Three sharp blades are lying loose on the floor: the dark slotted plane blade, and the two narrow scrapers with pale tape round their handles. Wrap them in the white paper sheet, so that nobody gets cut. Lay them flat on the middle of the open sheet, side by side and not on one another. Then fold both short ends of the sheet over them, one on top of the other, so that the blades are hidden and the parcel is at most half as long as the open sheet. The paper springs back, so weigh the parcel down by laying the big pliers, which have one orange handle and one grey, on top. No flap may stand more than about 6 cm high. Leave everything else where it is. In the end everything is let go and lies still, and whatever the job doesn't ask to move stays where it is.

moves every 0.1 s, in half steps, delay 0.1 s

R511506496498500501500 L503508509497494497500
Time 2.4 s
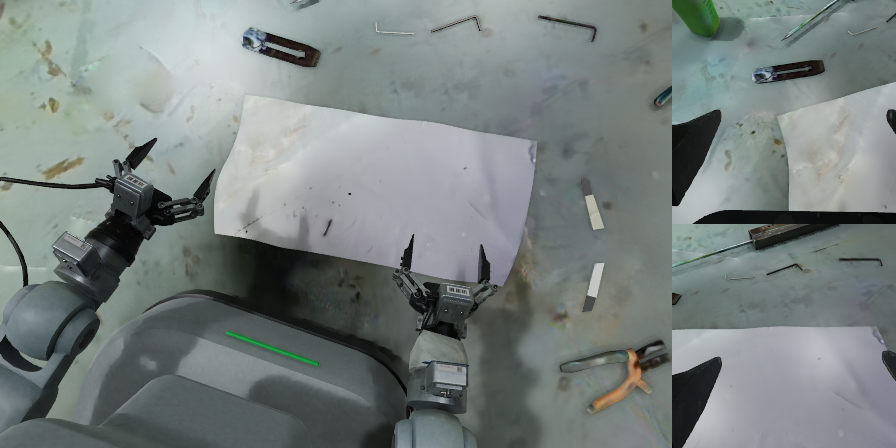C598 R526685227511557581599499487102e512606083 L428681260535558573589503455101e363606128

R524512490494500502500 L507516521496488495500
R556528479488502502491 L517534545492474488494
R579538471485502501491 L526550563485462482494e562580544
R602548463481502500484 L535558579483452476490e583594563
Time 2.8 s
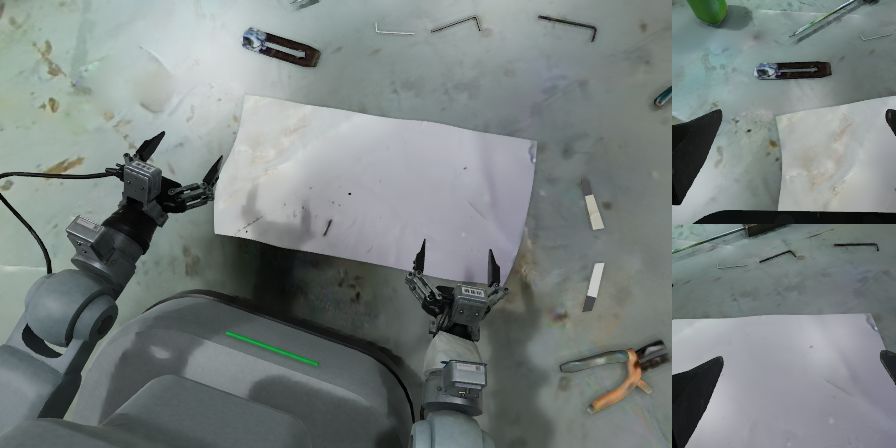C598 R533688224510562578599501486097e515606084 L430686266529560574594494468099e372614130

R612556458477502501489 L538564586482448477493
R621556457477504501484 L542568585478446474490
R618556456477504501489 L538566586480446473493e583572601
R618558456475502502484e580494525 L531562578476448481491e541564626
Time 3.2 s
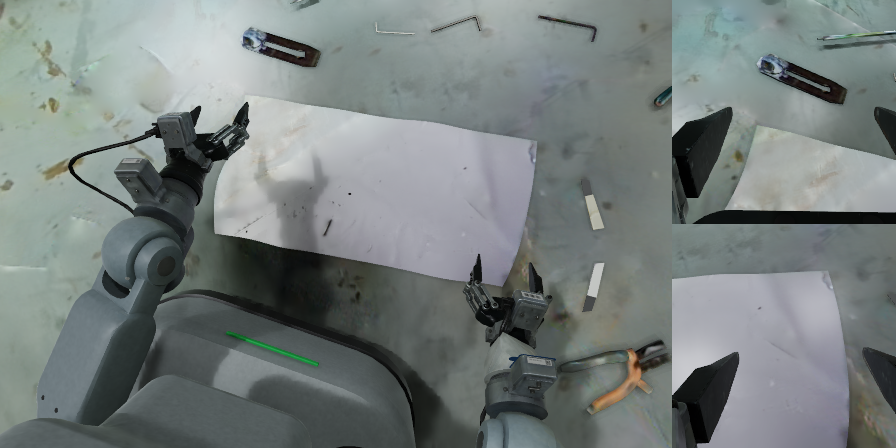C598 R551698217510572568599501485082e524606086 L436697281515566574597476502089e392630141

R620558455475502502489e588490529 L533558571471450484494
R620558455477504501484 L533546567468452488492
R617560454478504503489 L530544562465454489494e542530659
R617558454476504504484e583488546 L525540561463454489492e540514668
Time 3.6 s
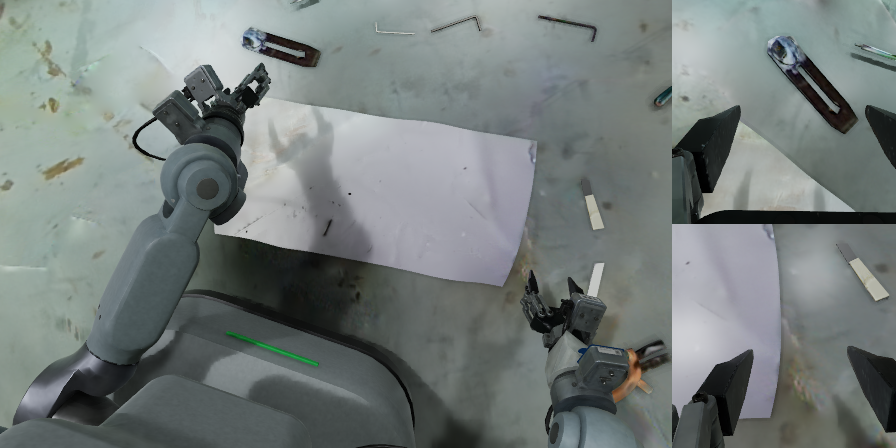C598 R576711207508584554599501483061e542605092 L442710296496582557582469549078e404641171

R621556452475504502489e588484553 L519540561461454492495
R605554456477502501486 L519540557461452492492
R593552458480504503491 L519540550459452493494e547462668
R564536470486502503492 L513536544462456494493e538450654
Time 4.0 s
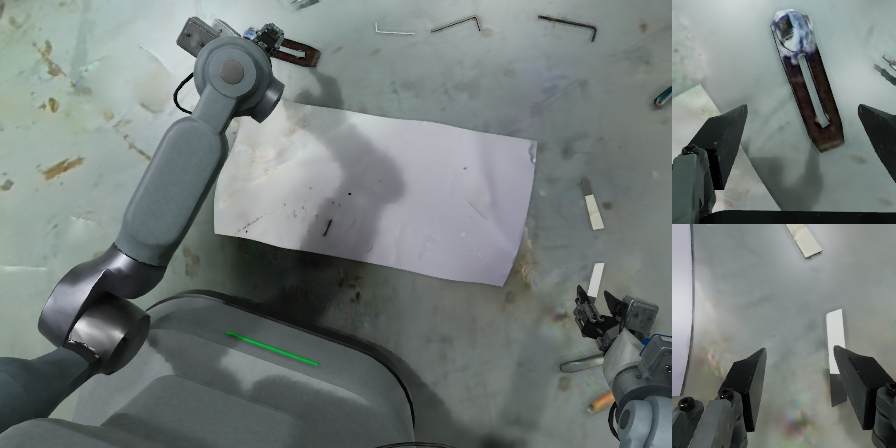C598 R598721198507592540598501481045e556603102 L448719306489595529556482581070e414640203

R543522479492502501500e537486528 L506530542466462495500
R518512490e529482516 L501526523476474498500
R511504494 L501516510483482499500
L501512497491492499500e495480535
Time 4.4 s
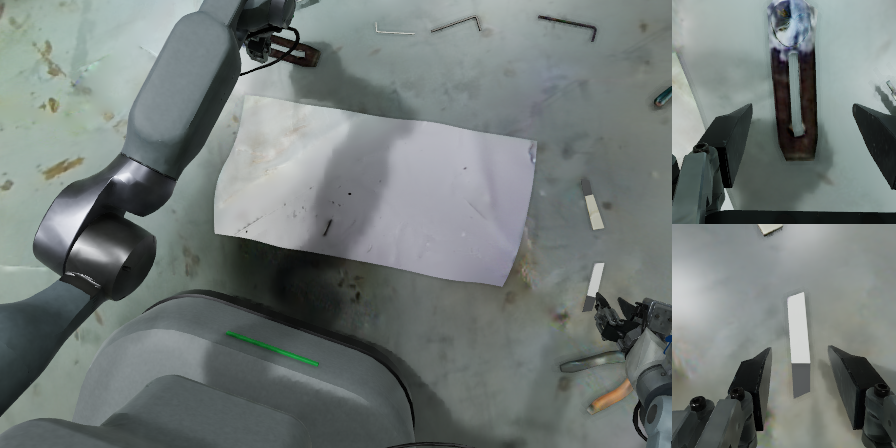C598 R605725195507593535598500480039e563601107 L449724314489599507535497594065e421631227

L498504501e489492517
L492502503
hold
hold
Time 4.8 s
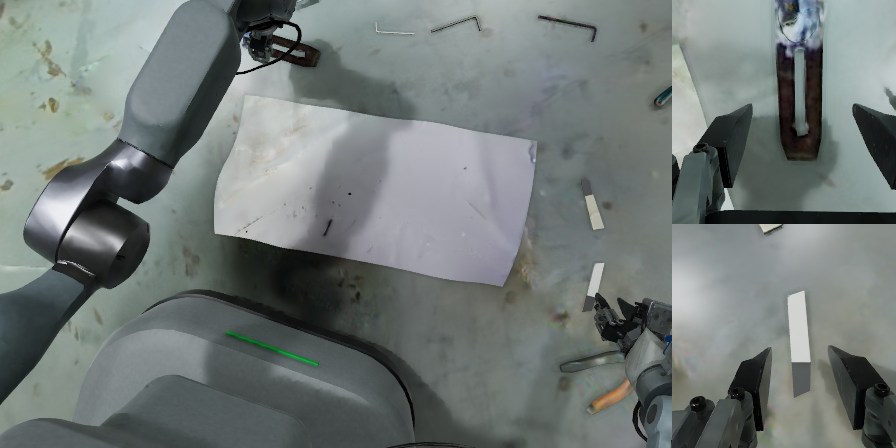C598 R605725195507594535598500480039e563601107 L449725313489599504533500594065e420629230

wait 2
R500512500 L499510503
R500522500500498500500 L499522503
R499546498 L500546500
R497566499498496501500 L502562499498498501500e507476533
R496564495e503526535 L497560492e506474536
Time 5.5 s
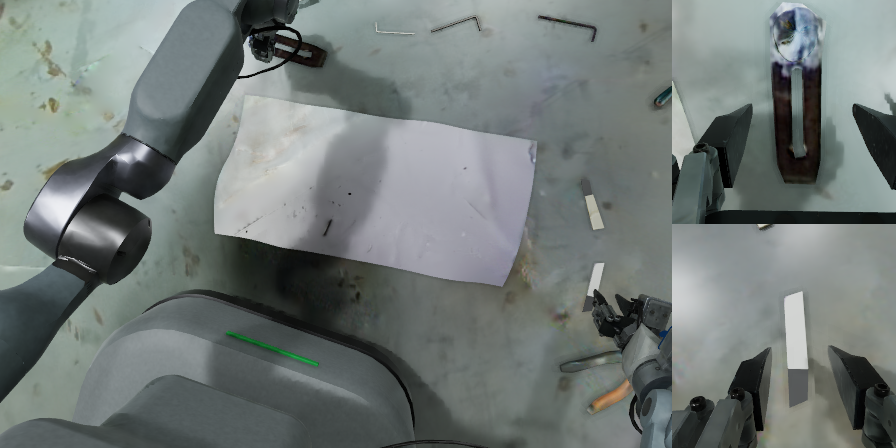C598 R606731195507593535598500482039e563604110 L450731315490599505533498594065e421627232

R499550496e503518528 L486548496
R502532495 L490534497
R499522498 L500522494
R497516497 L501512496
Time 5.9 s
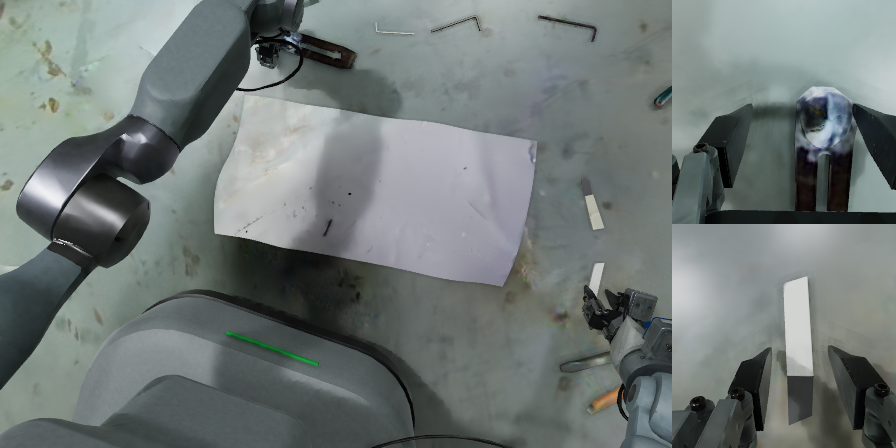C598 R606740195506594535598500483039e563608115 L449740314488599505532499595065e423623238

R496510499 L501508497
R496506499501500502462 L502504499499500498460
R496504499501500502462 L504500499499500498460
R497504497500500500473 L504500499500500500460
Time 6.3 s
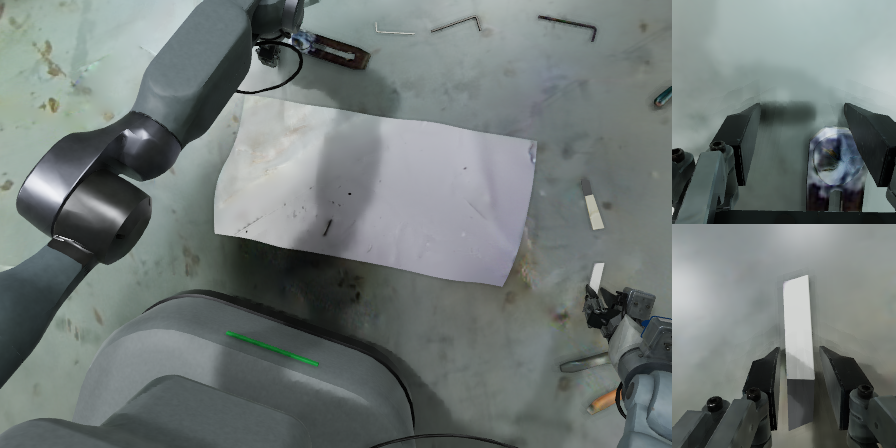C598 R606741195506594535598500483022e563609116 L449741314488599504532500595045e424622239

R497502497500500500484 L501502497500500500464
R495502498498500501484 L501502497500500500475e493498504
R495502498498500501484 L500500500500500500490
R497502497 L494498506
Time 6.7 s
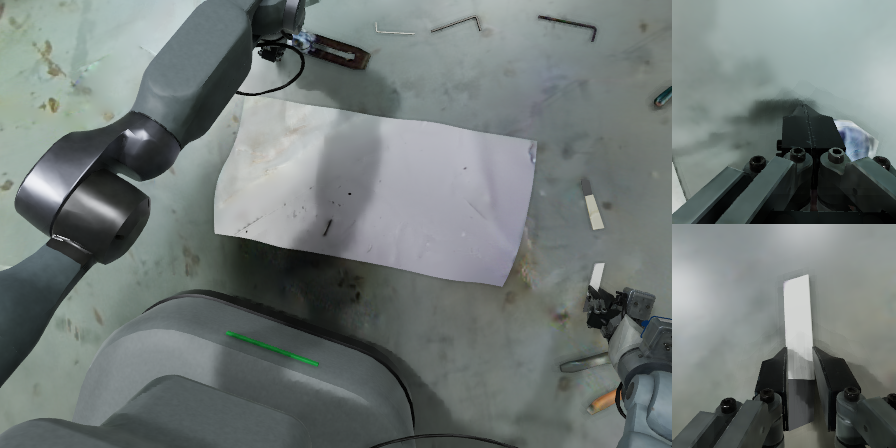C598 R606741195506594535598500483017e563609116 L450742313489599504532500595000e424622239

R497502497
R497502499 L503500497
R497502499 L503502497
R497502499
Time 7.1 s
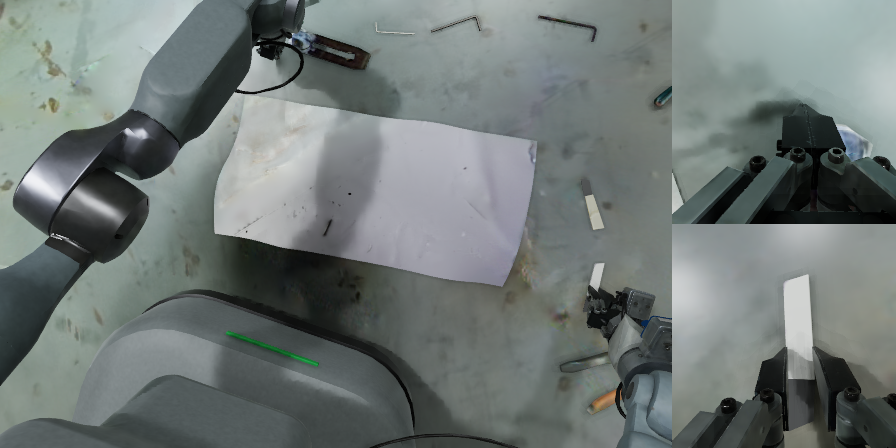C598 R606741195506594535598500483017e563609116 L450741314488599504532500595000e424622239

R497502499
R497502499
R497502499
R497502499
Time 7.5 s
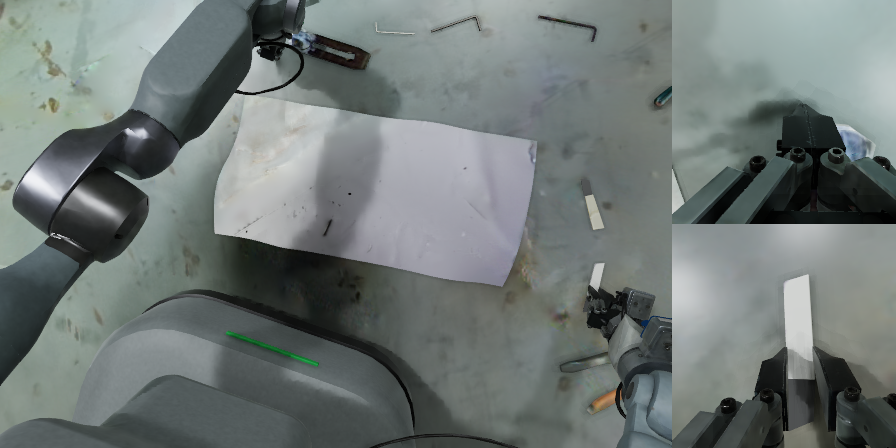C598 R606741195506594535599500483018e563609116 L449741314488599504532500595000e423622239

R497502499
R497502499
R497502499
R497502499
R497502499
R497502499
R497502499
R497488499 L500484500
R497474499 L500470500
R480446509 L539464508506502487500
R465424522504496499490 L577464516513504477500
R417446537504490501490 L609480522519506468500
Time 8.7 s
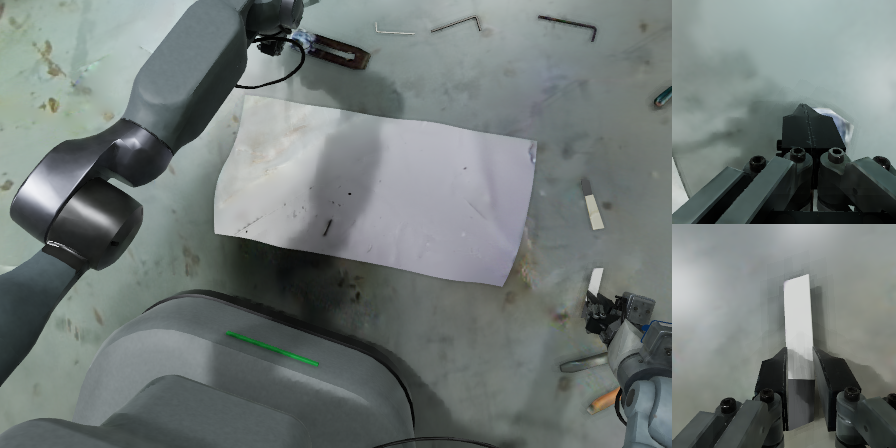C598 R602735194505594533598501482018e563606112 L454736316494600508532495595000e420625236

R388474542502490499490 L625494531523508463500e497514480
R366488546503488501490e490500489 L594518515516506473500e503502497
R366492546503488501490e494502496 L549536507510504486500
R371492542502488499490 L518538498502502495500
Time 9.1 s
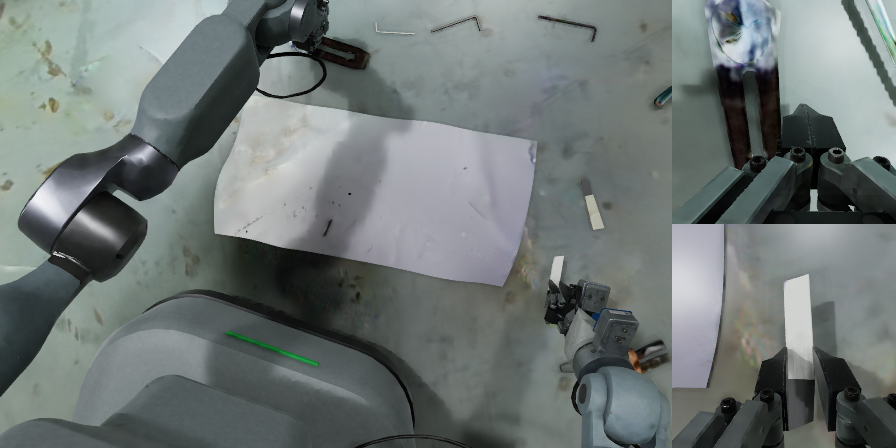C598 R581731200504594534599500489018e560604107 L474736321515596521532475591000e420627233

R367494543503488501490 L506530494
R367492545503488501490 L497514486
R373490548504490501490e489526518 L493506473
R370490546504488501490e494526525 L488504460e452528470
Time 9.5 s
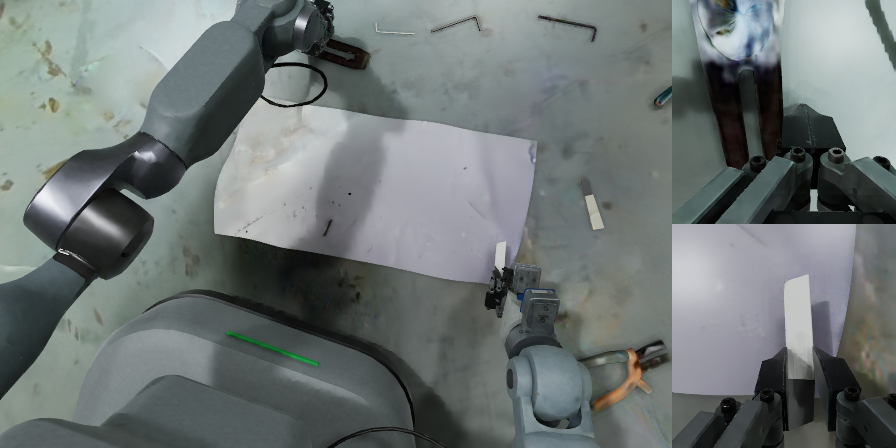C598 R555731207501594534600500496018e555610107 L475741320517596522532473591000e421627233

R371492544503486501490 L489502455e445528470
R371494544503484501490 L486500454
R373494543503482501490 L491502450
R388494538503462501490e543510572 L491502455
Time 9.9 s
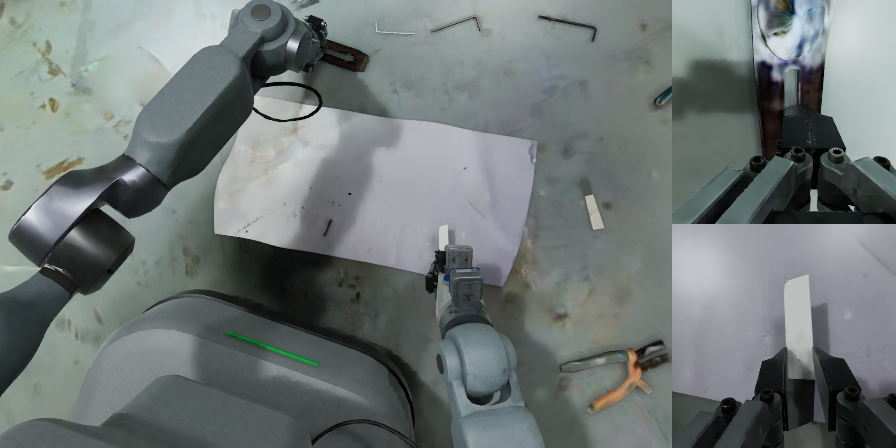C598 R529731214498594534600500506018e552616113 L473741313517596522532473591000e413632227

R398494535503442501490e578492598 L491500461
R419496530501436497490 L496490476e465504497
R419498528499436498490 L501476491e470496512
R422498525499436498490e550490620 L497450499495502510519
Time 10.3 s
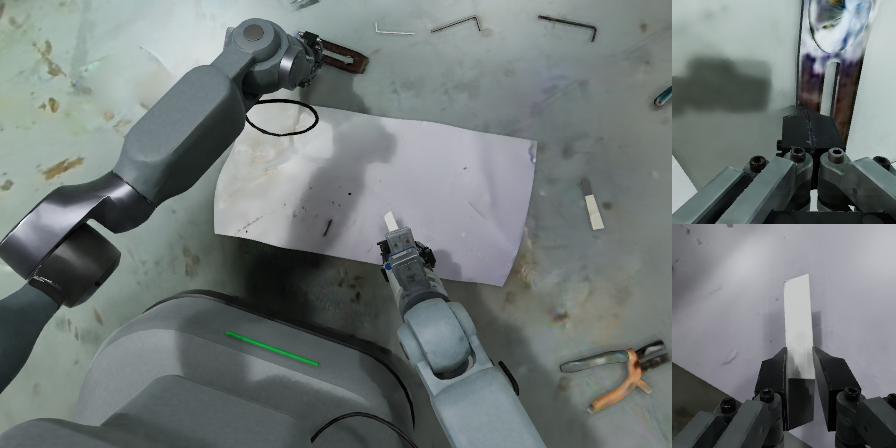C598 R507730220483594531590501544018e562617131 L471740307517596522532474591000e407634224

R433498527501436497490 L499434492487500517519
R432500525502436499490 L499434484482500527540
R431500526502438499490 L492444475477500533539
R432502525501438497490 L495466474481500525539e533462554
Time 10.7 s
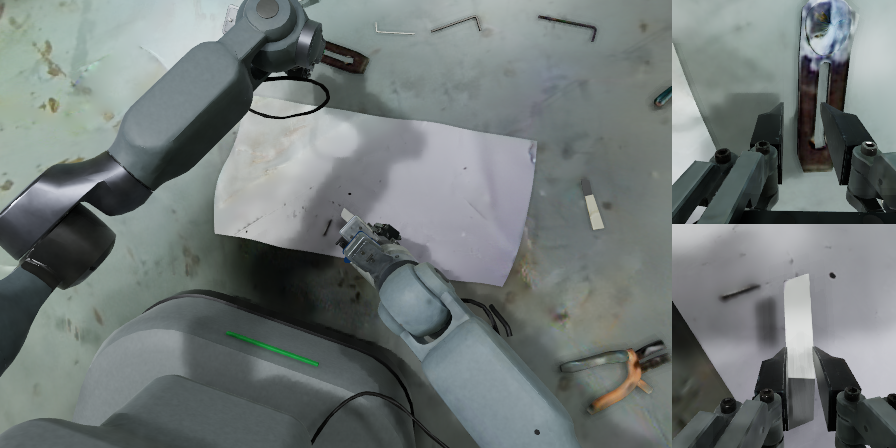C598 R491730224471594520560501580018e568616154 L468729305501599511534489593032e408630231

R434502524502438499490 L491480486489498517523e517468543
R446512522500448500490 L486494490493500511510
R461524522499460498490 L494498494
R484540514501480497490 L499502492
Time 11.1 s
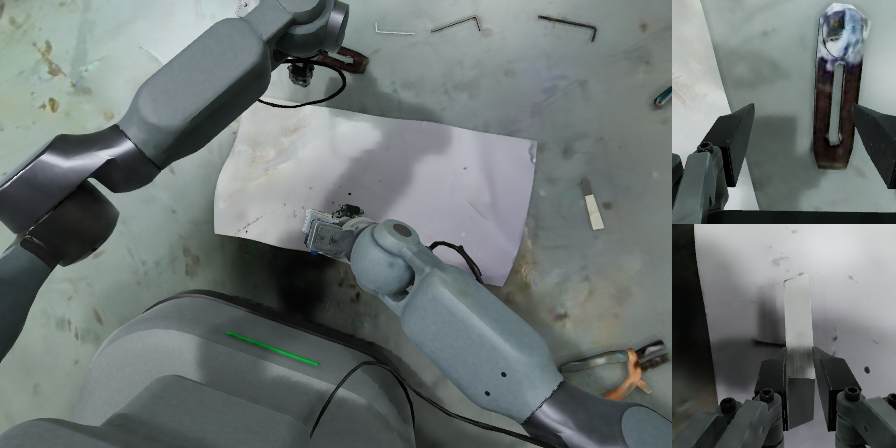C598 R476731228465593507523501597018e564617173 L467725303491599505534498594063e412625238

R503548508 L502500493
R513542500 L502500493e491488516
R509528501 L502500493e489486518
R506512504 L494498506
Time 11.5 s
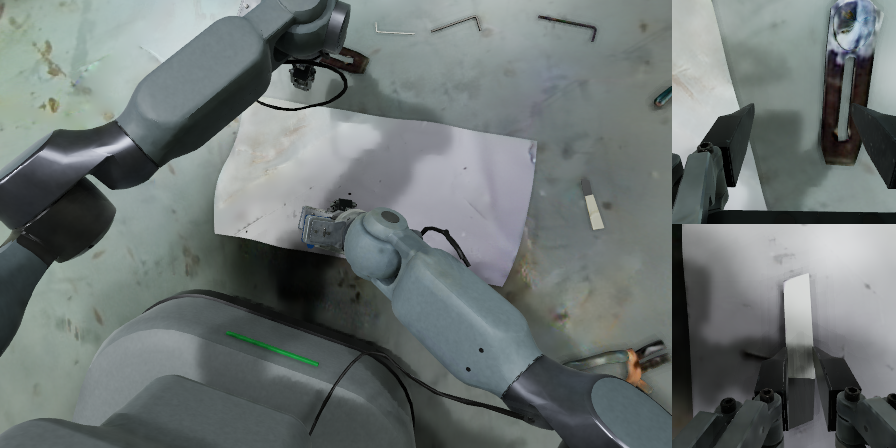C598 R475739229465594505517501599018e560619178 L468725301491600503534500594063e412624239

R505506502
R503502503 L505502496
R503500503 L503502497
R503500503
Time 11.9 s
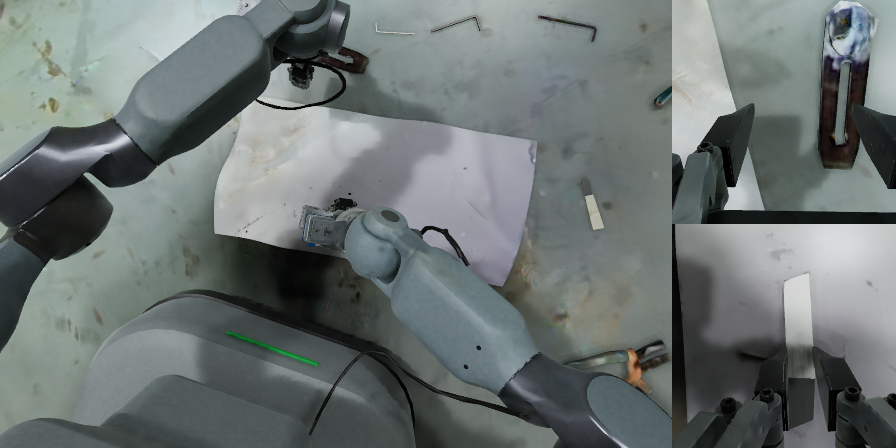C598 R475740229465594505517501599018e559619179 L467725302490599503534500594063e411624240

R503500503
R503500503
R503500503
R503500501
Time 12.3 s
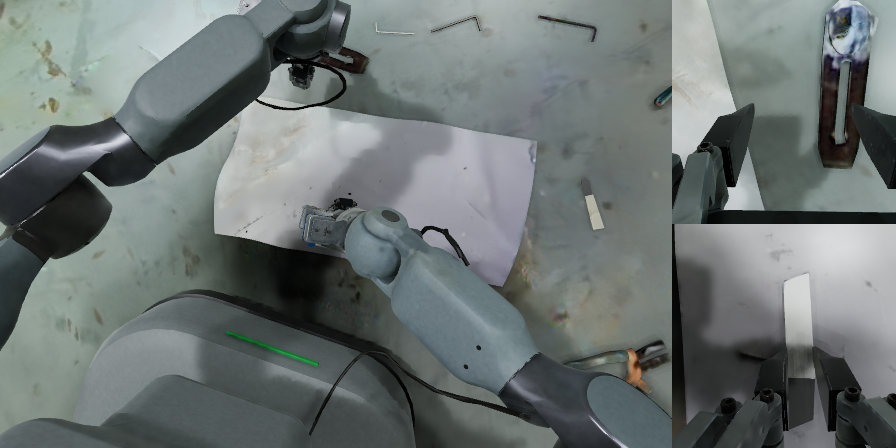C598 R475740229465594506517500599018e559619179 L467725302491599504534500594063e411623240

hold
R503498501500500500514 L503504509503500497460
R503498501500500500511 L508510518504502494460
R500484500500500500509 L515524537508504487460
R497470499 L524534553514504478466
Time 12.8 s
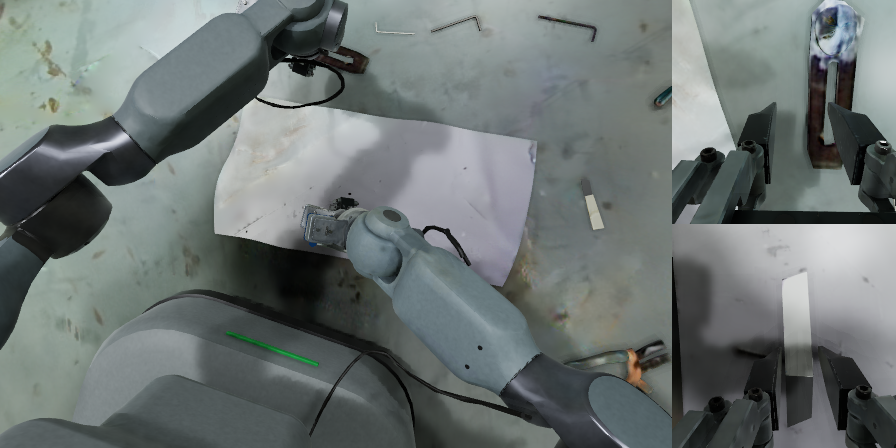C598 R476740229466594506517500598027e560619178 L469726306494600507535495593028e412623240

R524452502500506500500 L525542561515502476478
R553440505500514500500 L525550561515504476491
R596458509500524500500 L515550539509502484500
R614478512501528502500 L501550516502500495500
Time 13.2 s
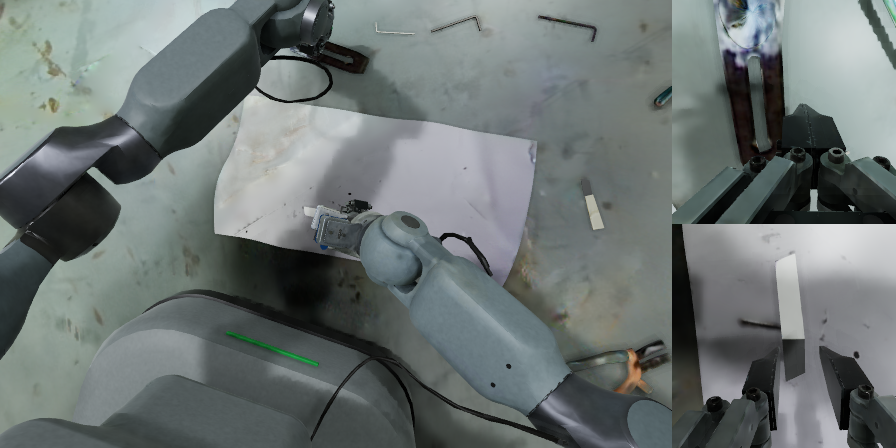C598 R484731230466594508524501597028e567614174 L475734319512598519536478591000e414623240

R632494508500532500500 L501538502
R629494507500532500500 L499524496
R627494507500532500500 L497514499
R634496509501532497500 L503508497e501492508
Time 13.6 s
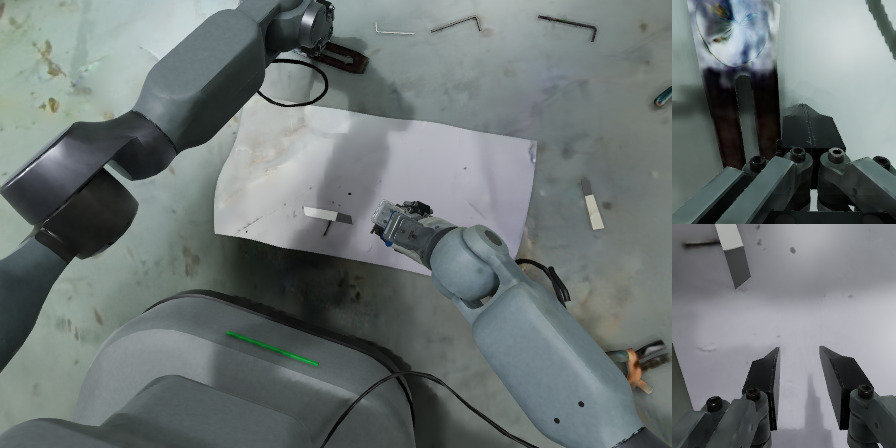C598 R509729231468593515545501589028e576605162 L475741320513597520536477591000e420622241

R636496509501532497505 L502502493e487498506
R635496507500532500505 L492500494
R635498507500532500505 L494500481
R637498506499532498500 L496502470
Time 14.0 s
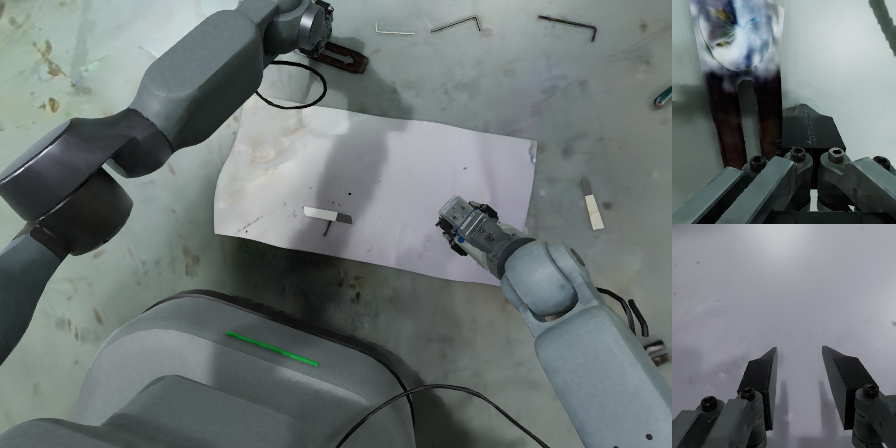C598 R536727233472593523564501576032e581598153 L474741320513597520535476591000e418622241

R637498504499532498500 L495502461
R637496506499532498500 L494500458
R639498505499532498500 L493502454
R639496505499532498500e499500485 L490504453
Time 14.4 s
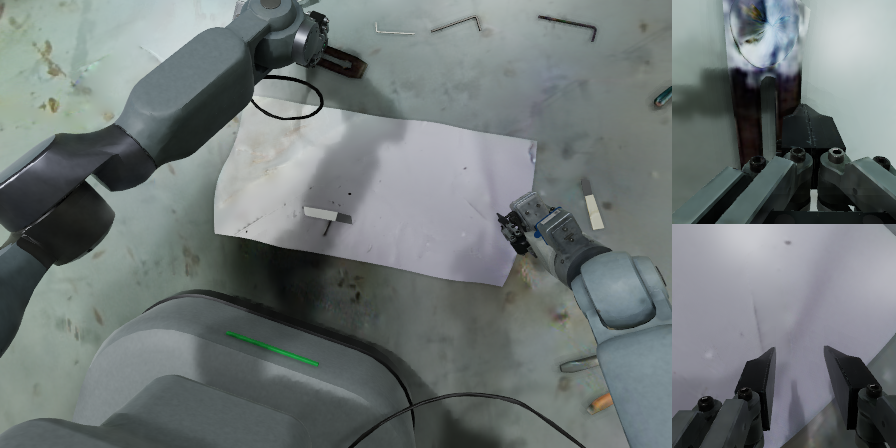C598 R562726235478593528580501560033e583594149 L472741315513597521535476591000e410625237

R639496503497532499500e496506489 L491506455
R639496503498534501500 L492506458
R627498505499530498500 L497494472496500501514e472500499
R614498506499526498500 L499482484496500501508e475494508
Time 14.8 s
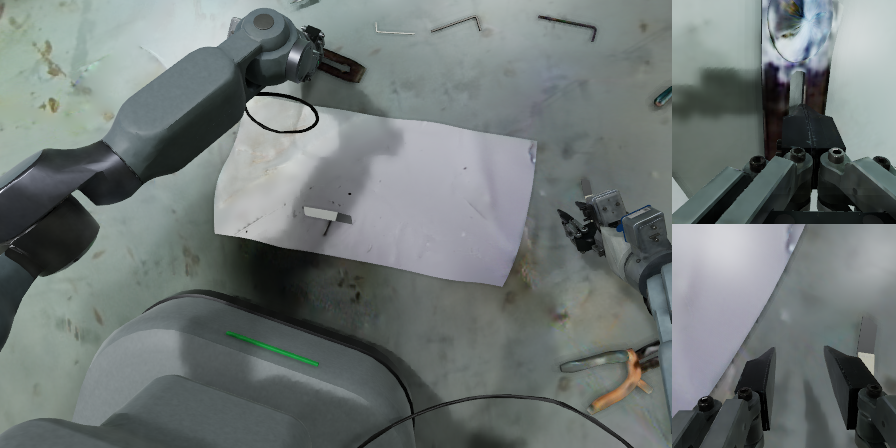C598 R589725235485594532591501540033e583594148 L470741309513597520535476591001e404628235

R577498508500518500505 L500454494494502506526
R552498503502512499505 L500436487489502512521
R520500502 L498432482484500522540
L492442471481500530531
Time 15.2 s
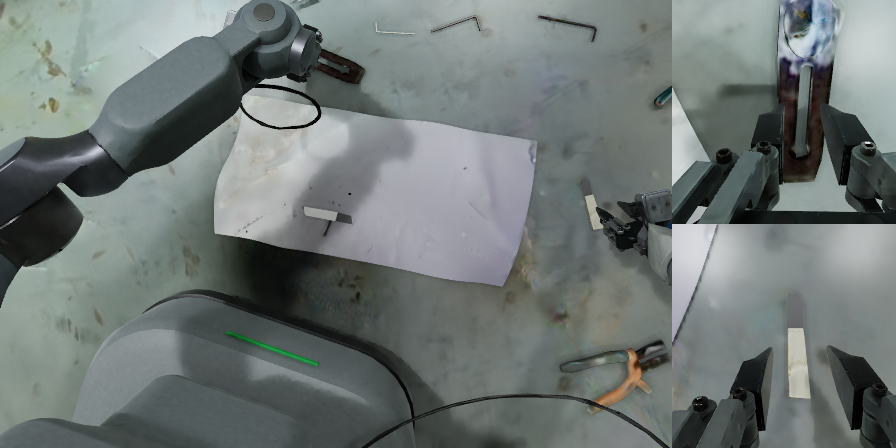C598 R603725236490594534595500530038e583595150 L468732306505599514536485592028e402625238

R496502501 L498460475484500522529
R494502502 L495478485490500514515
L490492491494500508508
L497498492
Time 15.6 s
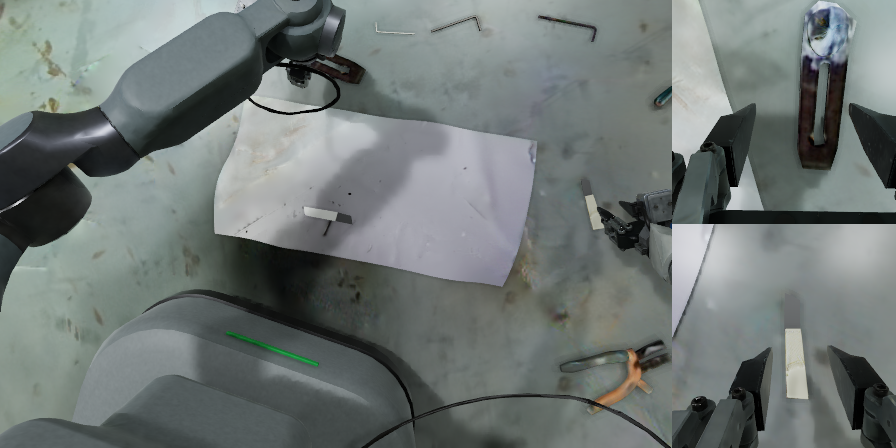C598 R604725236489594534596500529038e583595150 L467725302492599505536498593061e407621244

L500500494
L500500494
L500500494
L500500494
L501500496
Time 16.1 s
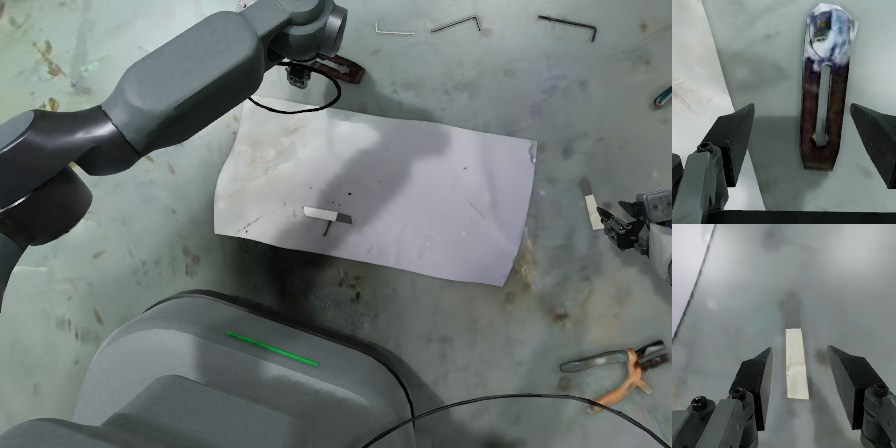C598 R603725236489594534596500529038e583595150 L467725302491599505537499593063e408620244

hold
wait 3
R500510500 L501508510499502498500
R500522500 L501518521499504496500
R501546497500502500500 L501538540502506493500
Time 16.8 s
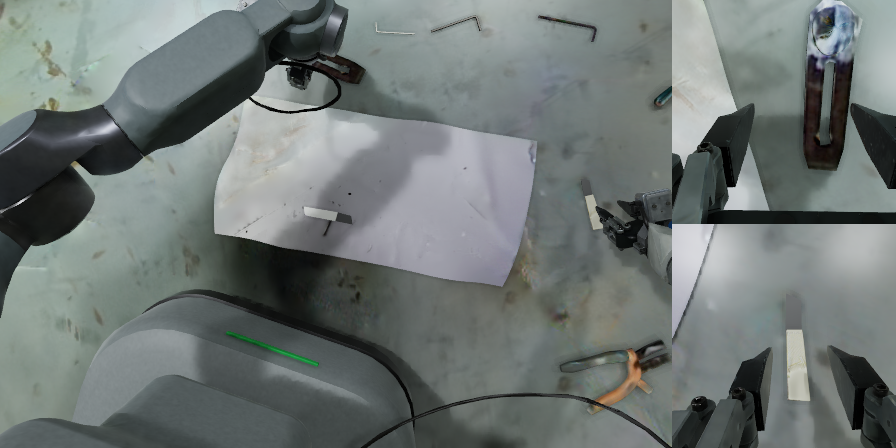C598 R603726237489593534596501529038e582596151 L467726302491600504538500592063e409620244

R504564494497504499500 L498556551504506492500
R504560492 L494562532
R509546495 L489558512
R514528497 L492542503
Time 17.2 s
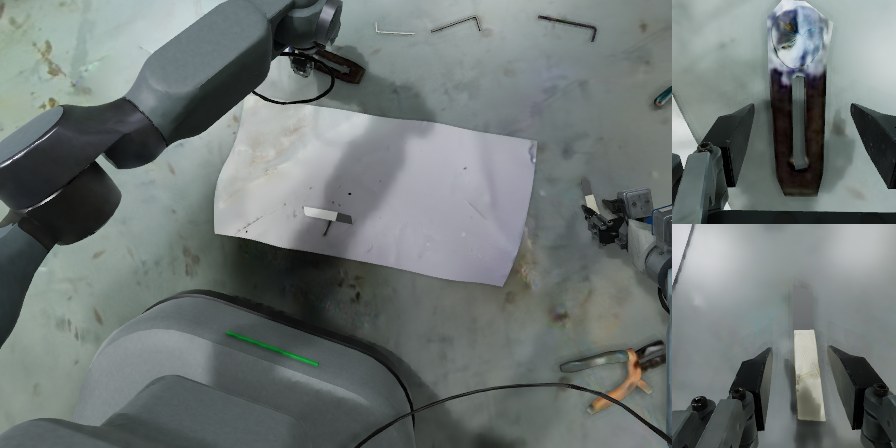C598 R602737237489594534596501528038e578603156 L468736309496600505542497591063e418618245

R509520497 L493526504
R508510499 L494514508
R504508499 L500508506
R504504499500500500462 L502504506501500497460
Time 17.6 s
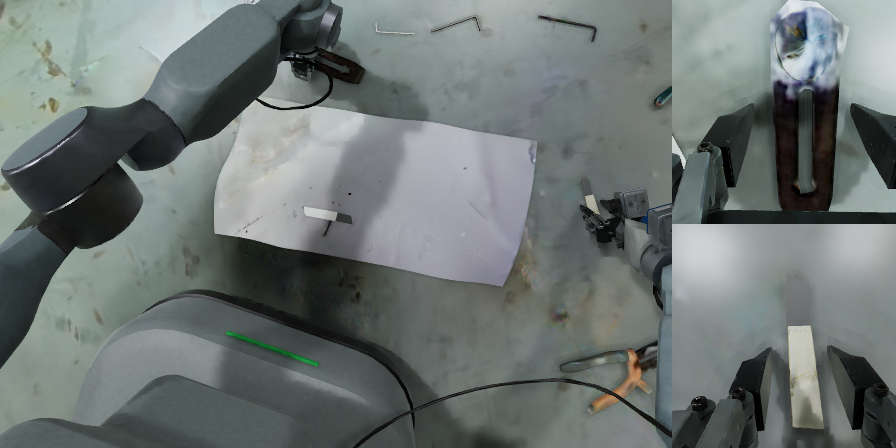C598 R603741236490594533596501527038e576606158 L467741309495600504541498591063e424617244

R504502499500500500462 L502500506501500497460
R506502498499500498473 L501502504502500499460
R506502498499500498485 L499504503502500499460
R506502498499500498485 L499504503502500499460
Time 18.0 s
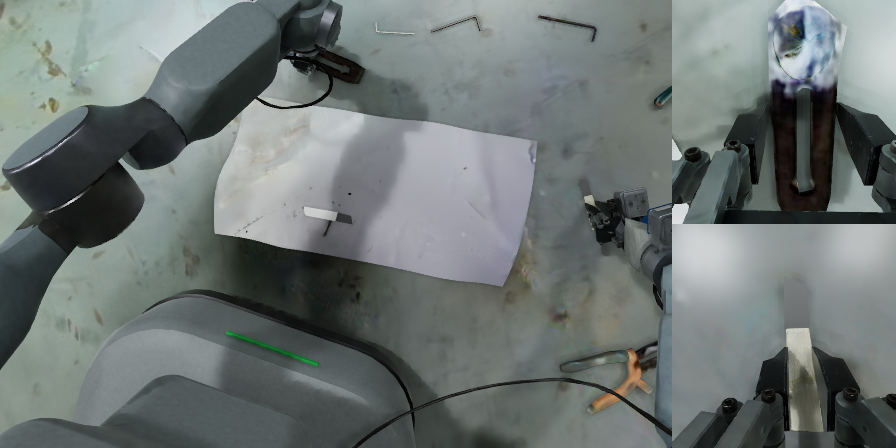C598 R602741237489593534596502527017e576606159 L467741309495600504541498591044e424617244

R506502498499500498485 L499504503502500499460
R506502498 L499504503
R505502496 L499504503
R505502496 L499504503
R503500497 L499504503
R503500497 L499504503
R503502497 L499504503
R503502497 L499504503
R503500497 L499504503
R503500497 L499504503
R503502497 L499504503
R503502497 L499504503
R501500497 L499504503
L499504503
L499504503
L499490503
L499476503
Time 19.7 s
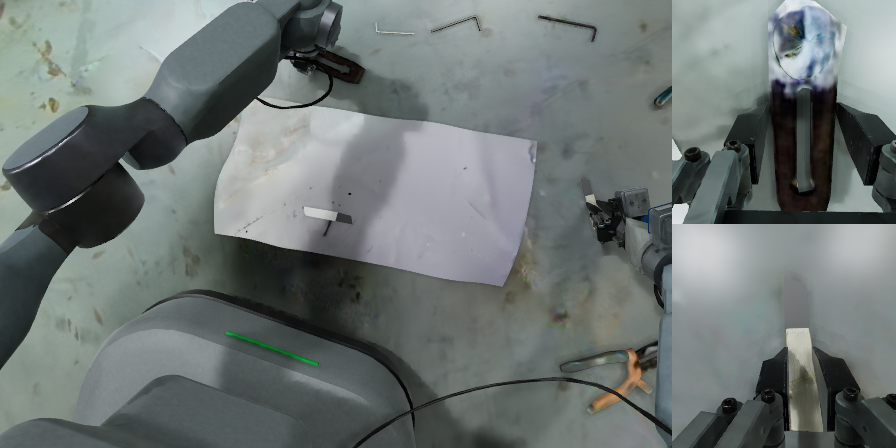C598 R603741237489594534596501527017e576606159 L467741309495600505541498591044e423617244

L506440492
L515412482
L525430475501532496490
L527460468501560496490
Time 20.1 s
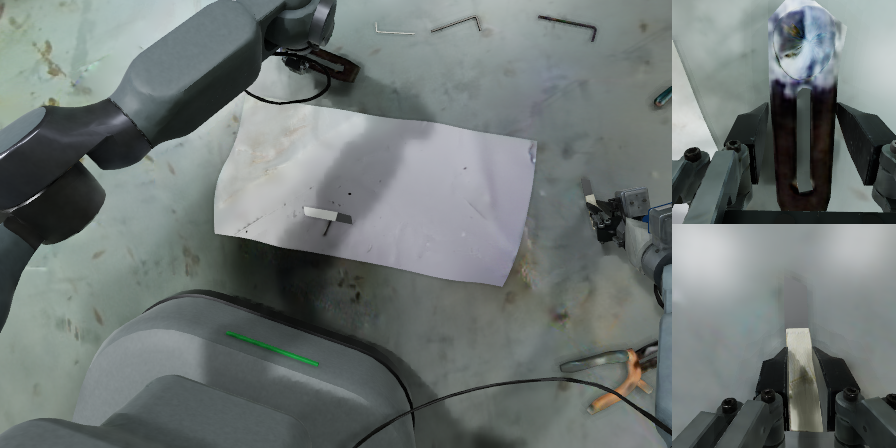C598 R603741237489594534596501527017e576606159 L465732307494600504540498592044e412619245

L518482454500566500490
L510490450501564502490
L515494446500564500490
L515496444500564500490
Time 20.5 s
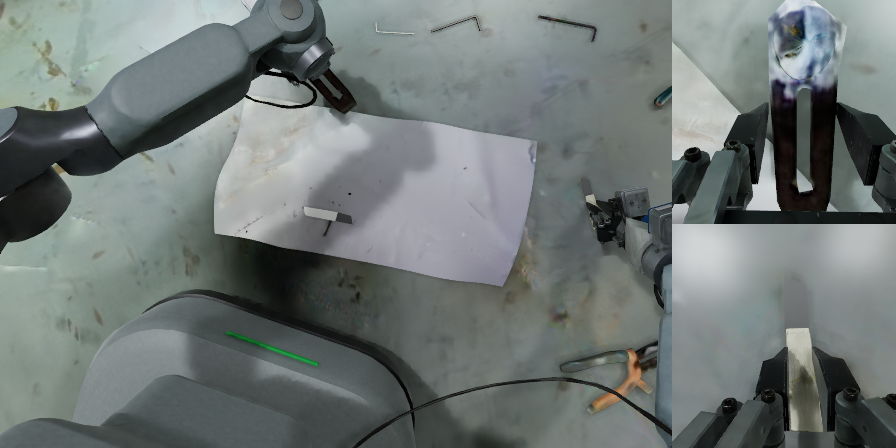C598 R603741237489594534596501527017e576606159 L469727300497600507576497565044e402619245

L515496444500564500490
L517496445502564499490
L518496447501566497490
L518496447499566498490
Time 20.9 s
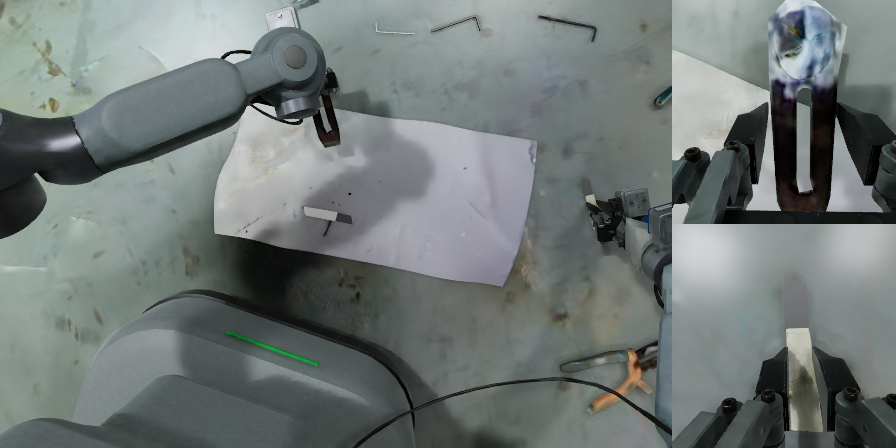C598 R603741237489594534596501527017e576606159 L472727287500600507598499518044e395618246

L517494450500564500490
L518494447502564499490
L517494445501564497490e487486511
L517496444499564498490
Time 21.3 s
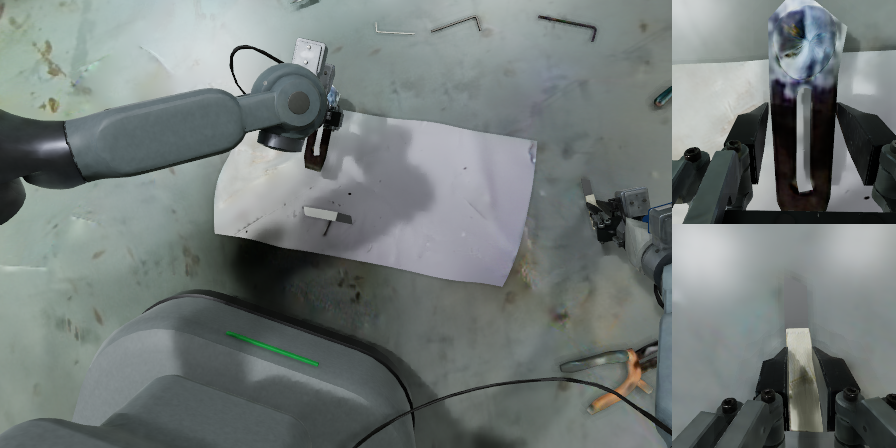C598 R603741237489594534596501527017e576606159 L474727276503600507596499471044e392615248

L517494445500564500490
L517494445500564500490
L515496444499564498490e513458538
L511496446498564501490e531432559
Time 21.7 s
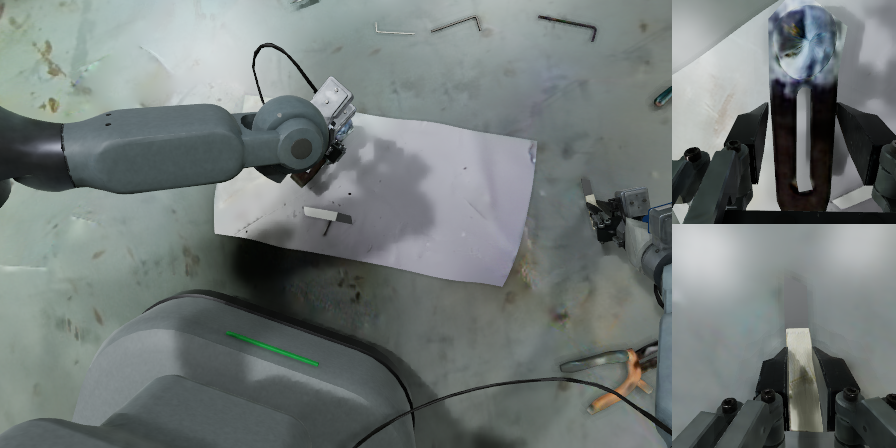C598 R603741237489594534596501527017e576606159 L477727264506600505573499431044e392611251

L508496449501566502490
L510494450503564501490
L507498445501564502490e565430543
L509498446499566503490e572434537
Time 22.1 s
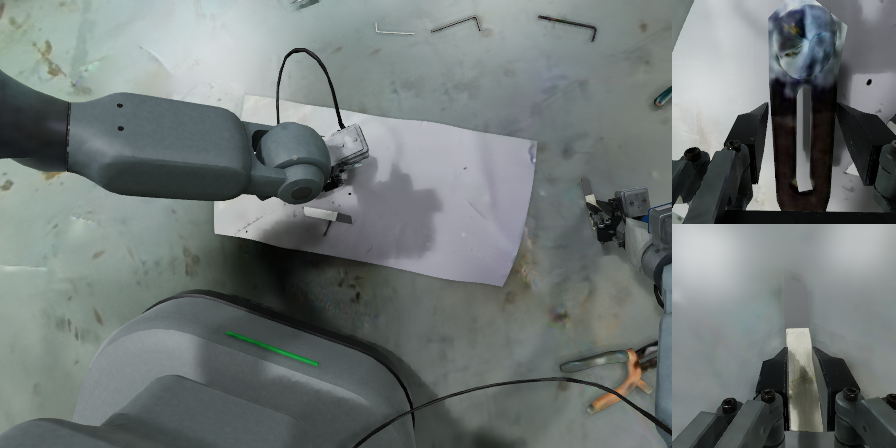C598 R603741237489594534596501527017e576606159 L480727253507600502534500406044e400599261

L507500458501566502490
L502504461501564502490
L500526462499544503490
L505544465498524501490e561500492
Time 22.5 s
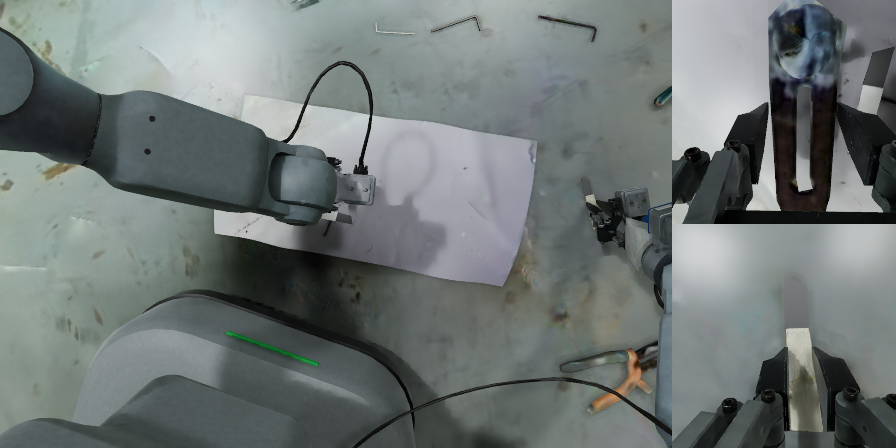C598 R603741237489594534596501527017e576606159 L481728244506600500489500401044e413590265

L502554480500510500490e549512488
L494552496
L495538504
L497526499
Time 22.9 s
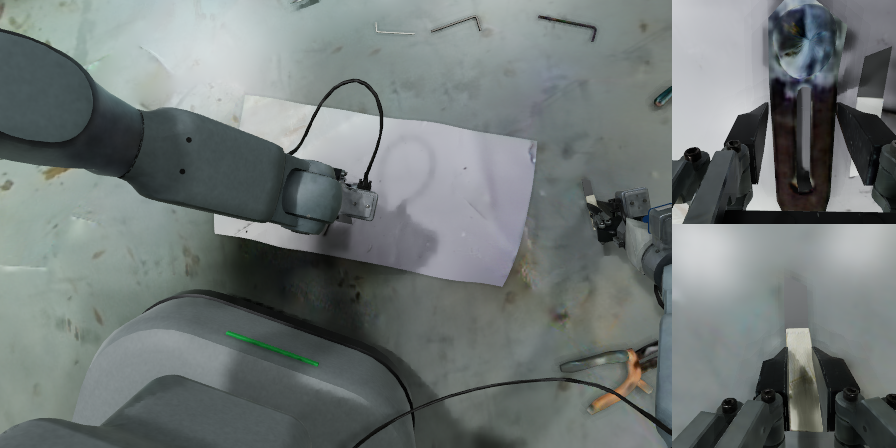C598 R603741237490594534596501527017e576606159 L481738240506600499482500402044e421592263

L502512499
L501504497
L503500497
L502498495
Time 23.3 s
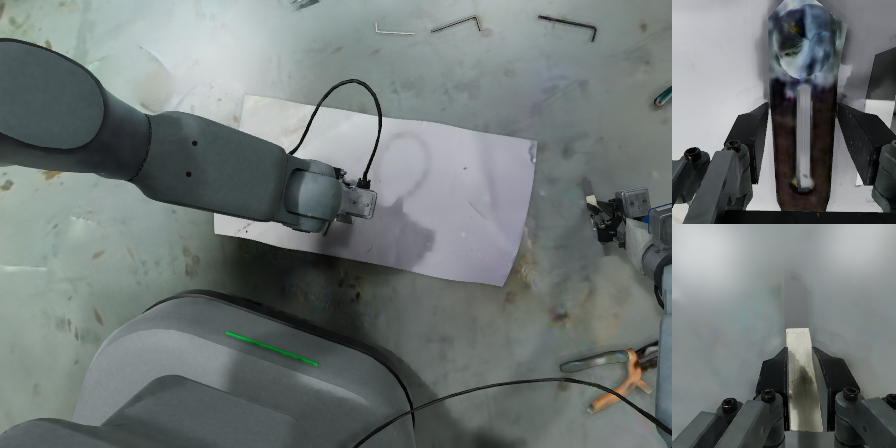C598 R603741237490594533596501527017e576606159 L481740241506600499482501402044e422594262

L502498495
L502498495
L501498497
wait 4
R500486500 L500500500500500500514
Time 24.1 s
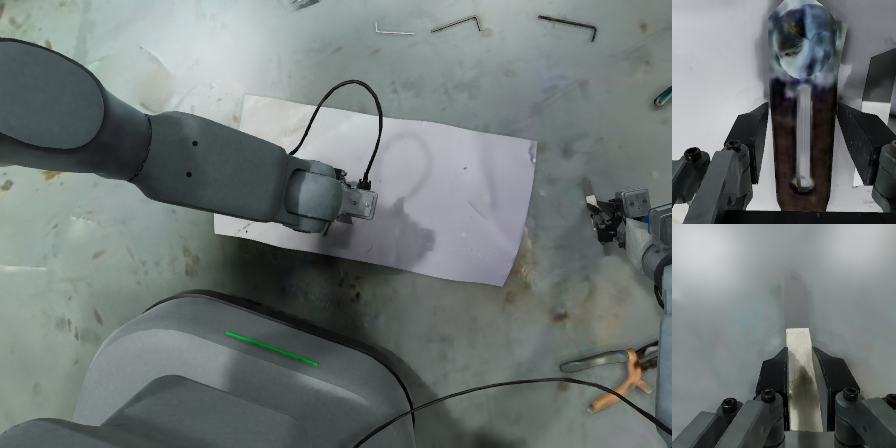C598 R603741237490594533596501527017e576606158 L481740240506600499482500402044e422594262

R500470500 L500500500500500500510
R486434509 L500486500500500500509
R469406519 L498472501
R413428530502492499490 L482454508500486500500
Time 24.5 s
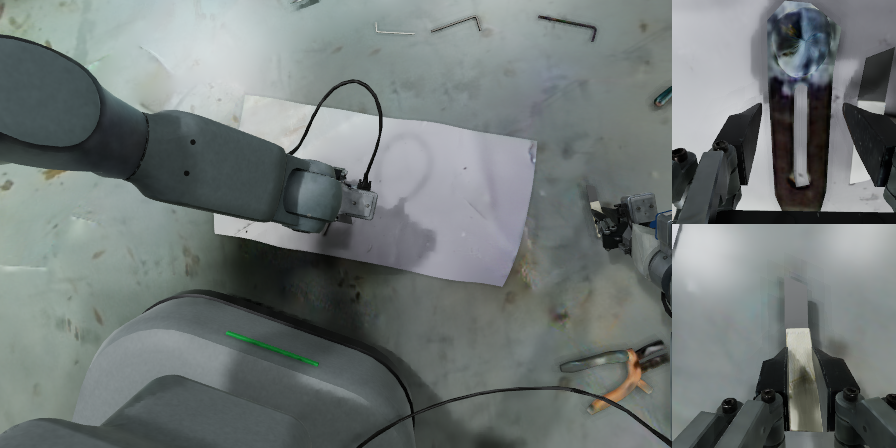C598 R603733234491594532596501526017e580601153 L481738240506600498482499402053e420593263

R369462536502488499490 L466446518502474499500
R337486537501488504490 L443462524505456496500e422478518
R350490532501490502490 L432478523504442494500e410492508
R354490535500490500490 L416490526503438497493
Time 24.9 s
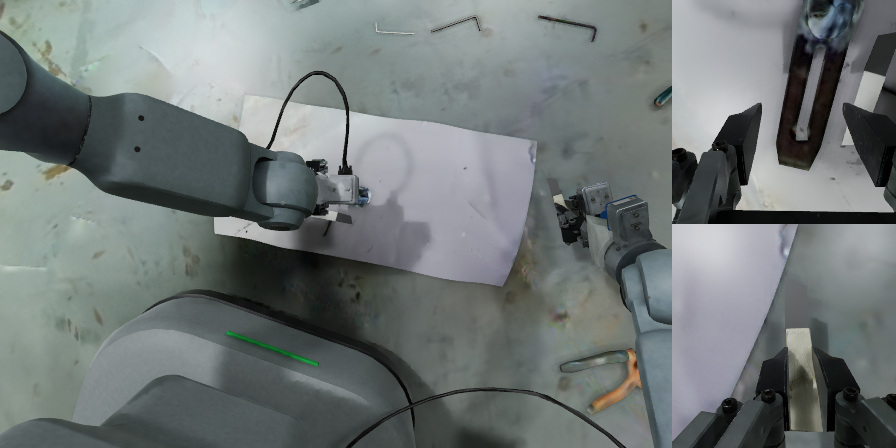C598 R580727238490595530595500532017e581597148 L474730244508600501508501400053e408588266

R350490536498490501490 L419492528503438497493
R351490534499490503490 L420492525503438497492
R354492531501490502490 L418492526503436497500
R355494528500490500490 L417492528505436496495
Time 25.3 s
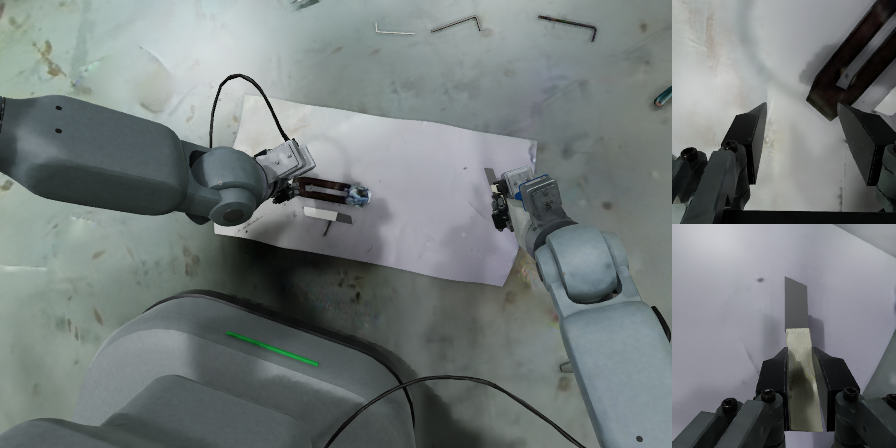C598 R552727242489596526593500537017e578603152 L457728252509599508553502415045e386589264

R353492529498490501490e504488600 L416492526505436496500
R363490532499476498490e499484610 L415492525503436497495
R366490533502462499490 L416494526503436497500
R366492529503450503490 L422494526503442497495e423506454
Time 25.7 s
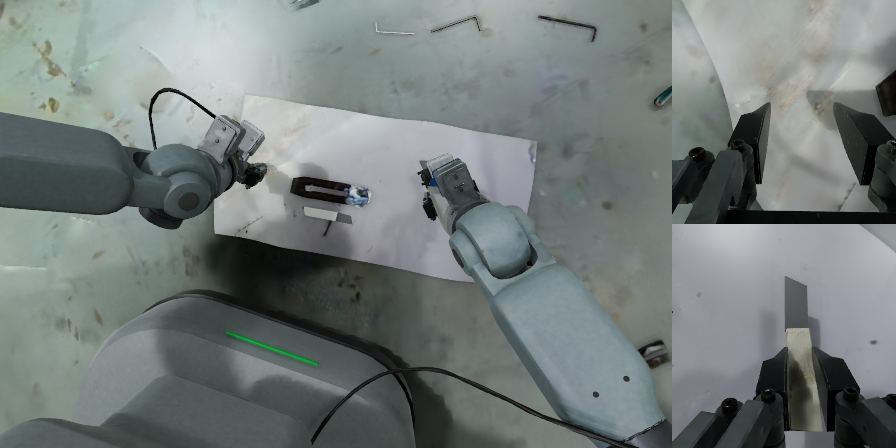C598 R523727246486596523588501548017e576604168 L440726259508599515586501449040e368589257

R368492528506438504490 L429494520501448497500e431506454
R381494528506434504490e470480610 L449498511500464500500
R391496527506434504490e462472617 L467498507500478500500
R402498529508436504490 L484500501501490502500
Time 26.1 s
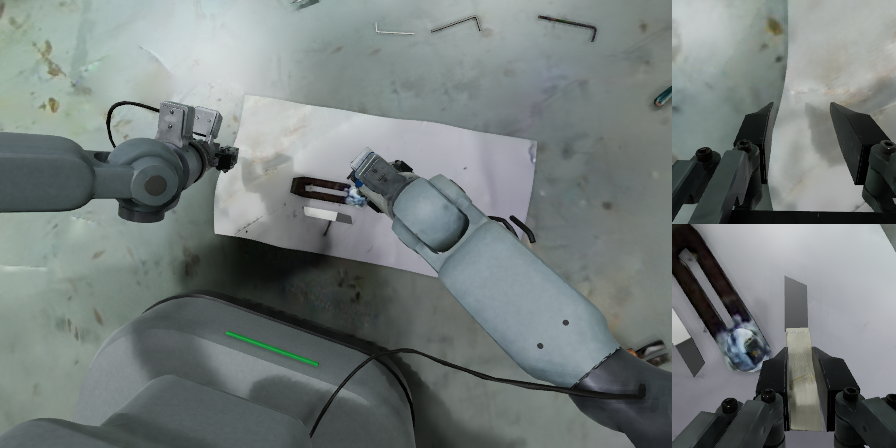C598 R495726250473595516558503582017e569604188 L429724264505598518598499479037e357589250

R405502526506436504490 L489502499
R428522525505452502490 L496502495
R451540525504468501490 L494502496
R484556514501486497490 L492502496
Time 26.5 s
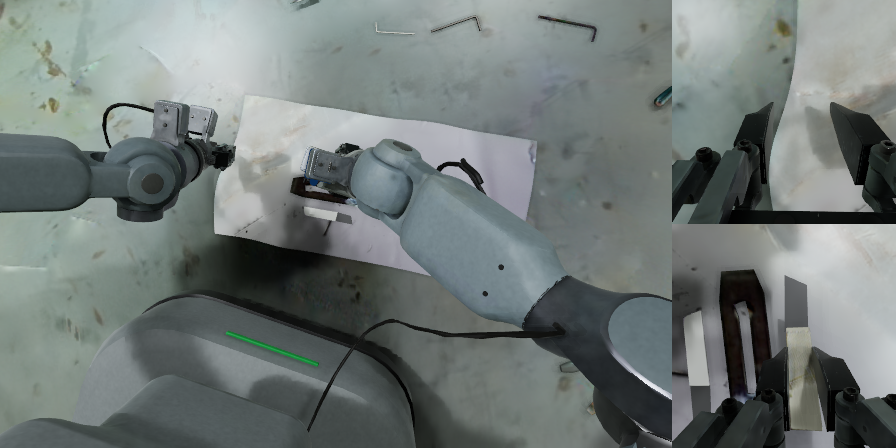C598 R476729253465593506521501598017e559602205 L428724264504598519598499482037e356589250

R500556513 L492502496
R509542508 L495502498
R507526508
R500510513
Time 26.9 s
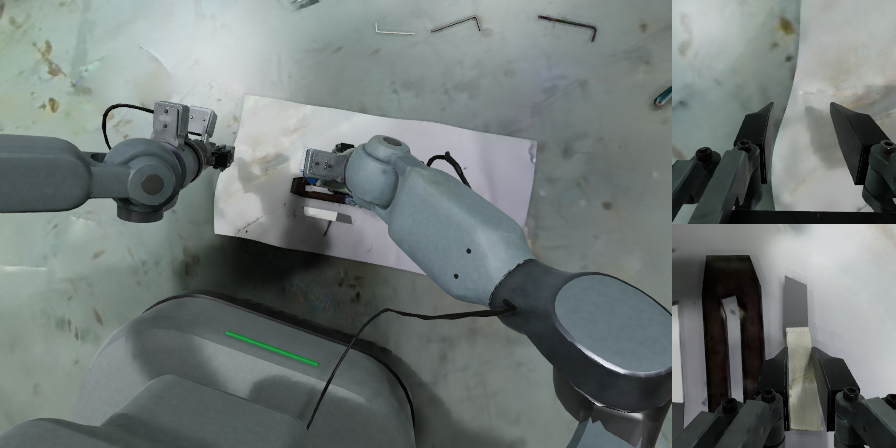C598 R475739253466594505517501599017e552607208 L427724264504598519598500482037e356589250

R499502511
R499496511
R499496511
R499496511
R499496511
R499496509
R501498508
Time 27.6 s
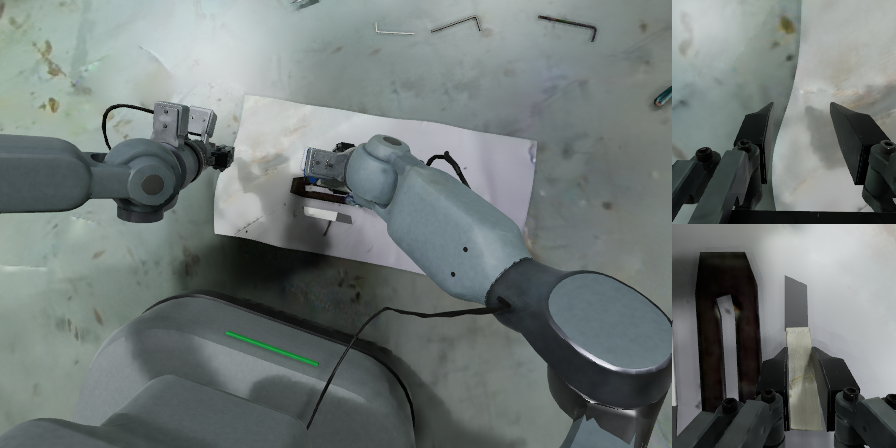C598 R475740254466594505517501599017e551607208 L427724264503598519598500482037e356589250

R499498504
hold
hold
hold
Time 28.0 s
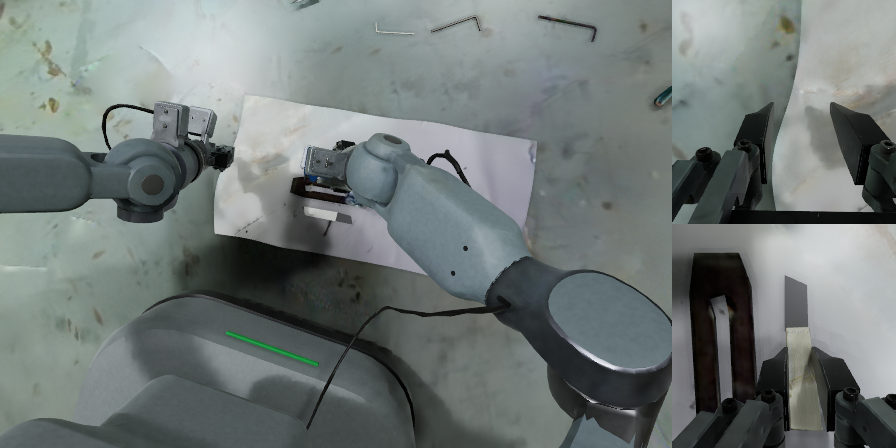C598 R476740255466594505517501599017e551607208 L427724264503598519598500482037e356589250

hold
R498498501500500500514
R500498500500500500512
R499486498500500500510
R499474498
R524454496500512500500
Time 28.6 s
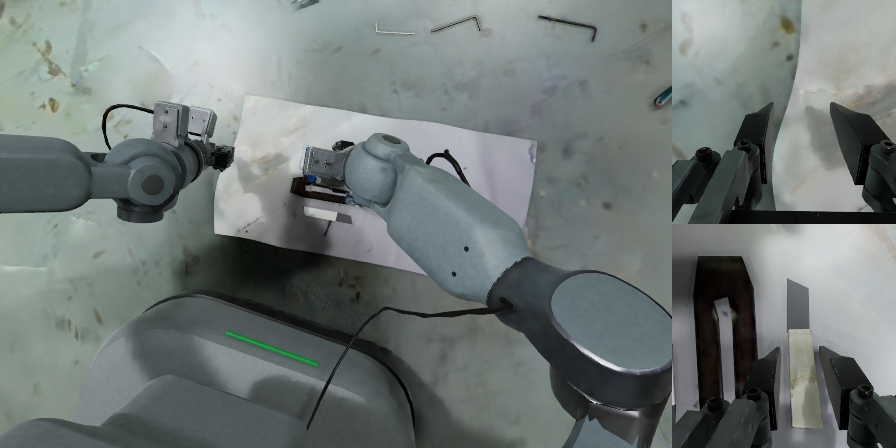C598 R475738254466594505517501599027e552606207 L427724264503598519598500482037e356589250

R548442492498522501500
R587458483496538499500
R609476480495552498500
R624492468494556496500
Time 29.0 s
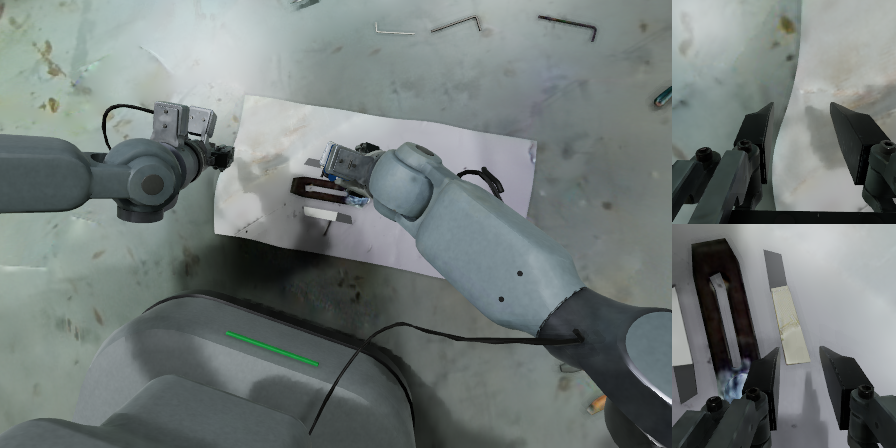C598 R489729253469594511538502592028e564601199 L427724264503598519598500482037e356589250

R622494467495556498500
R619492470495556498500
R624492473495556498500
R622492473495556498505e537474430
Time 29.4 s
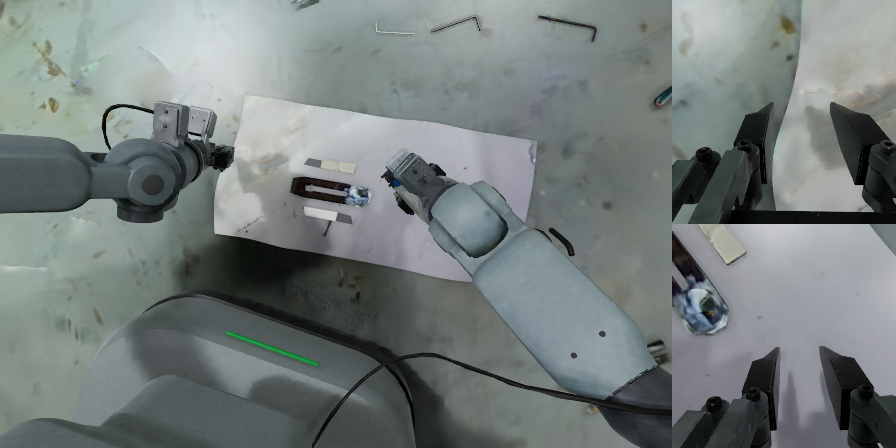C598 R515728248477596519573503569028e576599180 L427724264503598519598500482037e356589250

R626492472494556496505e532470440
R626492474494556496505
R628492473494556496500
R628494473494556496500
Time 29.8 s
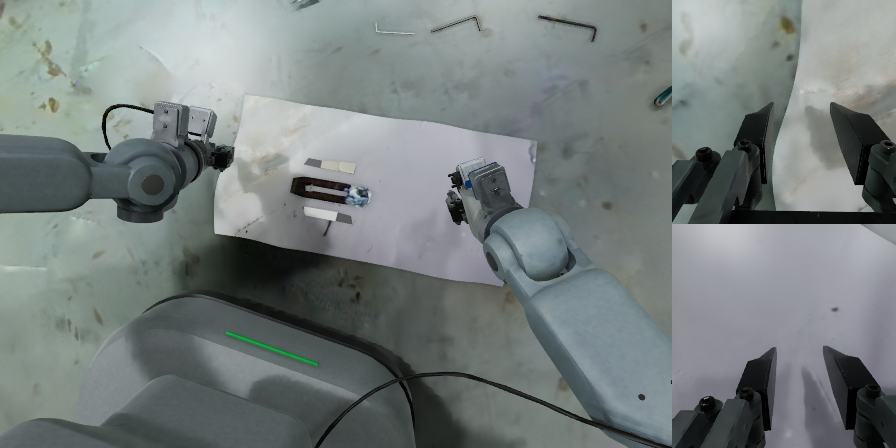C598 R540726243489597522594504533033e582594167 L427724264503598519598500482037e356589250

R631494474494556496500
R623494477496550495500
R613494478496546495500
R576498482497532497500e508480493
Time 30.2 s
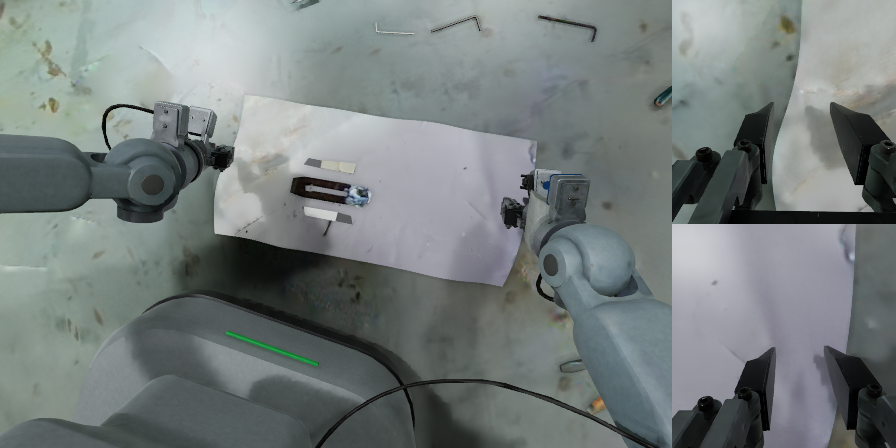C598 R564724238499598521600502495034e585590159 L427724264503598519598500482037e356589250

R551500489497520497500e508482504
R525500492497508499500
R513502495
R506502494
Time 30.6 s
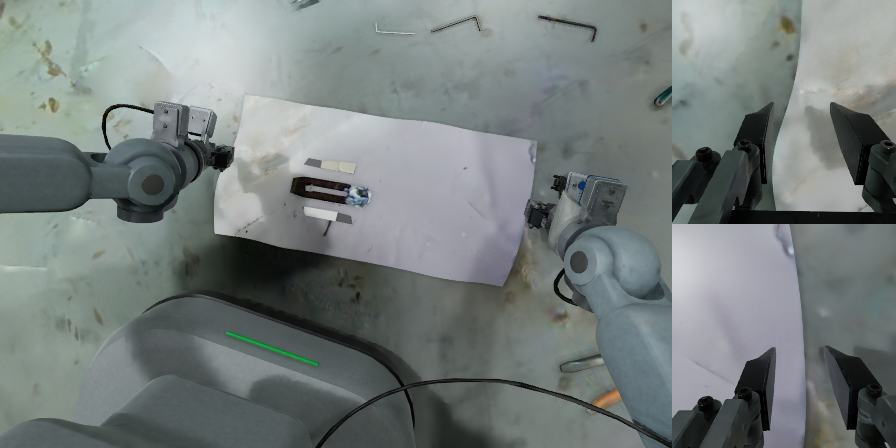C598 R572724237503598520599501483034e586588159 L427724264503598519598500482037e356589250

R505502496
R503502497
R503502497
R503500497
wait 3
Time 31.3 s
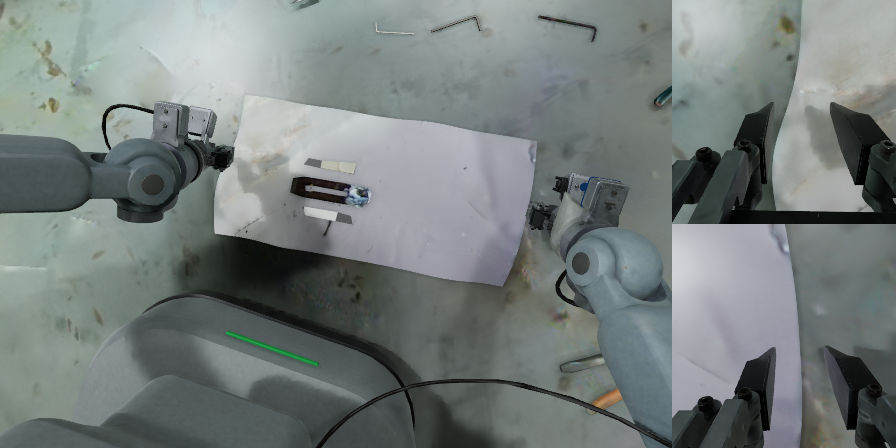C598 R573724236503598519598501483034e586588159 L427724264503598519598500482037e356590250

hold
R498518501 L500518500
R498534501 L500534500
R497564497 L500560500
R498582494 L501578502
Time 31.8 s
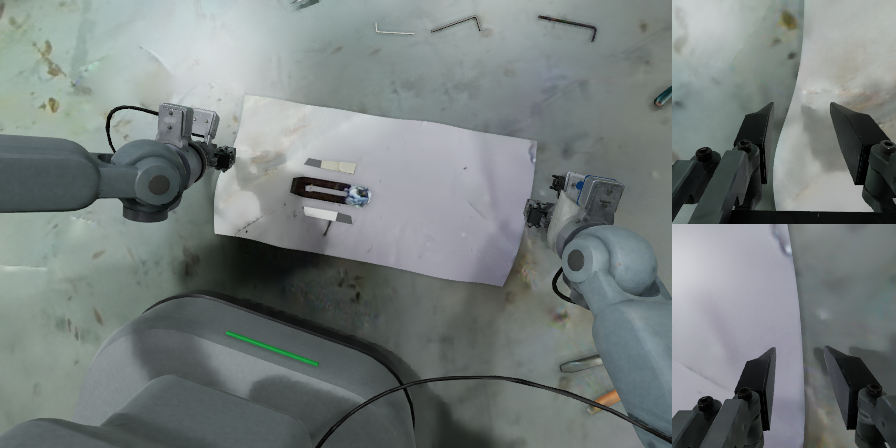C598 R572728237503598520599501483034e585591160 L427729264503598518598501481037e358592250

R499568492 L496566501
R506546492 L497544503e508530487
R508522497499500498467e495506516 L502520506501498497463e498518488
R501510497499500498467e499498511 L504506501499498496463
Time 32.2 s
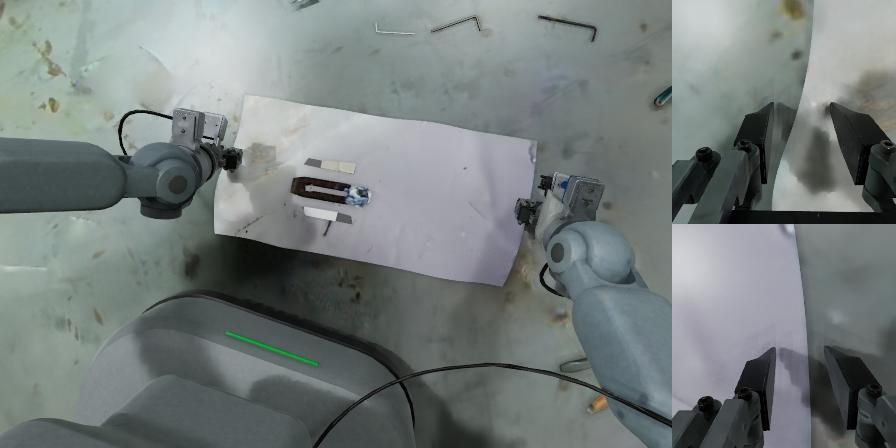C598 R572739237503598520598501483028e581597165 L426740264503598519598501482031e362599249

R500502500500500500478 L503500501499500498474
R496500501501500502493 L510498499501500497491
R496500501500500500493 L510498499501500497491
R496500501500500500493 L510498499499500498491
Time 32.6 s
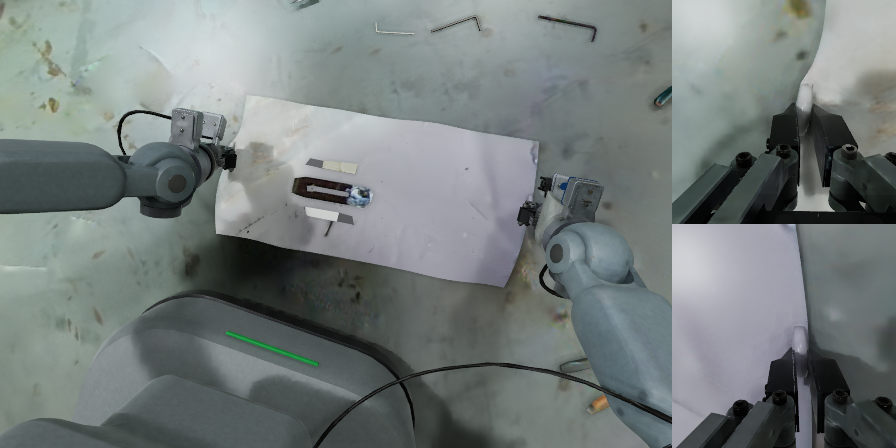C598 R573740236503598520599500483009e581597166 L425741264502598519598501482009e362599248

R496500501 L508498499
R496500501 L508498499
R496500501 L506498500
R496500501 L506498500
R494500500 L506498500
R496500499 L506500500
R496500501 L504500501
R494500502 L504500501
R494500502 L504500501
R496500501 L504500501
R496502501 L504498501
R496502501 L504498501
R496500501 L504500501
R496500499
R496500499
R494486500500500500509 L504500499501500497509
R492472501
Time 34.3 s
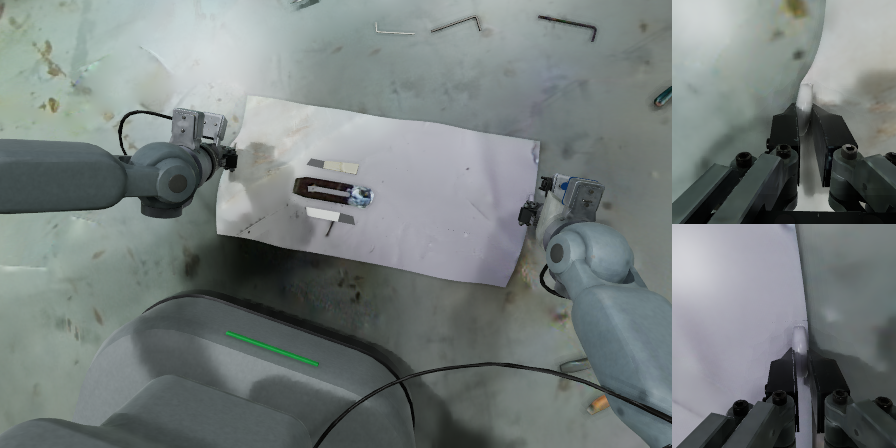C598 R573740236504598520598500483009e582596165 L426741264503598519598501482009e362599248

R485436505 L504498499
R480410505 L503500497
R465396510 L503500497
R459392510
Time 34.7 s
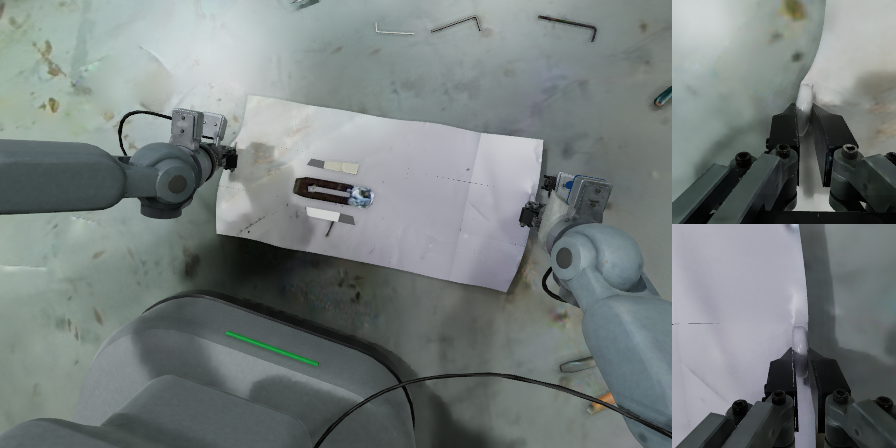C598 R569727237503598519598500482009e585590161 L426741264503598519598500482010e362599248

R451394510
R453398512 L494502502
R448406514e513464500 L491502503
R442412516e510470509 L491502503
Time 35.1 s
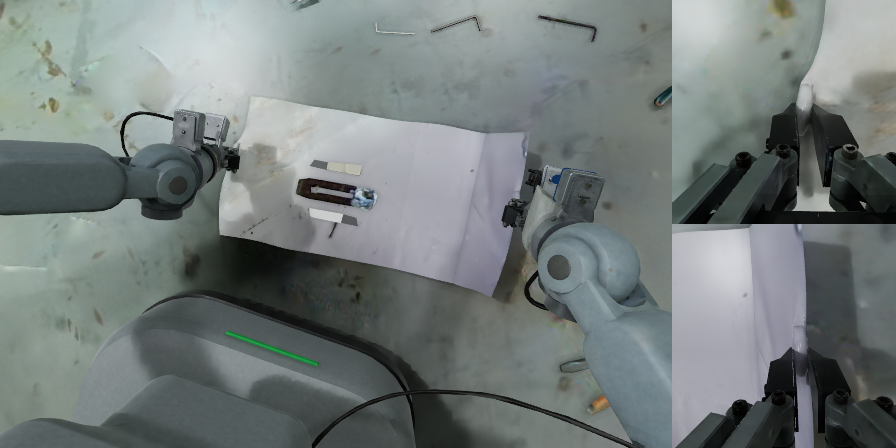C598 R556706239501598519598502483009e588583158 L428741263505598519598499482010e362599248

R435422514 L492502503
R429430516 L492502503
R418442520 L492500503
R415448523 L494500502
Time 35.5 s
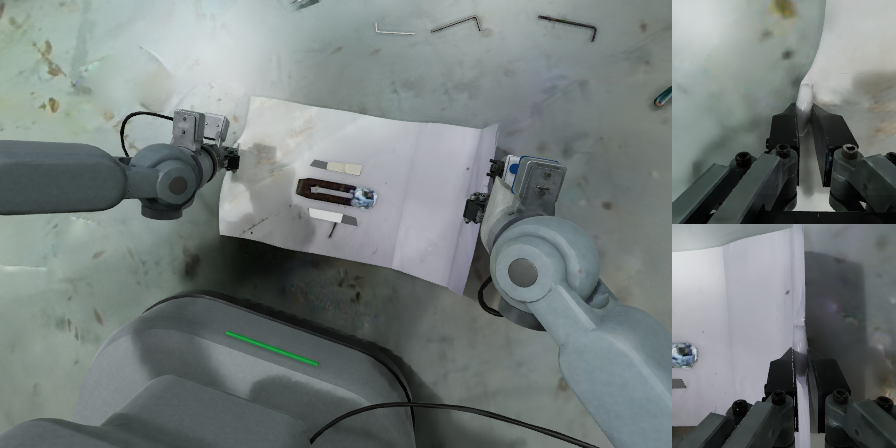C598 R541693241502598519598502483009e588581162 L428741263505598519598499482010e362599248

R410460522502500499500 L494500502
R408470523503500501500 L496500501
R410486522502502506500e477524556
R407496523504502511500e475526551
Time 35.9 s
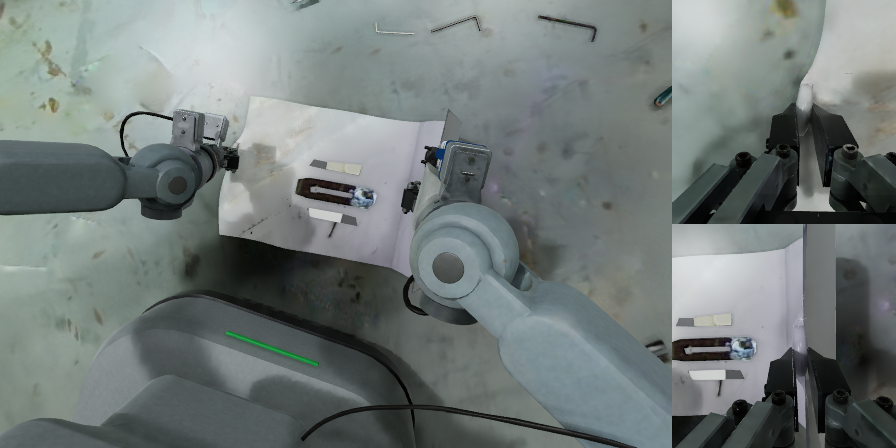C598 R519685245500598520599504483009e584587174 L427741264504598519598499482010e362599248

R415512523504502511500
R413524519502502512500
R418542520502502512500
R420552521502504512500
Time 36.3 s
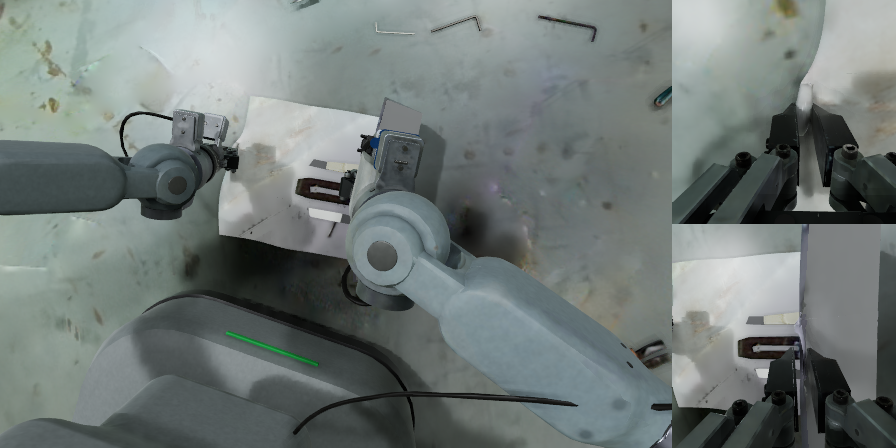C598 R492685250486596523597518485009e576595185 L427741264504598519598499482010e362599248

R429568516501504510500e451564512
R434574516501504510500e449566505
R441586514499504511500
R448594516499504511500
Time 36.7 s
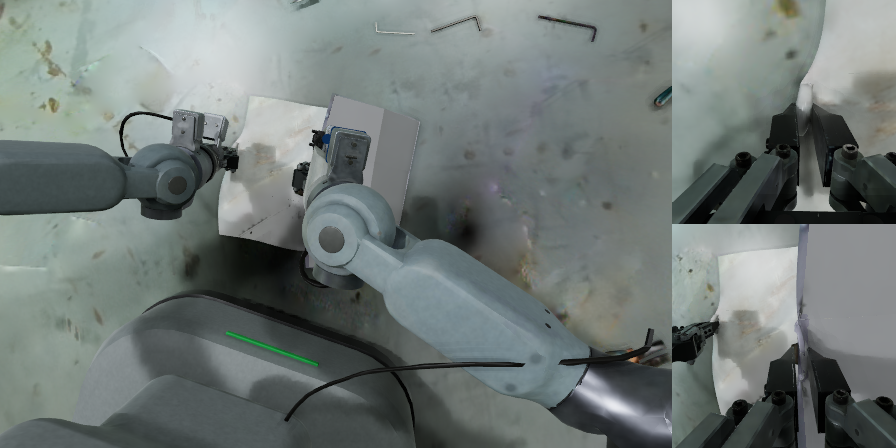C598 R471696253474593525594530486009e566607189 L427741264504598519598499482010e362599248

R462606513499504511500
R468614511501504510500
R482618508500504506500e450552483
R489618504499504504500e447550482
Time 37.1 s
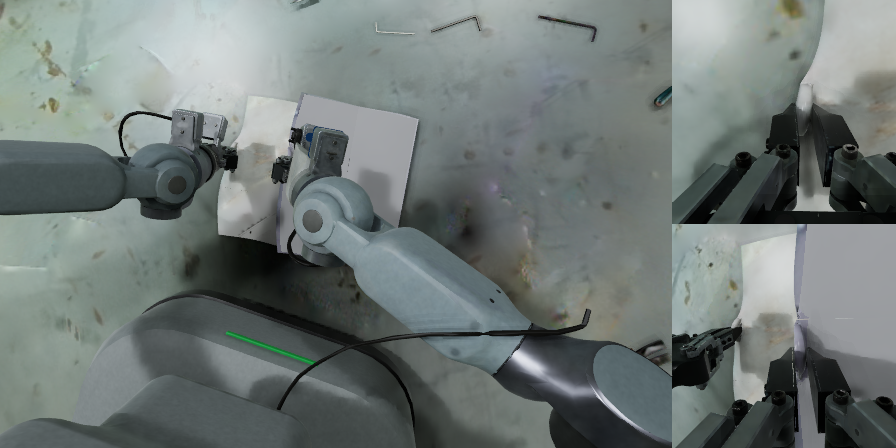C598 R458715256463589527590541486009e556617189 L426741264504598519598500482010e362599248

R501598504
R511580502
R516560503
R515548499
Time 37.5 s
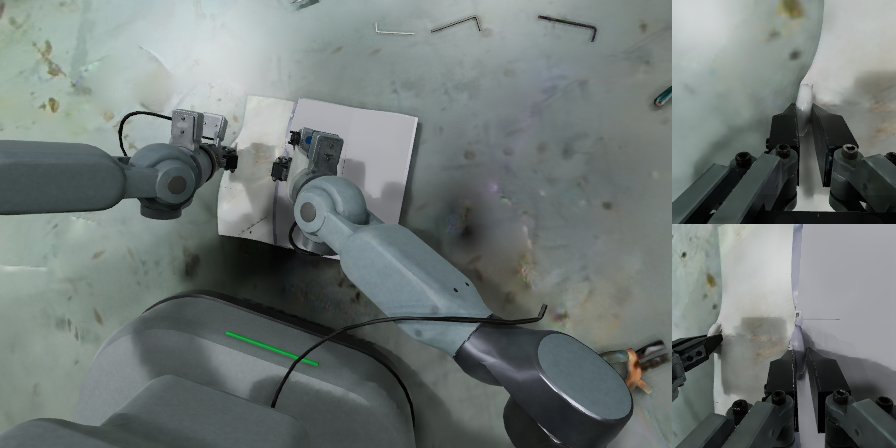C598 R453731257461588527589544485009e548624188 L426741264504598519598500482010e362599248

R515530501
R515516499
R515508499
R513508500
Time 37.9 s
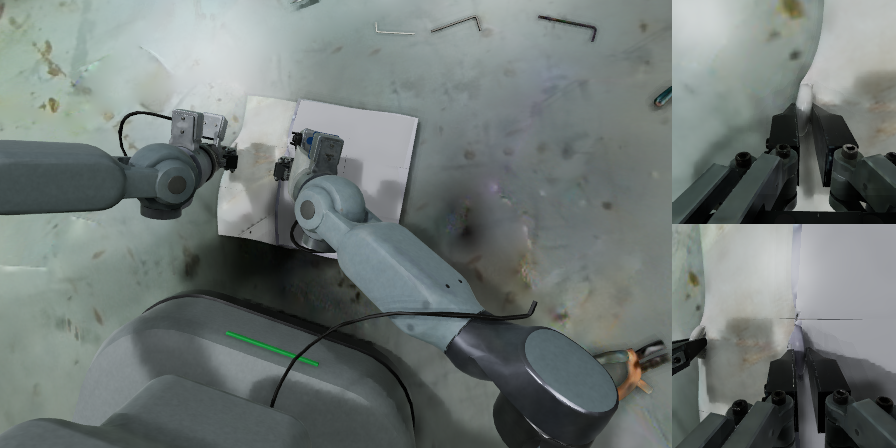C598 R454735257462588527589543485009e545625189 L426741264504598519598500482010e362599248

R513508500
R515508499
R511506501
R510504499
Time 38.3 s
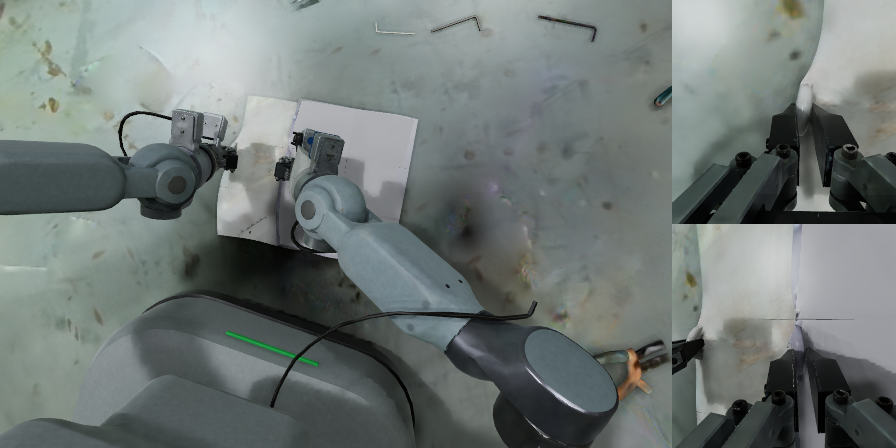C598 R454735257462589527589543485009e545625189 L426741264504598519598500482010e362599248

R508504499
R508504499
R506504500
R506502500
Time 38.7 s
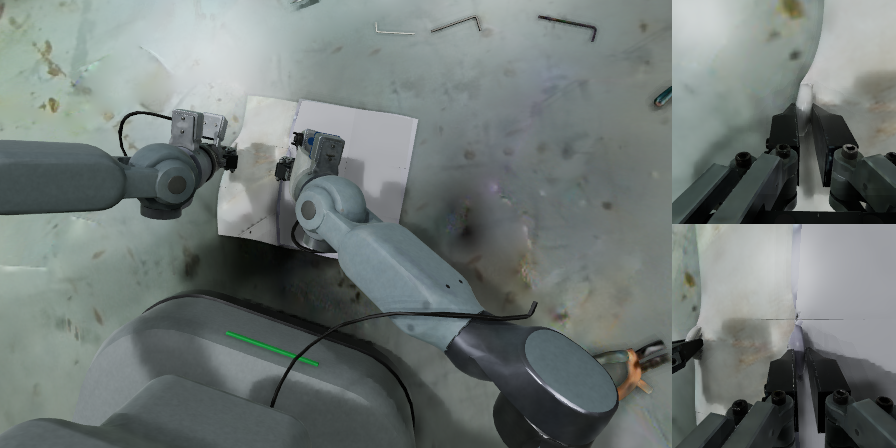C598 R454735257462589527589543485009e546625188 L426741264504598519598500482010e362599248

R506502500
R504502501
hold
hold
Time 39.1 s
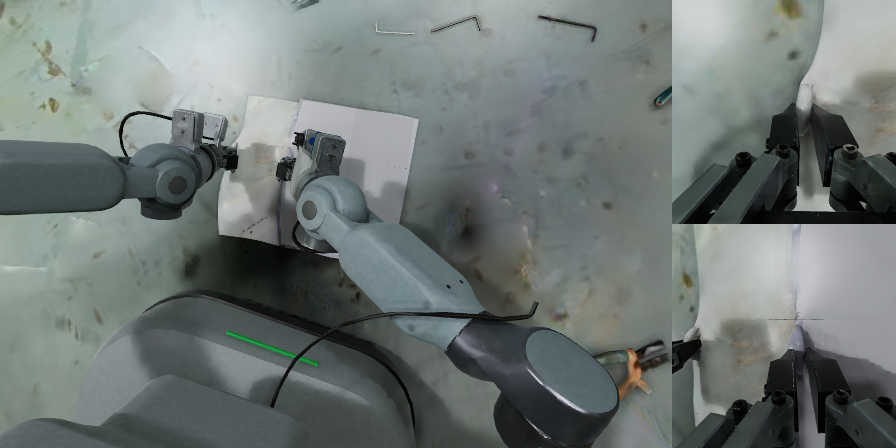C598 R455735257463589527589542484009e546625188 L427741264504598519598500482010e362599248

hold
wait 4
R500500500499500503517
R500500500499500503517
R501498502500500500513
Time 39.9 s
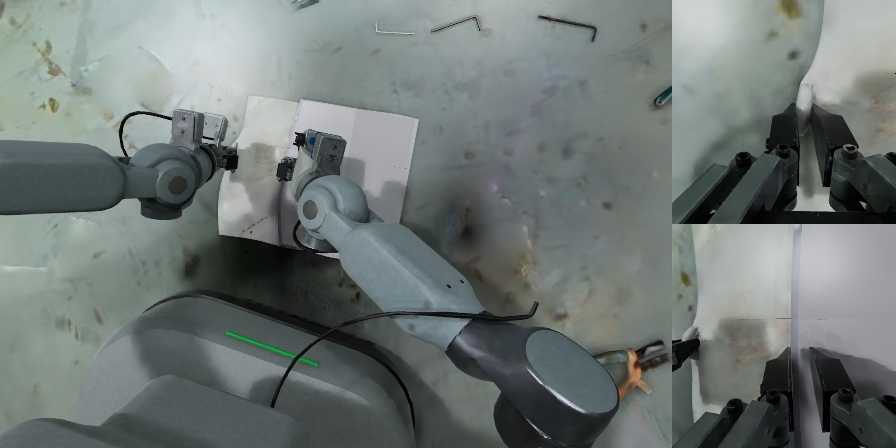C598 R455736257463589527589542484018e546625188 L427741264504598519598500482010e362599248

hold
R500484500
R502470499
R517440494
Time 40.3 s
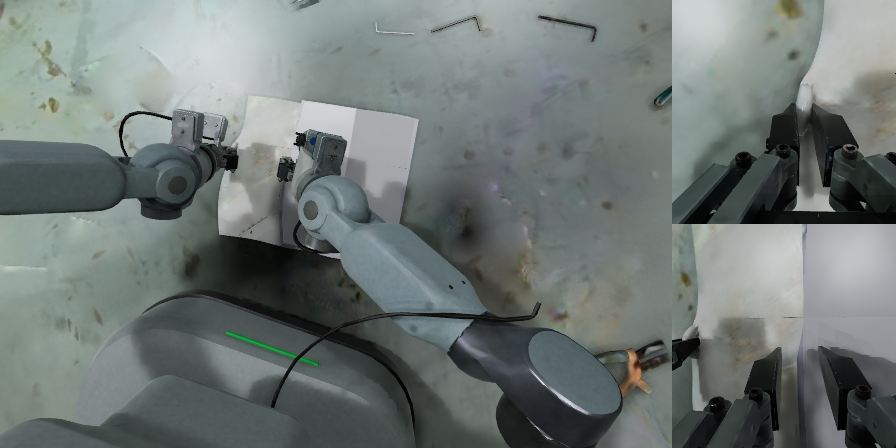C598 R456734257463589527589542484026e548624188 L427741264504598519598500482010e362599248

R528416488
R560432465501510497500 L500488500
R584456444501522491500e562484415 L502474499
R599486420498524488500e555488401 L508446497
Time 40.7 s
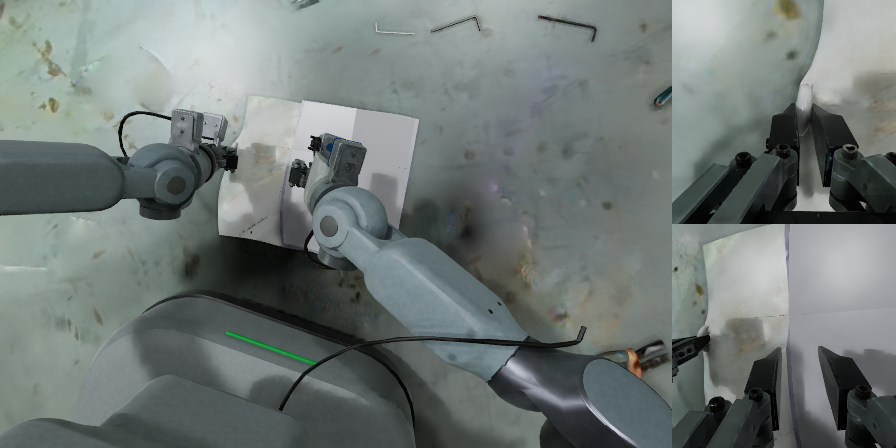C598 R464722255465589529589541481026e557619184 L427740264504598519598499482010e362599248

R592492422499522492500 L512426498
R599496424499522492505 L526420495
R603496425499524490505 L533420493
R603498423498524488505 L547426490e498496501
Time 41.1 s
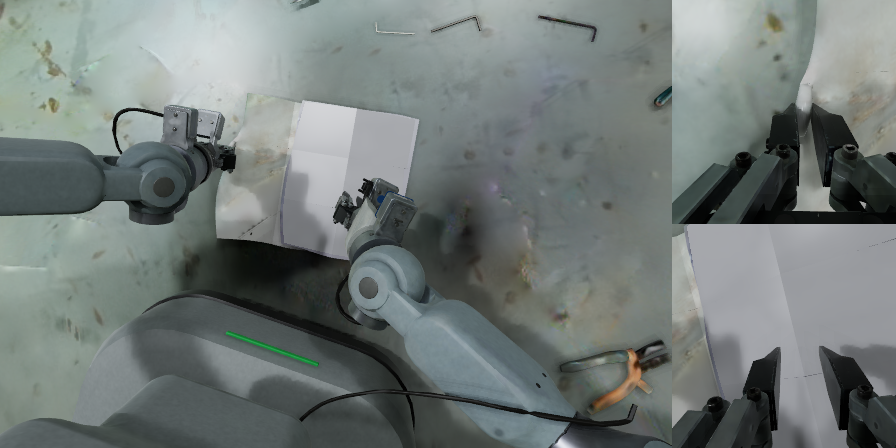C598 R486721240479592533588533465027e568615165 L430727263504598519598499483010e358593249

R601498423499522490500e533462417 L554434490e507506502
R601498425499522490500e529460418 L567450486
R603500425499524490500 L573462486
R601498425499524490500 L580476486
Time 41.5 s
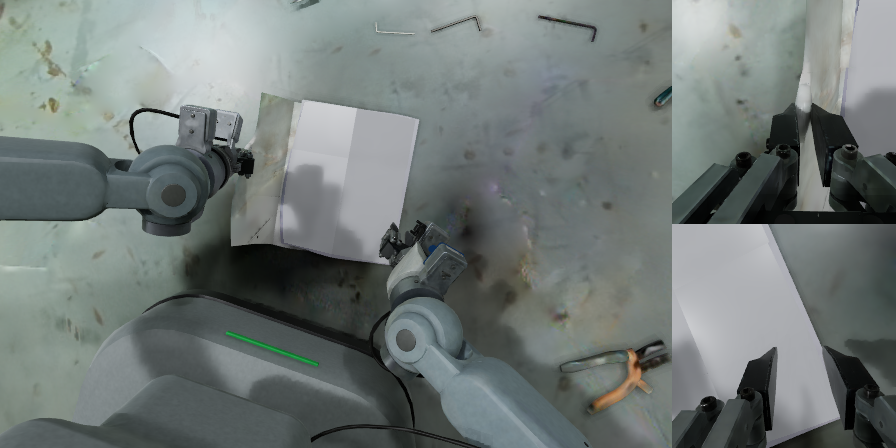C598 R512721223495593536582524448032e577605148 L443713261505598519598499482010e361594251

R605500424498524488500 L578488486499500498500
R604500427498522488505 L576508489497500491500e533540493
R603500425499522490505 L571522491497500484500e519542481
R606500426499524490506e513450451 L567542486494498477500
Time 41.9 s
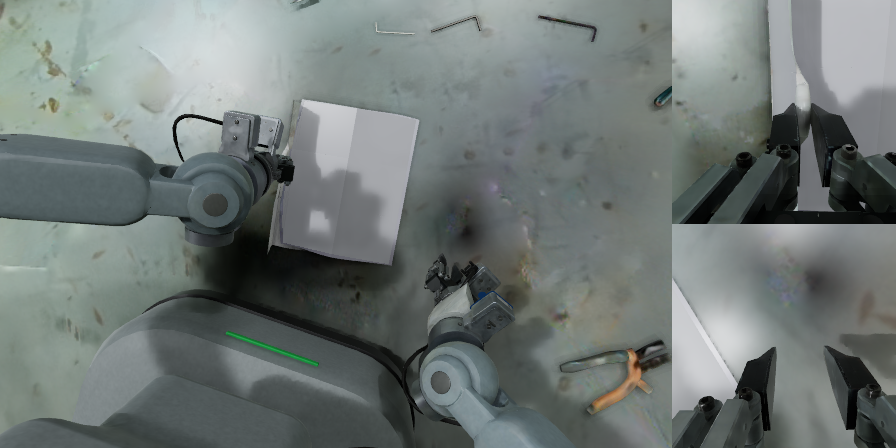C598 R534721209509593535573517434034e582594138 L461712258511598518598493482009e370600252

R608502425498524488500e509452457 L564552489495498474500
R610502425498524488500 L546566493496498476500
R613502423498524488500 L537574492495500474500
R613502423497524486500 L518570496496500482500
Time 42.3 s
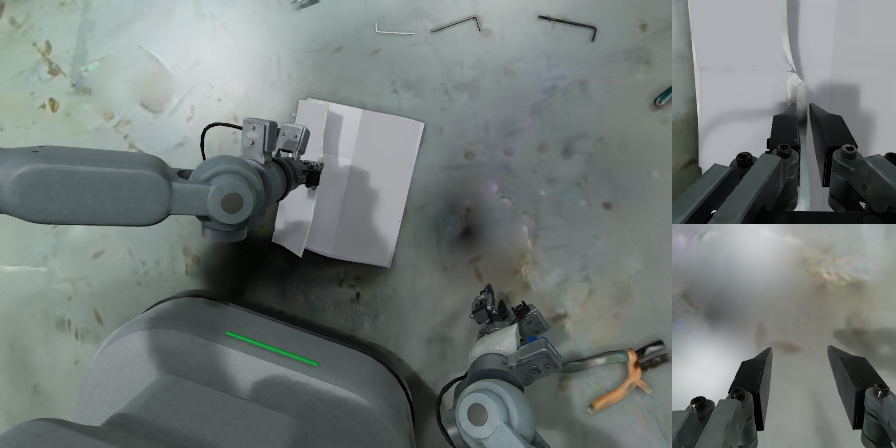C598 R553721196521592532563512424038e584585131 L474720256528595515595475482009e372606249

R613502423497524486500 L503564497496498489500e500534470
R611502424498522488505 L497550499498498494500e499528473
R616502425498522488505 L491544499497498497500
R616502425497524486505 L485530501
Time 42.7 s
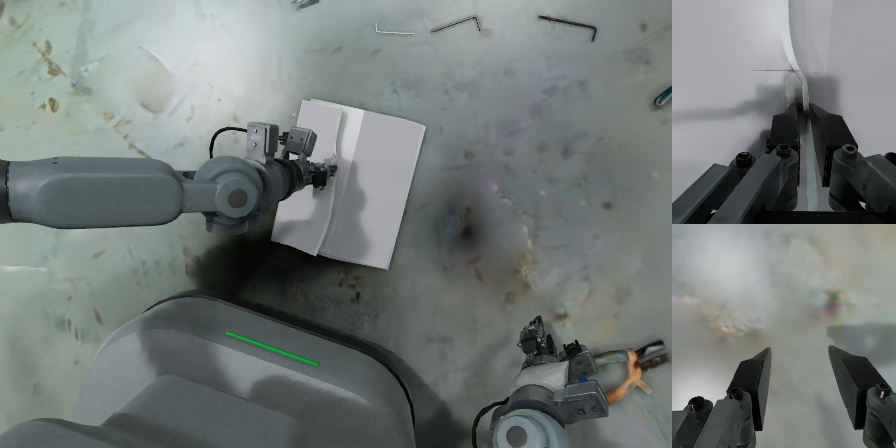C598 R579721180535590526548506412041e586576128 L480731255541590513591462483009e372612243

R616500425497524486500e498480482 L484516501
R604500433498520488500e496486482 L488508502
R595500438498518488500 L488508502
R567500456499514492500 L487508500
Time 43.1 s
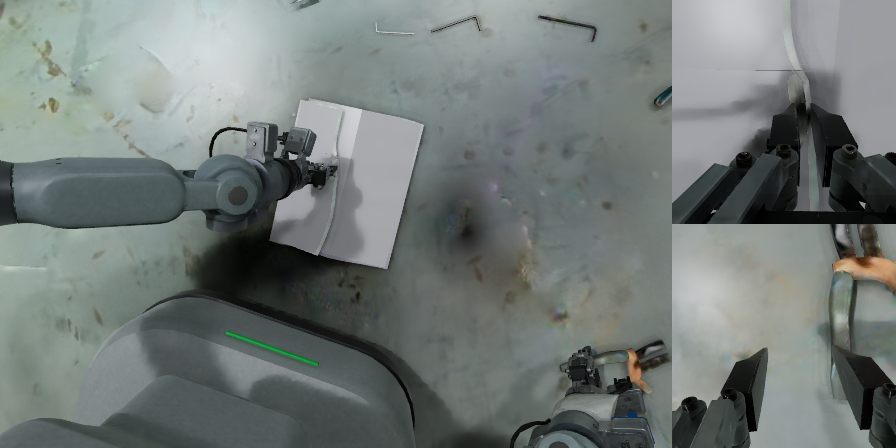C598 R600721166546587518533502406044e586572125 L480733255541590512591461484009e373613243

R545500470500508494500 L487508500
R523500486 L490506501
R508500493 L492506501
L492504501
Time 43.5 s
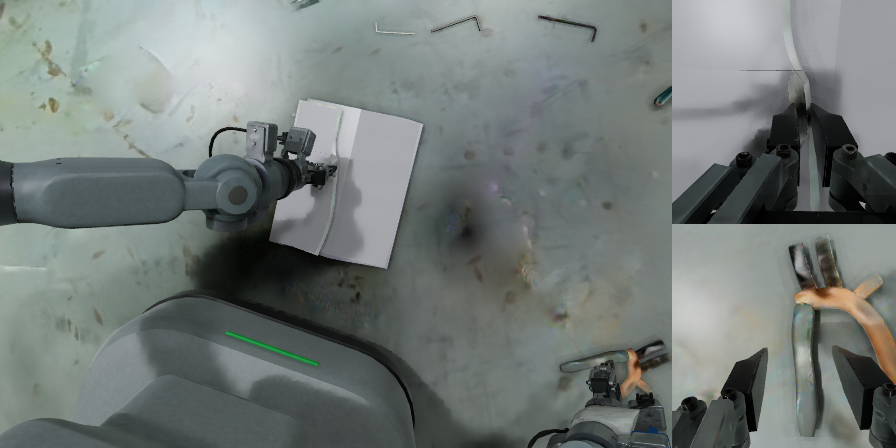C598 R608721161551585516529501404044e586571125 L479733255541590512591461484009e373613243

L494504500
L494504500
L496502499
hold
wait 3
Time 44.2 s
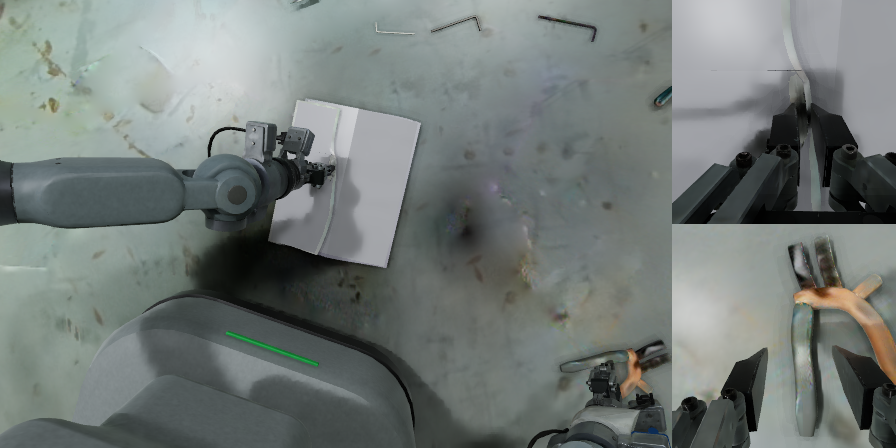C598 R608721161551585516529501404044e586572125 L478734255540591512591462484009e372613243

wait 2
R502514499
R502526499
R501554497501502502500
R504574499
R506572498
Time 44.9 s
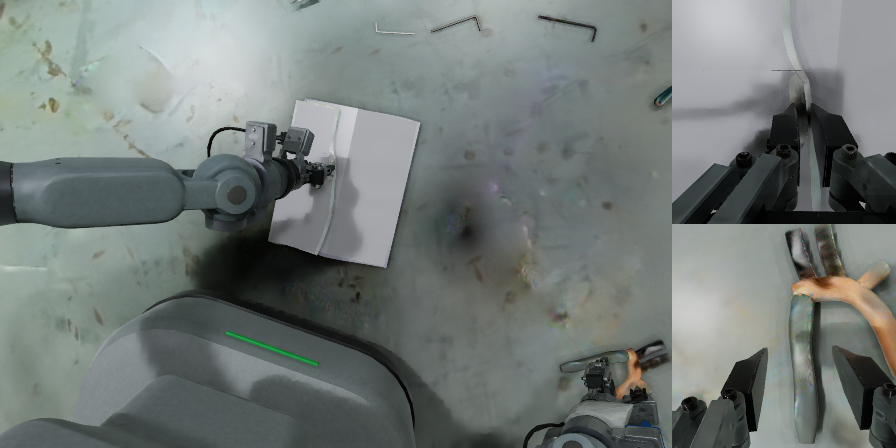C598 R608727161550585515528501404044e584576124 L478734255540591512591462484009e372613243

R508558499
R508538497e479540488
R503524497e483528487
R502510495497502499460
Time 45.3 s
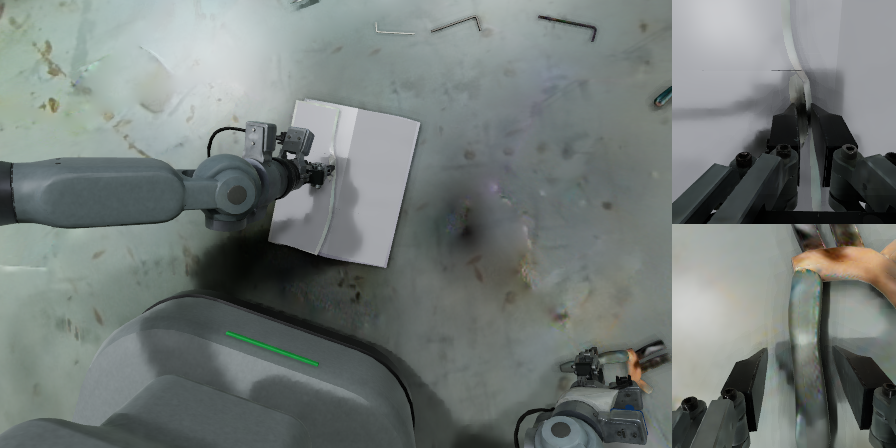C598 R608739161550585516528501404044e580588123 L478734255540591512591462484009e372613243

R501504497497500499460
R497502503500500500467
R497502503501500502477
R497502503501500502477
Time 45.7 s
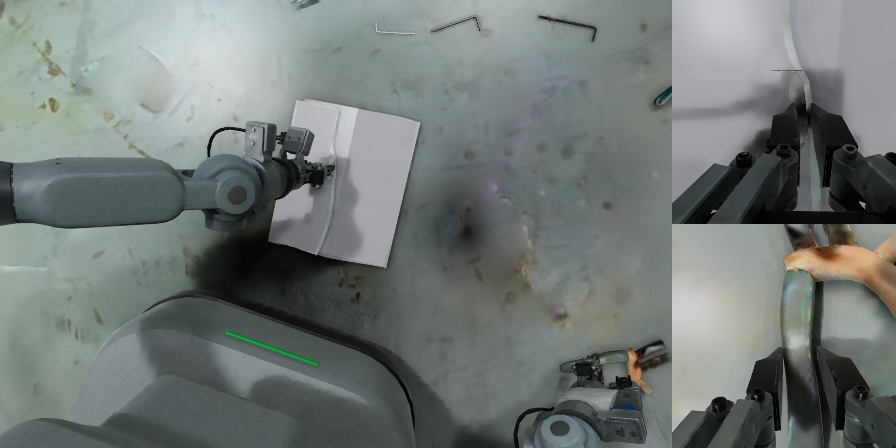C598 R609740160550585514528500404024e579589122 L478734255540591512591462484009e372613243

R497502503500500500477
R497502503
R497502503
R497502503
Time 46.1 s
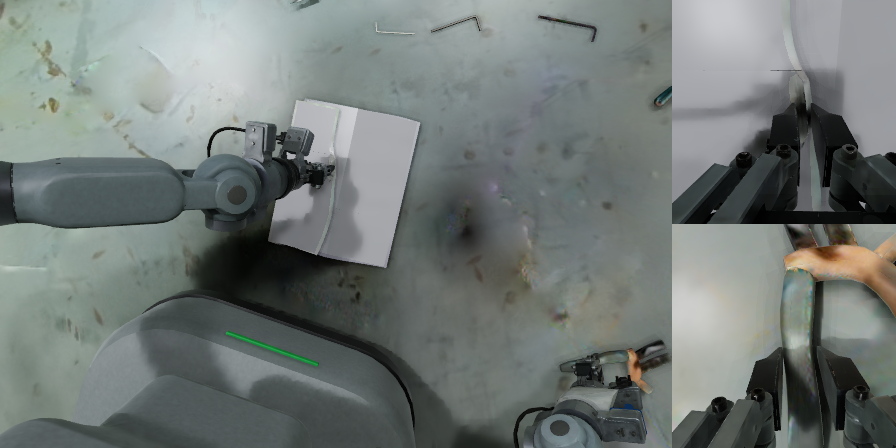C598 R609740160551585514527500404024e579589122 L478734255540591512591462484009e372613243

R497502503
R497502503
R497502503
R497502503
R497502503
R497502503
R497502503
R497502503
R497502503
R497502503
R497488503
R497474503
R493438504
R488410508
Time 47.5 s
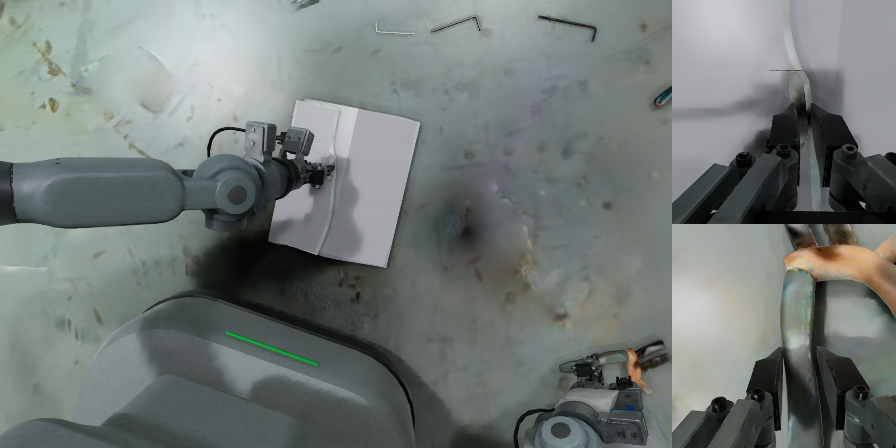C598 R608736160550585514527500404024e580585122 L478734255540591512591462484009e372613243

R462422526500474500490
R436448536499450503490
R417476528495442504490
R414488532494440500490e500486494
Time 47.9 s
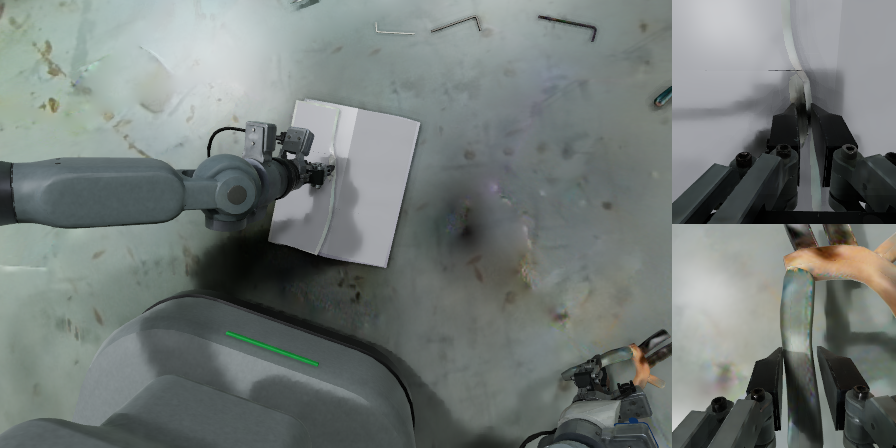C598 R603723165547585523544500410024e585573123 L478734255540591512591462484009e372613243

R412494539494440500490e497496491
R412496540494440502490
R416494544496440499490
R417492541496438499490
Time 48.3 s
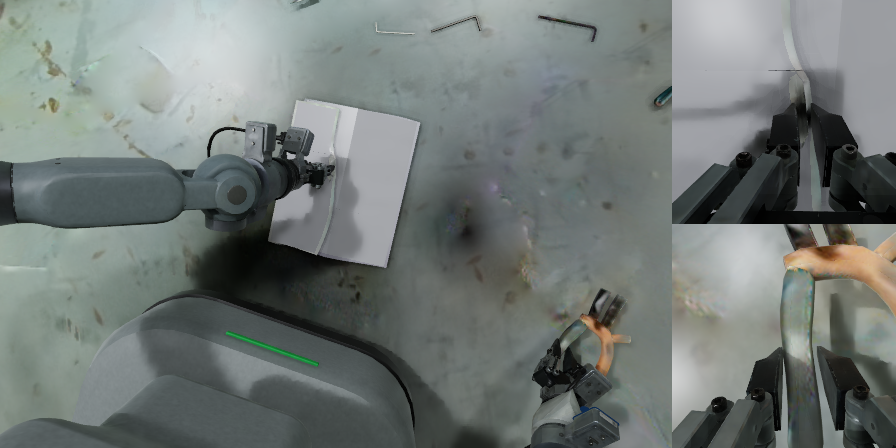C598 R583722174531587540583496445024e585571123 L478734255540591512591462484009e372613243

R416492544496438501490
R416492545496440499490
R416492545497440499490
R411492549498438501490
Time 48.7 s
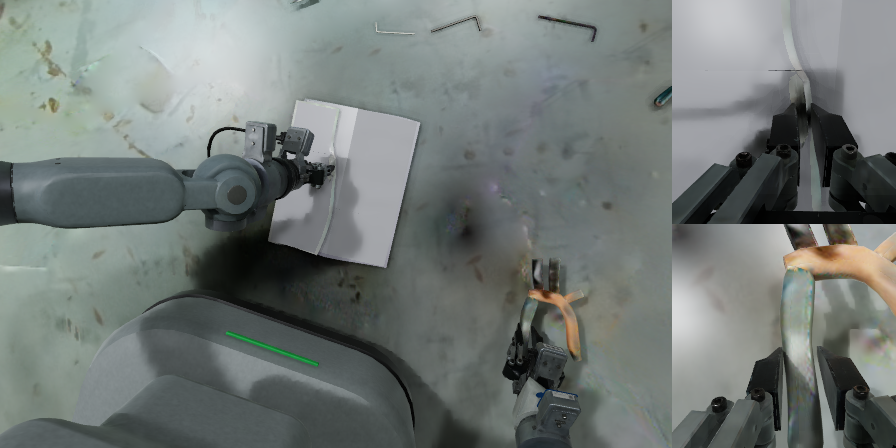C598 R566721182511588546599494488024e585571124 L478734255540591512591462484009e372613243

R412494547496438501490
R412492551496440501490
R412490551498438501490
R411490554498438501490
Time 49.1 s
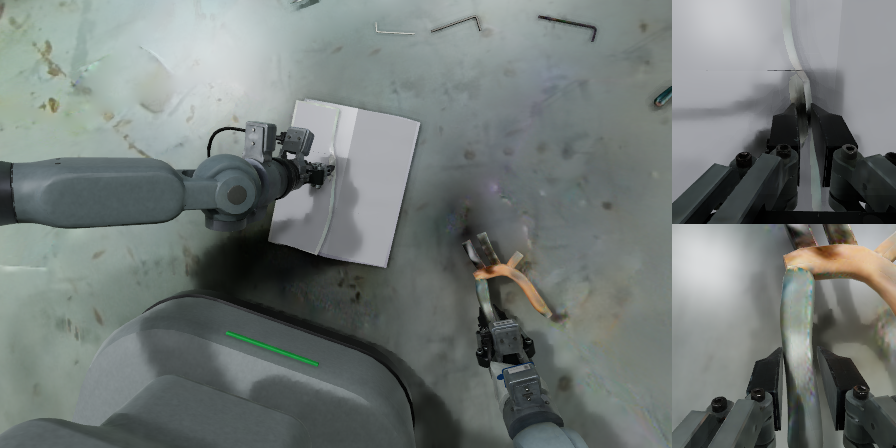C598 R548720190489590542594495535024e586574126 L478734255540591512591462484009e372613243

R414492551496440501490
R412490553498440501490
R411488554498438501490
R408490552497438503490e485564530
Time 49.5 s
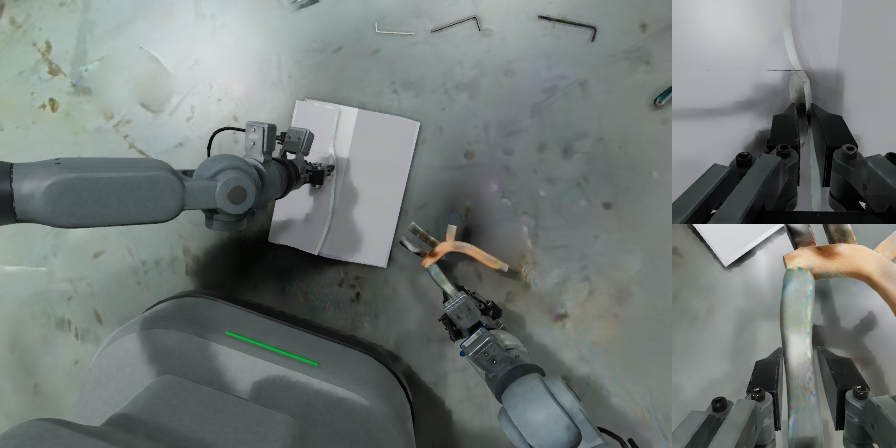C598 R531719199473592530568497573024e585581130 L478734255540591512591462484009e372613243

R410492552499438503490e482572540
R414494551498440501490
R400498549500468500490
R379504548503492501490
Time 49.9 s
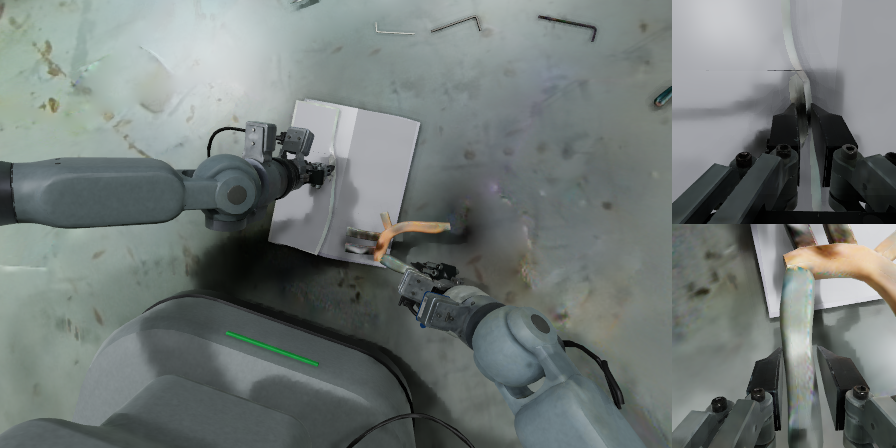C598 R513719208463592513532499595024e581596139 L478734255540591512591462484009e372613243

R363508532
R360506531
R388518532
R414534532
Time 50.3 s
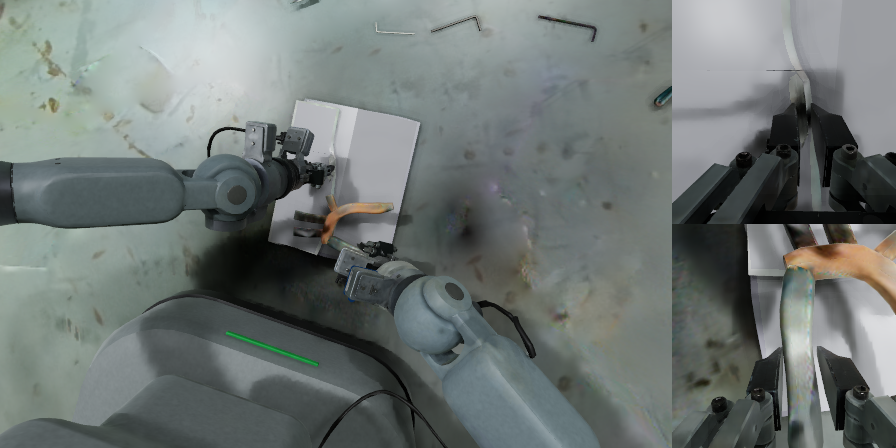C598 R488721215462592512530499595024e571612147 L478734255540591512591462484009e372613243

R464550525e454548520
R492554520e465532510
R507544508 L500500500500500500514
R503528503 L500500500500500500514
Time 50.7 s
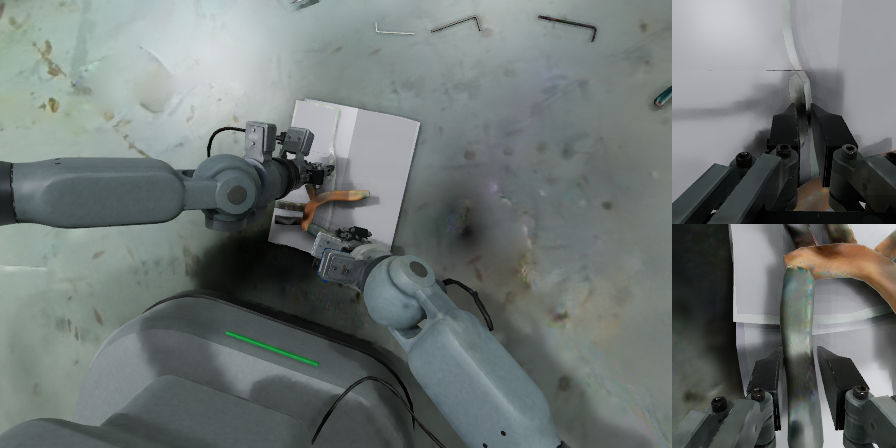C598 R480729220462592513529499596024e563620151 L478734255540591512591462484009e372613243

R501514497 L503500501500500500511
R502510493 L503498503
R501506491 L503498503
R501506491 L503498503
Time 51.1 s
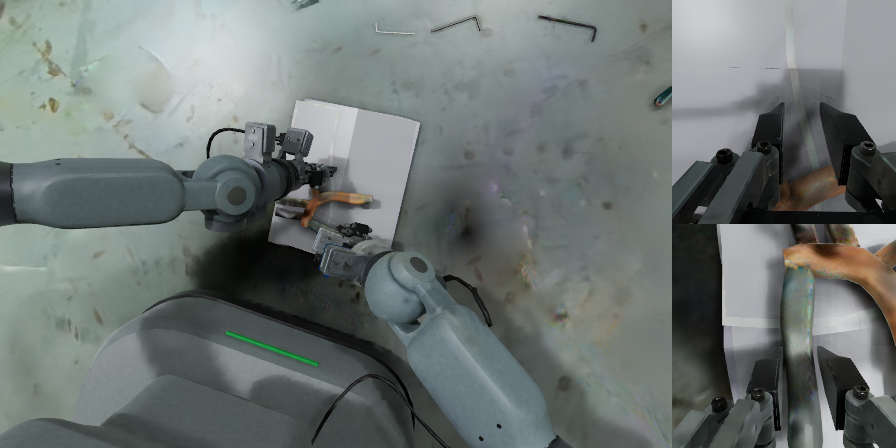C598 R480732221462591514530498595024e562621152 L477734254540591512591462484023e372613242

R501506491 L503498503
R501506491 L503498503
R502506493
R500504494
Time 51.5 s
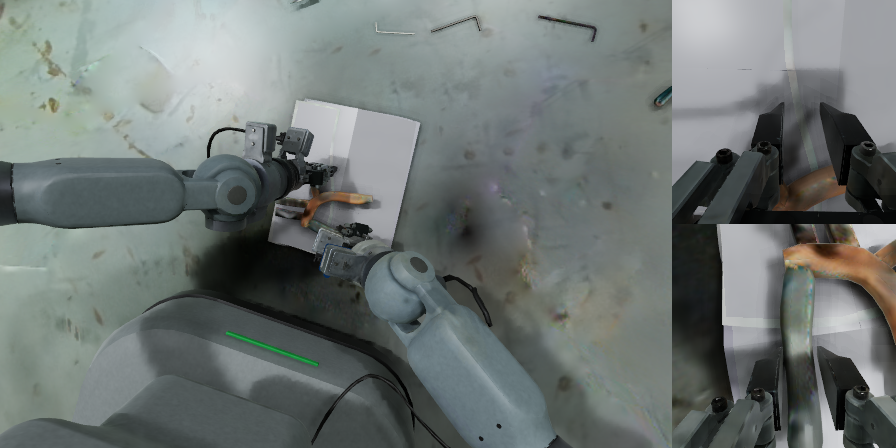C598 R480732221462591514530498595024e562621152 L478734255540591512591462484023e372613243

R500504494
R500504494
R500504494
R500502494
R501502496
R501502496
R501502496
R501502496
R501502496
R501502496
R501502496
R501502496
R501502496498500501519 L500484500
R501502496498500501519 L500468500
R499500498500500500516 L480432503502500499505
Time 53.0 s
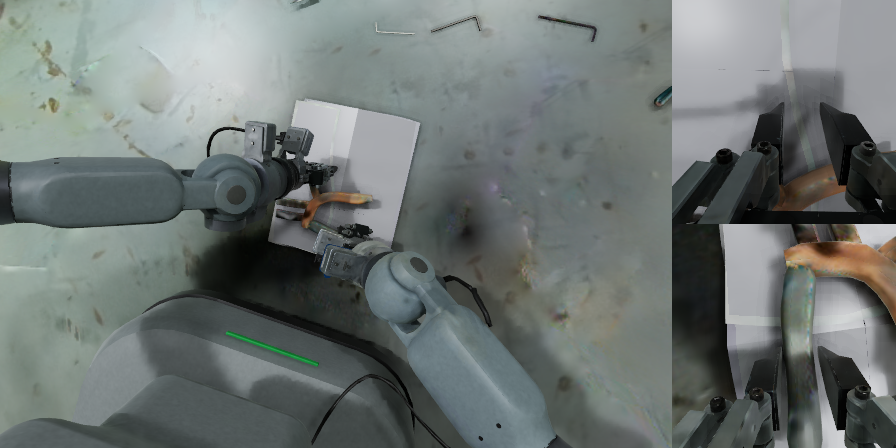C598 R480733221462592513530499595025e562621152 L478733255540591512591462484023e372613243

R499494509502500499505 L463406504500500500505
R501478508 L424410513500500500519
R503464508 L400422515501502497516e391434465
R518432504 L387440515499502498523e393434452
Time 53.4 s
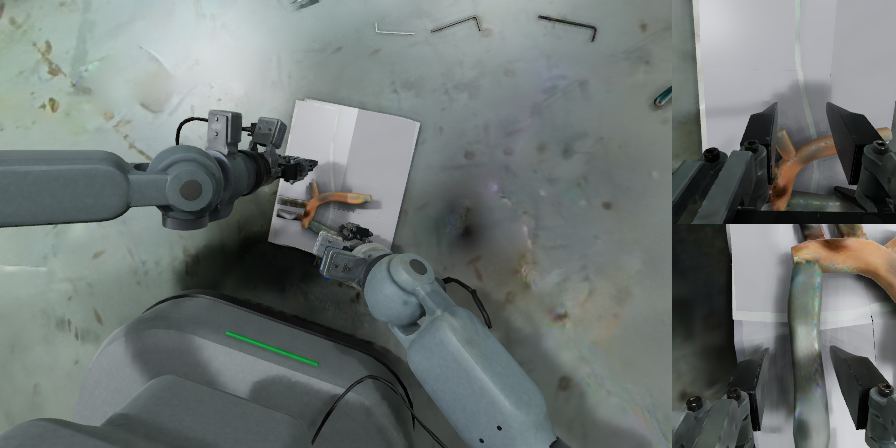C598 R481731219463592512529500596041e564620151 L465717258539591513592463484036e358602243

R532406502 L403446508499500496515
R568404500503500501510 L435460507501500497514
R591414494503500503510e560420452 L459474503500500500507
R607434491504500499514e552418448 L489484499
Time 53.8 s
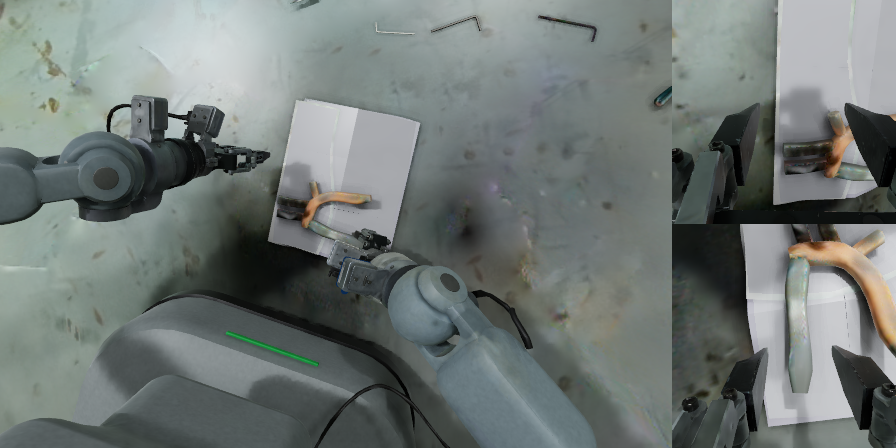C598 R491715217462592512530500596047e573610147 L447708260539591513592463484057e342590235

R597444488502500499509 L500492500
R564462491501500502507 L505496496
R544476498 L503498497
R512488498 L503498497
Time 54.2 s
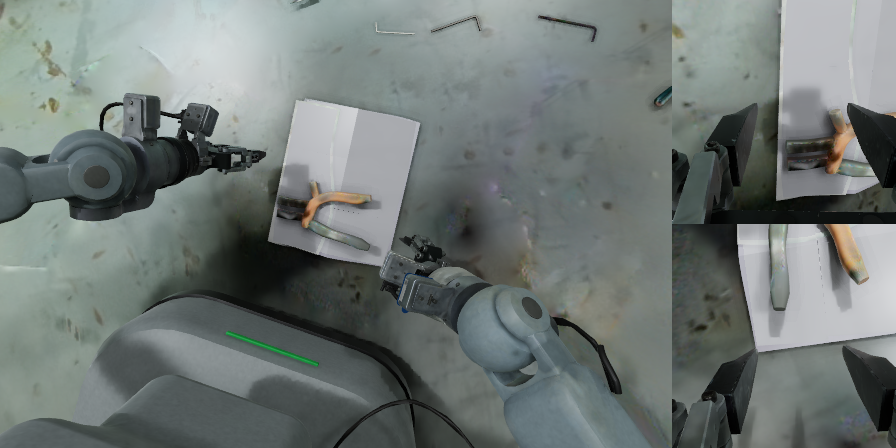C598 R509706215462592513530499595059e581596139 L445707261539591513592463484059e341588235

R503494501 L503498497
R496496501
hold
hold
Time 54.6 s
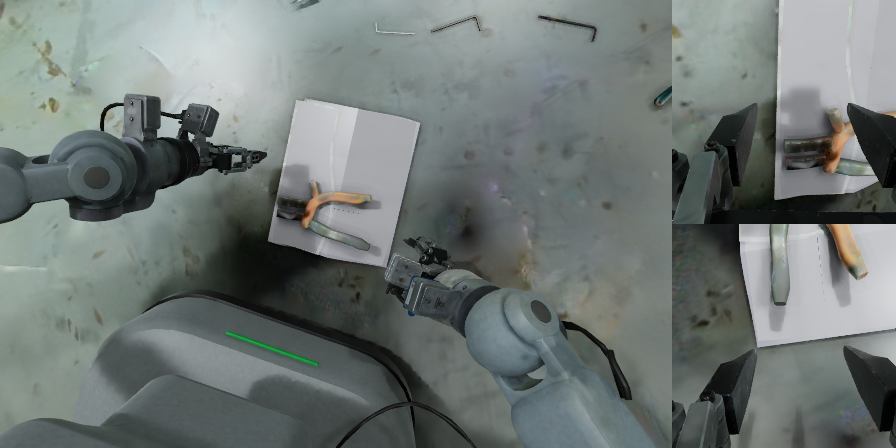C598 R510705215462592512530499595059e582595139 L446706260539591512591463484059e341588235

hold
hold
hold
hold
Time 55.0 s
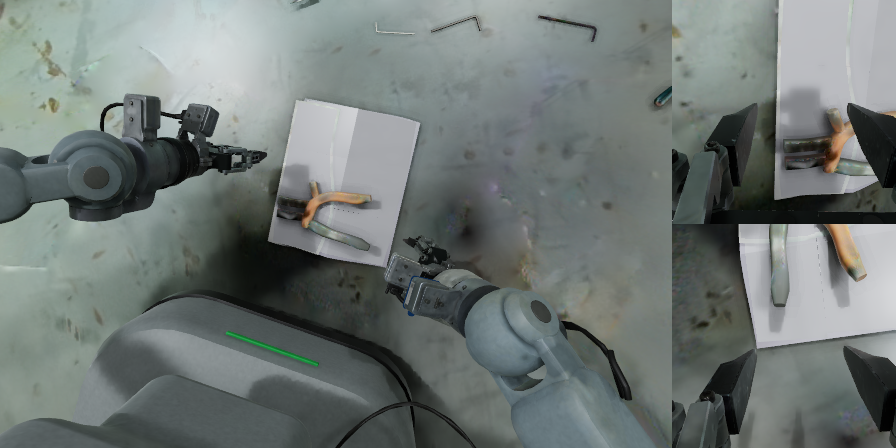C598 R510705215462592513530499595059e582595139 L446706260539591512591463484059e340588235

hold
hold
hold
hold
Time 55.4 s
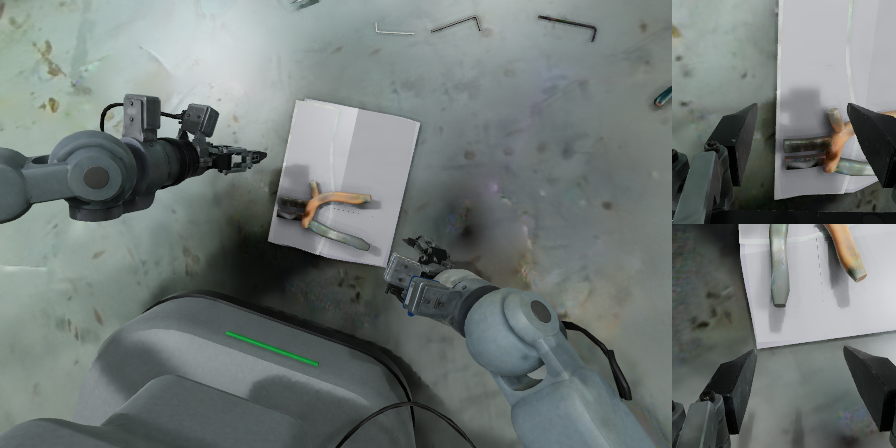C598 R510705215462592513530499595059e582595139 L446706260539591512591463484059e340588235

hold
hold
hold
hold
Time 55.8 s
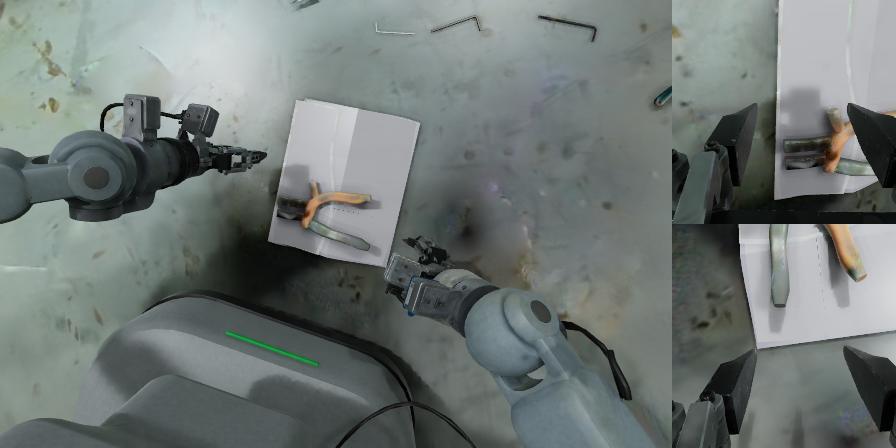C598 R510705215462592513530499595059e582595139 L446706260539591512591463484059e340588235

done
